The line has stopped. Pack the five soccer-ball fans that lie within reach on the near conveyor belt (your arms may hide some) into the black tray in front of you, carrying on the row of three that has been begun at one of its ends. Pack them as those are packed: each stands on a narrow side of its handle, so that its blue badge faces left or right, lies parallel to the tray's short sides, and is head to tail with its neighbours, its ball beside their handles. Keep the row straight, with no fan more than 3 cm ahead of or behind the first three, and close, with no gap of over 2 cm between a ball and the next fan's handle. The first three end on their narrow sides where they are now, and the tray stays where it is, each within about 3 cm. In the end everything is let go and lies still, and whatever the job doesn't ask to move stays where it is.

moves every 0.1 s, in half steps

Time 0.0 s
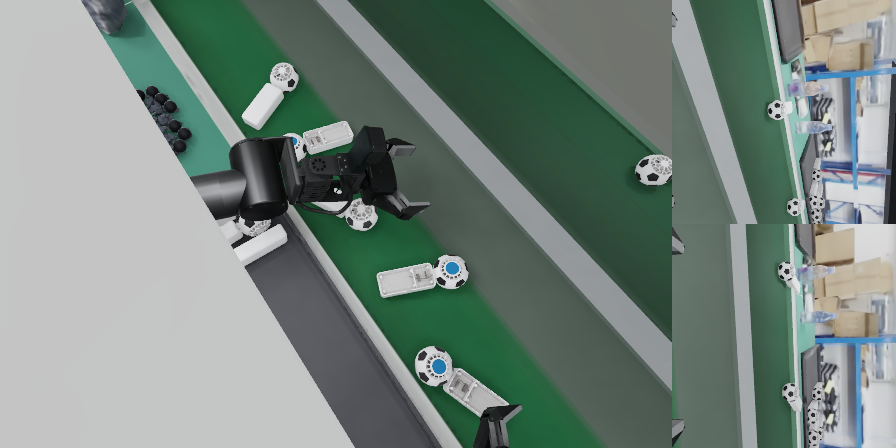C569 R579661233584525548549501413107e454630175 L544661336596524515515502401107e409630306

R483506517499500508469 L484498492490502505460
R465512534498502516469 L470496483480506508460
R450512550501502522475 L458492481475508510462e454492528
R448514552500502523492e496500488 L454494481473506512481e453490537
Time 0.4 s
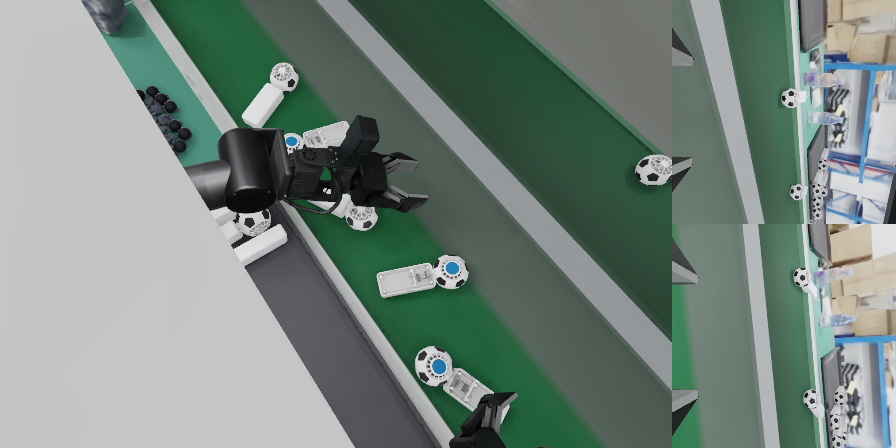C569 R573664240581536546547507412077e452630177 L538660333595532507512487402065e404630307

R450512552500502523500e507498481 L452492481476508513493
R450514550496498522500 L453494477474508512500
R451510555498500523500 L454492481473508512500
R451508555500502523500 L454492481473508512500e467488522
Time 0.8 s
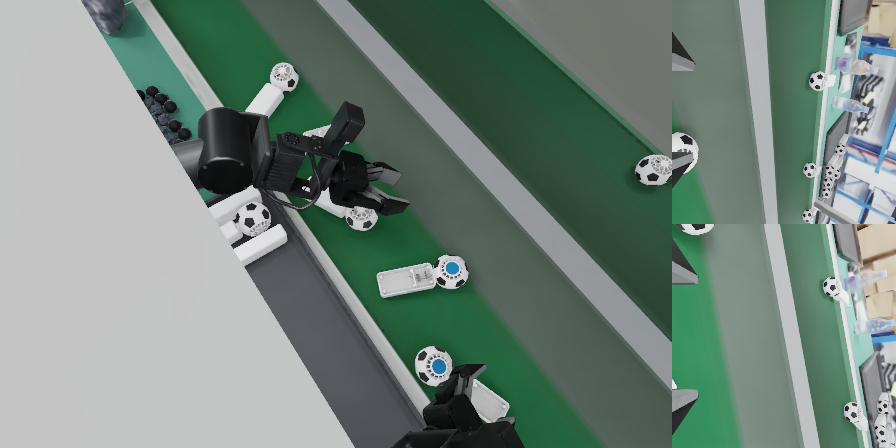C569 R562668249574550544544513411077e452630177 L529659327591540494508468406061e397628311

R451508555501502522500e511500512 L453492483474506512500e468488525
R452508553501502522500e517498506 L451494483476506513500
R453512549496500522500 L454494481474508512500
R454510554498502523500 L453494483472508513500
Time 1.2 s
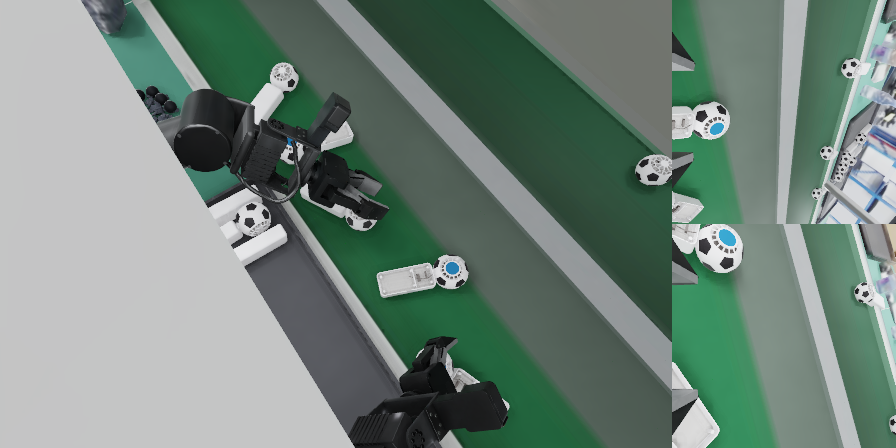C569 R553671258567561543540519410077e453631181 L521658323587545482507452412061e392626313

R452508557501502522500 L455492484473506512500
R451510555500502523500e513498528 L455490484474506512500
R452512551500502523500e524496515 L454494481473506512500e485492512
R456512548496500522500 L455492482473506512500e487492512
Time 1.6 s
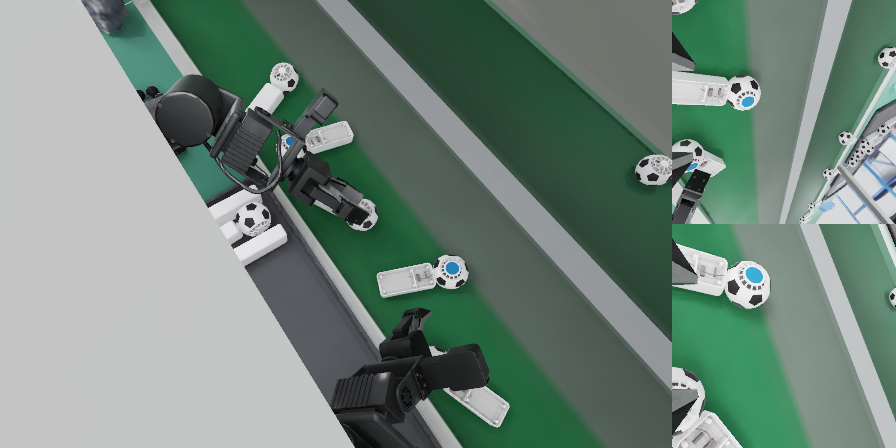C569 R543673269556571542535525410077e454630187 L512656318582547467507435424061e390626314

R453514549498500523500 L452498485474506514500
R453512555500502523500 L454496486474506514500
R455514550498502523500 L456496487474506514500
R454512552499500521500 L457496483473506512500
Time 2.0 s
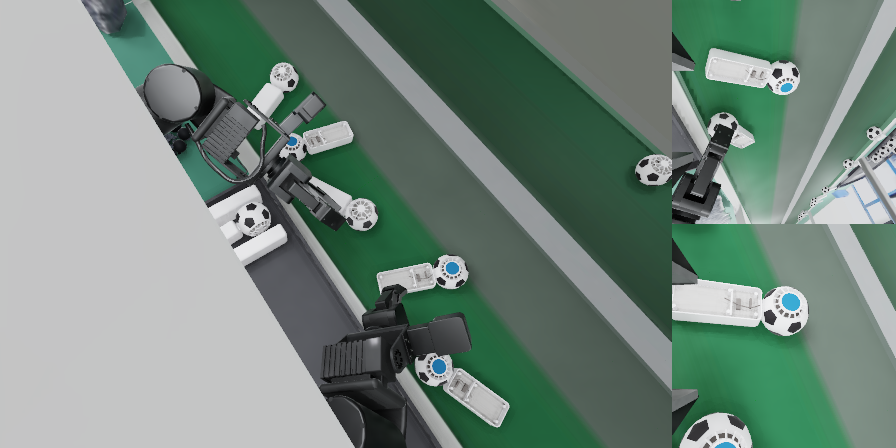C569 R531677280542582540528531409077e459629192 L501655313574547452510421440061e388625316

R474506531499500510500 L477496492483502507500e484488522
R477506528499500510500 L479500495485502505500e479482529
R473508529499502515500e528492506 L468504489484506509500
R472508531497502514500 L467504486483506511500
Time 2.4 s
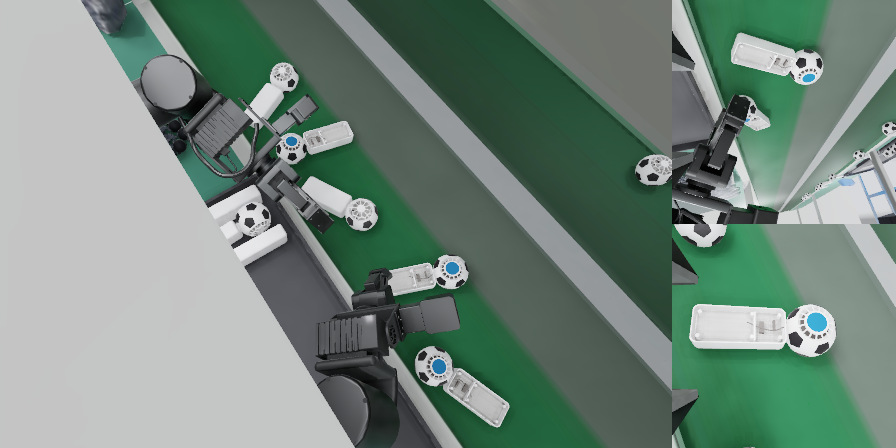C569 R526678286534585540524533409077e463628193 L497654310571543445512415449061e386623319

R488506515498500506500 L482502496492502506500
R488502517500500506500 L488500498494500504500e481482525
R486504516500500506500e525494496 L485498495492502504500e478478533
R486504516500500506500e527492495 L479508493494504506500
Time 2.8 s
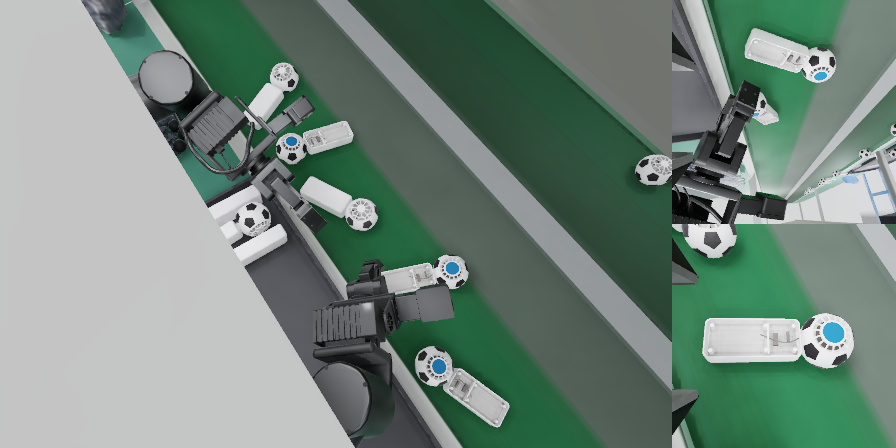C569 R522679290529587539522534409077e466627195 L494653309569542441514412454061e384620323

R493506508 L485504495492502504500
R493504508499500504500 L489502496494502504500
R492502510498500506500 L489502496494502504500e491484520
R492502512e527492497 L489500496494502504500e488482523
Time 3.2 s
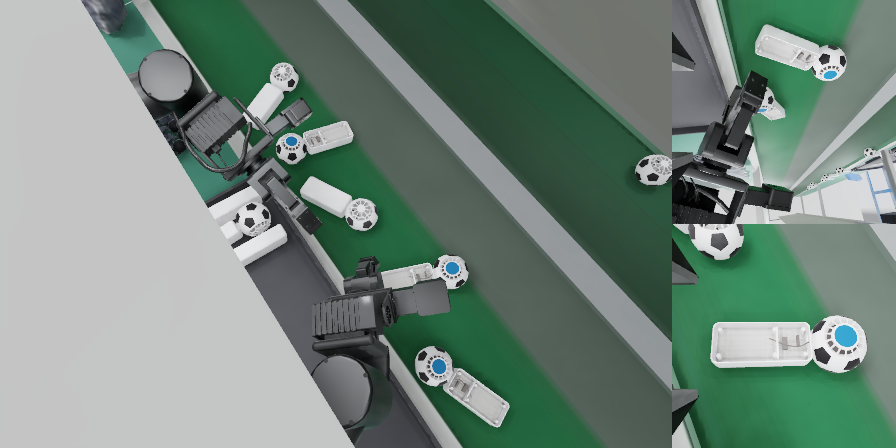C569 R520680291526588538521534408077e468626195 L492653308568540438515410458061e382619325

R492500510501502504500e533490490 L487504495494502504500
L492504497
L496502499
hold
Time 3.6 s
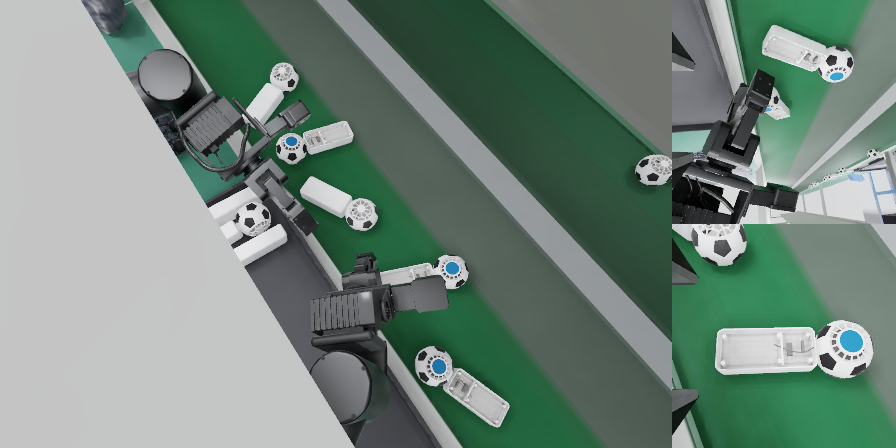C569 R519680293525589539519535408077e471625194 L490653308566540437517410461061e381617326

R503502499
hold
hold
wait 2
R520516505494498498500
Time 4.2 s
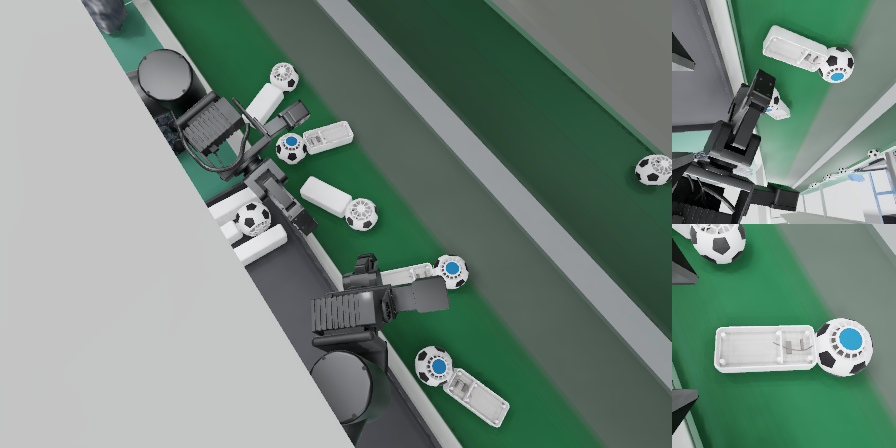C569 R520681292525589538519533408077e473624195 L490653308566540437517410461061e381617327

R538532507488498498500
R546542514488498498500
R542544519491498497500e552464539
R532550518494500498500e551462535 Le496492511
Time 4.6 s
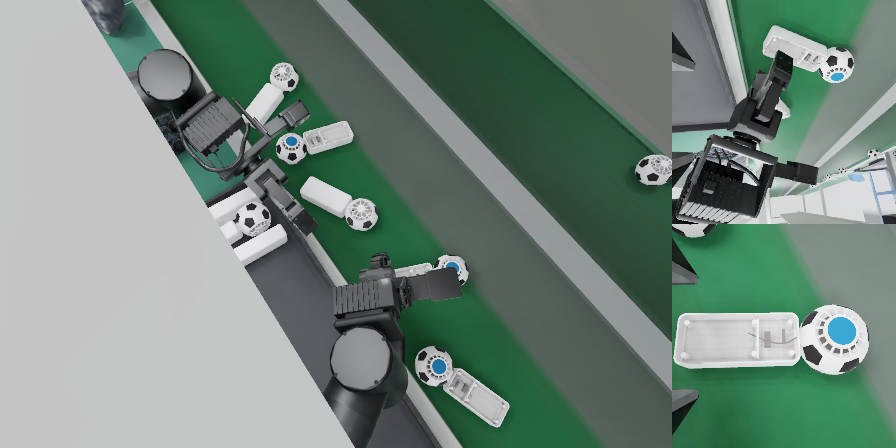C569 R527690295525591532520528406077e480619202 L490653308566540437517410461061e381617327

R530552517 Le496490511
R519546511496498499491
R516532510497498497491
R513514507497498497460
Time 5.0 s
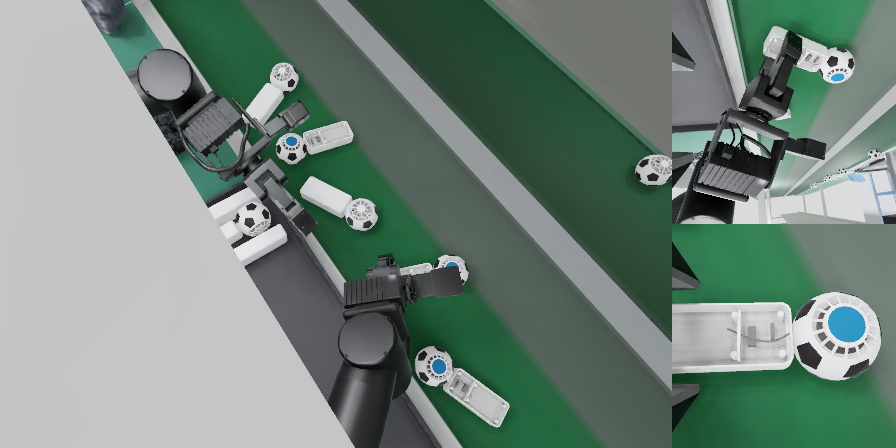C569 R530699298525592531519527406065e488612207 L490653308566540437517410461061e381616328

R509504499495496496460
R504496501499498497469
R499498502500500500476
R499500502500500500476
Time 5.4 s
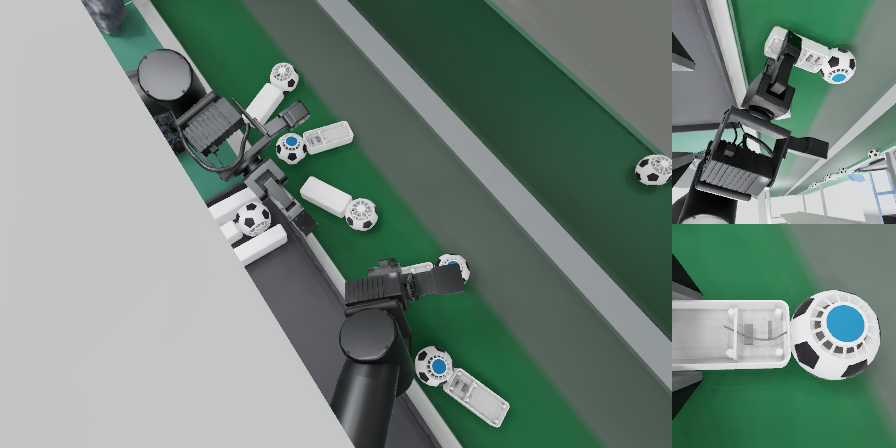C569 R531699298526592530520525405053e490610208 L490653308566540437517410461061e381616328

R497500501500500500476
R499472502 L511502487504506501500
R499448502 L519504475506512502500
R497432501504500499490 L528504468508516501500
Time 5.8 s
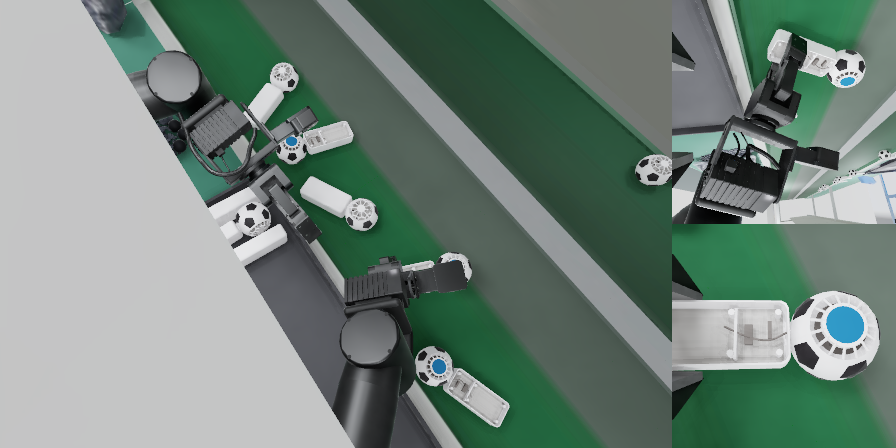C569 R531693297526592530520525405053e491611204 L492654304562542434516411458061e384616330

R496428499506500500490 L533506467510518501500
R484436486514500503490 L535504466510518501500e556498528
R473444474522500504490 L535502468510518501500e558494529
R461458459526502505490 L533504467509518503500
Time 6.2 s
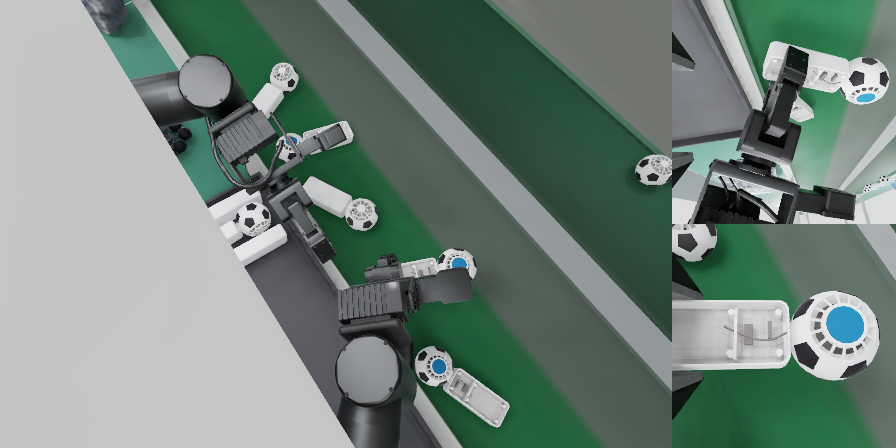C569 R527680294525588540520536409053e492613190 L498655297553548430511414450061e395617334

R455466454530504506490 L533504465509518503500
R452474451532502507490 L536502464510518501500
R450478449532502507490 L537502462510518501500
R451478447532504505490 L539502463508518501500e568488518
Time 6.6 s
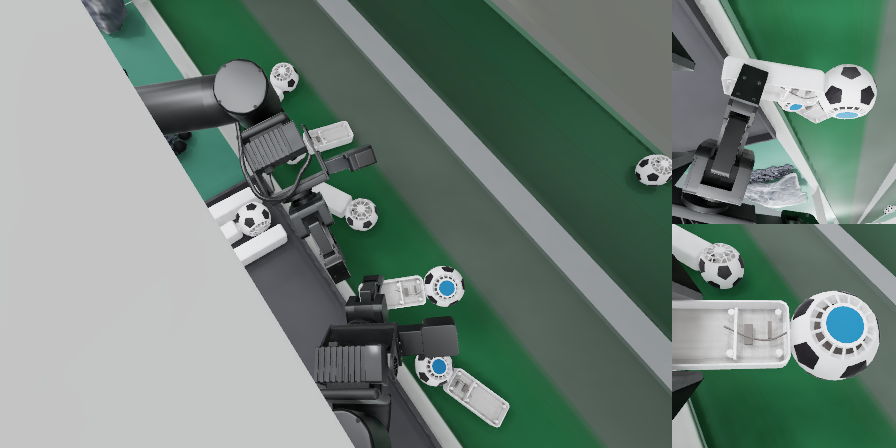C569 R520674287523579556517554417053e488617172 L503657290544553428508418444061e405617335

R448480448534504506490 L538500465508518501500e570482518
R466492465520502505490 L523500483508512501500
R473494469513502505490 L521500484506510500500
R473482474520502503490 L520504479506510502500
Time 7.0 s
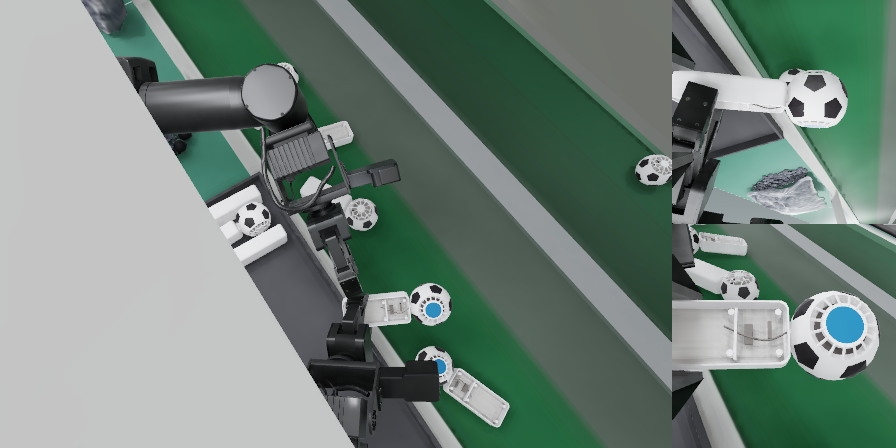C569 R512670279522567570514569429053e480617158 L508657285535558426502421439061e416615337

R471488467520502505490 L523500476506512502500e546486508
R480496478509500503490 L517498487503506499500e529482514
R486494485508500501490 L513500494504506499500
R486488486513502500490 L509504493504506501500
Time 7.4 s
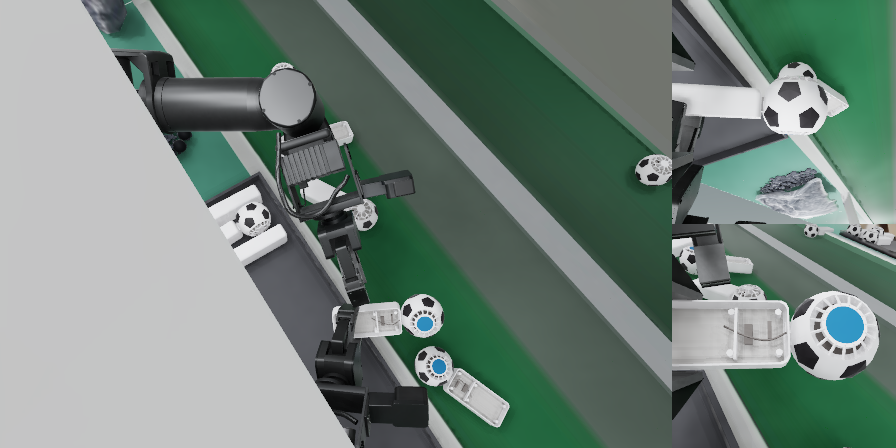C569 R508669275522561576512576436053e477616151 L511658282531559426500422437061e422613338

R485494482510502501490 L512500489504506501500
R486494486508500503490 L510500489
R491492488506500502490 L510500491502504501500e518486510
R491492488506502500490 L510500491e517484512
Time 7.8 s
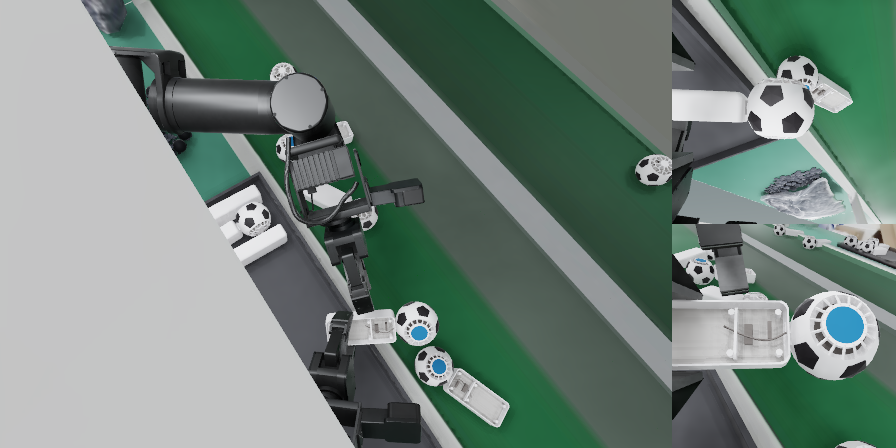C569 R505668272521558579511579439053e474615147 L512658279528560425498422437061e425612338

R491494490508502501490 L509502499504504499500
R489496490508500503490 L508500496
R494496494 L505500498
L503500497
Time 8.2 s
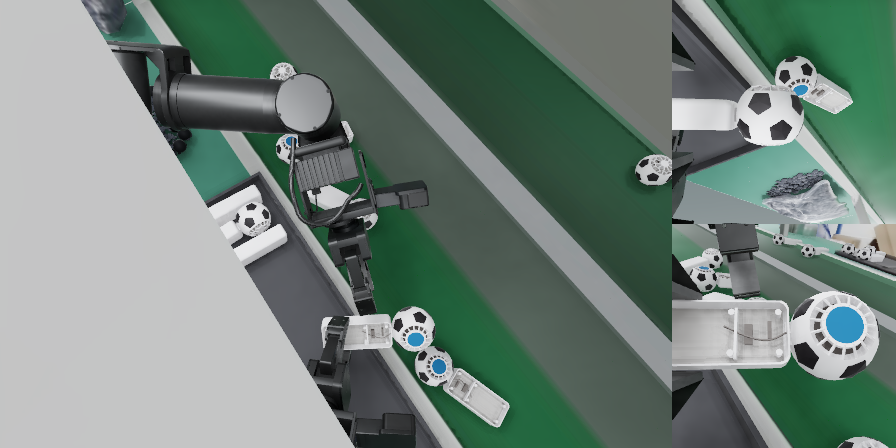C569 R504667270521555581510581443053e473614144 L513658279527561426497424436061e427610339

hold
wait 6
L503512486
L506526470
L508530458
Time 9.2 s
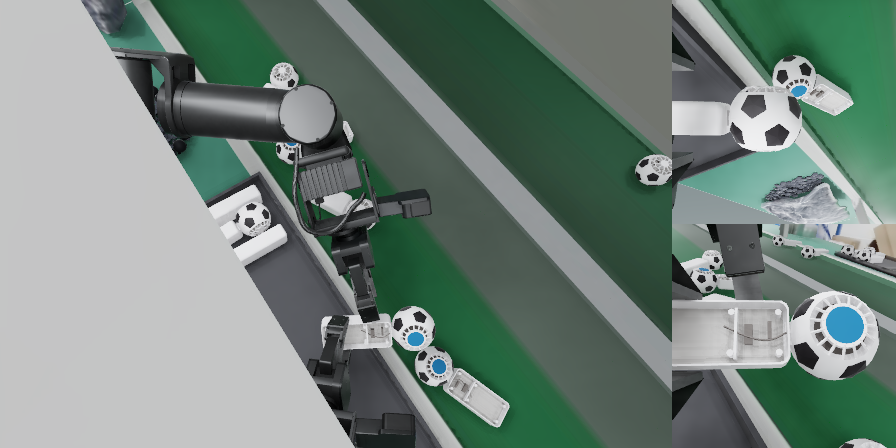C569 R504667271521554581510582443053e473614144 L515661275528562426497424435061e429612337

L506530458
L508524465497502501492
L506522470497502501492
L505510485500500500460
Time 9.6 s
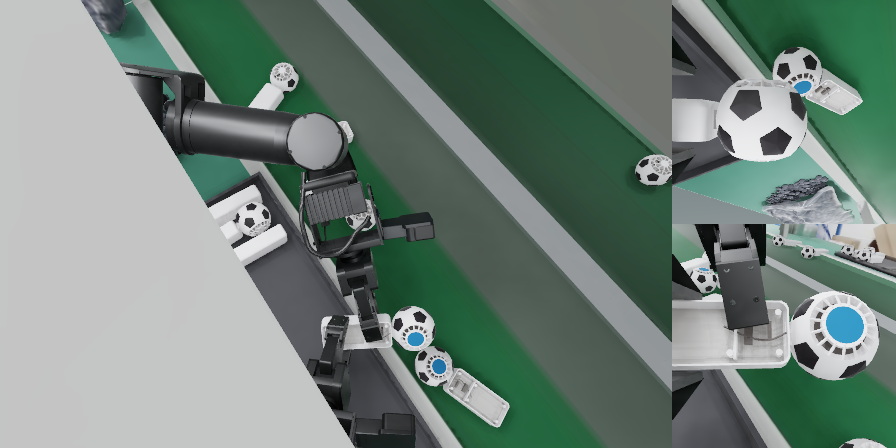C569 R504667271521554581510582443053e473614144 L516666270526562426497424435054e431614333

L502502494500500500460
L501498498500500500466
L501502503500500500482
L501502503500500500482
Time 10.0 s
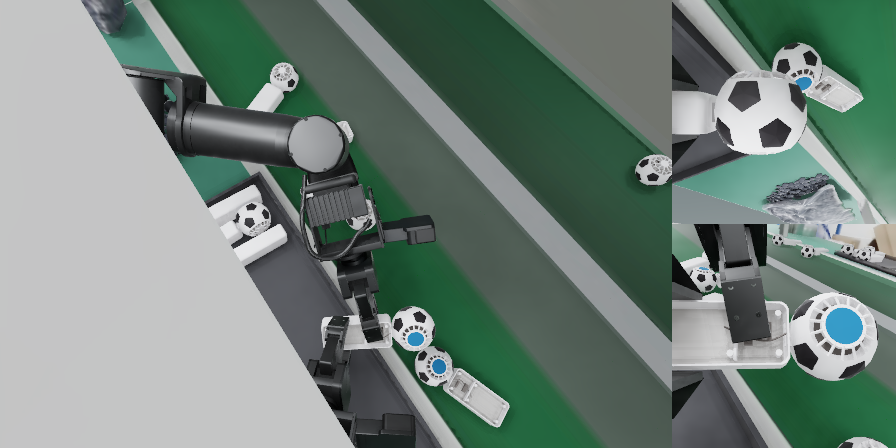C569 R504667270521554581510581443053e473614144 L516666268526561425496423436028e431614332

L501502503500498500482
R500498500500500500524
R500498500500500500524
R495486479500500500521
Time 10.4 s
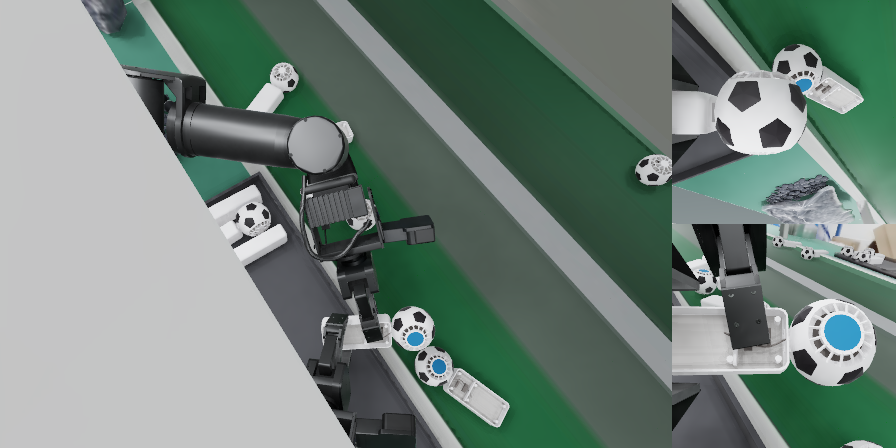C569 R504666270521554582510582443072e473614143 L516666268527561426497424436028e431614332

R490476456500500500507
R509482444490506503500 L493484519
R529492442482512509500 L485472535
R553502457480518510500 L470478544512494502490
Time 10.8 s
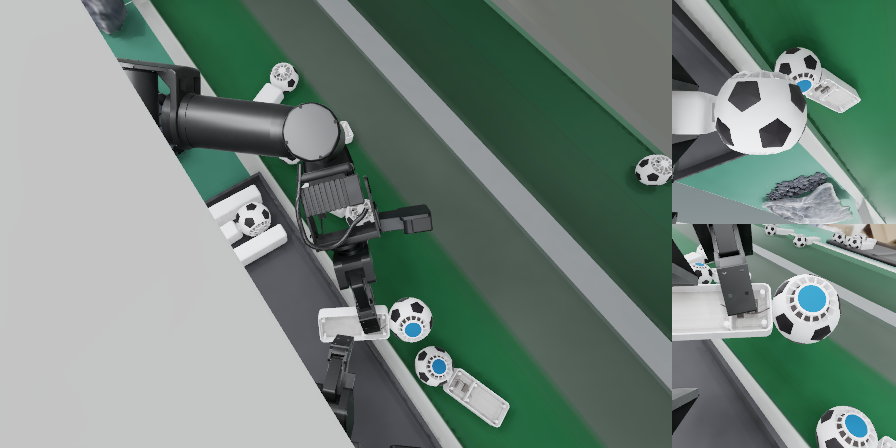C569 R505662261523559578505579439075e473609137 L515664272527561426497423436028e429613334

R564514468477520511500 L454490541523486508490
R571518478476520513500 L438500531526484509490
R574518484476520513500 L434508525526482509490e423494526
R575518486477520511500 L431510520528482510490e426492523
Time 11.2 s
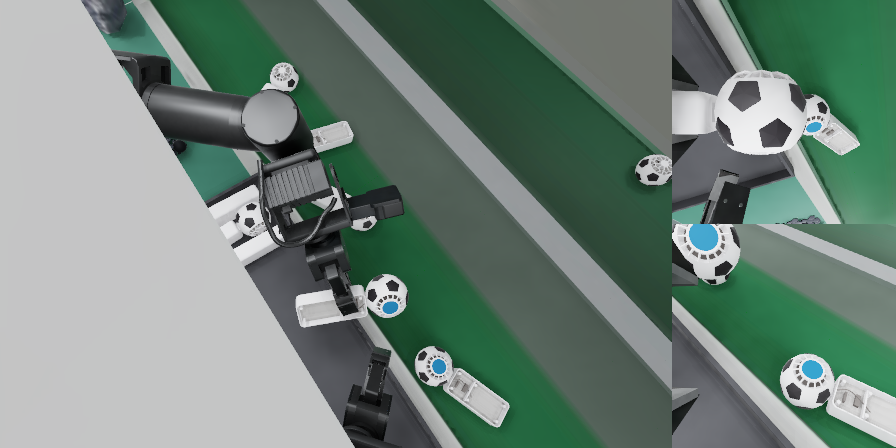C569 R520667255526575561487565425075e477610141 L504663280532577445512439422028e415613339

R575518486477518511500 L429514520528482512490
R575520486477520511500 L431514516528482512490
R575518486477520511500 L433512517528482510490
R570518487476520513500 L432510512526484509490
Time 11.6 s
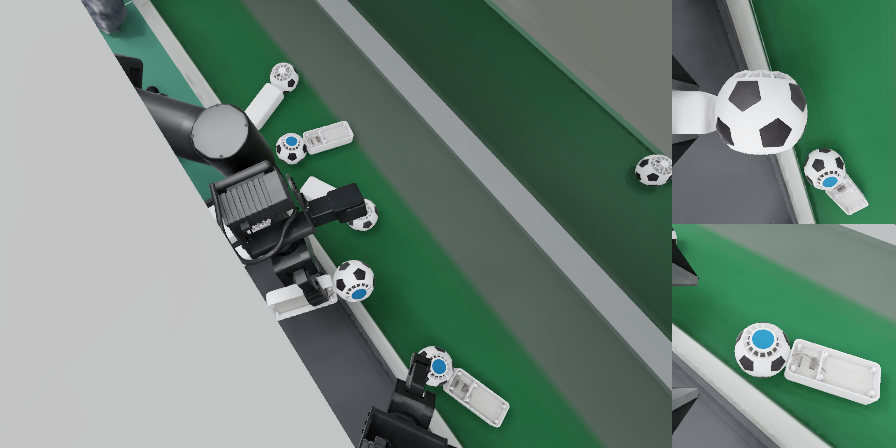C569 R534671252526586543471549418075e483612150 L492665285532589467527458413028e403612341

R575518486476520513500 L431512514526482511490
R575518486477520511500 L433512517528482512490
R573518485477520511500 L433510515528482510490
R544508494487512508500 L459506502515490505490
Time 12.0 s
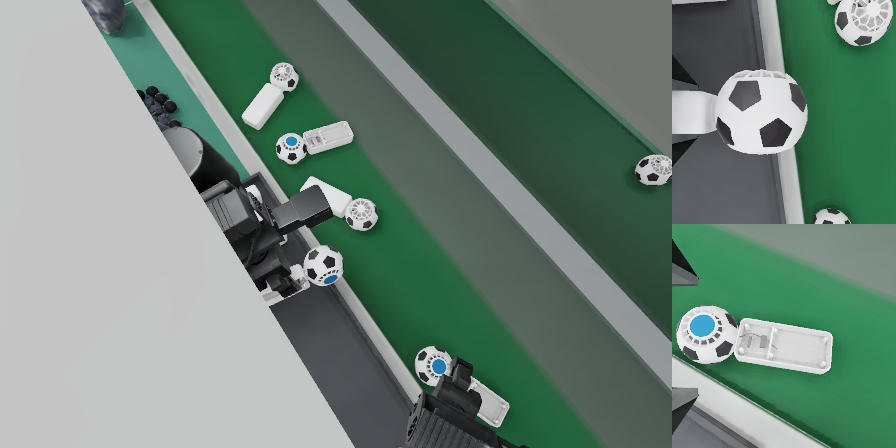C569 R547675249523594526456534417075e490612161 L480667289529595489541478412028e394612339

R538508494489510507500 L460506499511492506490
R540514489485512507500 L462506512517488506490e485492505
R542514489485512507500 L458506504516490508490e489492507
R524506498492506506500 L474504501509496505490
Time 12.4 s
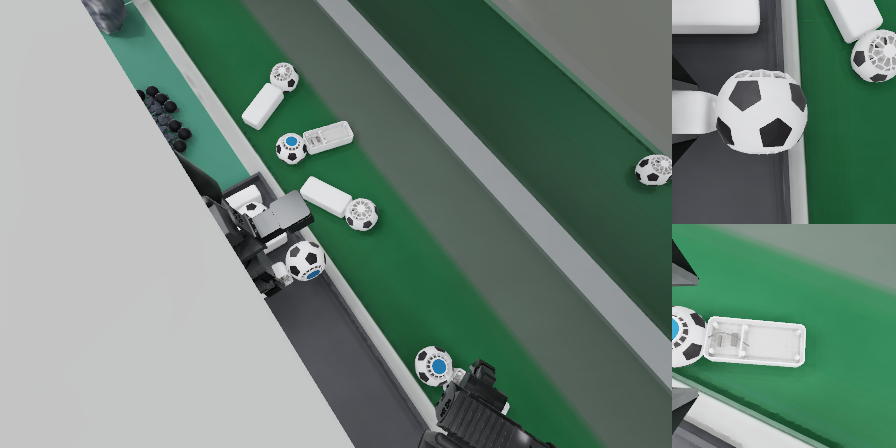C569 R554677247521596517449525418075e493611168 L474668291525597501548488413028e391611339

R518506496492504506500 L481502500508496503490
R519508494492504506500 L481502506509496503490
R521508495492506504500 L478504501507496505490e498494506
R517506495492506504500 L485502501506496502490e503492510
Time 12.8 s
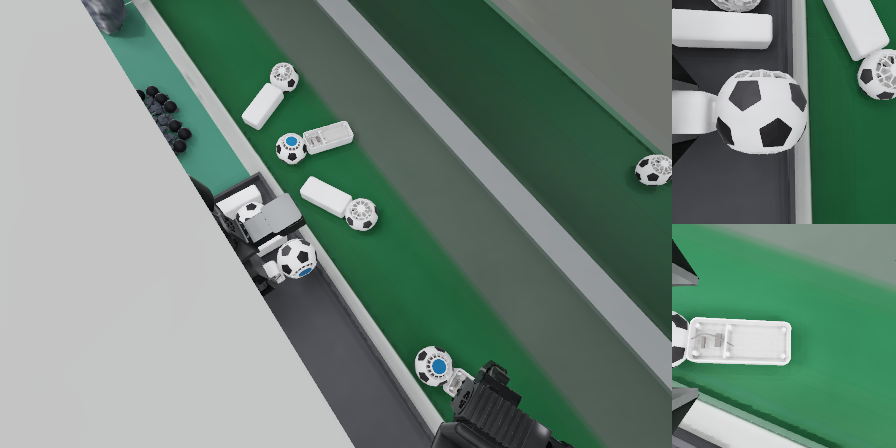C569 R558678246518598511445519419075e496610172 L470669292522597508552495415028e390611339

R512506496492504504500 L486500504506498502490
R512506496495504502500 L487500502506498502490
R512506496495504502500 L487502502506496502490
R512506496494504504500e518484515 L485502499506496502490
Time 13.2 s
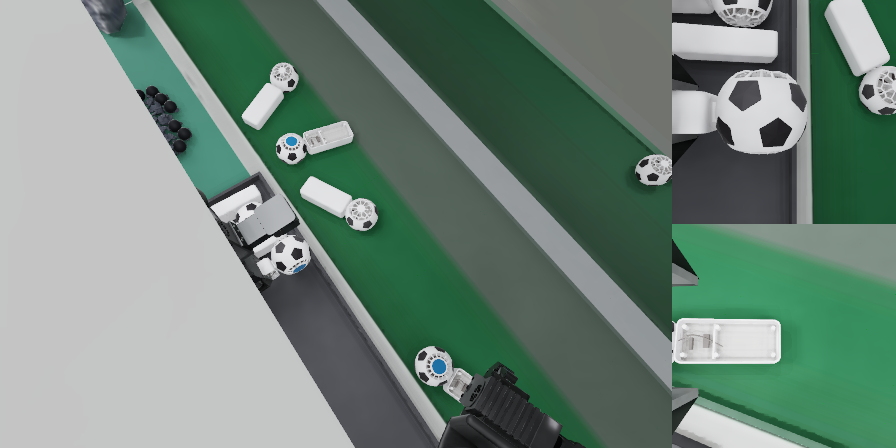C569 R561679245516598507442516420075e498609175 L467669293521597512555499416028e390611340

R507504498e516484510 L492500497e509492512
R505500498
R502502494
R500502494
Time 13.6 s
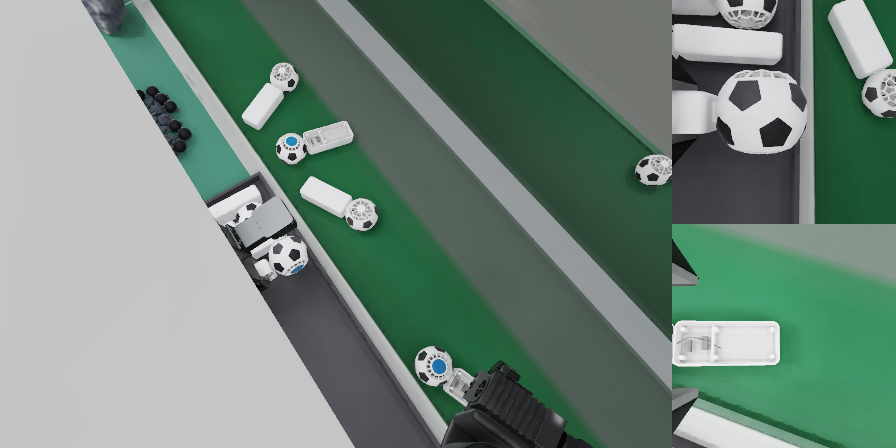C569 R562679246516599506442515420075e499607176 L467669293520597513555500416028e391610341

R499502496
R499504496
R499504496
R499502497
R499502497
R499502497
R499502497
R499502497
R499502497
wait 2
R514520490 L483516507
R529540478 L468532512
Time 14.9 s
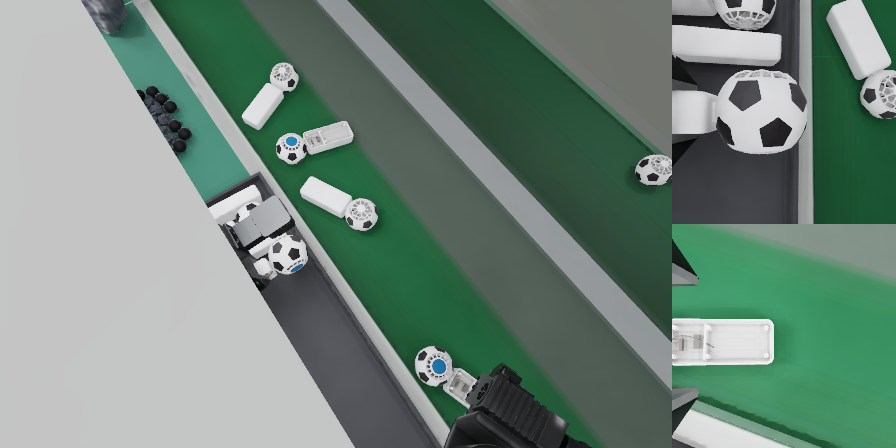C569 R564682244516599506442514420075e500607178 L466671294522597514555500416028e390609342

R532554475 L463550510
R530558481 L468560508
R522560491 L480564503
R516562497 L489562502
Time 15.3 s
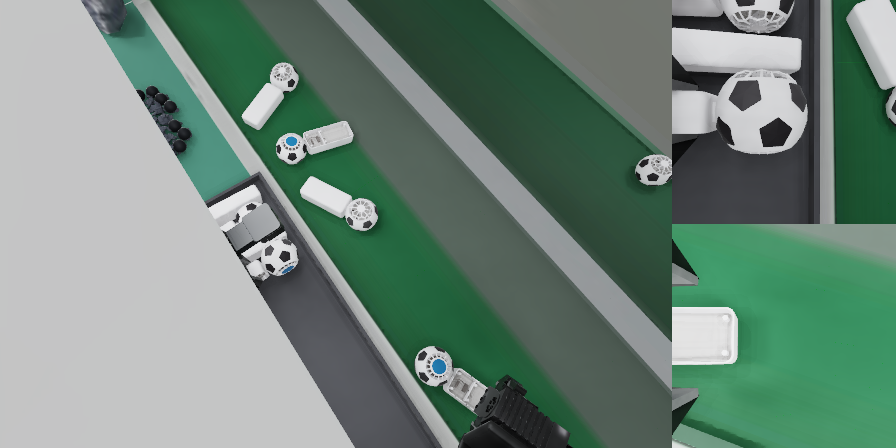C569 R569694241516599506442514420075e501606184 L461682296521597514554500416028e386608341

R509552503498498499493 L494548498
R506540502498498499493 L495536496
R506518502500500500460 L498520495499500502514
R502504501500500500460 L498508495499500502514
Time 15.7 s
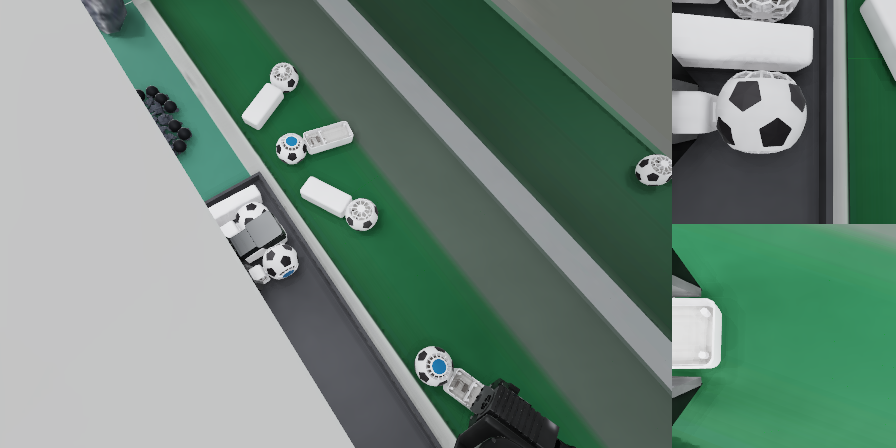C569 R570700241516599505442514420056e501605191 L461687295520597514555501416033e386609340

R501498503500500500468 L501502496498500499512
R499500502500500500478
R499500502500500500478
R499500502500500500478
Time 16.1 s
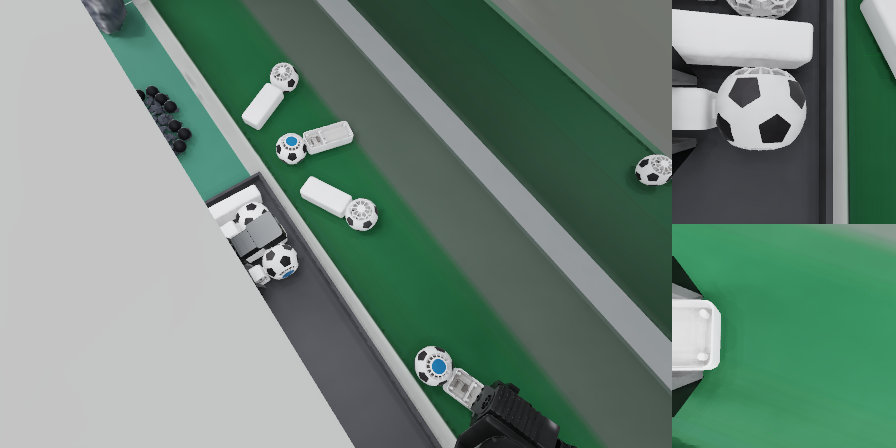C569 R570700241516599505442514420051e501605191 L461688295521597513554500416040e386609340

hold
R499474502 L494478498
R499448502 L492452497
R500432506505498498490 L499434496
R495430507505496498490 L505430493496502499500
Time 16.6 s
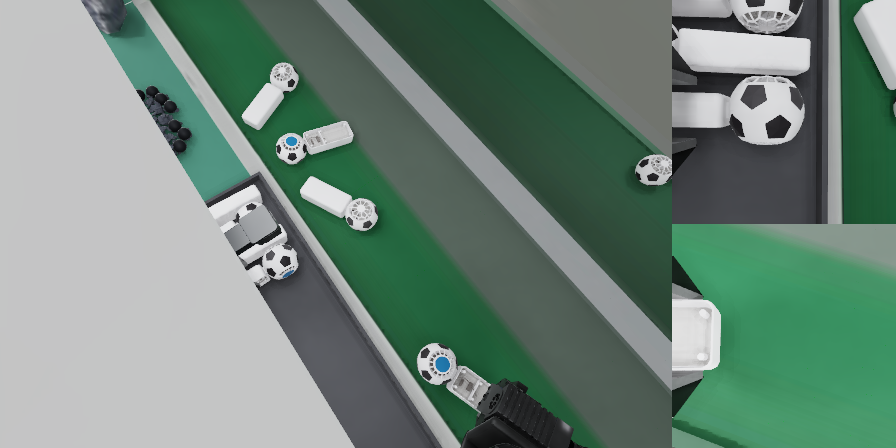C569 R570690241516599506442514419051e501605183 L460678294520597512554500416041e386607342

R481438517513490494490 L527436488491510495520e524478530
R469444527523486489490 L546444489487514493520e536480532
R455460533528484487490 L563456490484518490514
R449470537531480485490 L572464489482518490500
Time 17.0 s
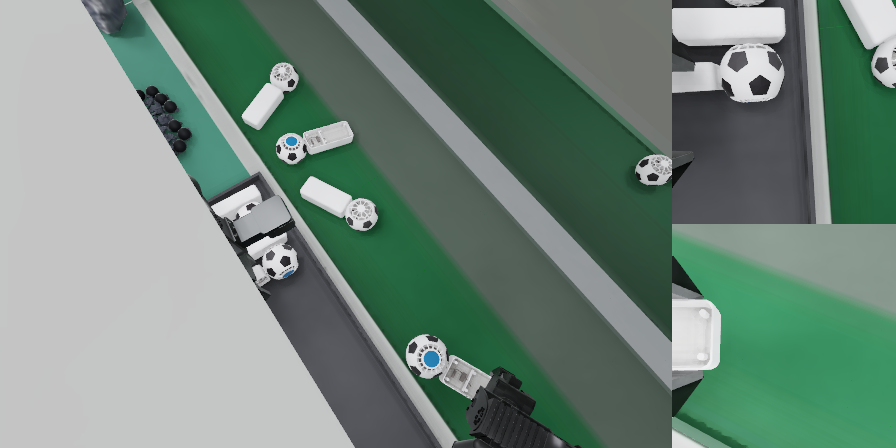C569 R564679248523594524453532418051e498608170 L468669290524597499545488412060e392604347

R444478540531478485490 L575474492484518490500
R444482538529480485490e460522452 L577476491482518490500
R444482538529480485490e460520458 L578478489480518491500
R442484539530478487490 L580476490482518491500
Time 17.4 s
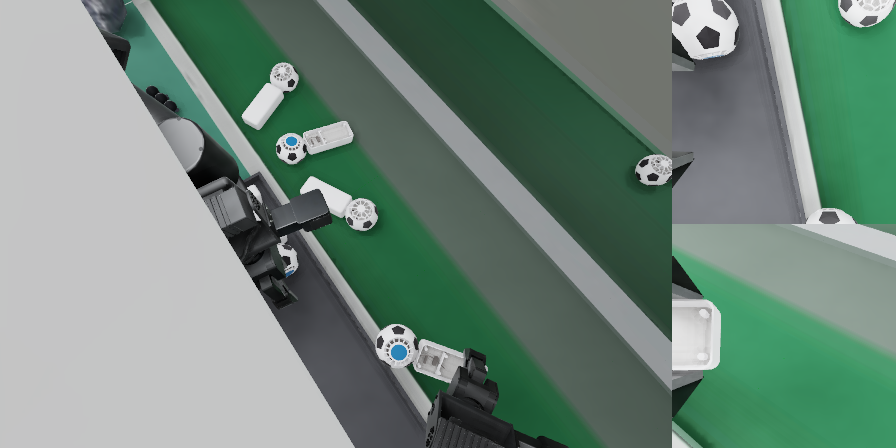C569 R554675256527585544468552421051e492611161 L480665287527595484533475409060e400604348

R444484538531478485490 L578476489482518490500
R444482538531480485490 L579476487481518489500
R442482537530480487490 L577478487480518491500
R442482539531478485490 L577476487482518491500
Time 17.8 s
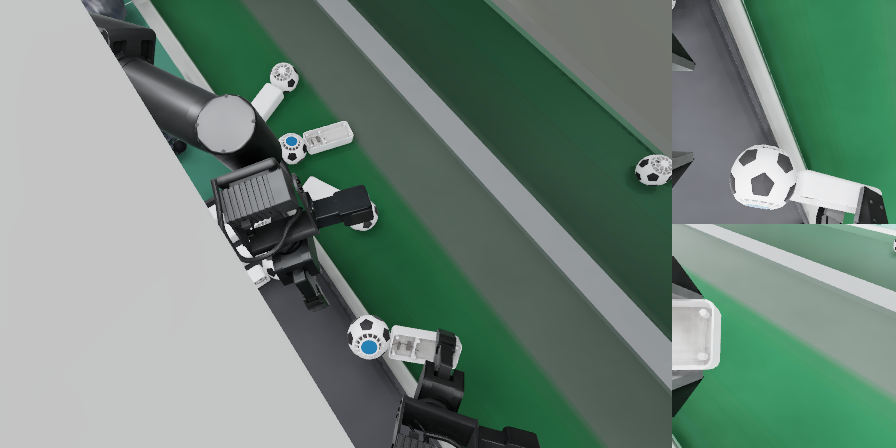C569 R544670265528569567486571432051e487612155 L494662284529590466519460410060e410605348

R465492522516486491490 L549484492489510494500
R469496517513488494490 L543486492491508495500
R468488525518488491490 L541488487487512495500
R462492523518488491490 L546486491487512495500
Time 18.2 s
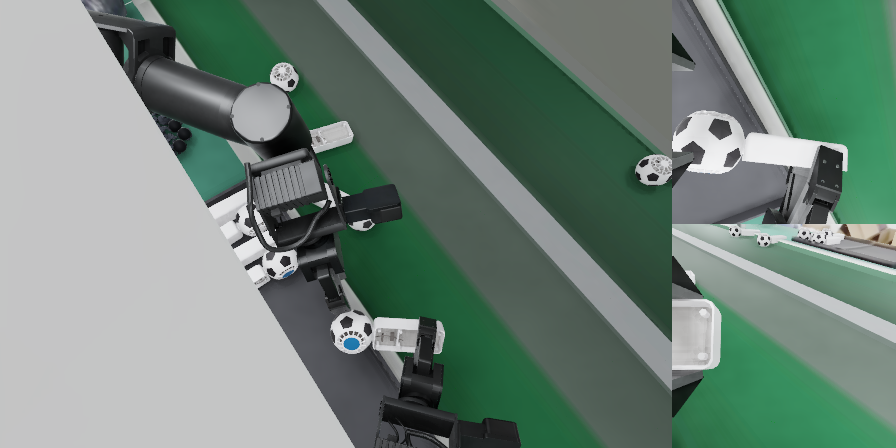C569 R537668271525556579499582443051e484613154 L504659282529584455509450414060e419605346

R476496515510492495490 L529490495494506498500
R481496510508492496490 L525492496495504496500
R483492513510492495490 L522492491492506497500
R481494512510494495490 L522494493494506498500
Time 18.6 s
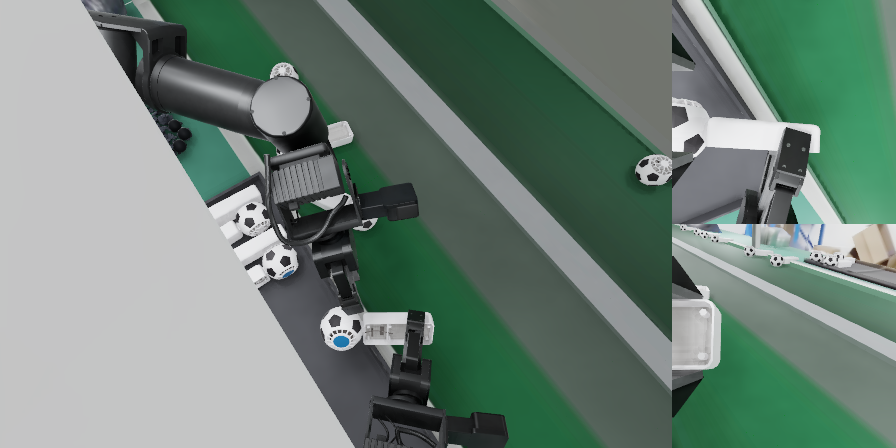C569 R533666273523549584505586449051e483613153 L508658281528582450505447416060e424605345

R484498509508494496490 L519492494497506497500
R484498509507494498490 L517494495496506499500
R488496511505496498490e490508505 L517494495494504498500
R487494512506496496490e490508505 L517494493494504498500
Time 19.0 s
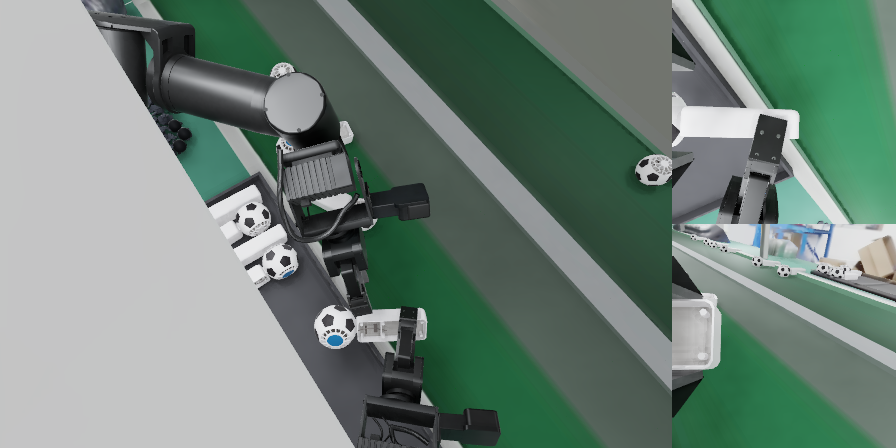C569 R530666275521545587509588453051e482614154 L511657280528580446501444417060e427605344

R486494510507496498490 L515494495
R492498504 L511496498
R495500502 L503498497
hold
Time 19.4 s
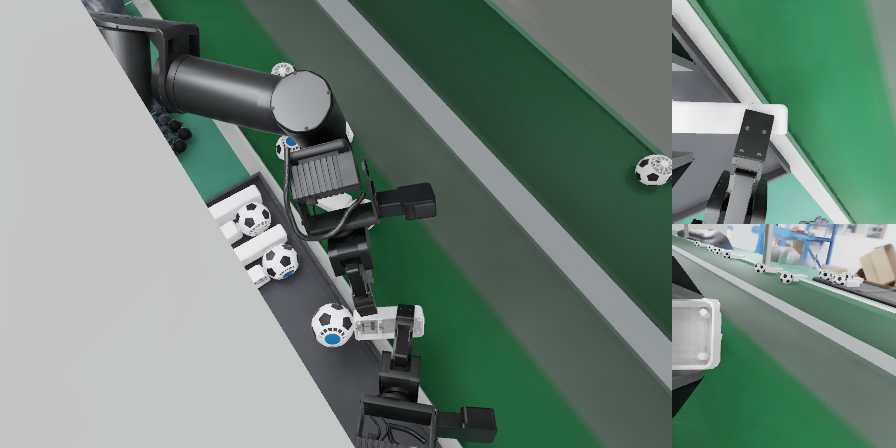C569 R530665276520543588510588454051e482615154 L513656280528579445501443418060e429605344

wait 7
L504514489
L506530477498502499500
L509540469
L508542471
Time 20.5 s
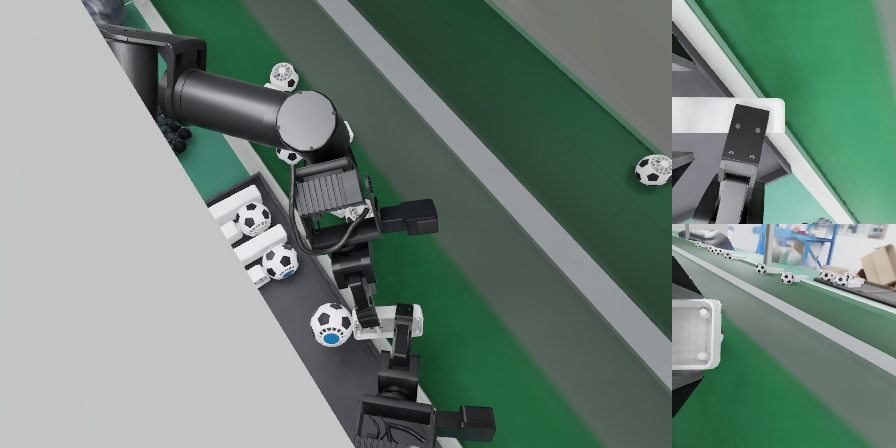C569 R529665276520543588510589455051e482615154 L515662276527579445499443418060e431607341

L509534475499500502492
L507528479499500502492
L504516489500500500460
L501506496500500500460
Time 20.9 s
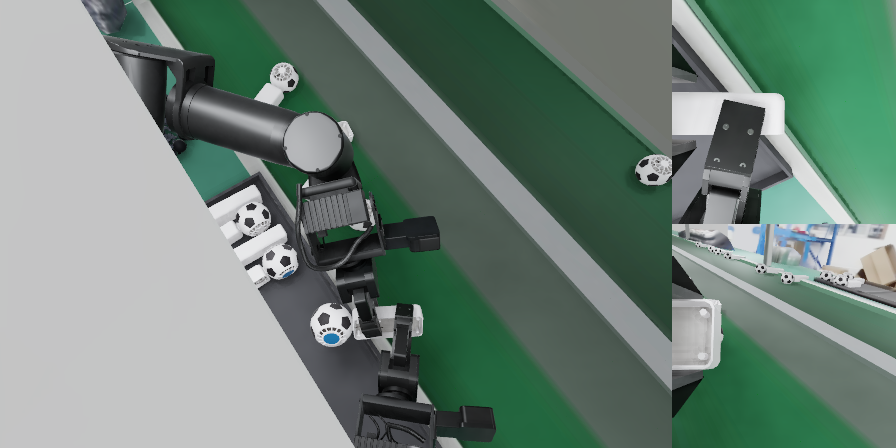C569 R529665276520543588510589455051e482615154 L516666272527579444499443418036e433609338

L502502501500498500467
L501502503500498500482
L501502503500500500482
L499502502500500500482
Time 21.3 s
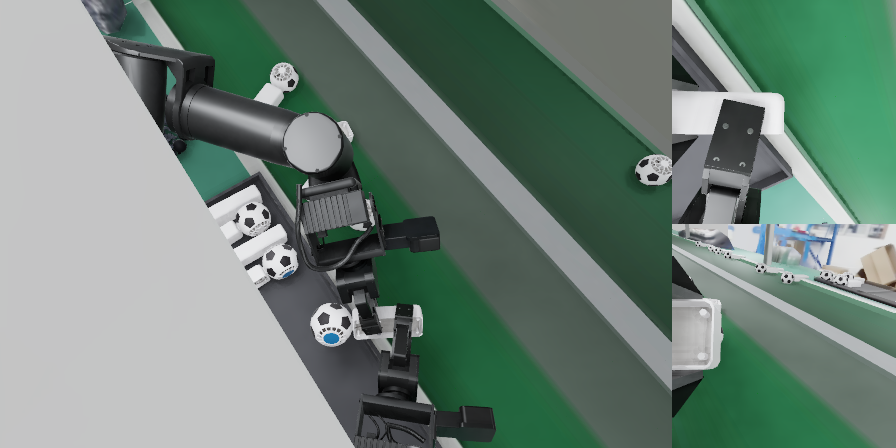C569 R529665276520543588510588455051e482615154 L516666272527579444499443418028e433609338

R501498498500500500526
R501498498500500500526
R497490480500500500522
R495486460500500500507
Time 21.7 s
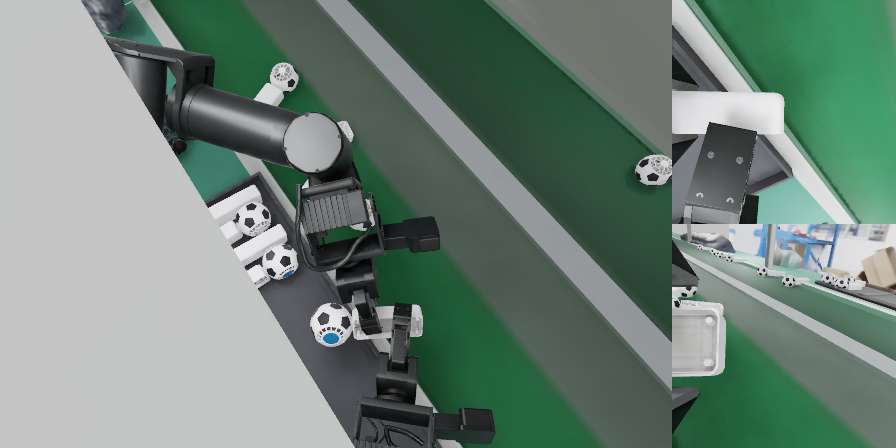C569 R528663274519542589510589456075e482614152 L516666272527579444499443418028e432609338

R497484444497498497500 L493482514
R498482440493494495500 L484464528502498501490
R505482438486486493500 L464472536513488507490
R511482438480480491500 L443490531519482511490
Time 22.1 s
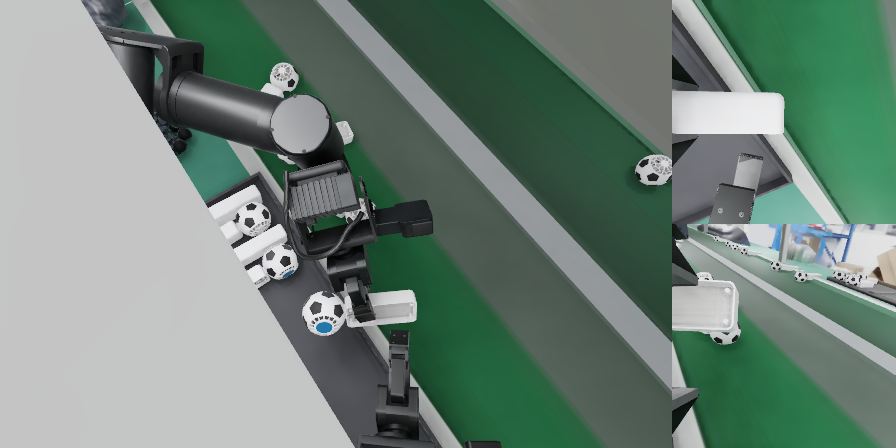C569 R526660263513547587516586451075e483607143 L511661277527583451505447415028e428608341

R523480442479478488500 L426506518523480514490
R526480445479478486500 L426514516524478517490
R527484448479476486500 L425516509524478517490
R526488450477476486500 L425518508524478517490
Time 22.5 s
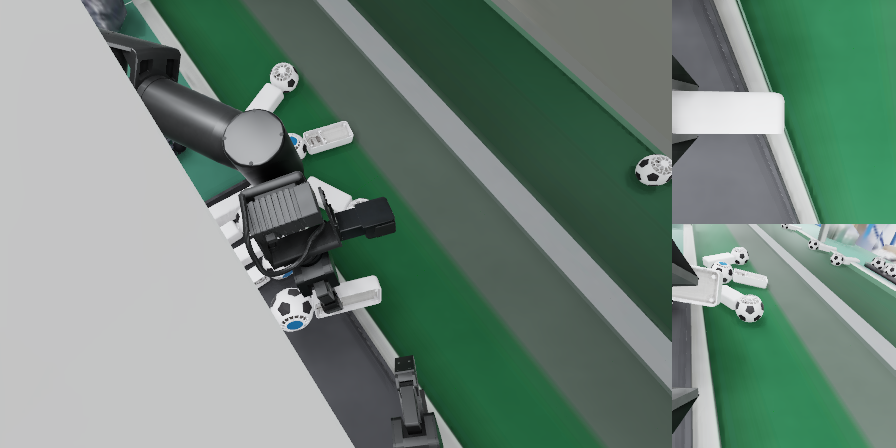C569 R529656253502558581532577444075e489598139 L498663281524593471525465410028e417609343

R530486451477478486500 L422518504522478516490
R527486452479476486500 L423520507522478516490
R523490470486488491500 L451514502513488511490
R519490475488490492500 L458510500511490510490
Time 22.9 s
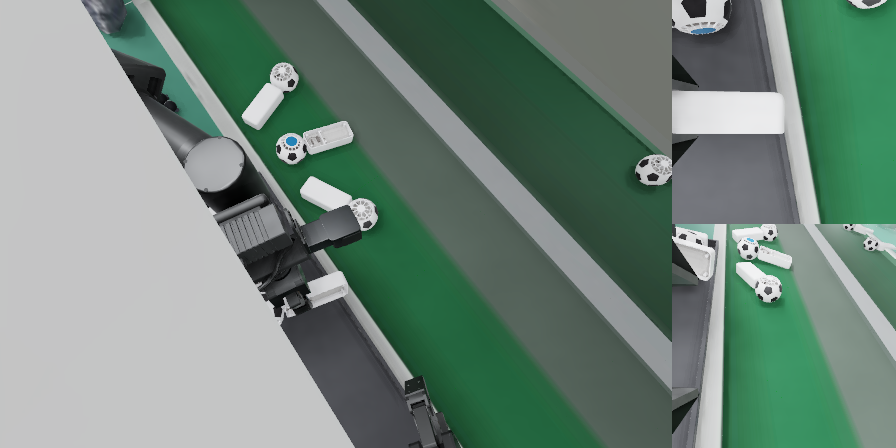C569 R532654247497567574544568441075e494593139 L486666282519597485538479410028e410611342

R513494470487486493500 L458510506516486510490e491494507
R520492469488486492500 L454510499514486509490e492490510
R516494480491492495500 L471506503509494505490
R512496483493494495500 L480504503507496505490
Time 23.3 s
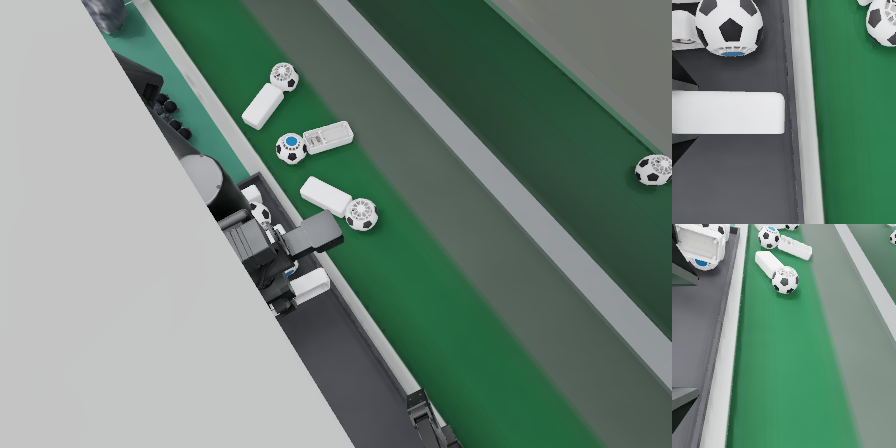C569 R533653242492572568553561441075e497589140 L479668283514599496548490413028e409610343

R510498482491494495500 L478504507509492505490
R512496483493494495500 L477506500507492505490e507490511
R512496485493496495500 L480504497505496504490e516482516
R511498487495496496500 L485502505508498503490
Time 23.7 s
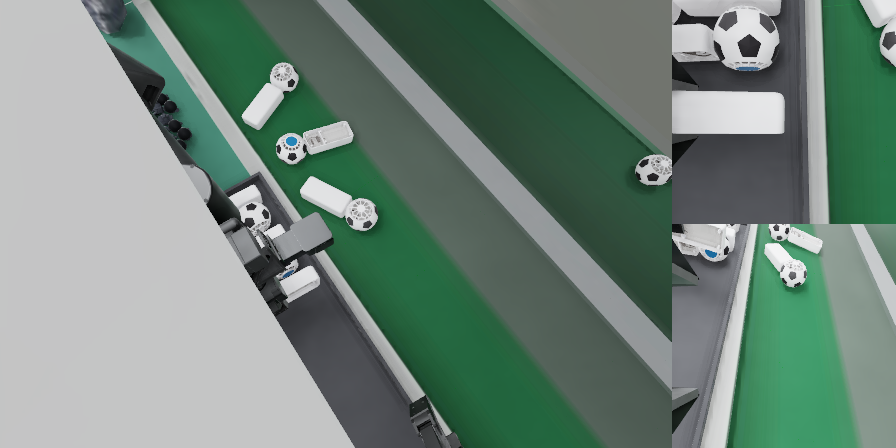C569 R534652240491575565557558441075e498588140 L475669284511599501552495415028e410608345

R509500486494496498500 L489500507508496503490
R509500486494496498500 L486502504507496505490
R508498490495496496500 L487500506506496502490
R506498494 L495498507
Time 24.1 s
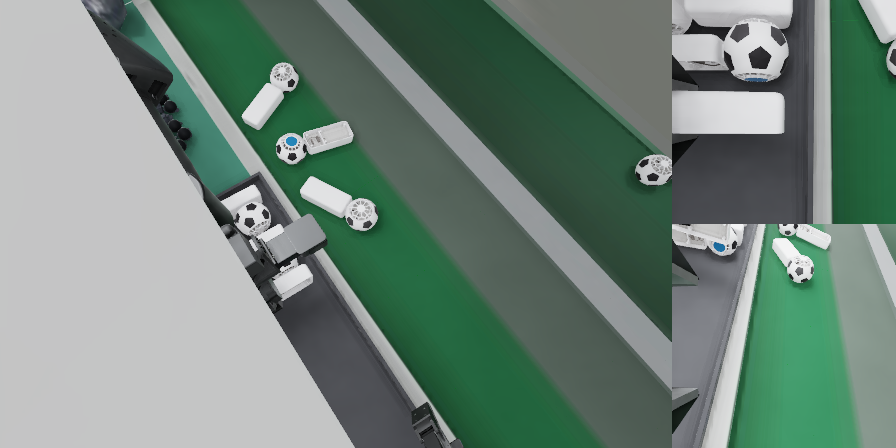C569 R535652238490577562559555442075e499587141 L472669284509600505555499416028e413605347

R506500496 L499500504e508492507
R503502497 Le509492505
R503502497
R503502497
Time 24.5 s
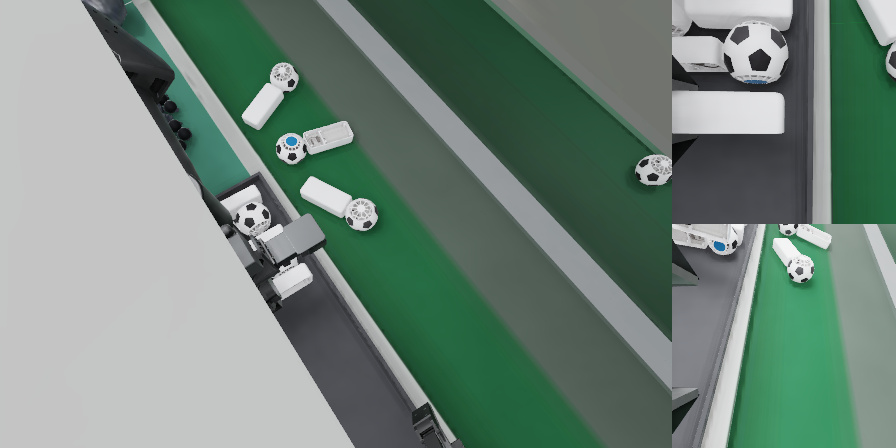C569 R535652238490577562560555442075e499587141 L472670284509599505555500416028e414605348

R503502497
R503502497
R503502497
hold
L499520508
L497540516
L494556517
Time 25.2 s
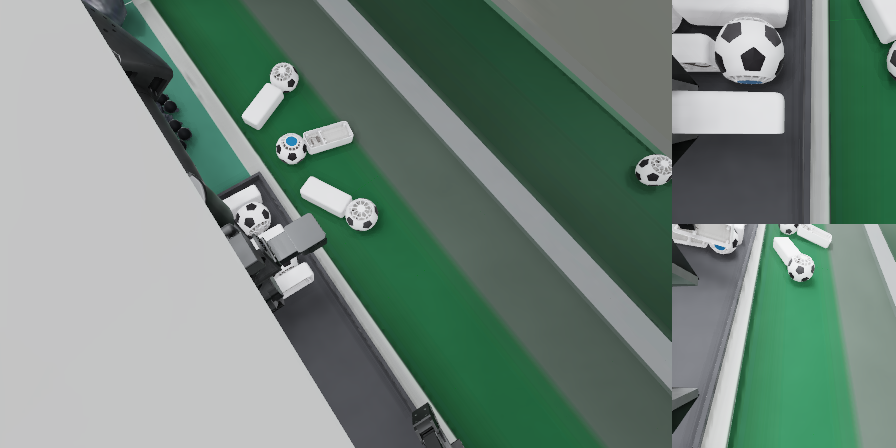C569 R535652238490578562560555441075e499587141 L472674286510599505555499416028e413604348

L494560511
L494558504e510504495
L496554501e515506495
L500540500
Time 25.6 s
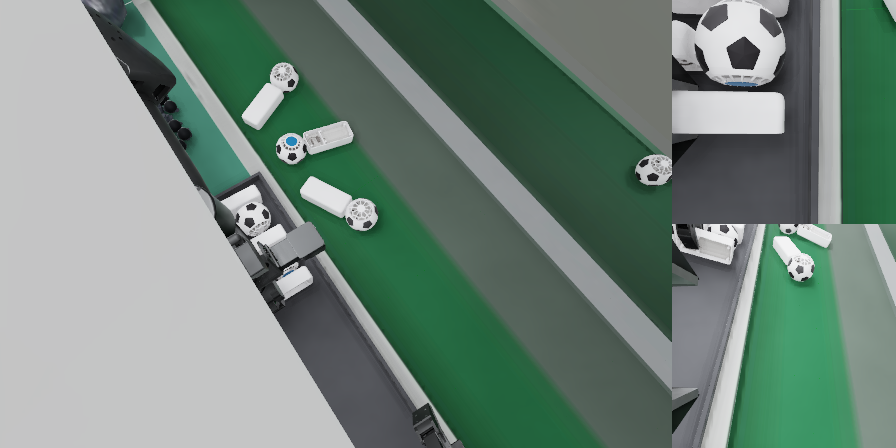C569 R535652237490578562560555441075e499587141 L471685287509599505555500416028e414605347

L502530501
L501518498499500502514
L499508497501500503514
L499502496500500500512
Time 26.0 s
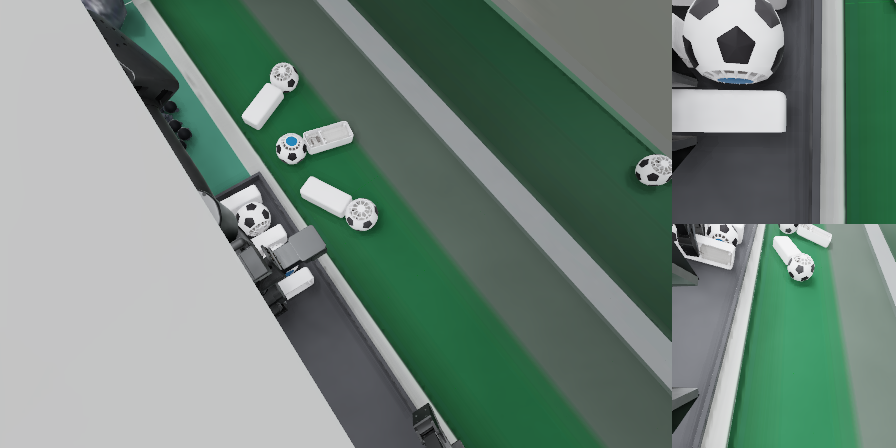C569 R535652237490578562560555441075e499587141 L472688287508600505555500417039e414606347

hold
hold
hold
hold
R485494518501510503485 L498476499
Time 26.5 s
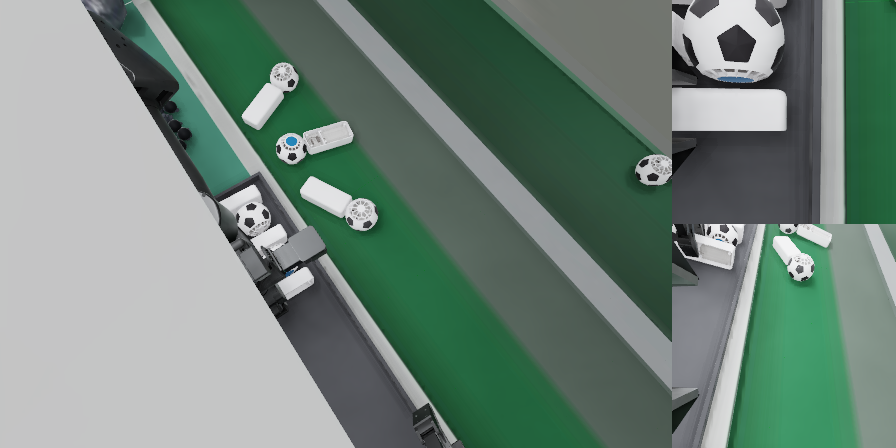C569 R535652237490578562560555441075e499587141 L472688287508599505555500417041e414606346

R470490536504518506485 L498450499
R454490547508520507488 L502432507501504498500
R452490547508522507500 L505430515501506498500
R449488550507522509500 L512448538502518494536
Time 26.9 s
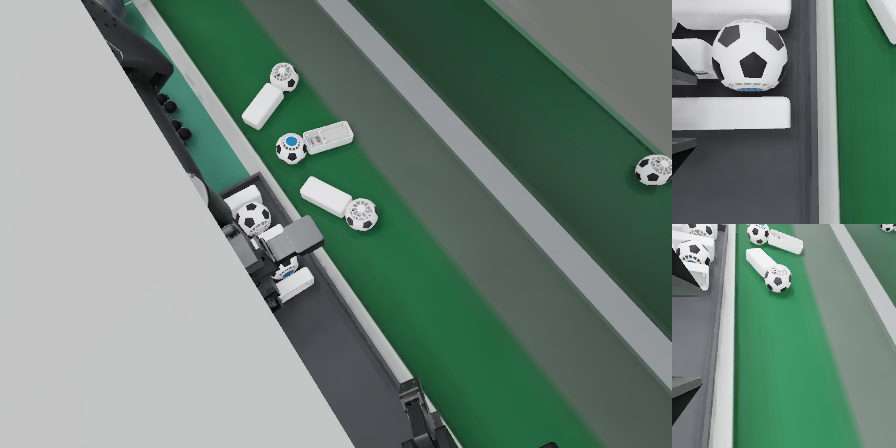C569 R529649247499575566546559434061e495590139 L471676288509600504551499414046e413601351

R449488550507522509500 L519464560501528492536e499432546
R448488552508524507500 L522484576503530492525e495428545
R445488553507522509500 L525496581503532491507
R443488554507522509500 L522506582503532491500
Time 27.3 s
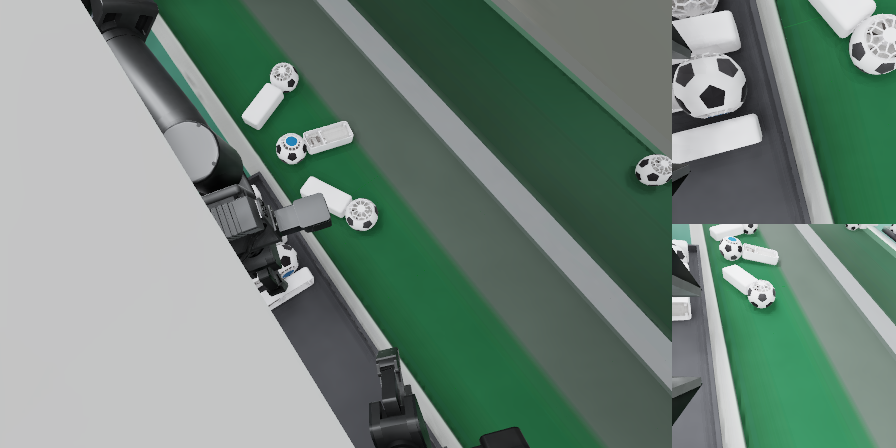C569 R521647257508572569531564429061e490596139 L474673300515599500529496404076e412589358

R447486555508522507500 L519508583505532493500
R445486555509522510500 L520510581505532493500
R445486555509522510500 L523510580503532492500
R445486555509522510500e457564538 L521508579503530492500
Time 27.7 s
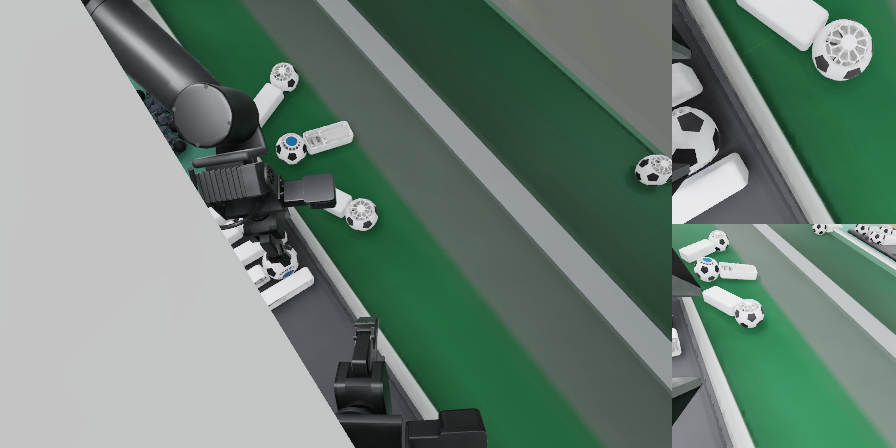C569 R513644267518569570516568428061e485606144 L477676314520598496504495400076e410582361

R442486556509522510500e452568547 L521506579503530492500
R445486555509524510500 L521506579503532492500
R445486555509522510500 L521508579503532492500
R442486556509522510500 L520508577503530492500
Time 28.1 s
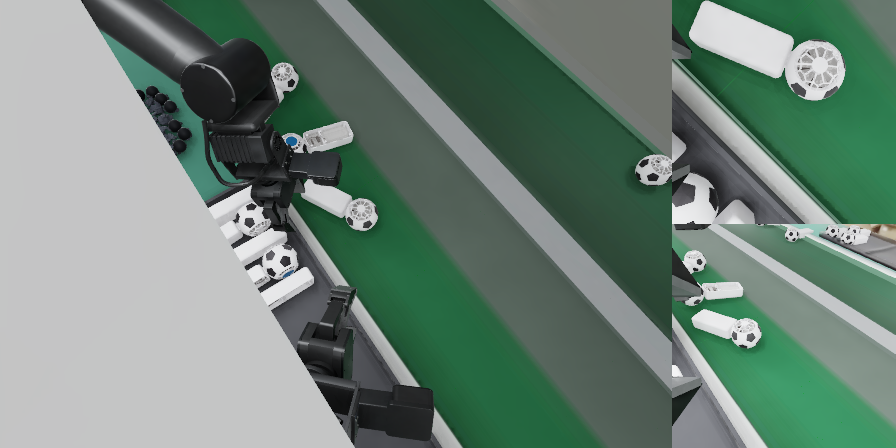C569 R505642275526567569502571430061e477617152 L481678326524597492482496402076e409578363

R445484555509522510500 L516508576502530494500
R460490537506512506500 L507504547501518496500
R465492532504510506500 L507504541501514496500
R472492531504514506500 L509506541501520496500
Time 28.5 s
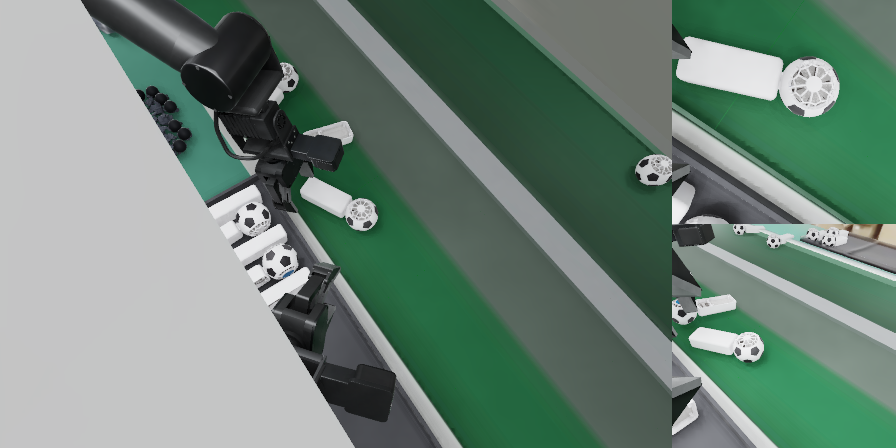C569 R498639284534565568489574434061e469625164 L483679338526596487463497407076e408576363

R464492536506512506500 L509506548501518496500
R477498522503508503500 L506504530501510498500
R481498517502506505500 L504504525503506499500
R484496516503508503500 L507502524501510498500
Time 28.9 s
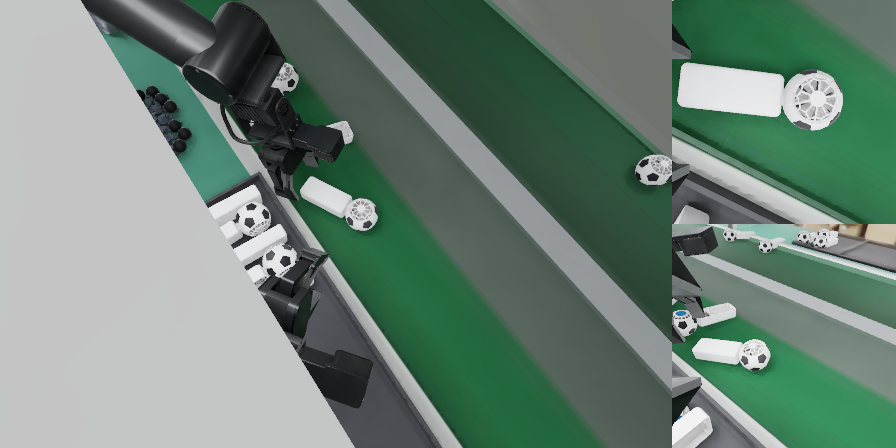C569 R494638288537565567483575436061e463628170 L485680343526595485455499411076e407575363

R481494519503506503500 L507502524501510498500
R482498515502504505500 L505502523501506498500
R487496512503506503500 L504502518501506498500
R489498513501506503500 L503502520501506498500
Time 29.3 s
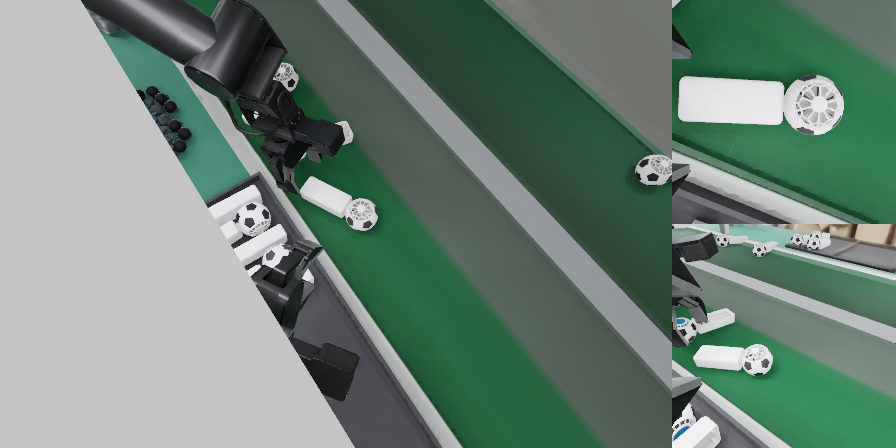C569 R492637290539564566479576438061e460629174 L486681347526595483449499414076e407575363

R486498514501504503500 L502502520501506498500
R487496512502504501500 L502502520501504498500
R491498507 L502500513
R494500504e508498503 L502500507
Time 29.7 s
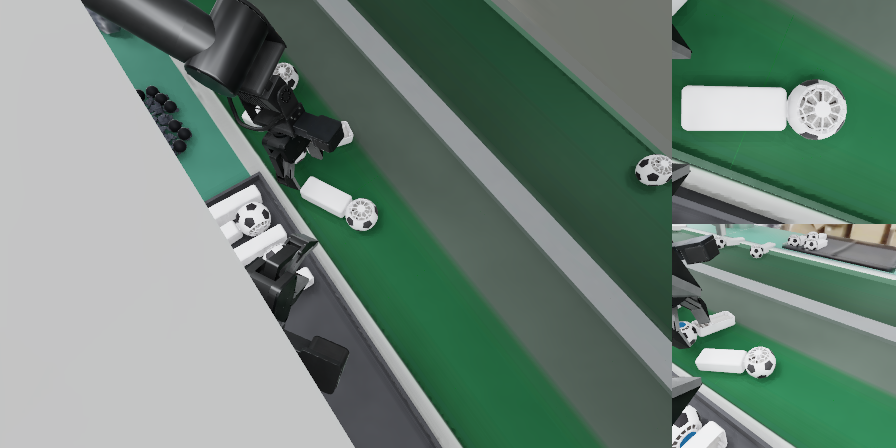C569 R490637292540564566478576439061e458630177 L486681349527595483447499415076e407575364

Re511498500 L501500504
hold
hold
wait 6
L504520501
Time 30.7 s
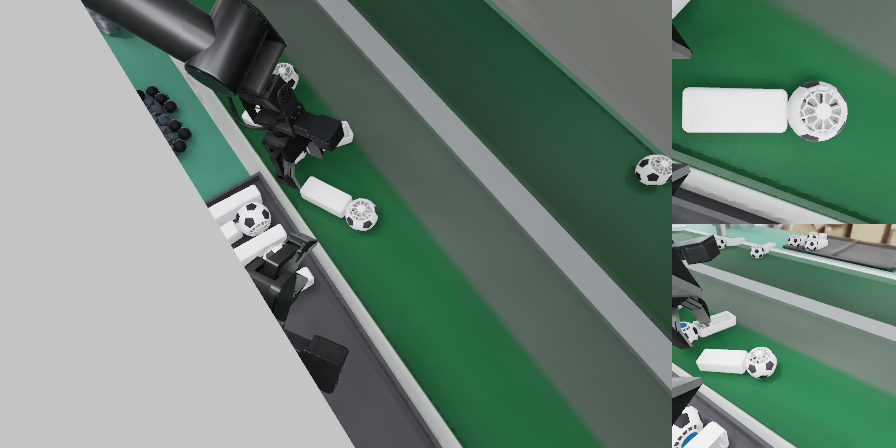C569 R490637292540564566478576439061e459629177 L486681349527595483447500415076e407575364

L506542500
L507560492
L508562488
L509560486
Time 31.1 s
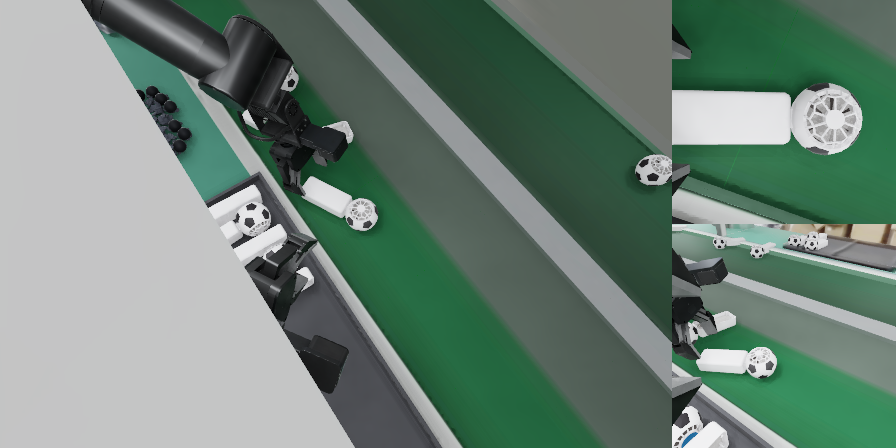C569 R490637292540564566478576439061e459629177 L488690350527595483447500415076e411580362

Re518496498 L510556484
Re520496498 L510544484499502502493
L507536487499502502493
L503520491500500500460
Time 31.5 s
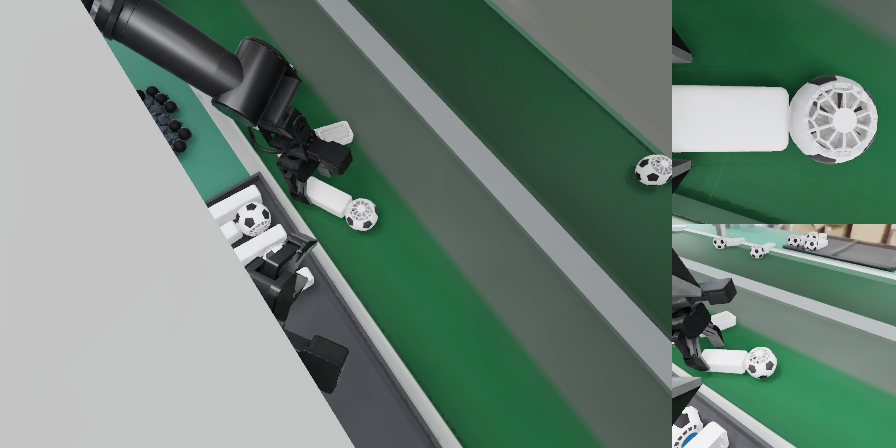C569 R490637292540564566478576439061e461629177 L490699349527595484447500415065e416586359

L499508491500500500460
L500502494500500500469
L500502494498500499481
L499502496498500499481
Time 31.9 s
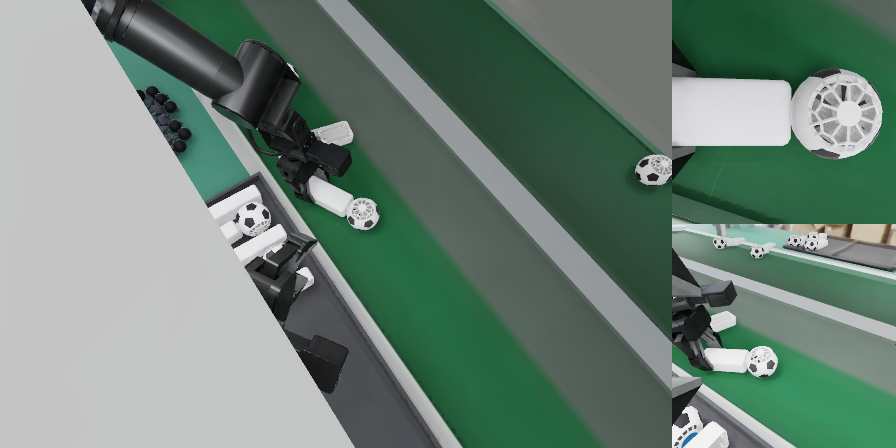C569 R490637292540564566478576439061e461629177 L490700348527595484447501415048e416586359

L499502496499500502481
R505512510 L499478496
R512522521 L499454496
R517526529 L504434495
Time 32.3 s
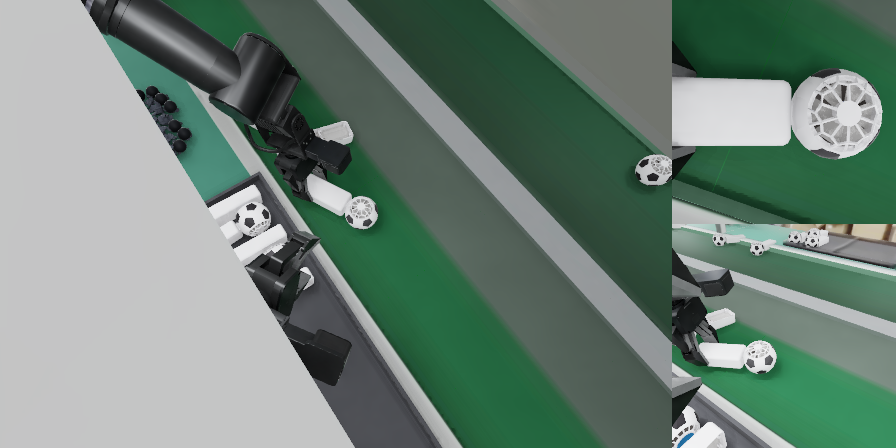C569 R491640295539564566477576439061e462629178 L489695348526595484447500415048e415583360

R520526533 L508428496496500499490
R522526535e520496526 L508428484490500503490
R522526535e522494527 L507432475485500505490
R522526535 L510436459480500510490e499490504
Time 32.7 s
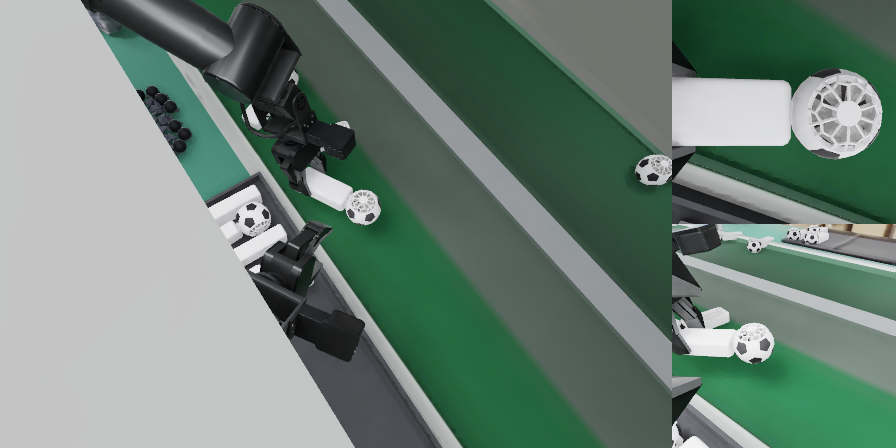C569 R495646300540564566477576439061e464628183 L489684344523595478448492415048e412578363

R518528534 L509442457476500513490
R512514521 L510448446472500513490
R506502508 L506454441471500515490
R501496503e519494500 L512454443471500515490
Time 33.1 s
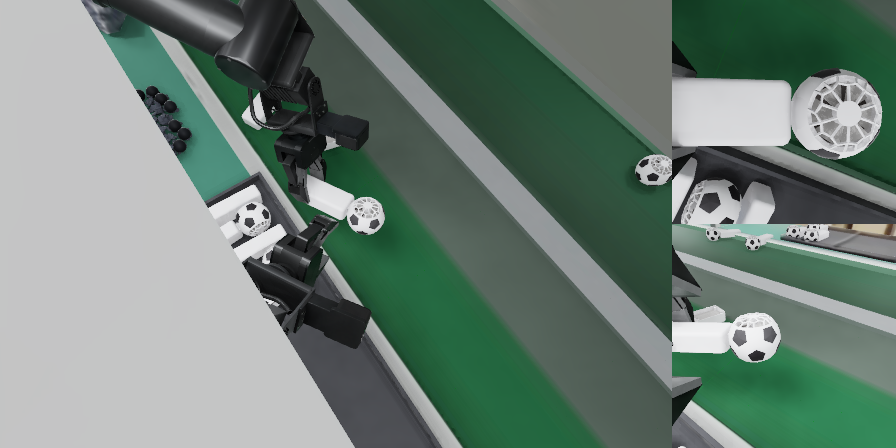C569 R497650304540564565477576439061e466628186 L488672333510590458451468419048e415577362

R499496502e521494501 L512456443471500515490
R501496503 L510472465483500507490
R499496502 L508474471485500507490
L504472465481498510490
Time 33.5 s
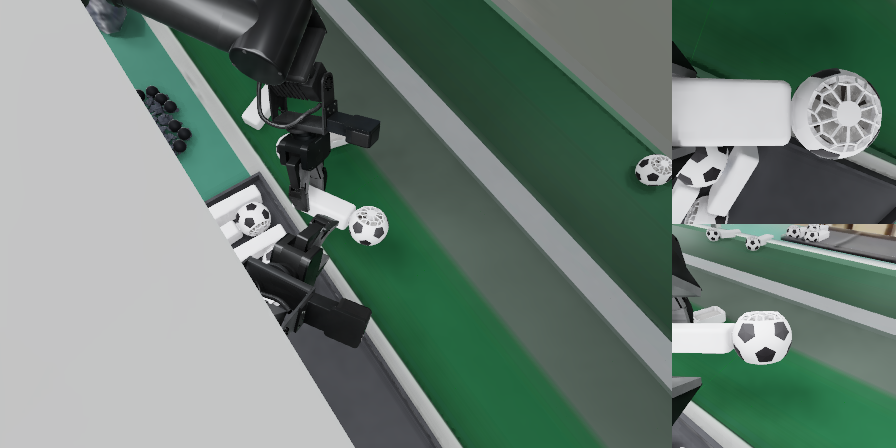C569 R497649304540564565477576439061e468627186 L489667326503583445455452425048e419577362

L509472463482498509490
Re517494500 L506482477490500505490
Re521494501 L505486480492502506490
R501496503 L505484479490500505490
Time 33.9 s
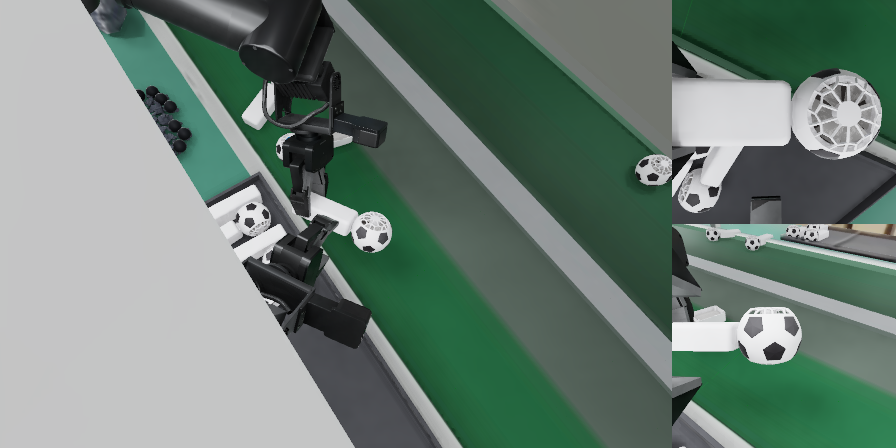C569 R497649304540564565477576439061e470627186 L489663321500579439458444429048e422578361

L505486479490500505490
L504488482490500503490
L504488482492500504490
L502488484492500504490
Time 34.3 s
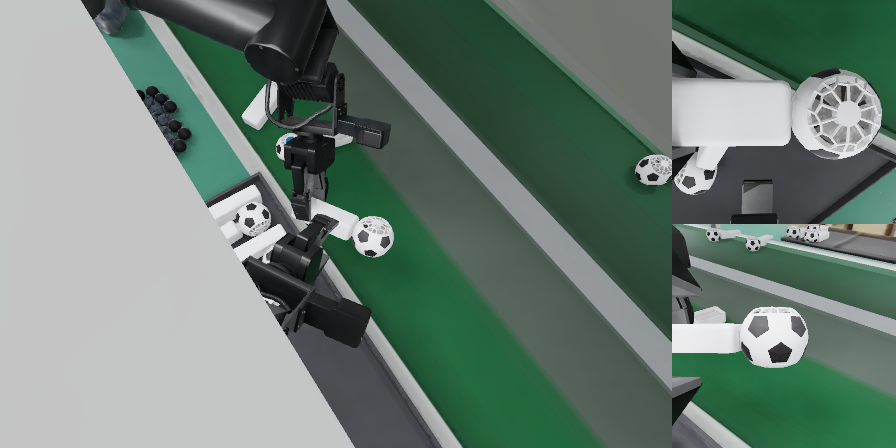C569 R497649305540564566477576439061e471626186 L489661319497575434460439432048e423578361

Re515494501 L504486482492500504490
Re516494502 L505488485493500502490
L506492489
L504496495
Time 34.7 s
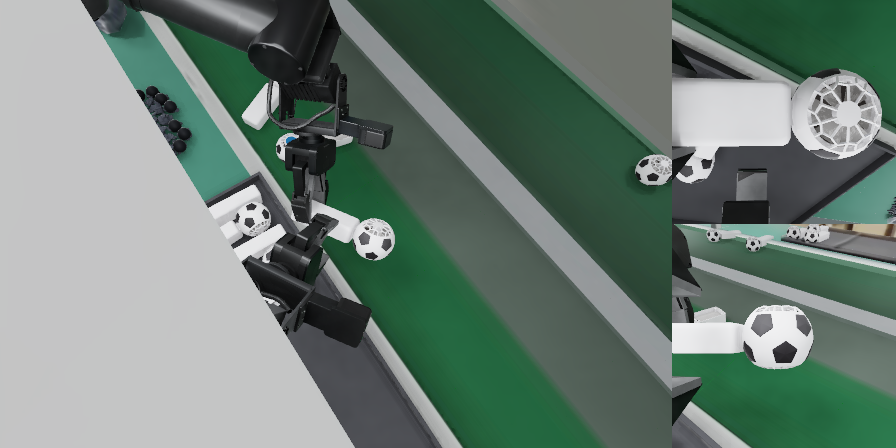C569 R497649305540564566477576439061e472626186 L489660317496573432461436433048e424578361

L504496495
L502496494
L502496494
L504498495
L503498497
L501498496
L502496494
L502498494
L501498496
L501498496
L501498496
R509514512 L501498496
R519526526 L501498496
R522532533 L501498496
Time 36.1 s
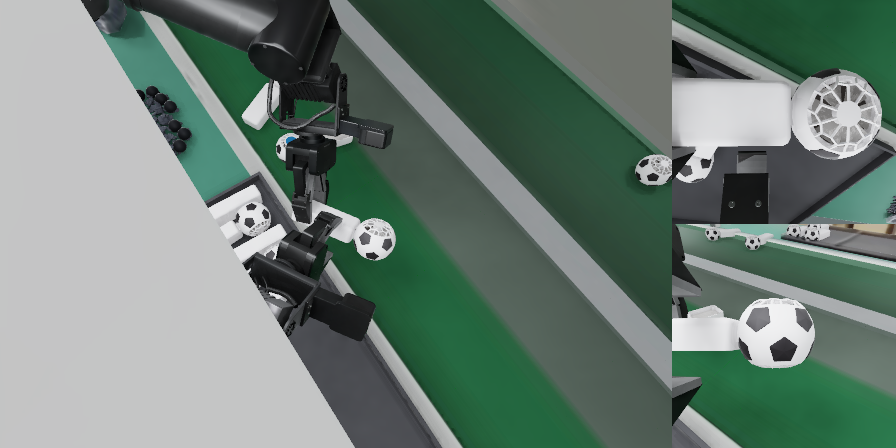C569 R499652307540564566477576439061e473625188 L490660317496573432461436434048e424578361

R522530535500498500500 L501498496
R519526530500498500492
R517520523500500500492
R510510514500500500460e512494515
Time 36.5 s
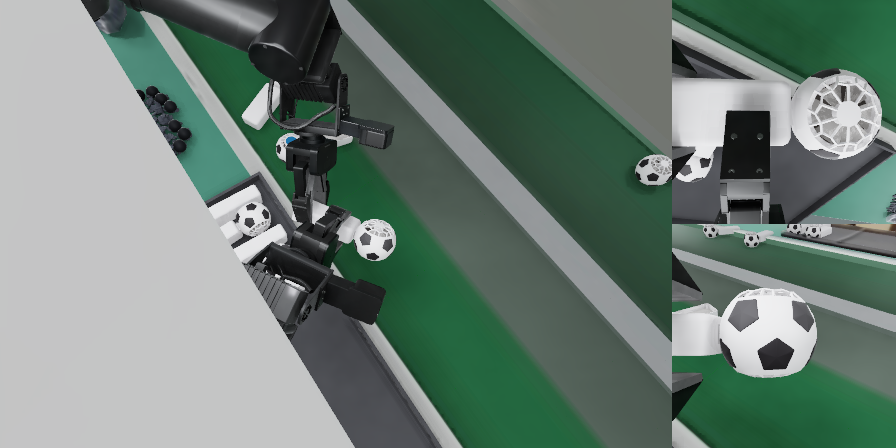C569 R503657312539564566478576439055e473625193 L490660317497573432461436434048e424578361

R502504507500500500460e513494507
R501498503500500500465
R500500500500500500482
R500500500500500500482
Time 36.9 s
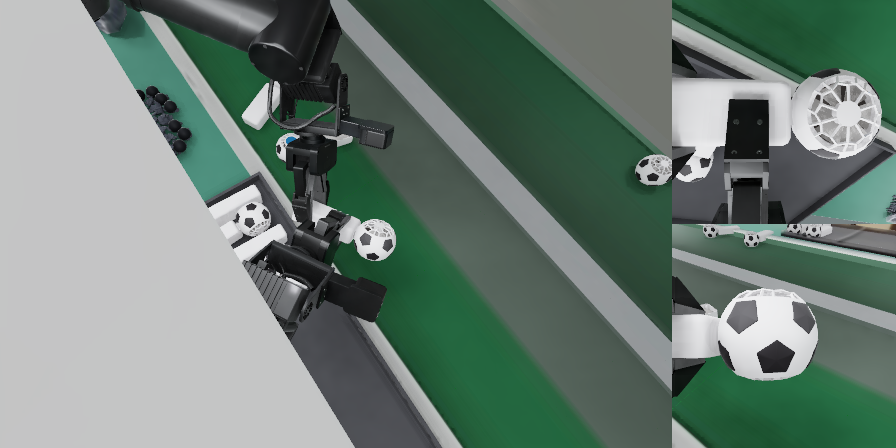C569 R503658313539564566477576439028e475624193 L490660317497573432461436434048e424578361

R500500500500500500482
L500498500500500500529
L500498500500500500529
L500484517500500500524
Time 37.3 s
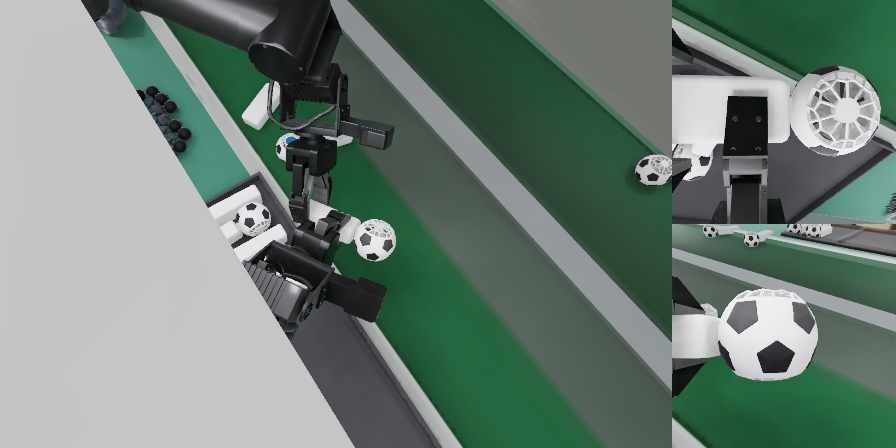C569 R503658313539564566477576439028e475624193 L490659316496572431461435435072e424578361

L501470532502500501508
R491486484498498499490 L505470553508496501500
R480472467e516496472 L506474561510492501500
R472478454488488498490 L506494568518484502500
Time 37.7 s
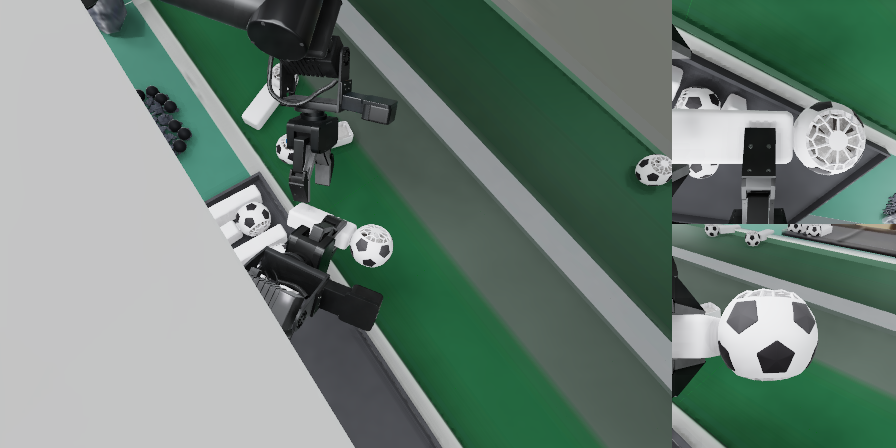C569 R500655309538566565478575437028e477623190 L491654325498575434464438430076e423575362

R466494452477476498490 L507510570524476504500
R472504454475472498490 L505520565526474505500
R477508458475472498490 L505526565526476505500
R478512460473472497490 L503530563525476507500
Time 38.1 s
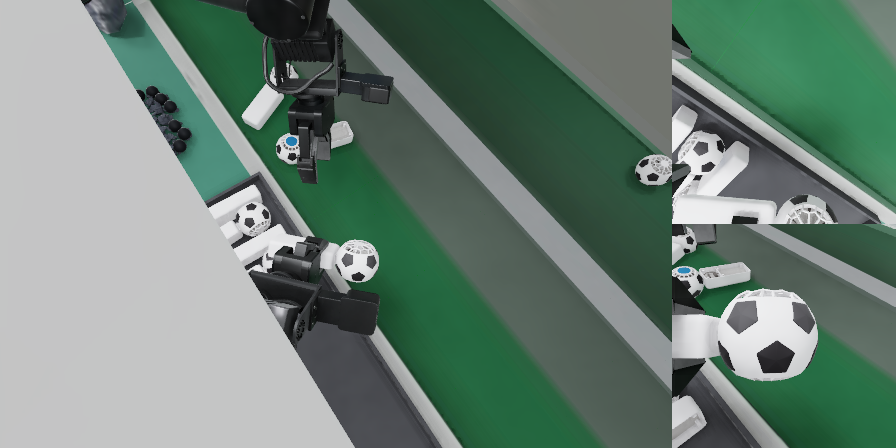C569 R493657299526577558492561422028e485620183 L492658337505586449478451415076e422574362

R479512463473472497490 L504532561528474506500
R477514462473472497490 L503532556526476505500
R479514463473472497490 L502532556525476507500
R479516463473472497490 L503532556525476507500
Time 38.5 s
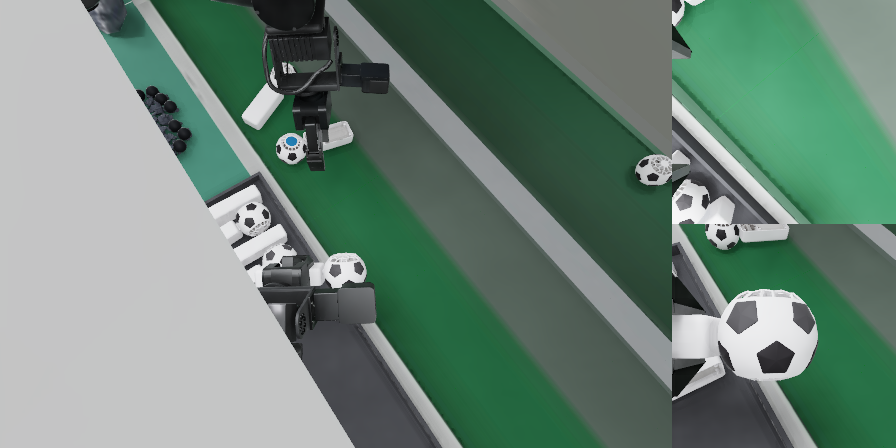C569 R489660292517586548508547412028e491615181 L493663347509593466494466406076e422576362

R479514463474472495490 L503532556526476505500
R479516463473472497490 L502534556526474505500
R479516463473472497490 L500534555525474507500
R481516464472474496490 L502534556525476507500
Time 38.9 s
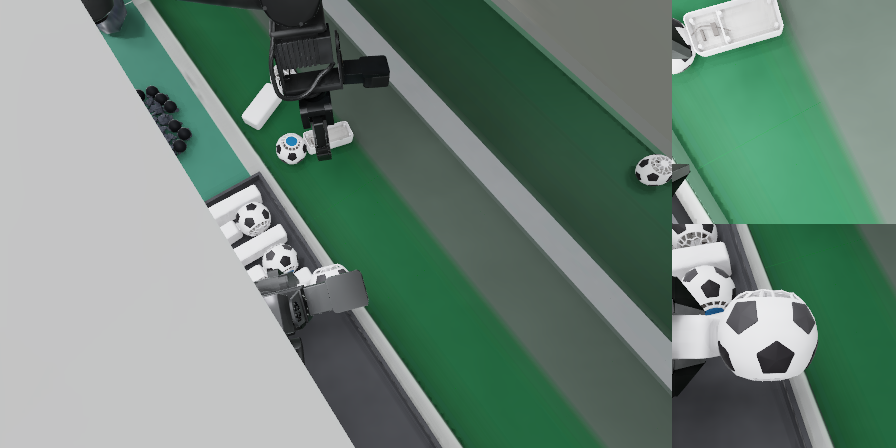C569 R483664283509595530529527408028e496610182 L494670360510599488514487402076e424579360

R479516463472474496490 L503532556525476507500
R487506483486484497490e530468517 L499520534514486503500
R491506484488484498490e532464518 L498518529512488502500
R491508478484482497490 L500520536516486503500
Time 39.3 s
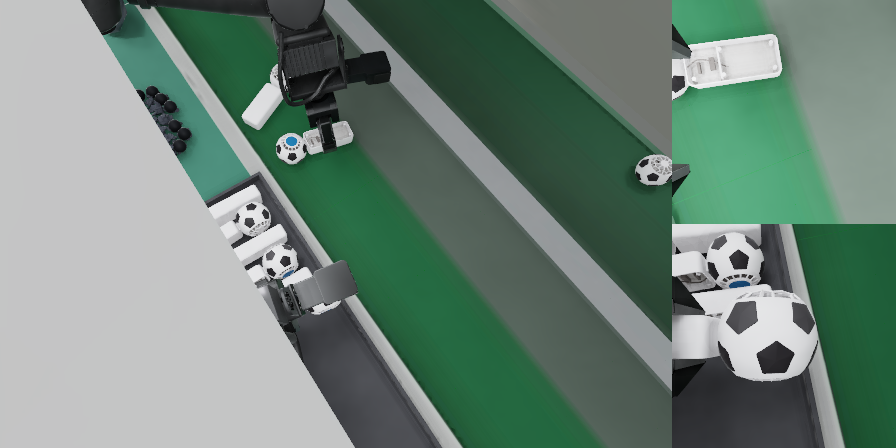C569 R480667278507598519541514410028e501605185 L495674368508600501525499403076e426581359

R488510479484482498490 L498520535515484505500e514502496
R491506488490490499490e519474517 L498512518509490503500e509498499
R494504492492492499490e523468519 L498510523509494503500
R495502490492490497490 L500510523510494501500
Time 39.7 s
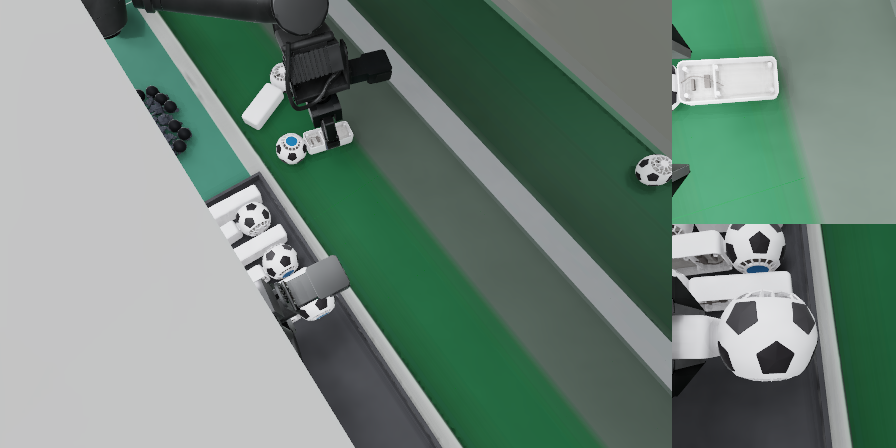C569 R478668275506599512547508412028e504601188 L495676371506600507531505405076e428582358

R495502490492490497490 L499510521510492501500
R493504489492492499490 L496510518508492503500
R494504492492492499490e520468522 L496510518508494503500
R494504492494492500490e523462525 L498508518508494503500
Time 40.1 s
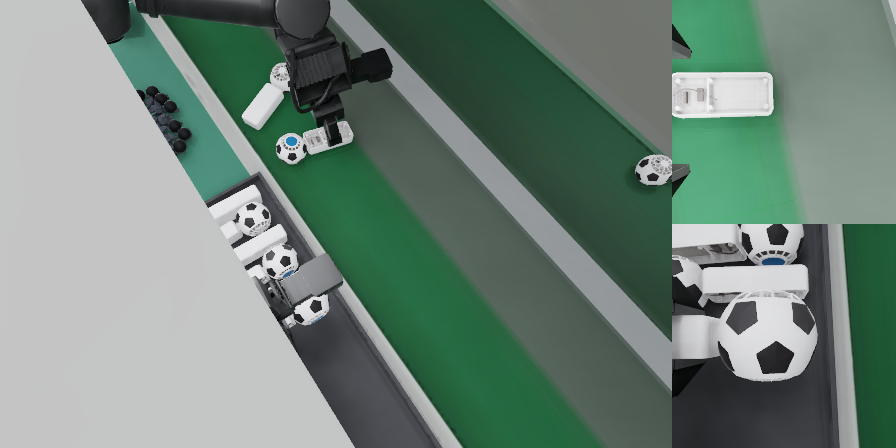C569 R476669272505600506552502415028e507598191 L496678375505599514536511407076e429583358

R502502494495492496490 L498510516506494502500
R499500496496494499490 L498506512504496501500
L495504507
Re507486511 L496502505
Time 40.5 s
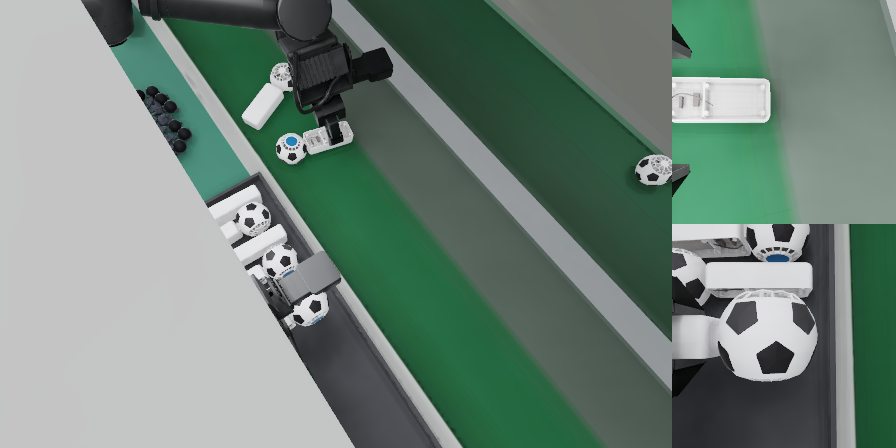C569 R476670271505600504555501416028e508595193 L496679376504599515538513408076e429584357

Re505488510 L496502505
L496502505
L496502505
L496502505
L496502505
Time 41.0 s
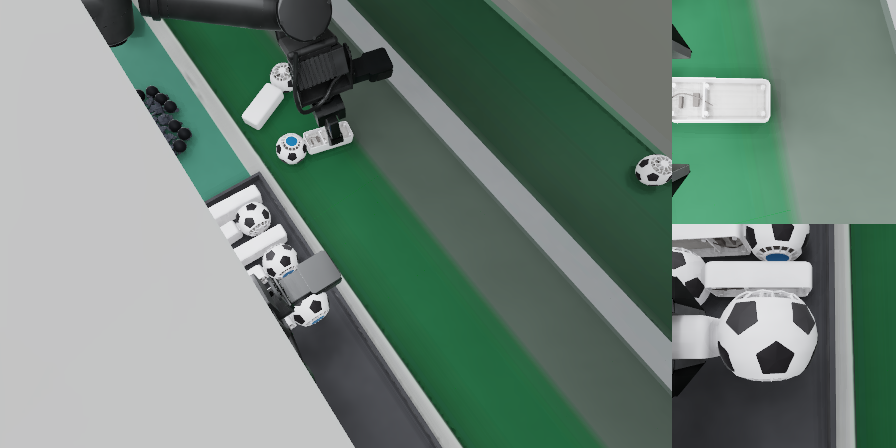C569 R476669271506600504555500417028e509594193 L496679376504599516538513408076e429584357

L496500505
hold
hold
R499520508 L507520515
R498540516 L517542529
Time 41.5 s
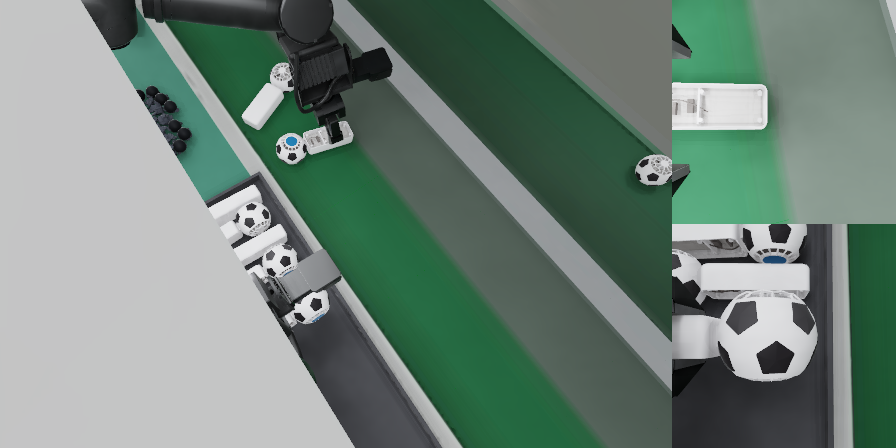C569 R476672273506600505555501417028e508594195 L496682379504599516538514408076e432585356

R496556511 L522554529
R496560505 L522556527502498501500
R498560499e486514514 L514560520
R499554497 L511562512
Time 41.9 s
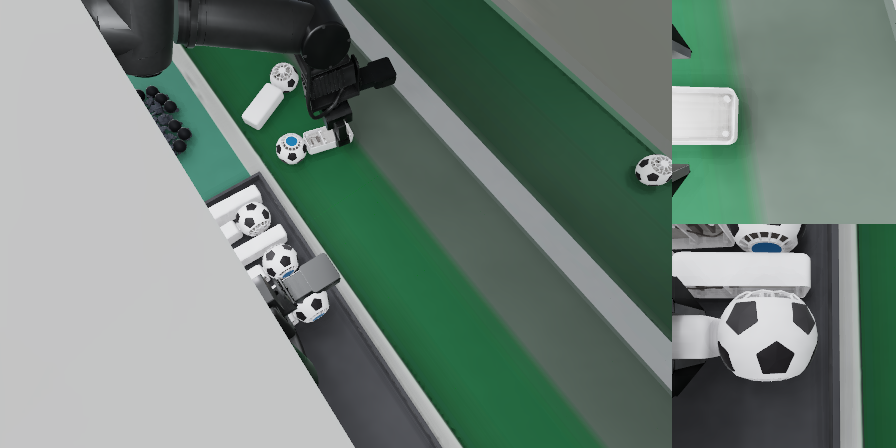C569 R476683274506600505555501417028e506597198 L500694384504599517538514409076e443589348

R499542497 L504552508499500502492
R497534497 L502540505499500502492
R496518499498498499514 L503520503502500501460
R499508497498498499514 L503504499502500501460
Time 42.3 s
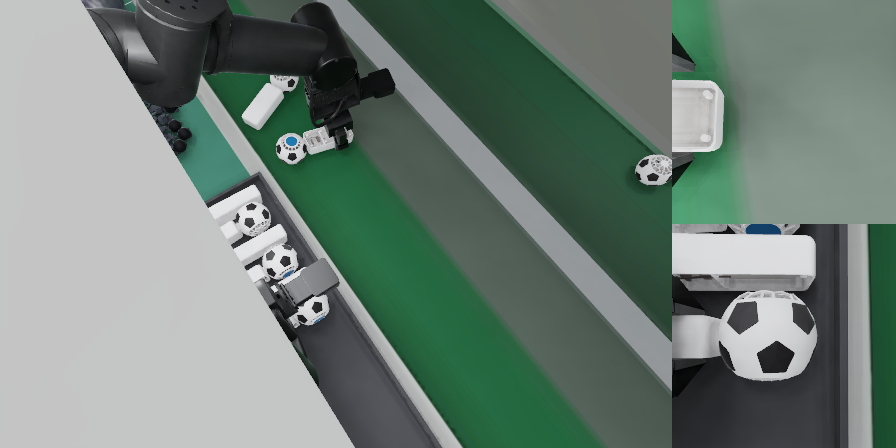C569 R476688274506600504556500417033e504599199 L500700385503598517538515409055e451592340

R498502499500500500512 L502498501500500500470
L500500500498500499478
L500500500500500500478
L500500500500500500478
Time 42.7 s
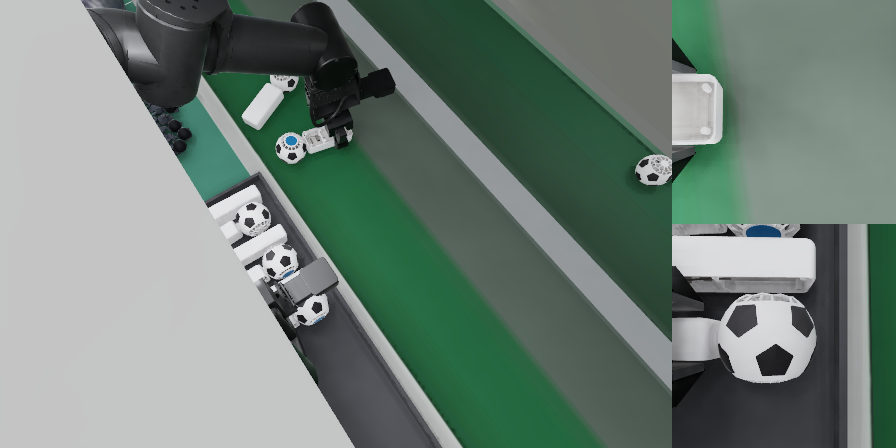C569 R476688274506600504556500417040e504599199 L500700385503599517538514409052e450592341

hold
R501480498 L500476500
R501456498 L500452500
R502440505 L501434503499500497479
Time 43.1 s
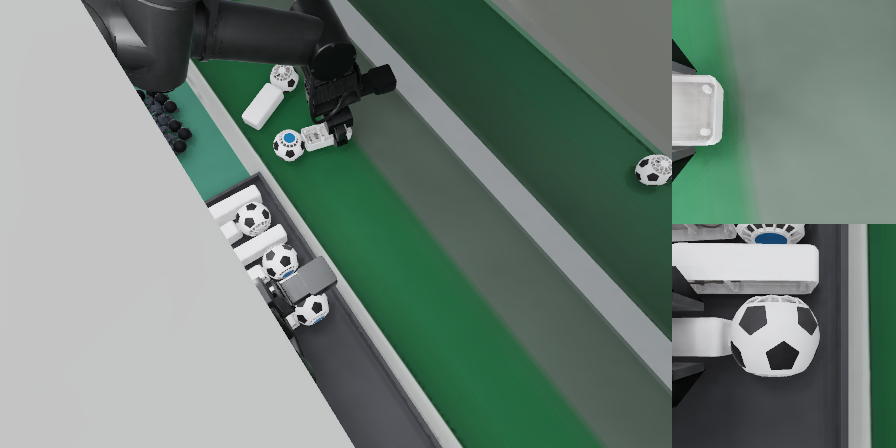C569 R475683274506600503556499417040e505598198 L500695384502599517538515409050e446589346

R504436506e514486486 L504428501499502497479
R507438517510504501520e512488483 L507432486494504494479
R509442529516508502520 L512436472488506492490
R518450540523512502514 L510446461484508490490
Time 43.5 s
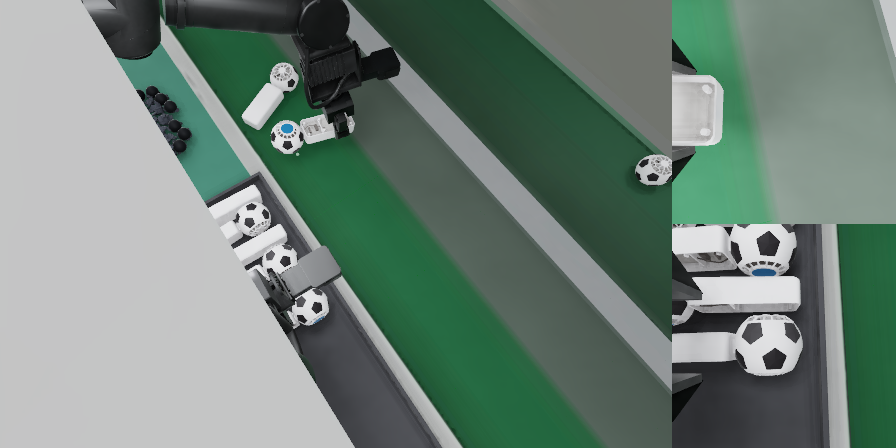C569 R476671278506599511552507415057e508595195 L501683379506599510535507407050e437584353

R521458548525514502500 L510452453484508490490
R523466550527516503500 L510460448482510490490e462496516
R519470553528516504500 L507466445481510489490
R519474553528516506500 L509470439479510488490
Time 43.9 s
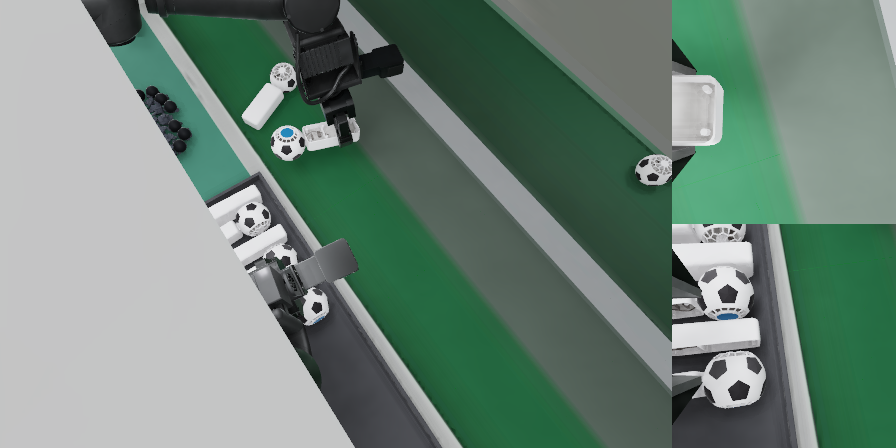C569 R480664289506595530543525413059e508596193 L503675368514599496529492405050e431583357

R521476554528516506500 L506470441479510488490
R524476553528518504500 L509470439479510488490
R524478553528518504500 L508470441481510489490
R521478554528516504500 L509470439481510489490
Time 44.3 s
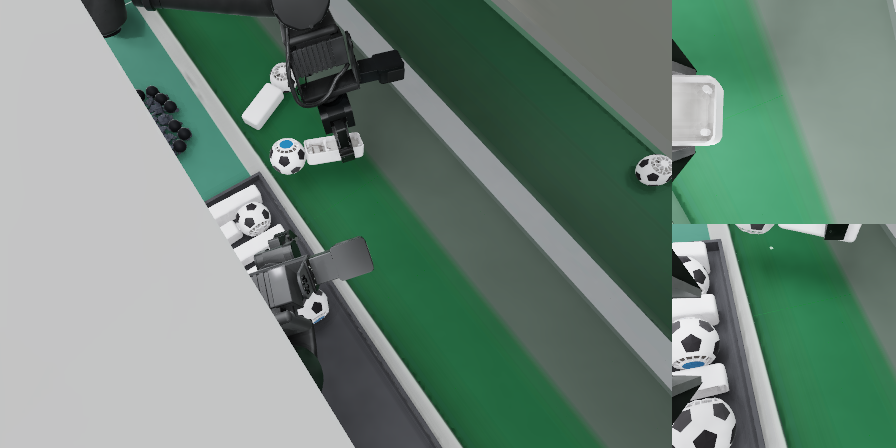C569 R485659300508587548532544416059e506599192 L505669355521596480521476405050e427582359

R521476554528516504500 L510470442479510488490
R519476553530516506500 L510470442479510488490
R519478553528516506500 L510470442481510487490
R512488532516510503500 L504480465488506492490
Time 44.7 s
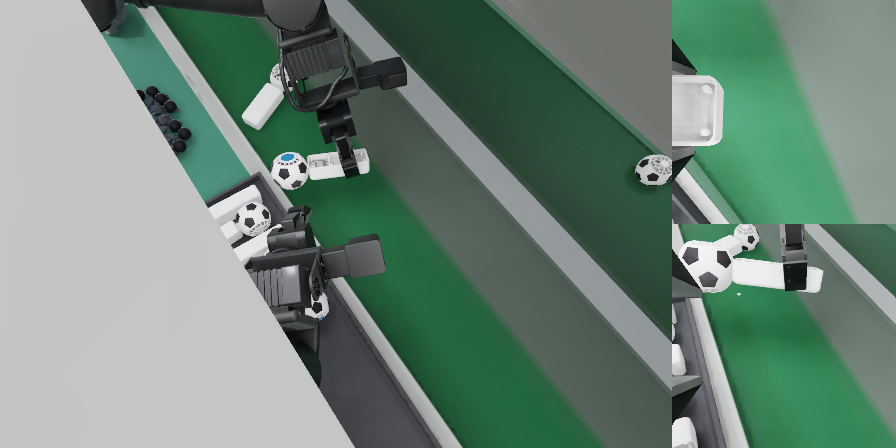C569 R489655309512577562522559423059e503603192 L507664344526591467512463408050e424581360

R508488531514508503500e479524505 L502484471489506494490
R513484534518510502500e477526505 L504482465487506493490
R510486533518510504500 L507480462487506493490
R506494519509506503500 L503488480493504495490
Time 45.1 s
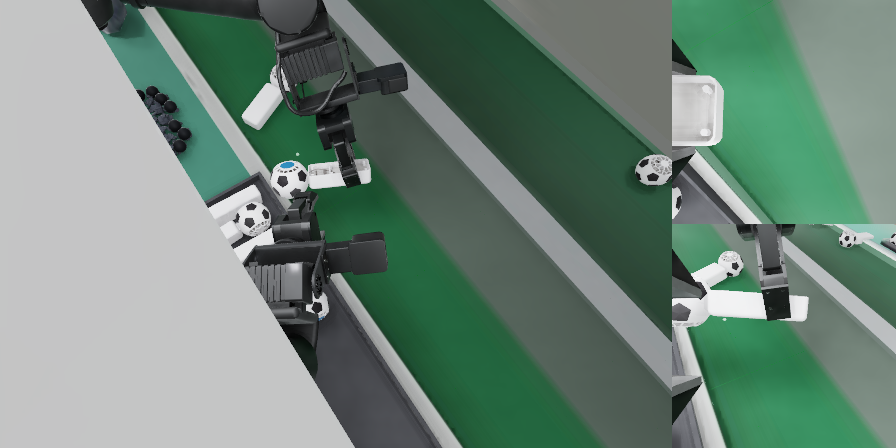C569 R492652316515570570516568429059e499607193 L508661337529586458507455411050e423581360

R505494517508506503500 L503488484495504496490
R506492519510506501500 L502488482493502495490
R506492519510504501500 L504488482493502495490
R505494515506504500500 L501490485494502498490
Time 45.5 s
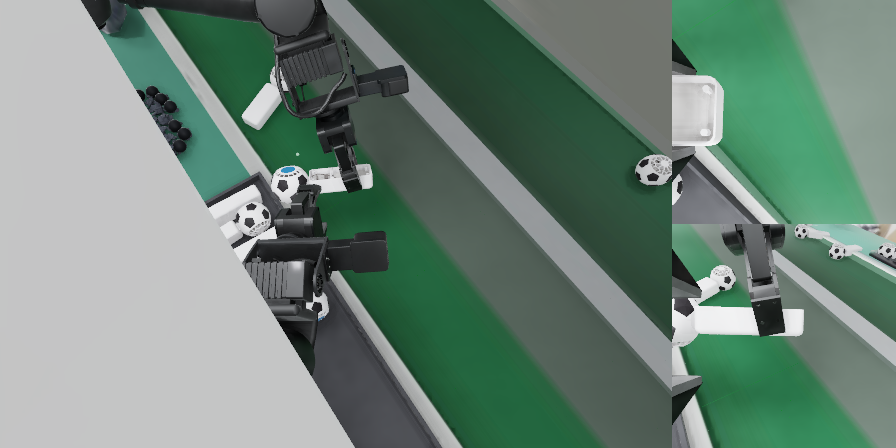C569 R493651319516566574514572432059e498608194 L509660334530584454504451413050e422581360

R506494513506504500500 L503490486495502496490
R504492514506504502500 L503490486495504496490
R506494513506504502500 L502492488494504498490
R504494514506504502500 L501492490
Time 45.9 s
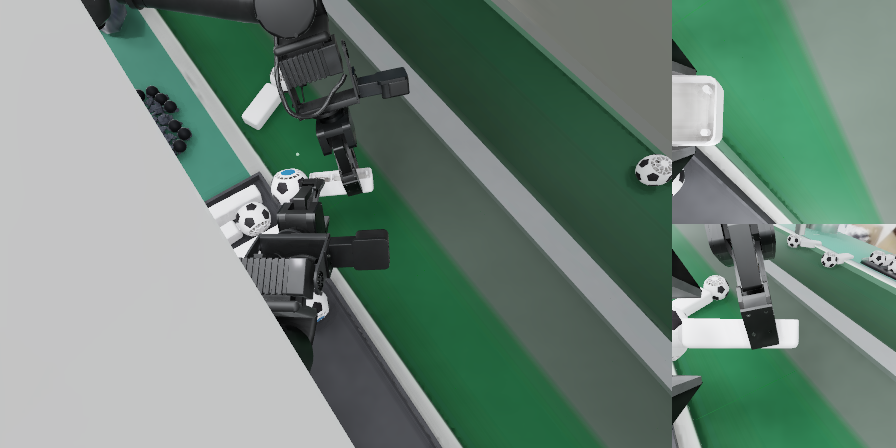C569 R494650321518562576511575435059e497609195 L509658331530582451501448415050e422581360

R502498507 L503494492
L501496496
L503496499
L503496499
L503496499
L503496499
L503496499
L503496499
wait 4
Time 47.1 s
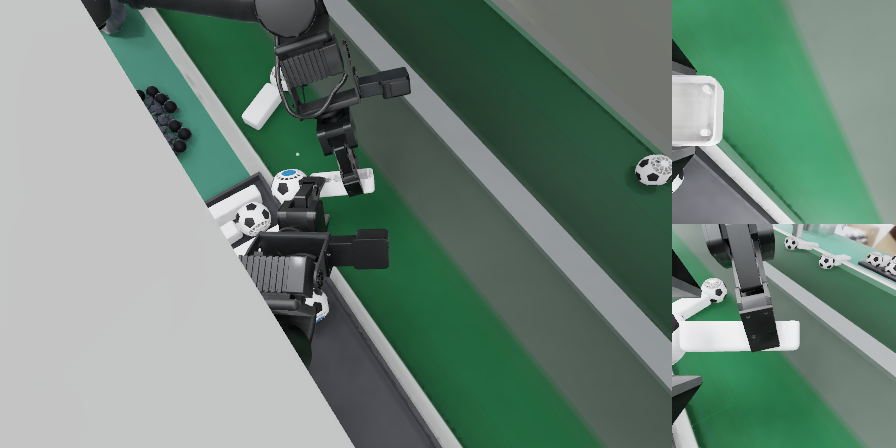C569 R494649322518562576510576436059e496609196 L509658331530581450501448415050e422581360

R505512515
R511524529
R510530537500498500500
R509532539
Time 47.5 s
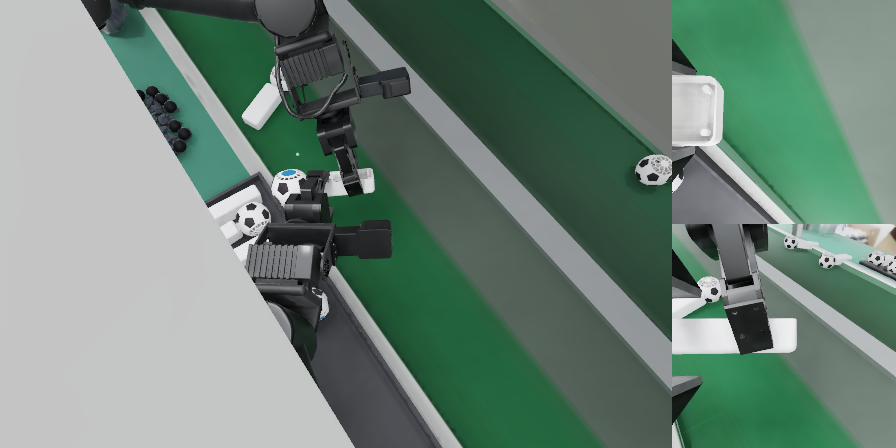C569 R496654328518561577510576436059e494609201 L509658331530581450501448415050e422581360

R510526533500500500493
R507522528500500500493
R503512516500498500460
R501504504499498502460
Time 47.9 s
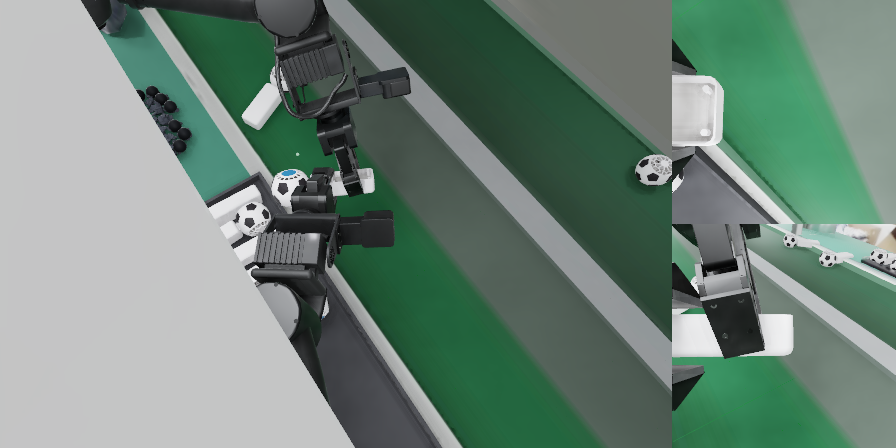C569 R497657332518561577510577437044e493609205 L509658331530581450501448415050e422581360

R500500500500500500466
R500500500500500500481
R500500500500500500481
R501500498500500500481
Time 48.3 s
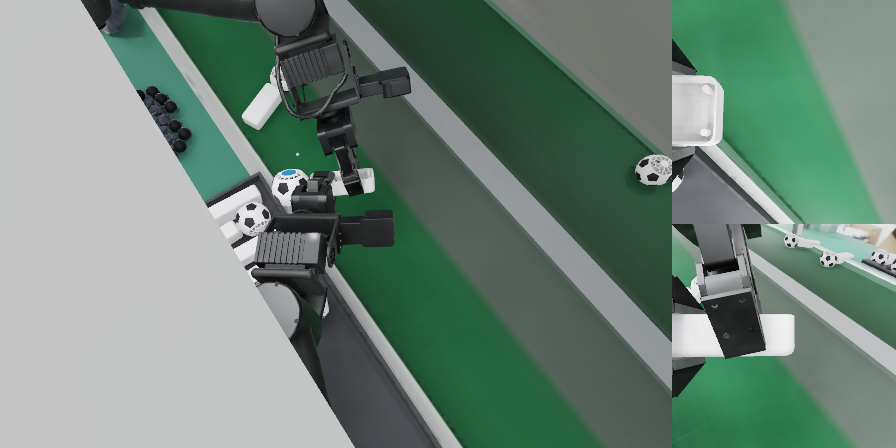C569 R497657332518561577510577437029e493609205 L509657331530581450501448415050e422581360

L498500499500500500527
L497500501500500500527
L491480514500500500522
L483462530500500500506
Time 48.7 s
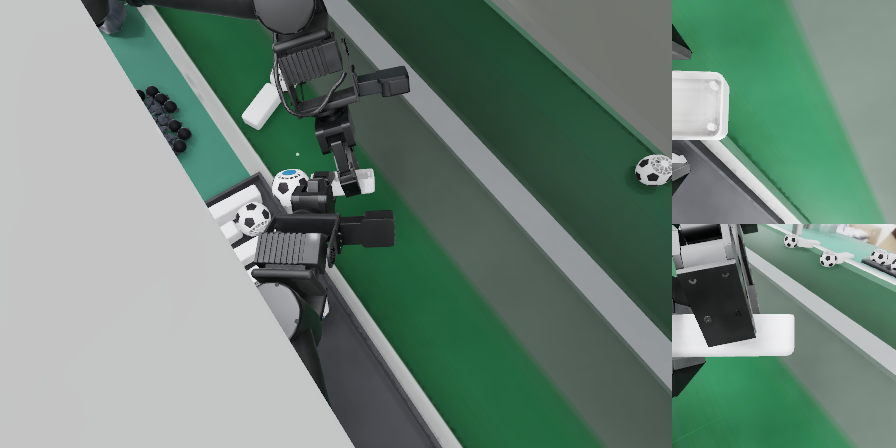C569 R497657332518561577510577437028e493609205 L508655331530581449500447415075e421580361

R497488484 L474462550504492501500
R492476469 L464472559507486505500
R491480454494496500490 L454496564510482508500
R491490446488492498490 L450512563511480510500
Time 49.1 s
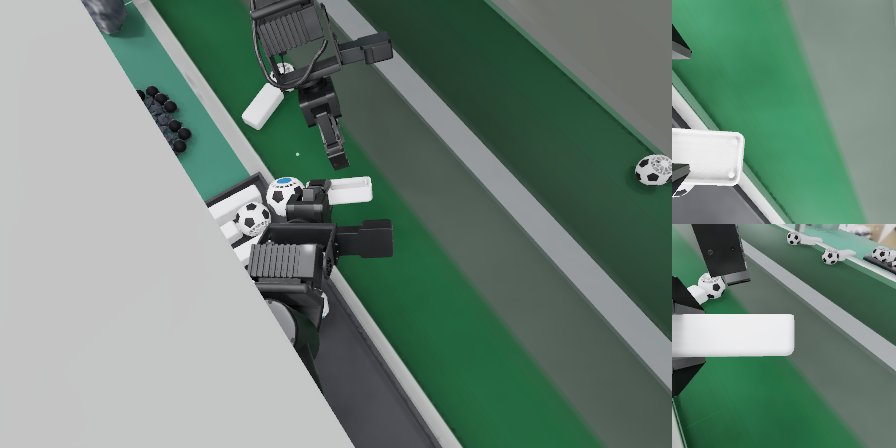C569 R495654325517564575511575434028e495609199 L501651341532584455510450414076e414575363

R495498443482490496490 L447526560512478513500
R493504442480488495490 L447530560512476513500
R492508444479486495490e518490468 L446534557511476512500
R495512443477488494490e514490471 L446534557511478512500
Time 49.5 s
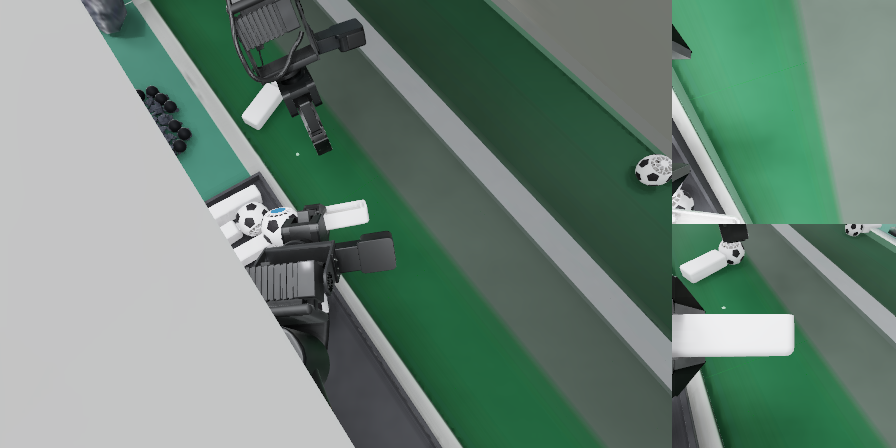C569 R494656313513574566519563425028e500606192 L493655352532589467528458414076e406572364

R498512446478488496490 L444534557510478514500
R496512446478486496490 L446534557510476514500
R498514444479486495490 L445534559512476513500
R494514445479486495490 L443534558512476513500
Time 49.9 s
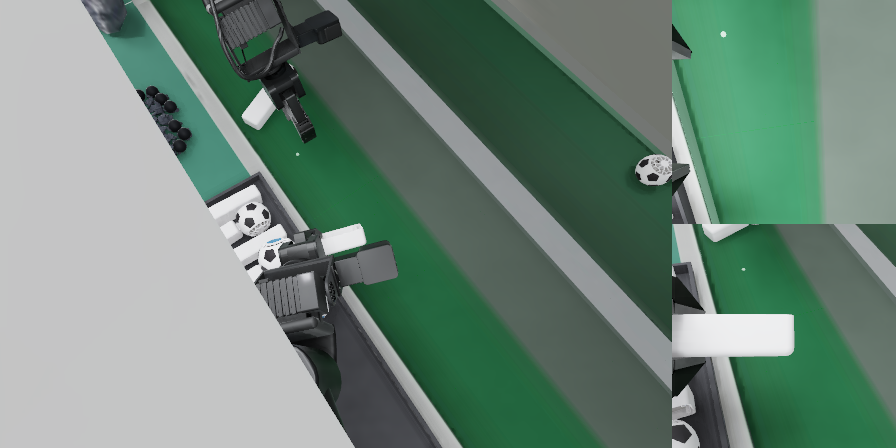C569 R492659302509583554528550418028e503603188 L483661362529593478544467417076e401570364

R495514443476488496490 L442534556510478514500
R497514444476488496490 L444534557510478514500
R497514444477486494490 L445532559512476513500
R497514444477486494490e508492484 L443532558512476513500
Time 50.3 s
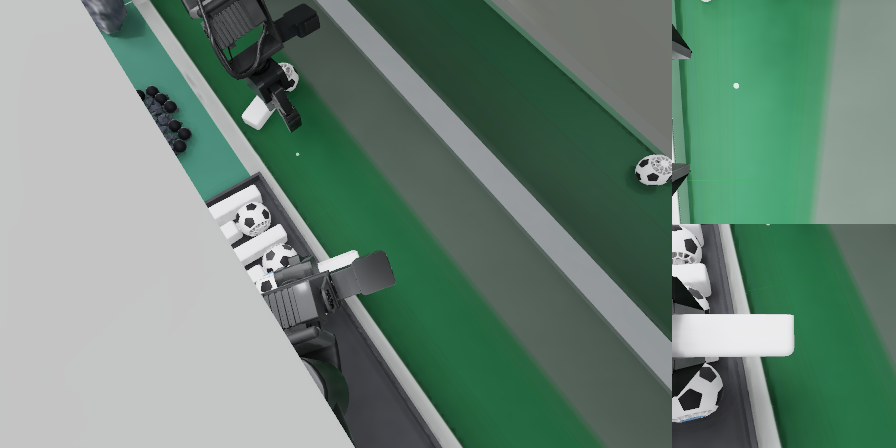C569 R491663290508591540537535414028e506599185 L474667373524596489559476423076e397568364

R495514443478486496490e505494485 L442532556510476514500
R494514445478488496490 L444532557510476514500
R497514444476486496490 L443532558512478513500
R496514446476486496490 L441532558512478513500
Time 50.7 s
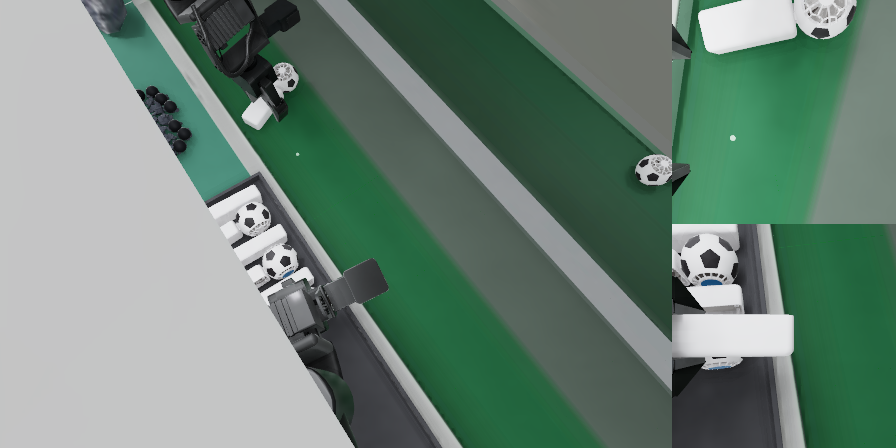C569 R490666279507597525545519413028e508597183 L465673383517598499572486432076e395568364

R501508466486492497490 L460520535507486509500
R497508471488492498490 L465516532506488508500
R497508465486492497490 L466518537506486508500
R497508465486492497490 L463520538507484509500
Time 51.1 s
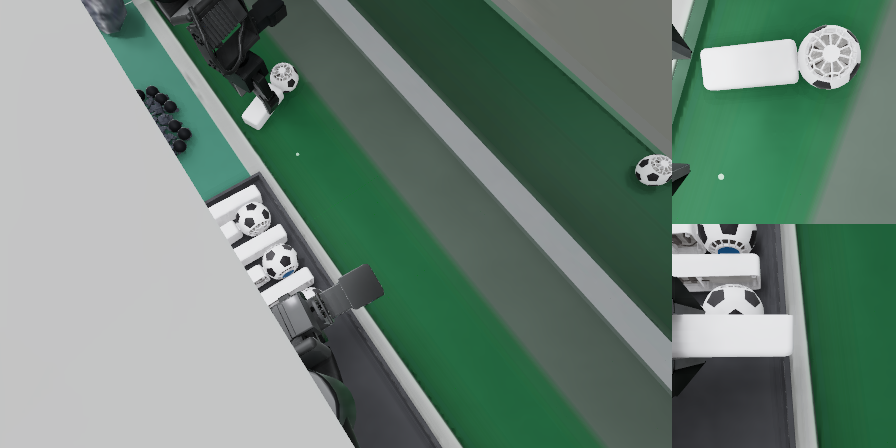C569 R489668272507599516550510414028e509595182 L459676390512599505579493439076e394568364

R499504478492494497490e513476505 L476514519504490506500
R500504483494496498490e516474508 L479512516502494505500
R502504482492496497490 L478510520504494506500
R500504483492494497490 L478510520504492506500
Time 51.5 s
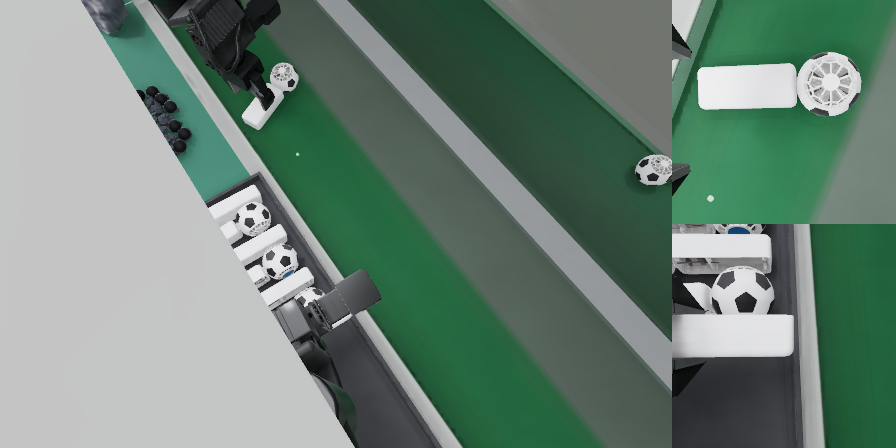C569 R489669268508599511553505415028e511592183 L456678393509599507582496443076e394568364

R498502487494494498490 L482510515502494505500
R498502489494496498490 L485510514503494503500
R498502489494498498490e511478510 L485508512503494503500
R498502489494496500490e514472514 L483508513502496505500
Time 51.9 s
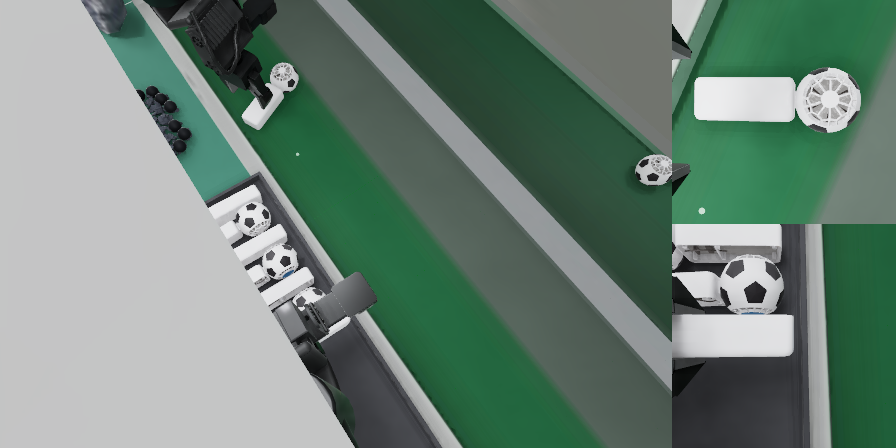C569 R488669266508599508554502416028e512590183 L454679395508599509584498446076e394569364

R502500488494496498490 L482508515502496505500
R502500494 L488506511
L492504506
L495502502
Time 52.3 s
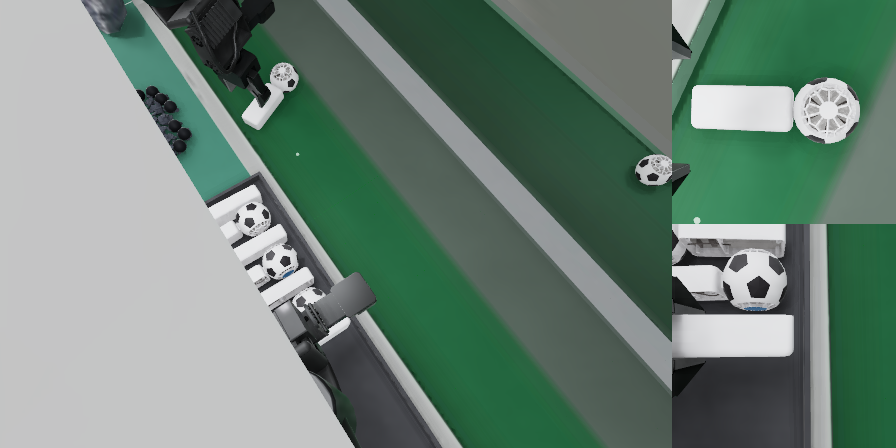C569 R488669265508599505555500417028e513588184 L453680396506599510585500448076e395569364

L495502502
L495502502
L495502502
L494502504
L495502502
L496500501
L497500501
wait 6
R497522503 L499522504
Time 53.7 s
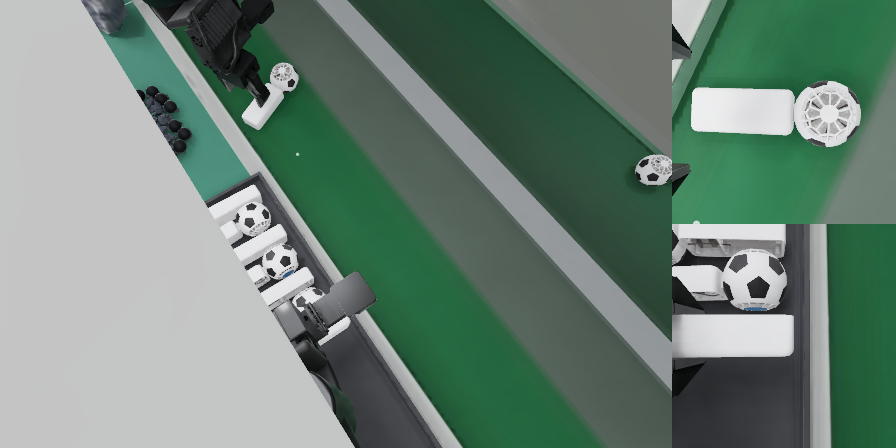C569 R488670265509599505555500417028e512589185 L452681397505599510585501448076e395570364

R492542506 L497544508500504500500
R489556502 L499560504
R492560499 L499562502500504500500
R496558499 L502560501
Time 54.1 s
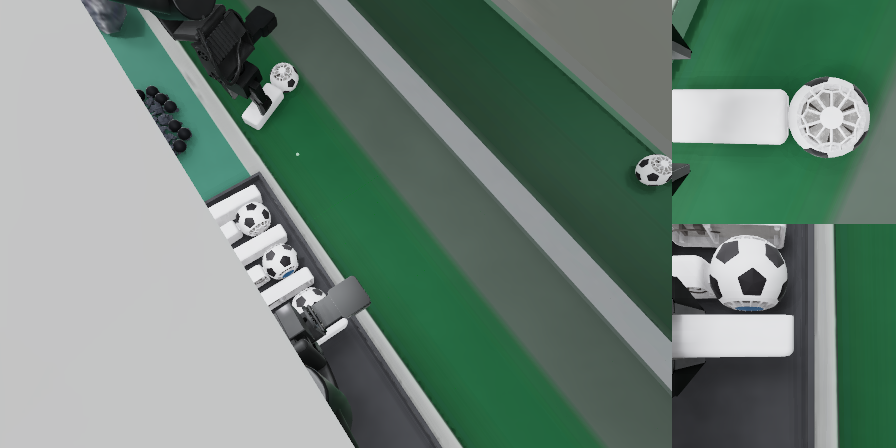C569 R488679266509599506556500417028e511592187 L452690399506599511584501446076e399576363

R496552499 L503558499
R496540499 L504548499498500499493
R497532497 L503538499498500499493
R498518499500498500514 L503520499500500500460
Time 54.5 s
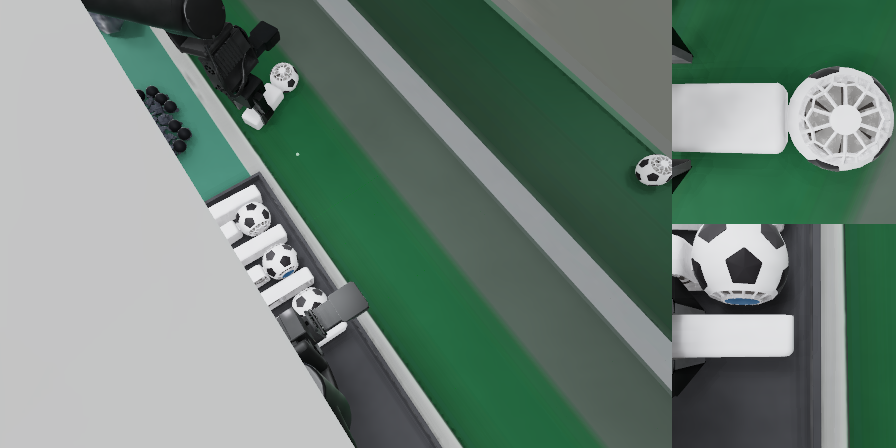C569 R487687265509599505556499417028e509595189 L452700399506599510584501445065e404583361

R498508499500498500514 L503506499500500500460
R497502501502500501512 L503500499500500500469
L503500499500500500481
L503500499500500500481
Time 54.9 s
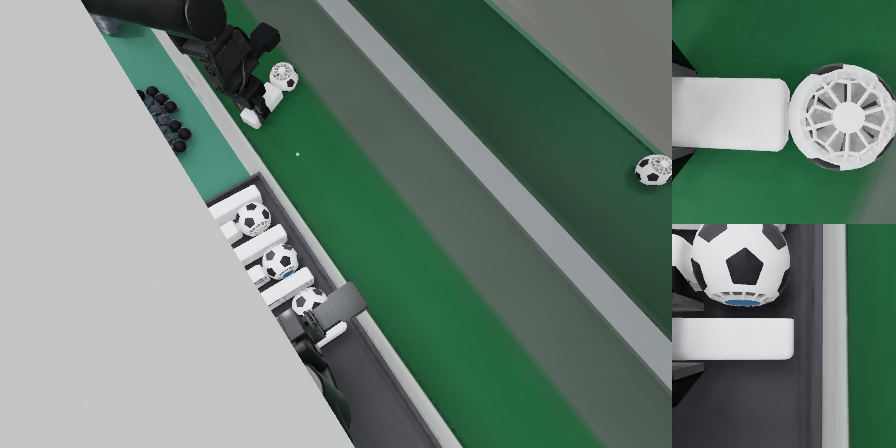C569 R487688266509599506556500417040e508595189 L452700399506599510584501445048e404583361

L503500499500500500481
hold
R499482497 L503476499
R499462497 L503450499
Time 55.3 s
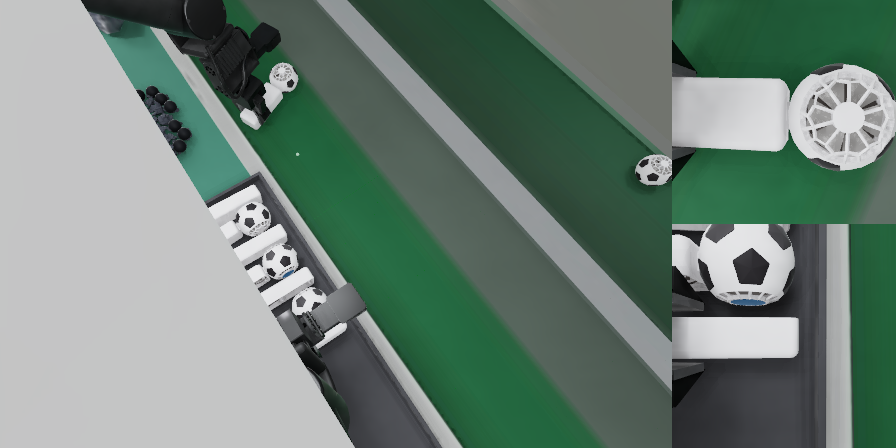C569 R487687265508599506556500417040e509595188 L452699398505599510584501445048e404583361

R501448503 L504430501499502497490
R503444503 L504426499
R501444509504504499520 L509432480494512498490
R498444516509510499520 L513440464491522497490
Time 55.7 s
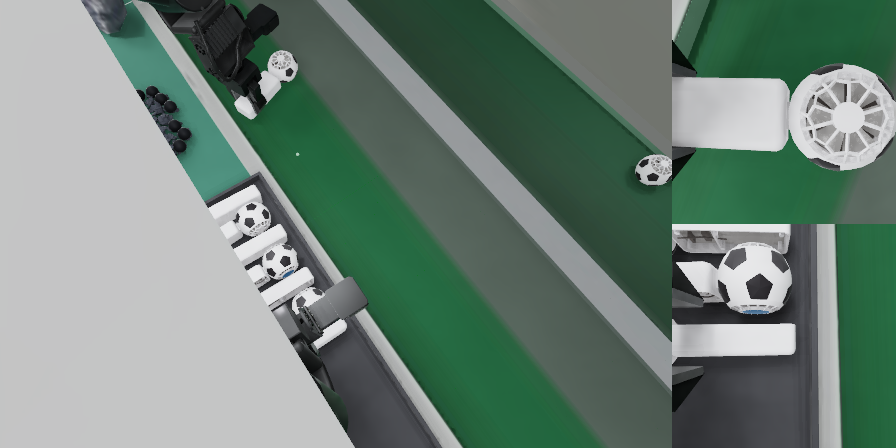C569 R486675266509599507554501416051e511592186 L452685395506600506580499440048e398573363

R495450526516514502514 L520452450487528493490
R493456532520518503500 L522462444485530495490
R492466533520522503500 L522470438483532494490
R490472535522522504500 L525474437481532493490
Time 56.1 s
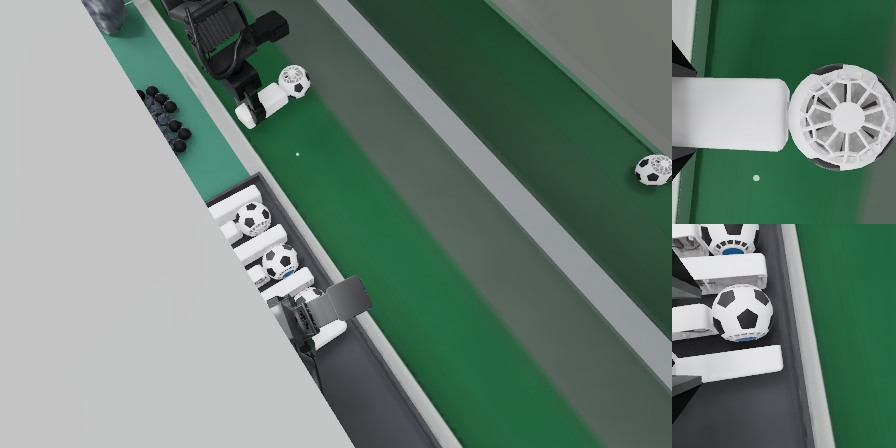C569 R486668272510598518544512411059e510593183 L455679384509599495567490426048e397570364

R490480535522520504500e492512497 L521476435483534494490
R491482533520520503500e491514501 L525476435483534494490
R490482535521520501500 L526476431481534493490
R485482537522520504500 L526478431481534493490
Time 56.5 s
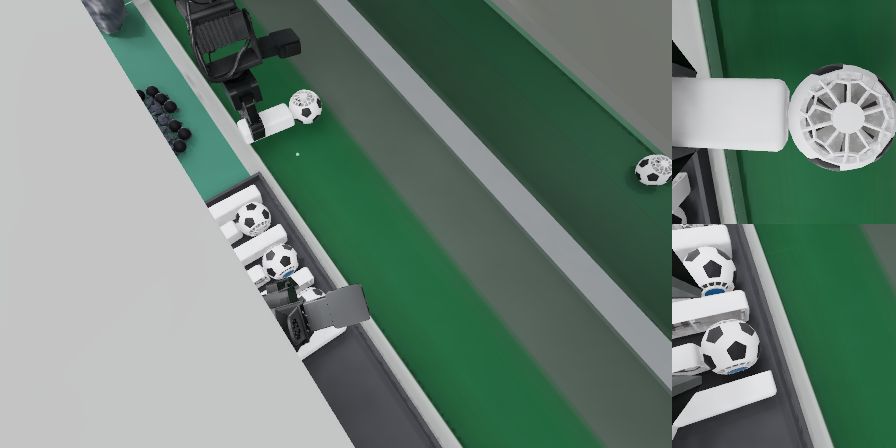C569 R485663280513593533528529408059e508597182 L458674370508597478545477414048e399570364

R485484535522520504500 L525478430483534494490
R487482536522522504500 L525478430483534494490
R485484535520522503500 L525476430481534493490
R485482537520520503500 L525476428481534493490
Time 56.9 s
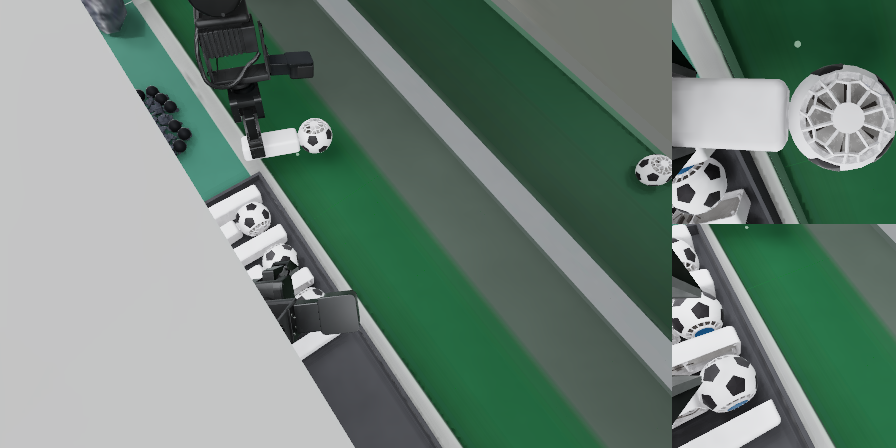C569 R483659287518587545513543411059e503603184 L462671356504593465522465409048e402571364

R485484537522520504500 L525478428481534493490
R489484537522520504500 L525478428480534495490e525520496
R488486534520520503500 L521478429482534496490
R489484537522522504500 L522478425481534493490
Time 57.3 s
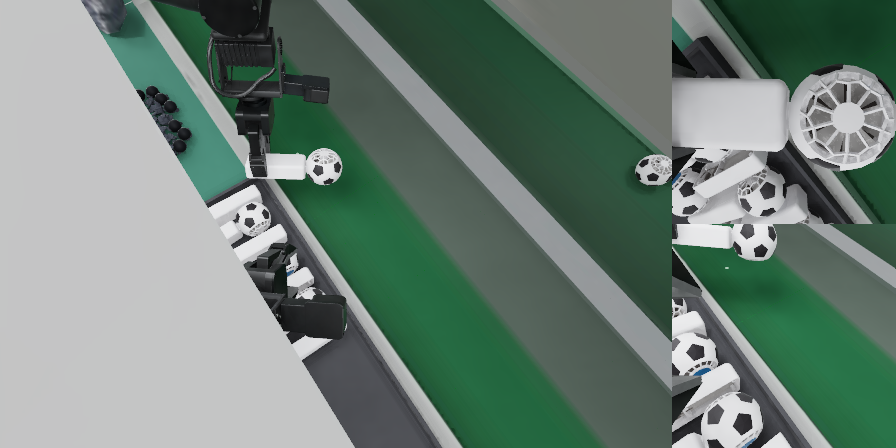C569 R482655294525580555499557418059e497610187 L466667343497588453499453412048e407574364

R487484538522520504500 L520480426480536495490
R487484536520520503500 L519480428482536496490
R490492522512512502500e464528511 L515486452489522496490
R491494520511510504500e463526508 L512486460491518497490
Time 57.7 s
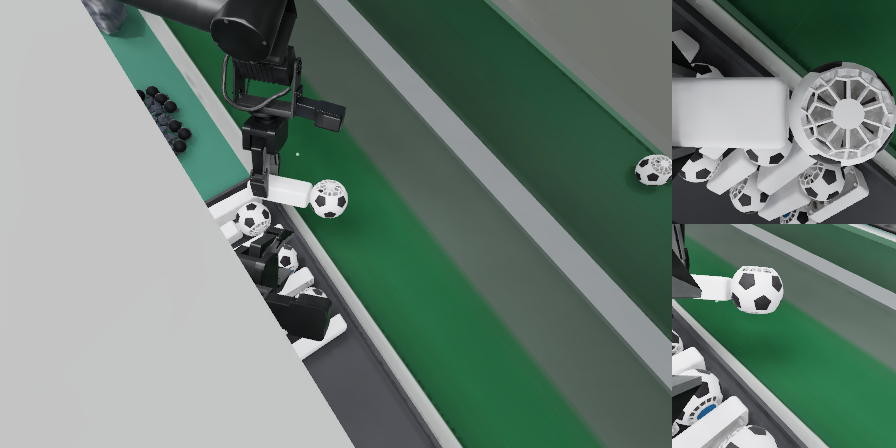C569 R481652300530573561490566426059e491615191 L468664332489583446482445419048e411576363

R495492520511514504500 L510486459489520496490
R493490521512514502500 L513486452486522497490
R493494514508508501500 L507492473492514497490
R494498511506506502500 L508492477494510498490
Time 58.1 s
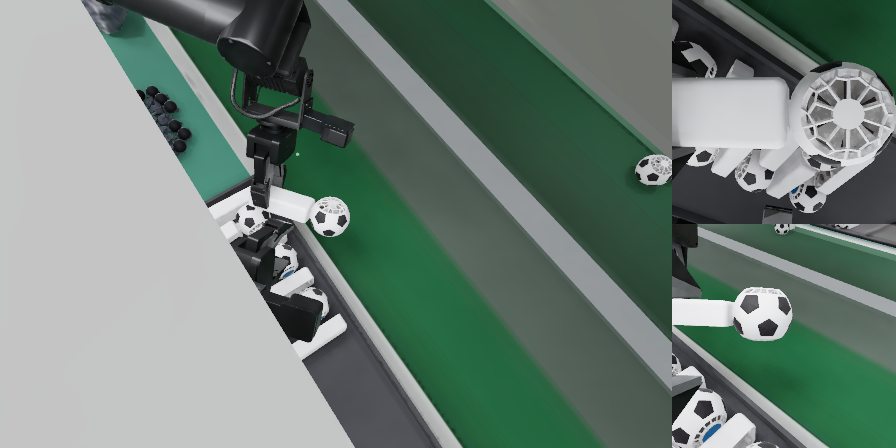C569 R480651303535569564483572432059e485619193 L470662325483580442471440425048e415577362

R496496511506506502500 L506492477494510498490
R497494514506506500500e473514503 L507492475494512498490
R499494510506506500500e474516501 L505494479494510498490
R495500507506504502500 L505494480494508498490
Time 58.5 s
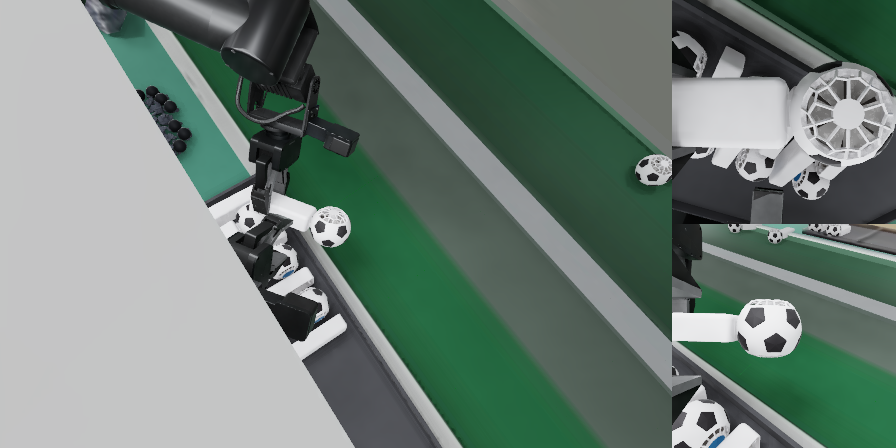C569 R480650305537566565480574436059e481621194 L471661322480578441466438429048e417578362

R497498509504504501500 L504494482496508499490e513492500
R499496510504504501500 L504494482496508499490e515492501
R499494510504504501500 L505492485496508499490
R499498504 L503494491496506499490
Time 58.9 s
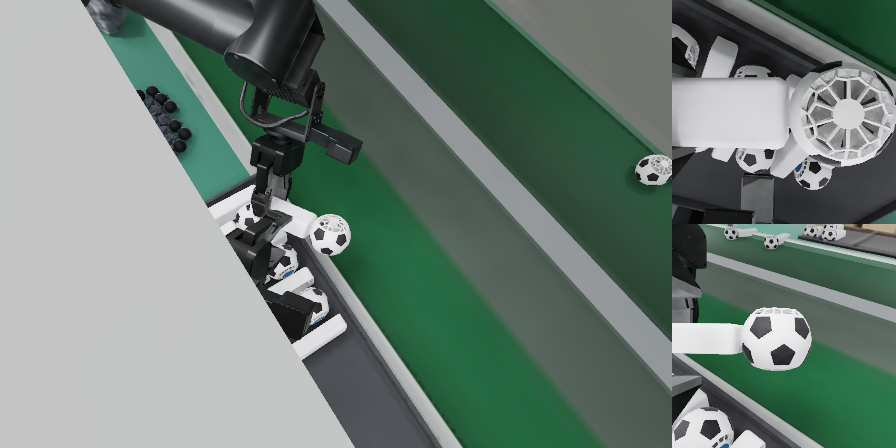C569 R479649306538564566478576439059e479622195 L471660319478577440462437433048e419577362

Re488506498 L502496494
Re491506497
hold
hold
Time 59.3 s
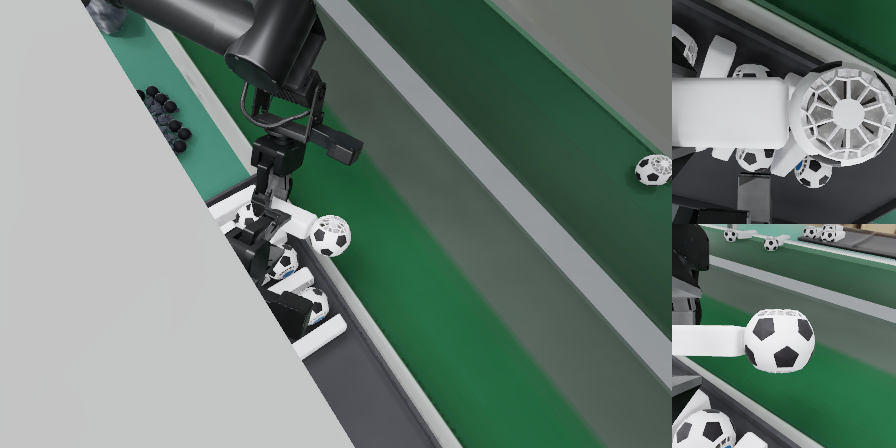C569 R479649307539564566478576439059e478622195 L471660319478577440462436433048e419577362

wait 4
R511514512
R519526524502500501500
R521530531
R518530532
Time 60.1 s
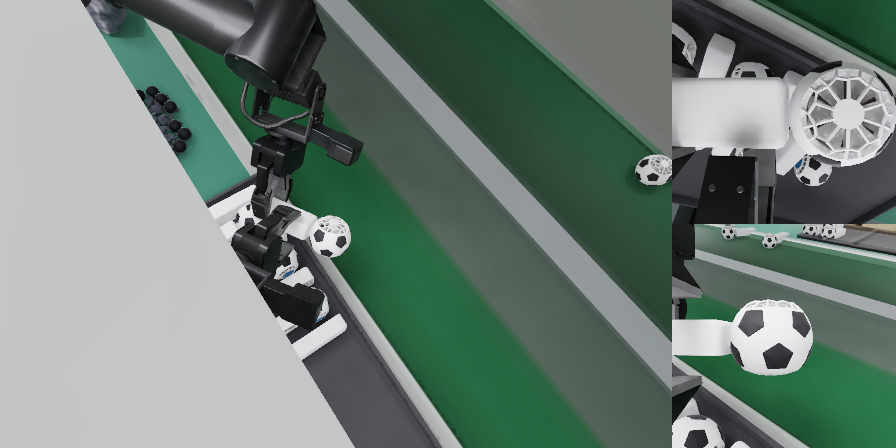C569 R483654311538564567478576439059e477622197 L471660319478577440461436433048e419577362

R515526529500500500493
R514522526500500500493
R507510515502500501460e485504507
R502500505502500501460e487506500
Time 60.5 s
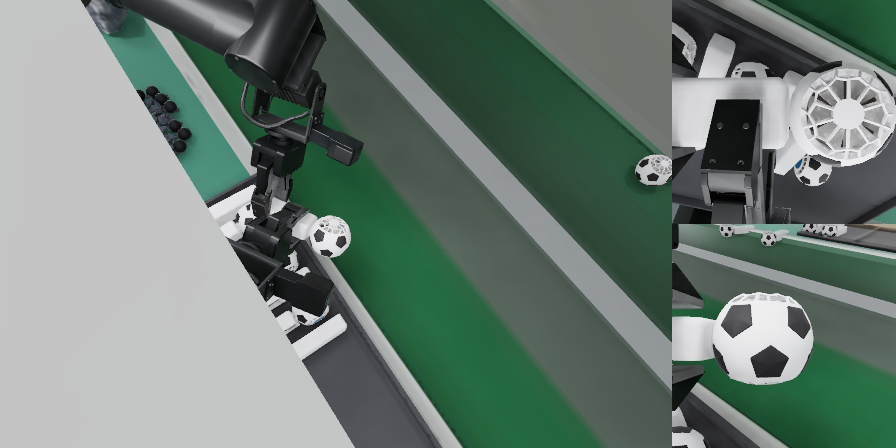C569 R485658315538564567478576439036e475623199 L471660319478577440461436433048e419577362

R497500501500500500466
R499498502500500500481
R499498502500500500481
R497498501500500500481
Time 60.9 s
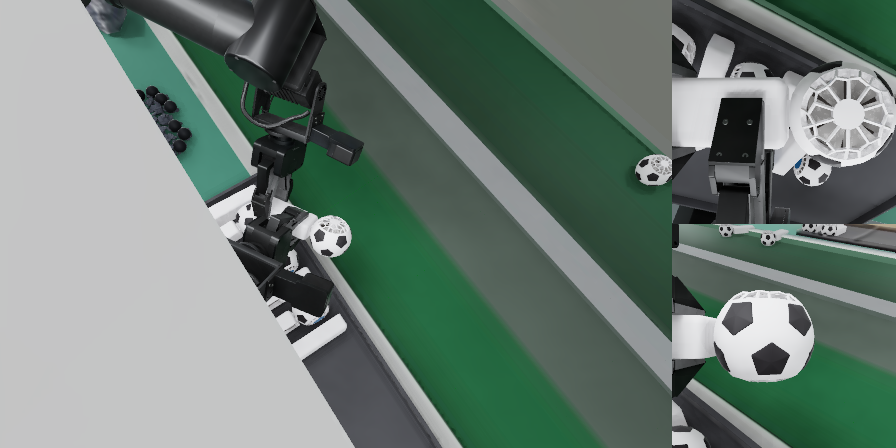C569 R485658315538564567478576439028e475623199 L472660319478577440461436433048e419577362

L500500500500500500529
L499500502500500500529
L504486512500500500524
R499498504 L507474522502498501507
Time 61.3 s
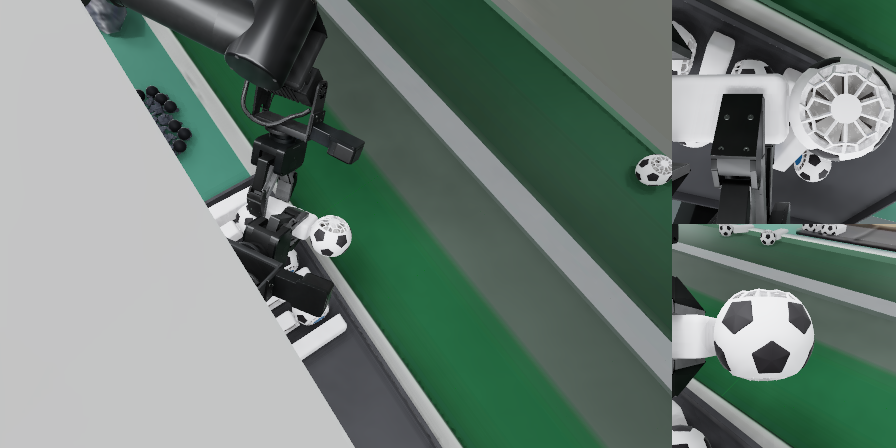C569 R485658315538564566478576439028e475623198 L472658319477576439461436434075e419576362

R491484484 L509468535
R482470466500498500490 L509464539
R487478447490488499490 L503468546
R498492434480478497490 L499472551
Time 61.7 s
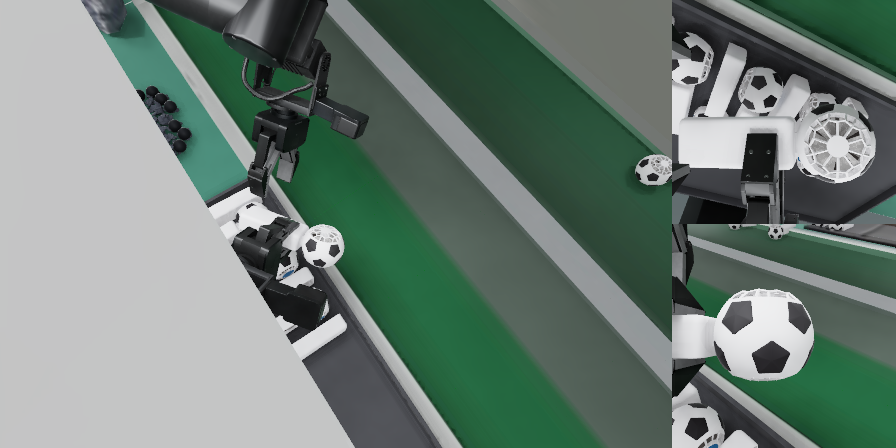C569 R482655307534568565481573434028e479622193 L473651326477576439462436434076e418572363

R512502430476474496490 L493476555
R515508433473472497490e552472438 L490478554
R519512435473472497490e548470443 L488482553
R523512436473474497490 L485484554
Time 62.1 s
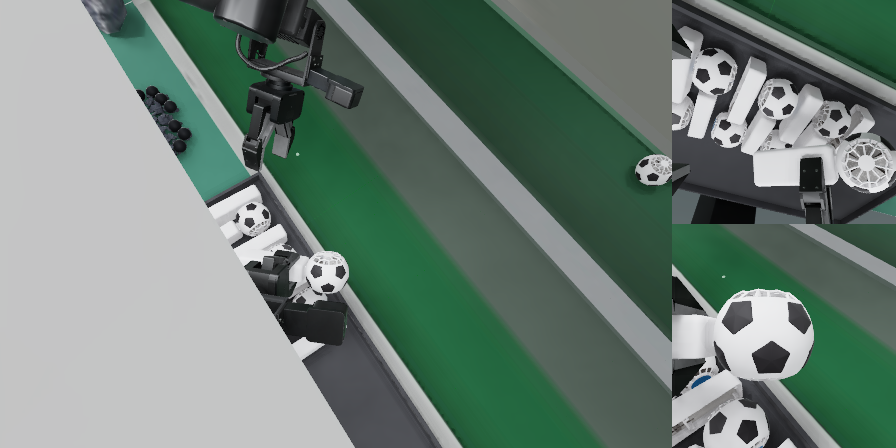C569 R483658293522580556497558419028e489616181 L471647336477576439461436434076e414569365

R525512437474474495490 L483484553
R524510438474474495490 L483486555
R523512436474472495490 L483486555
R522512438474472495490 L483486553
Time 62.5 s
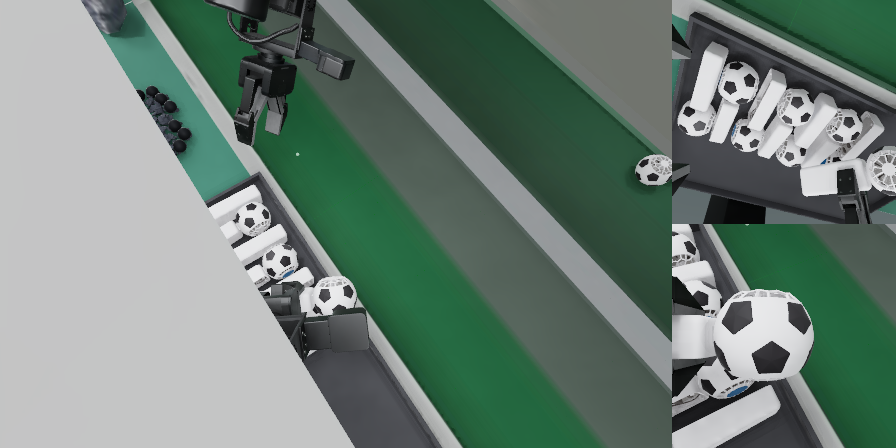C569 R486662280514589543515541410028e498608174 L467643345477576439461436434076e410566365

R523514436472474496490 L483486553
R522512438472472496490 L483486553
R522512438473472497490 L488492534
R525514437474474495490 L495498515
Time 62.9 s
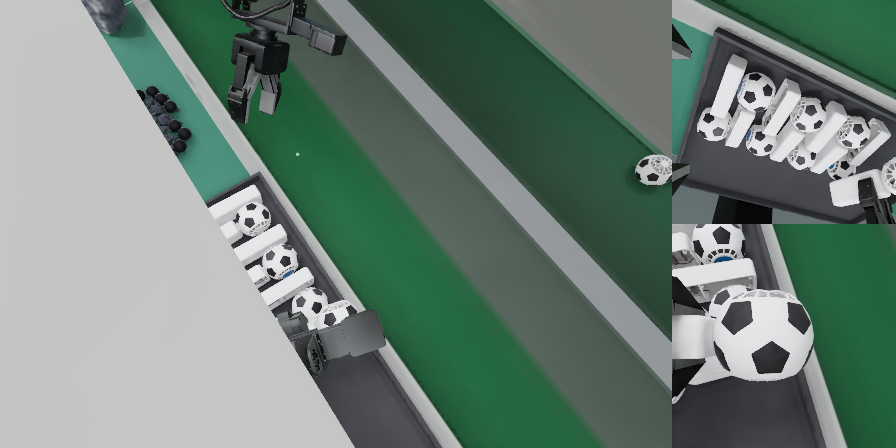C569 R488665267507596527534523409028e505600170 L465641353478577440462436433076e407565365

R518508462484486497490 L499500504
R515508469486486497490 L499500504
R511510462484482498490 L499500504
R517510459482484498490 L499500504
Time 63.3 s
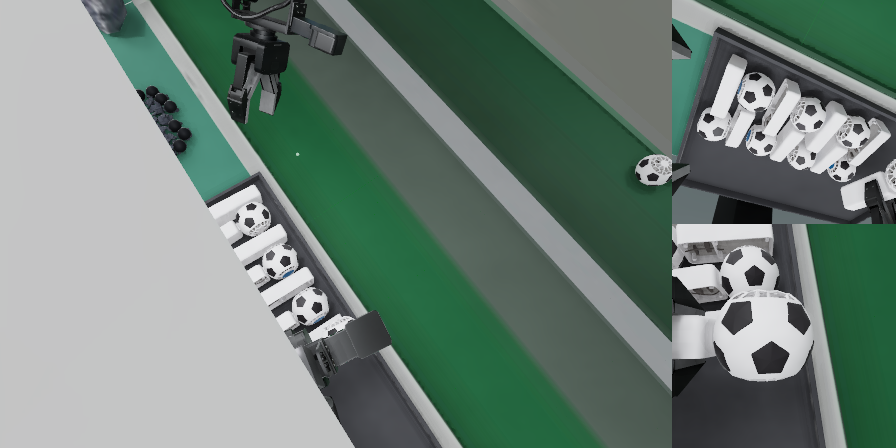C569 R490667259506599516545512412028e507595169 L465641353478577440462436433076e407565365

R512504477490492499490 L499500504
R508502484492492497490 L499500504
R505504479492492499490e517474506
R507506479492492499490e519470507
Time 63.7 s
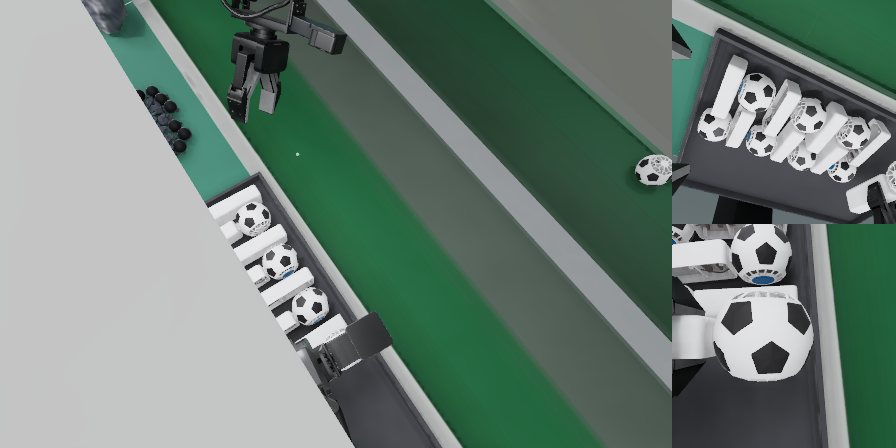C569 R491669255506599510550506414028e509592169 L465641353478577440462436433076e407565365

R512502483492492497490
R507502486494492498490
R505502487494494500490
R503504486494494500490
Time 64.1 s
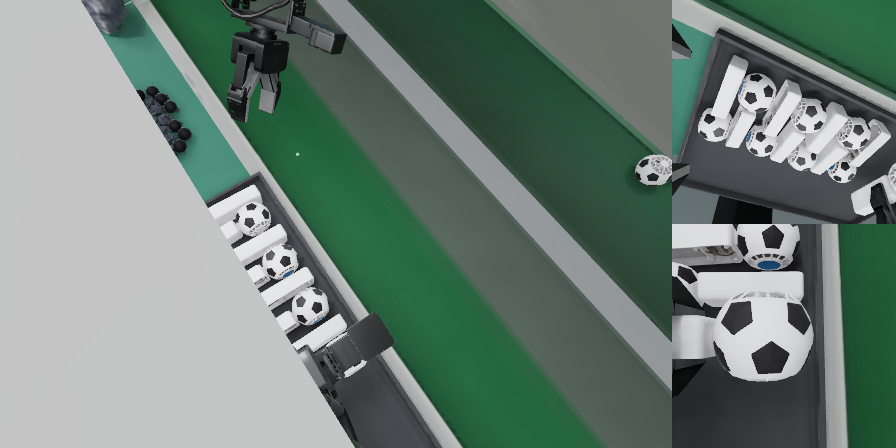C569 R492669252506600506554502416028e511589169 L465641353478577440462436433076e407565365

R506502489494496498490e511478510
R502500494e511480510
R504498499
hold
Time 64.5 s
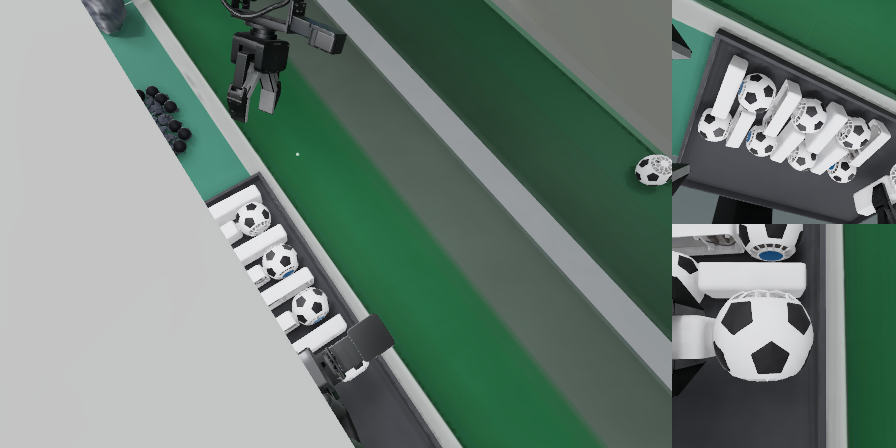C569 R493670251507600504556499417028e512587171 L465641353478577440462436433076e407565365

hold
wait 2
R496518505
R493540508
R492556504
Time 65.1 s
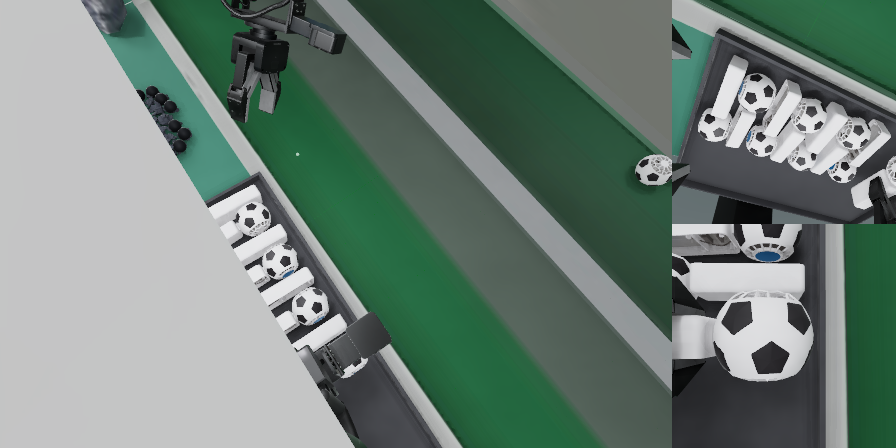C569 R492674252507600504556500417028e512588172 L465641353478577440462436433076e407565365

R493560502
R496558499
R497554497
R497542497
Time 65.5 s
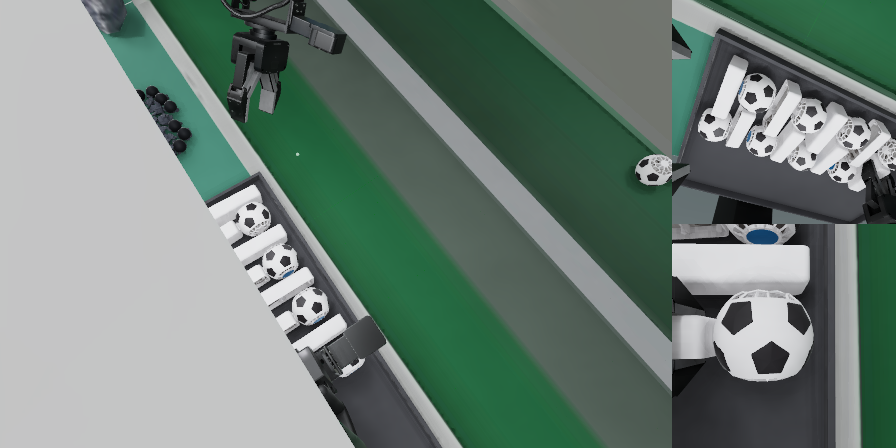C569 R492684252507600504556500417028e510592175 L465641353478577440462436433076e407565365

R497532497
R498516499499498502514
R499506497500498500514
R498502499500500500512
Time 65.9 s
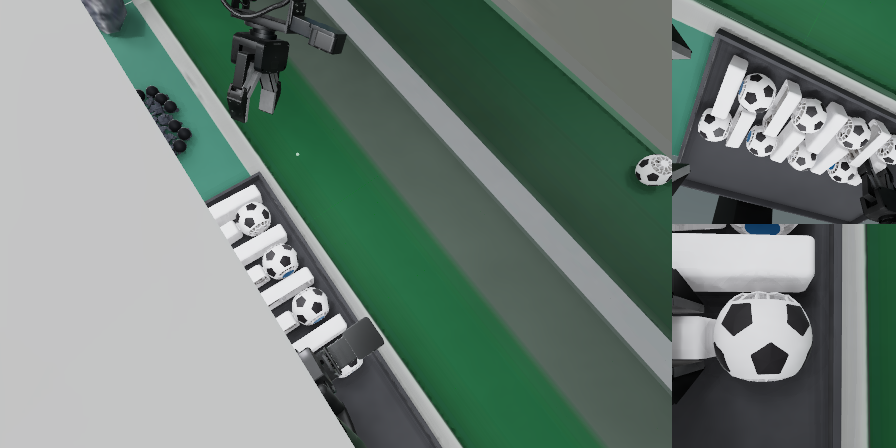C569 R492688252506600504556500417038e509594176 L465641353478577440462436433076e407565365

hold
hold
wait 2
R499476497
R499450497
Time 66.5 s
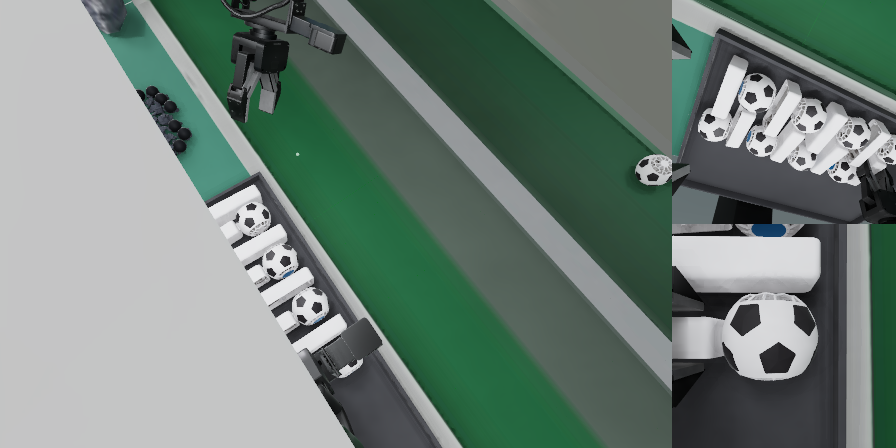C569 R491687252506600503556500417040e510594176 L465641353478577440462436433076e407565365

R504430501
R506426502
R504424501503500499520
R504424501503500499520
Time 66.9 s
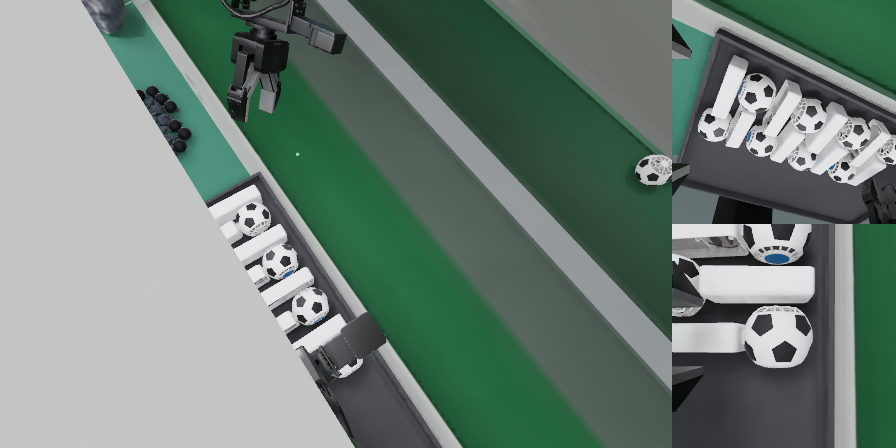C569 R490673251506600503556500417046e512588172 L465641353478577440462436433076e407565365

R504424501501500498514
R503426503
R503454503
R504484501e508480501
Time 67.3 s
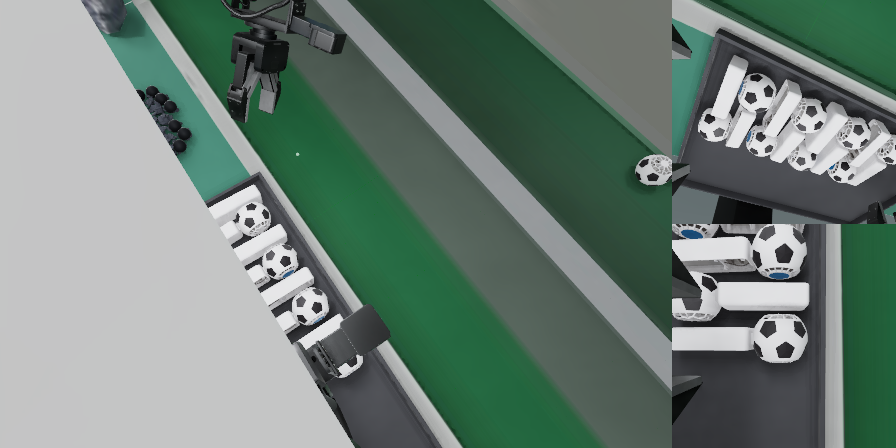C569 R490660252506600504556500417059e514584171 L465641353478577440462436433076e407565365

Re506486502
hold
hold
hold
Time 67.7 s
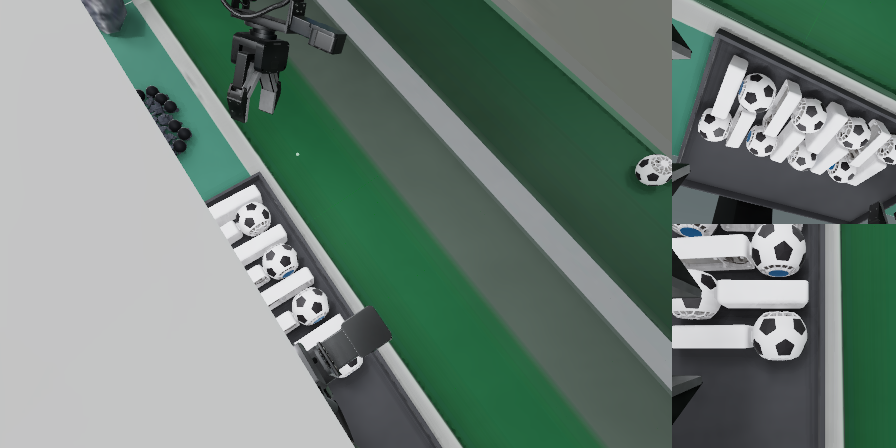C569 R491660251506600504556499417059e514582171 L465641353478577440462436433076e407565365

hold
hold
hold
hold
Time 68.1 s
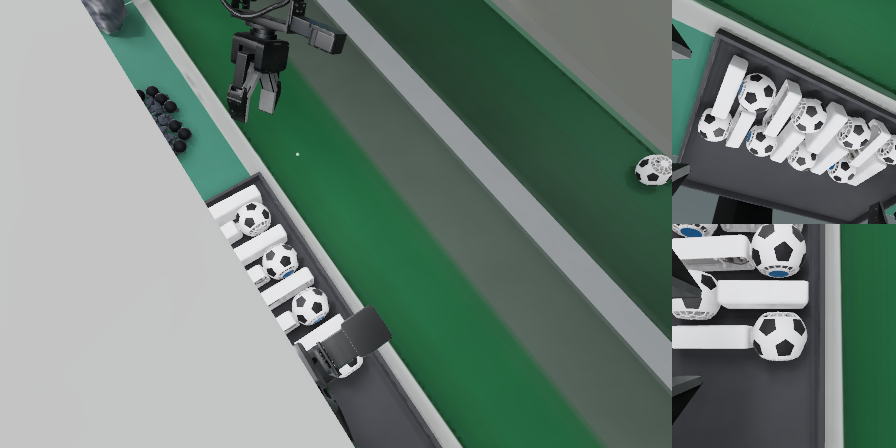C569 R491660251506600504556499417059e514582171 L465641353478577440462436433076e407565365

hold
hold
hold
hold
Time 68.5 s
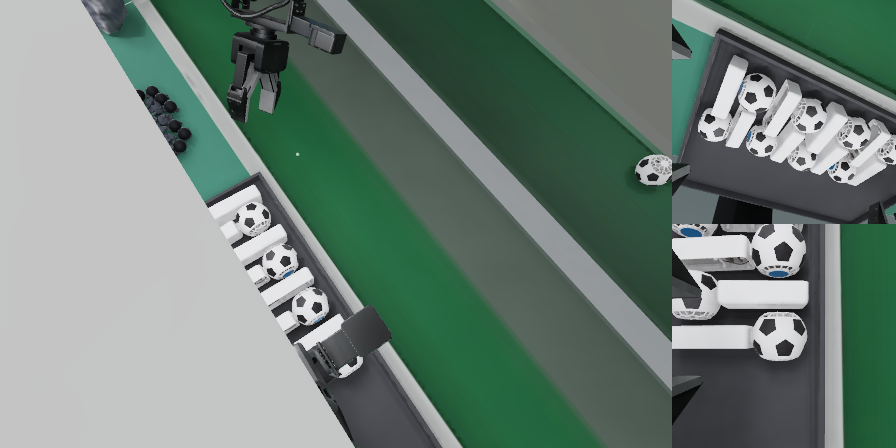C569 R491660251506600504556499417059e514582171 L465641353478577440462436433076e407565365

hold
hold
hold
hold
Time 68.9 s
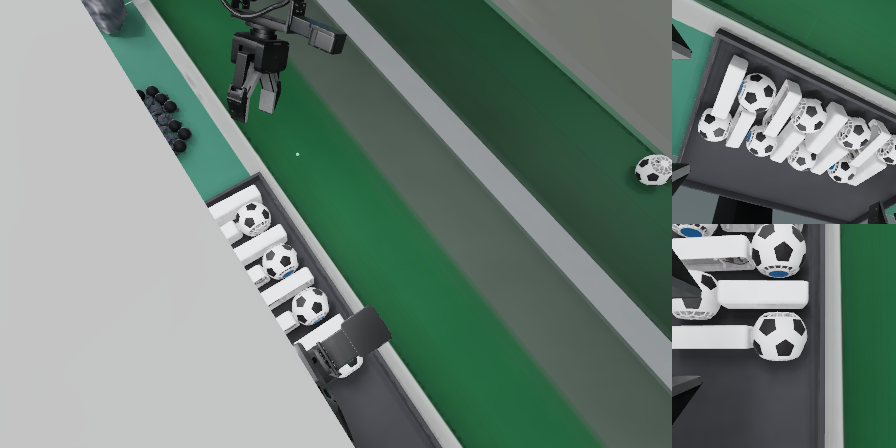C569 R491660251506600504556499417059e514582171 L465641353478577440462436433076e407565365

done
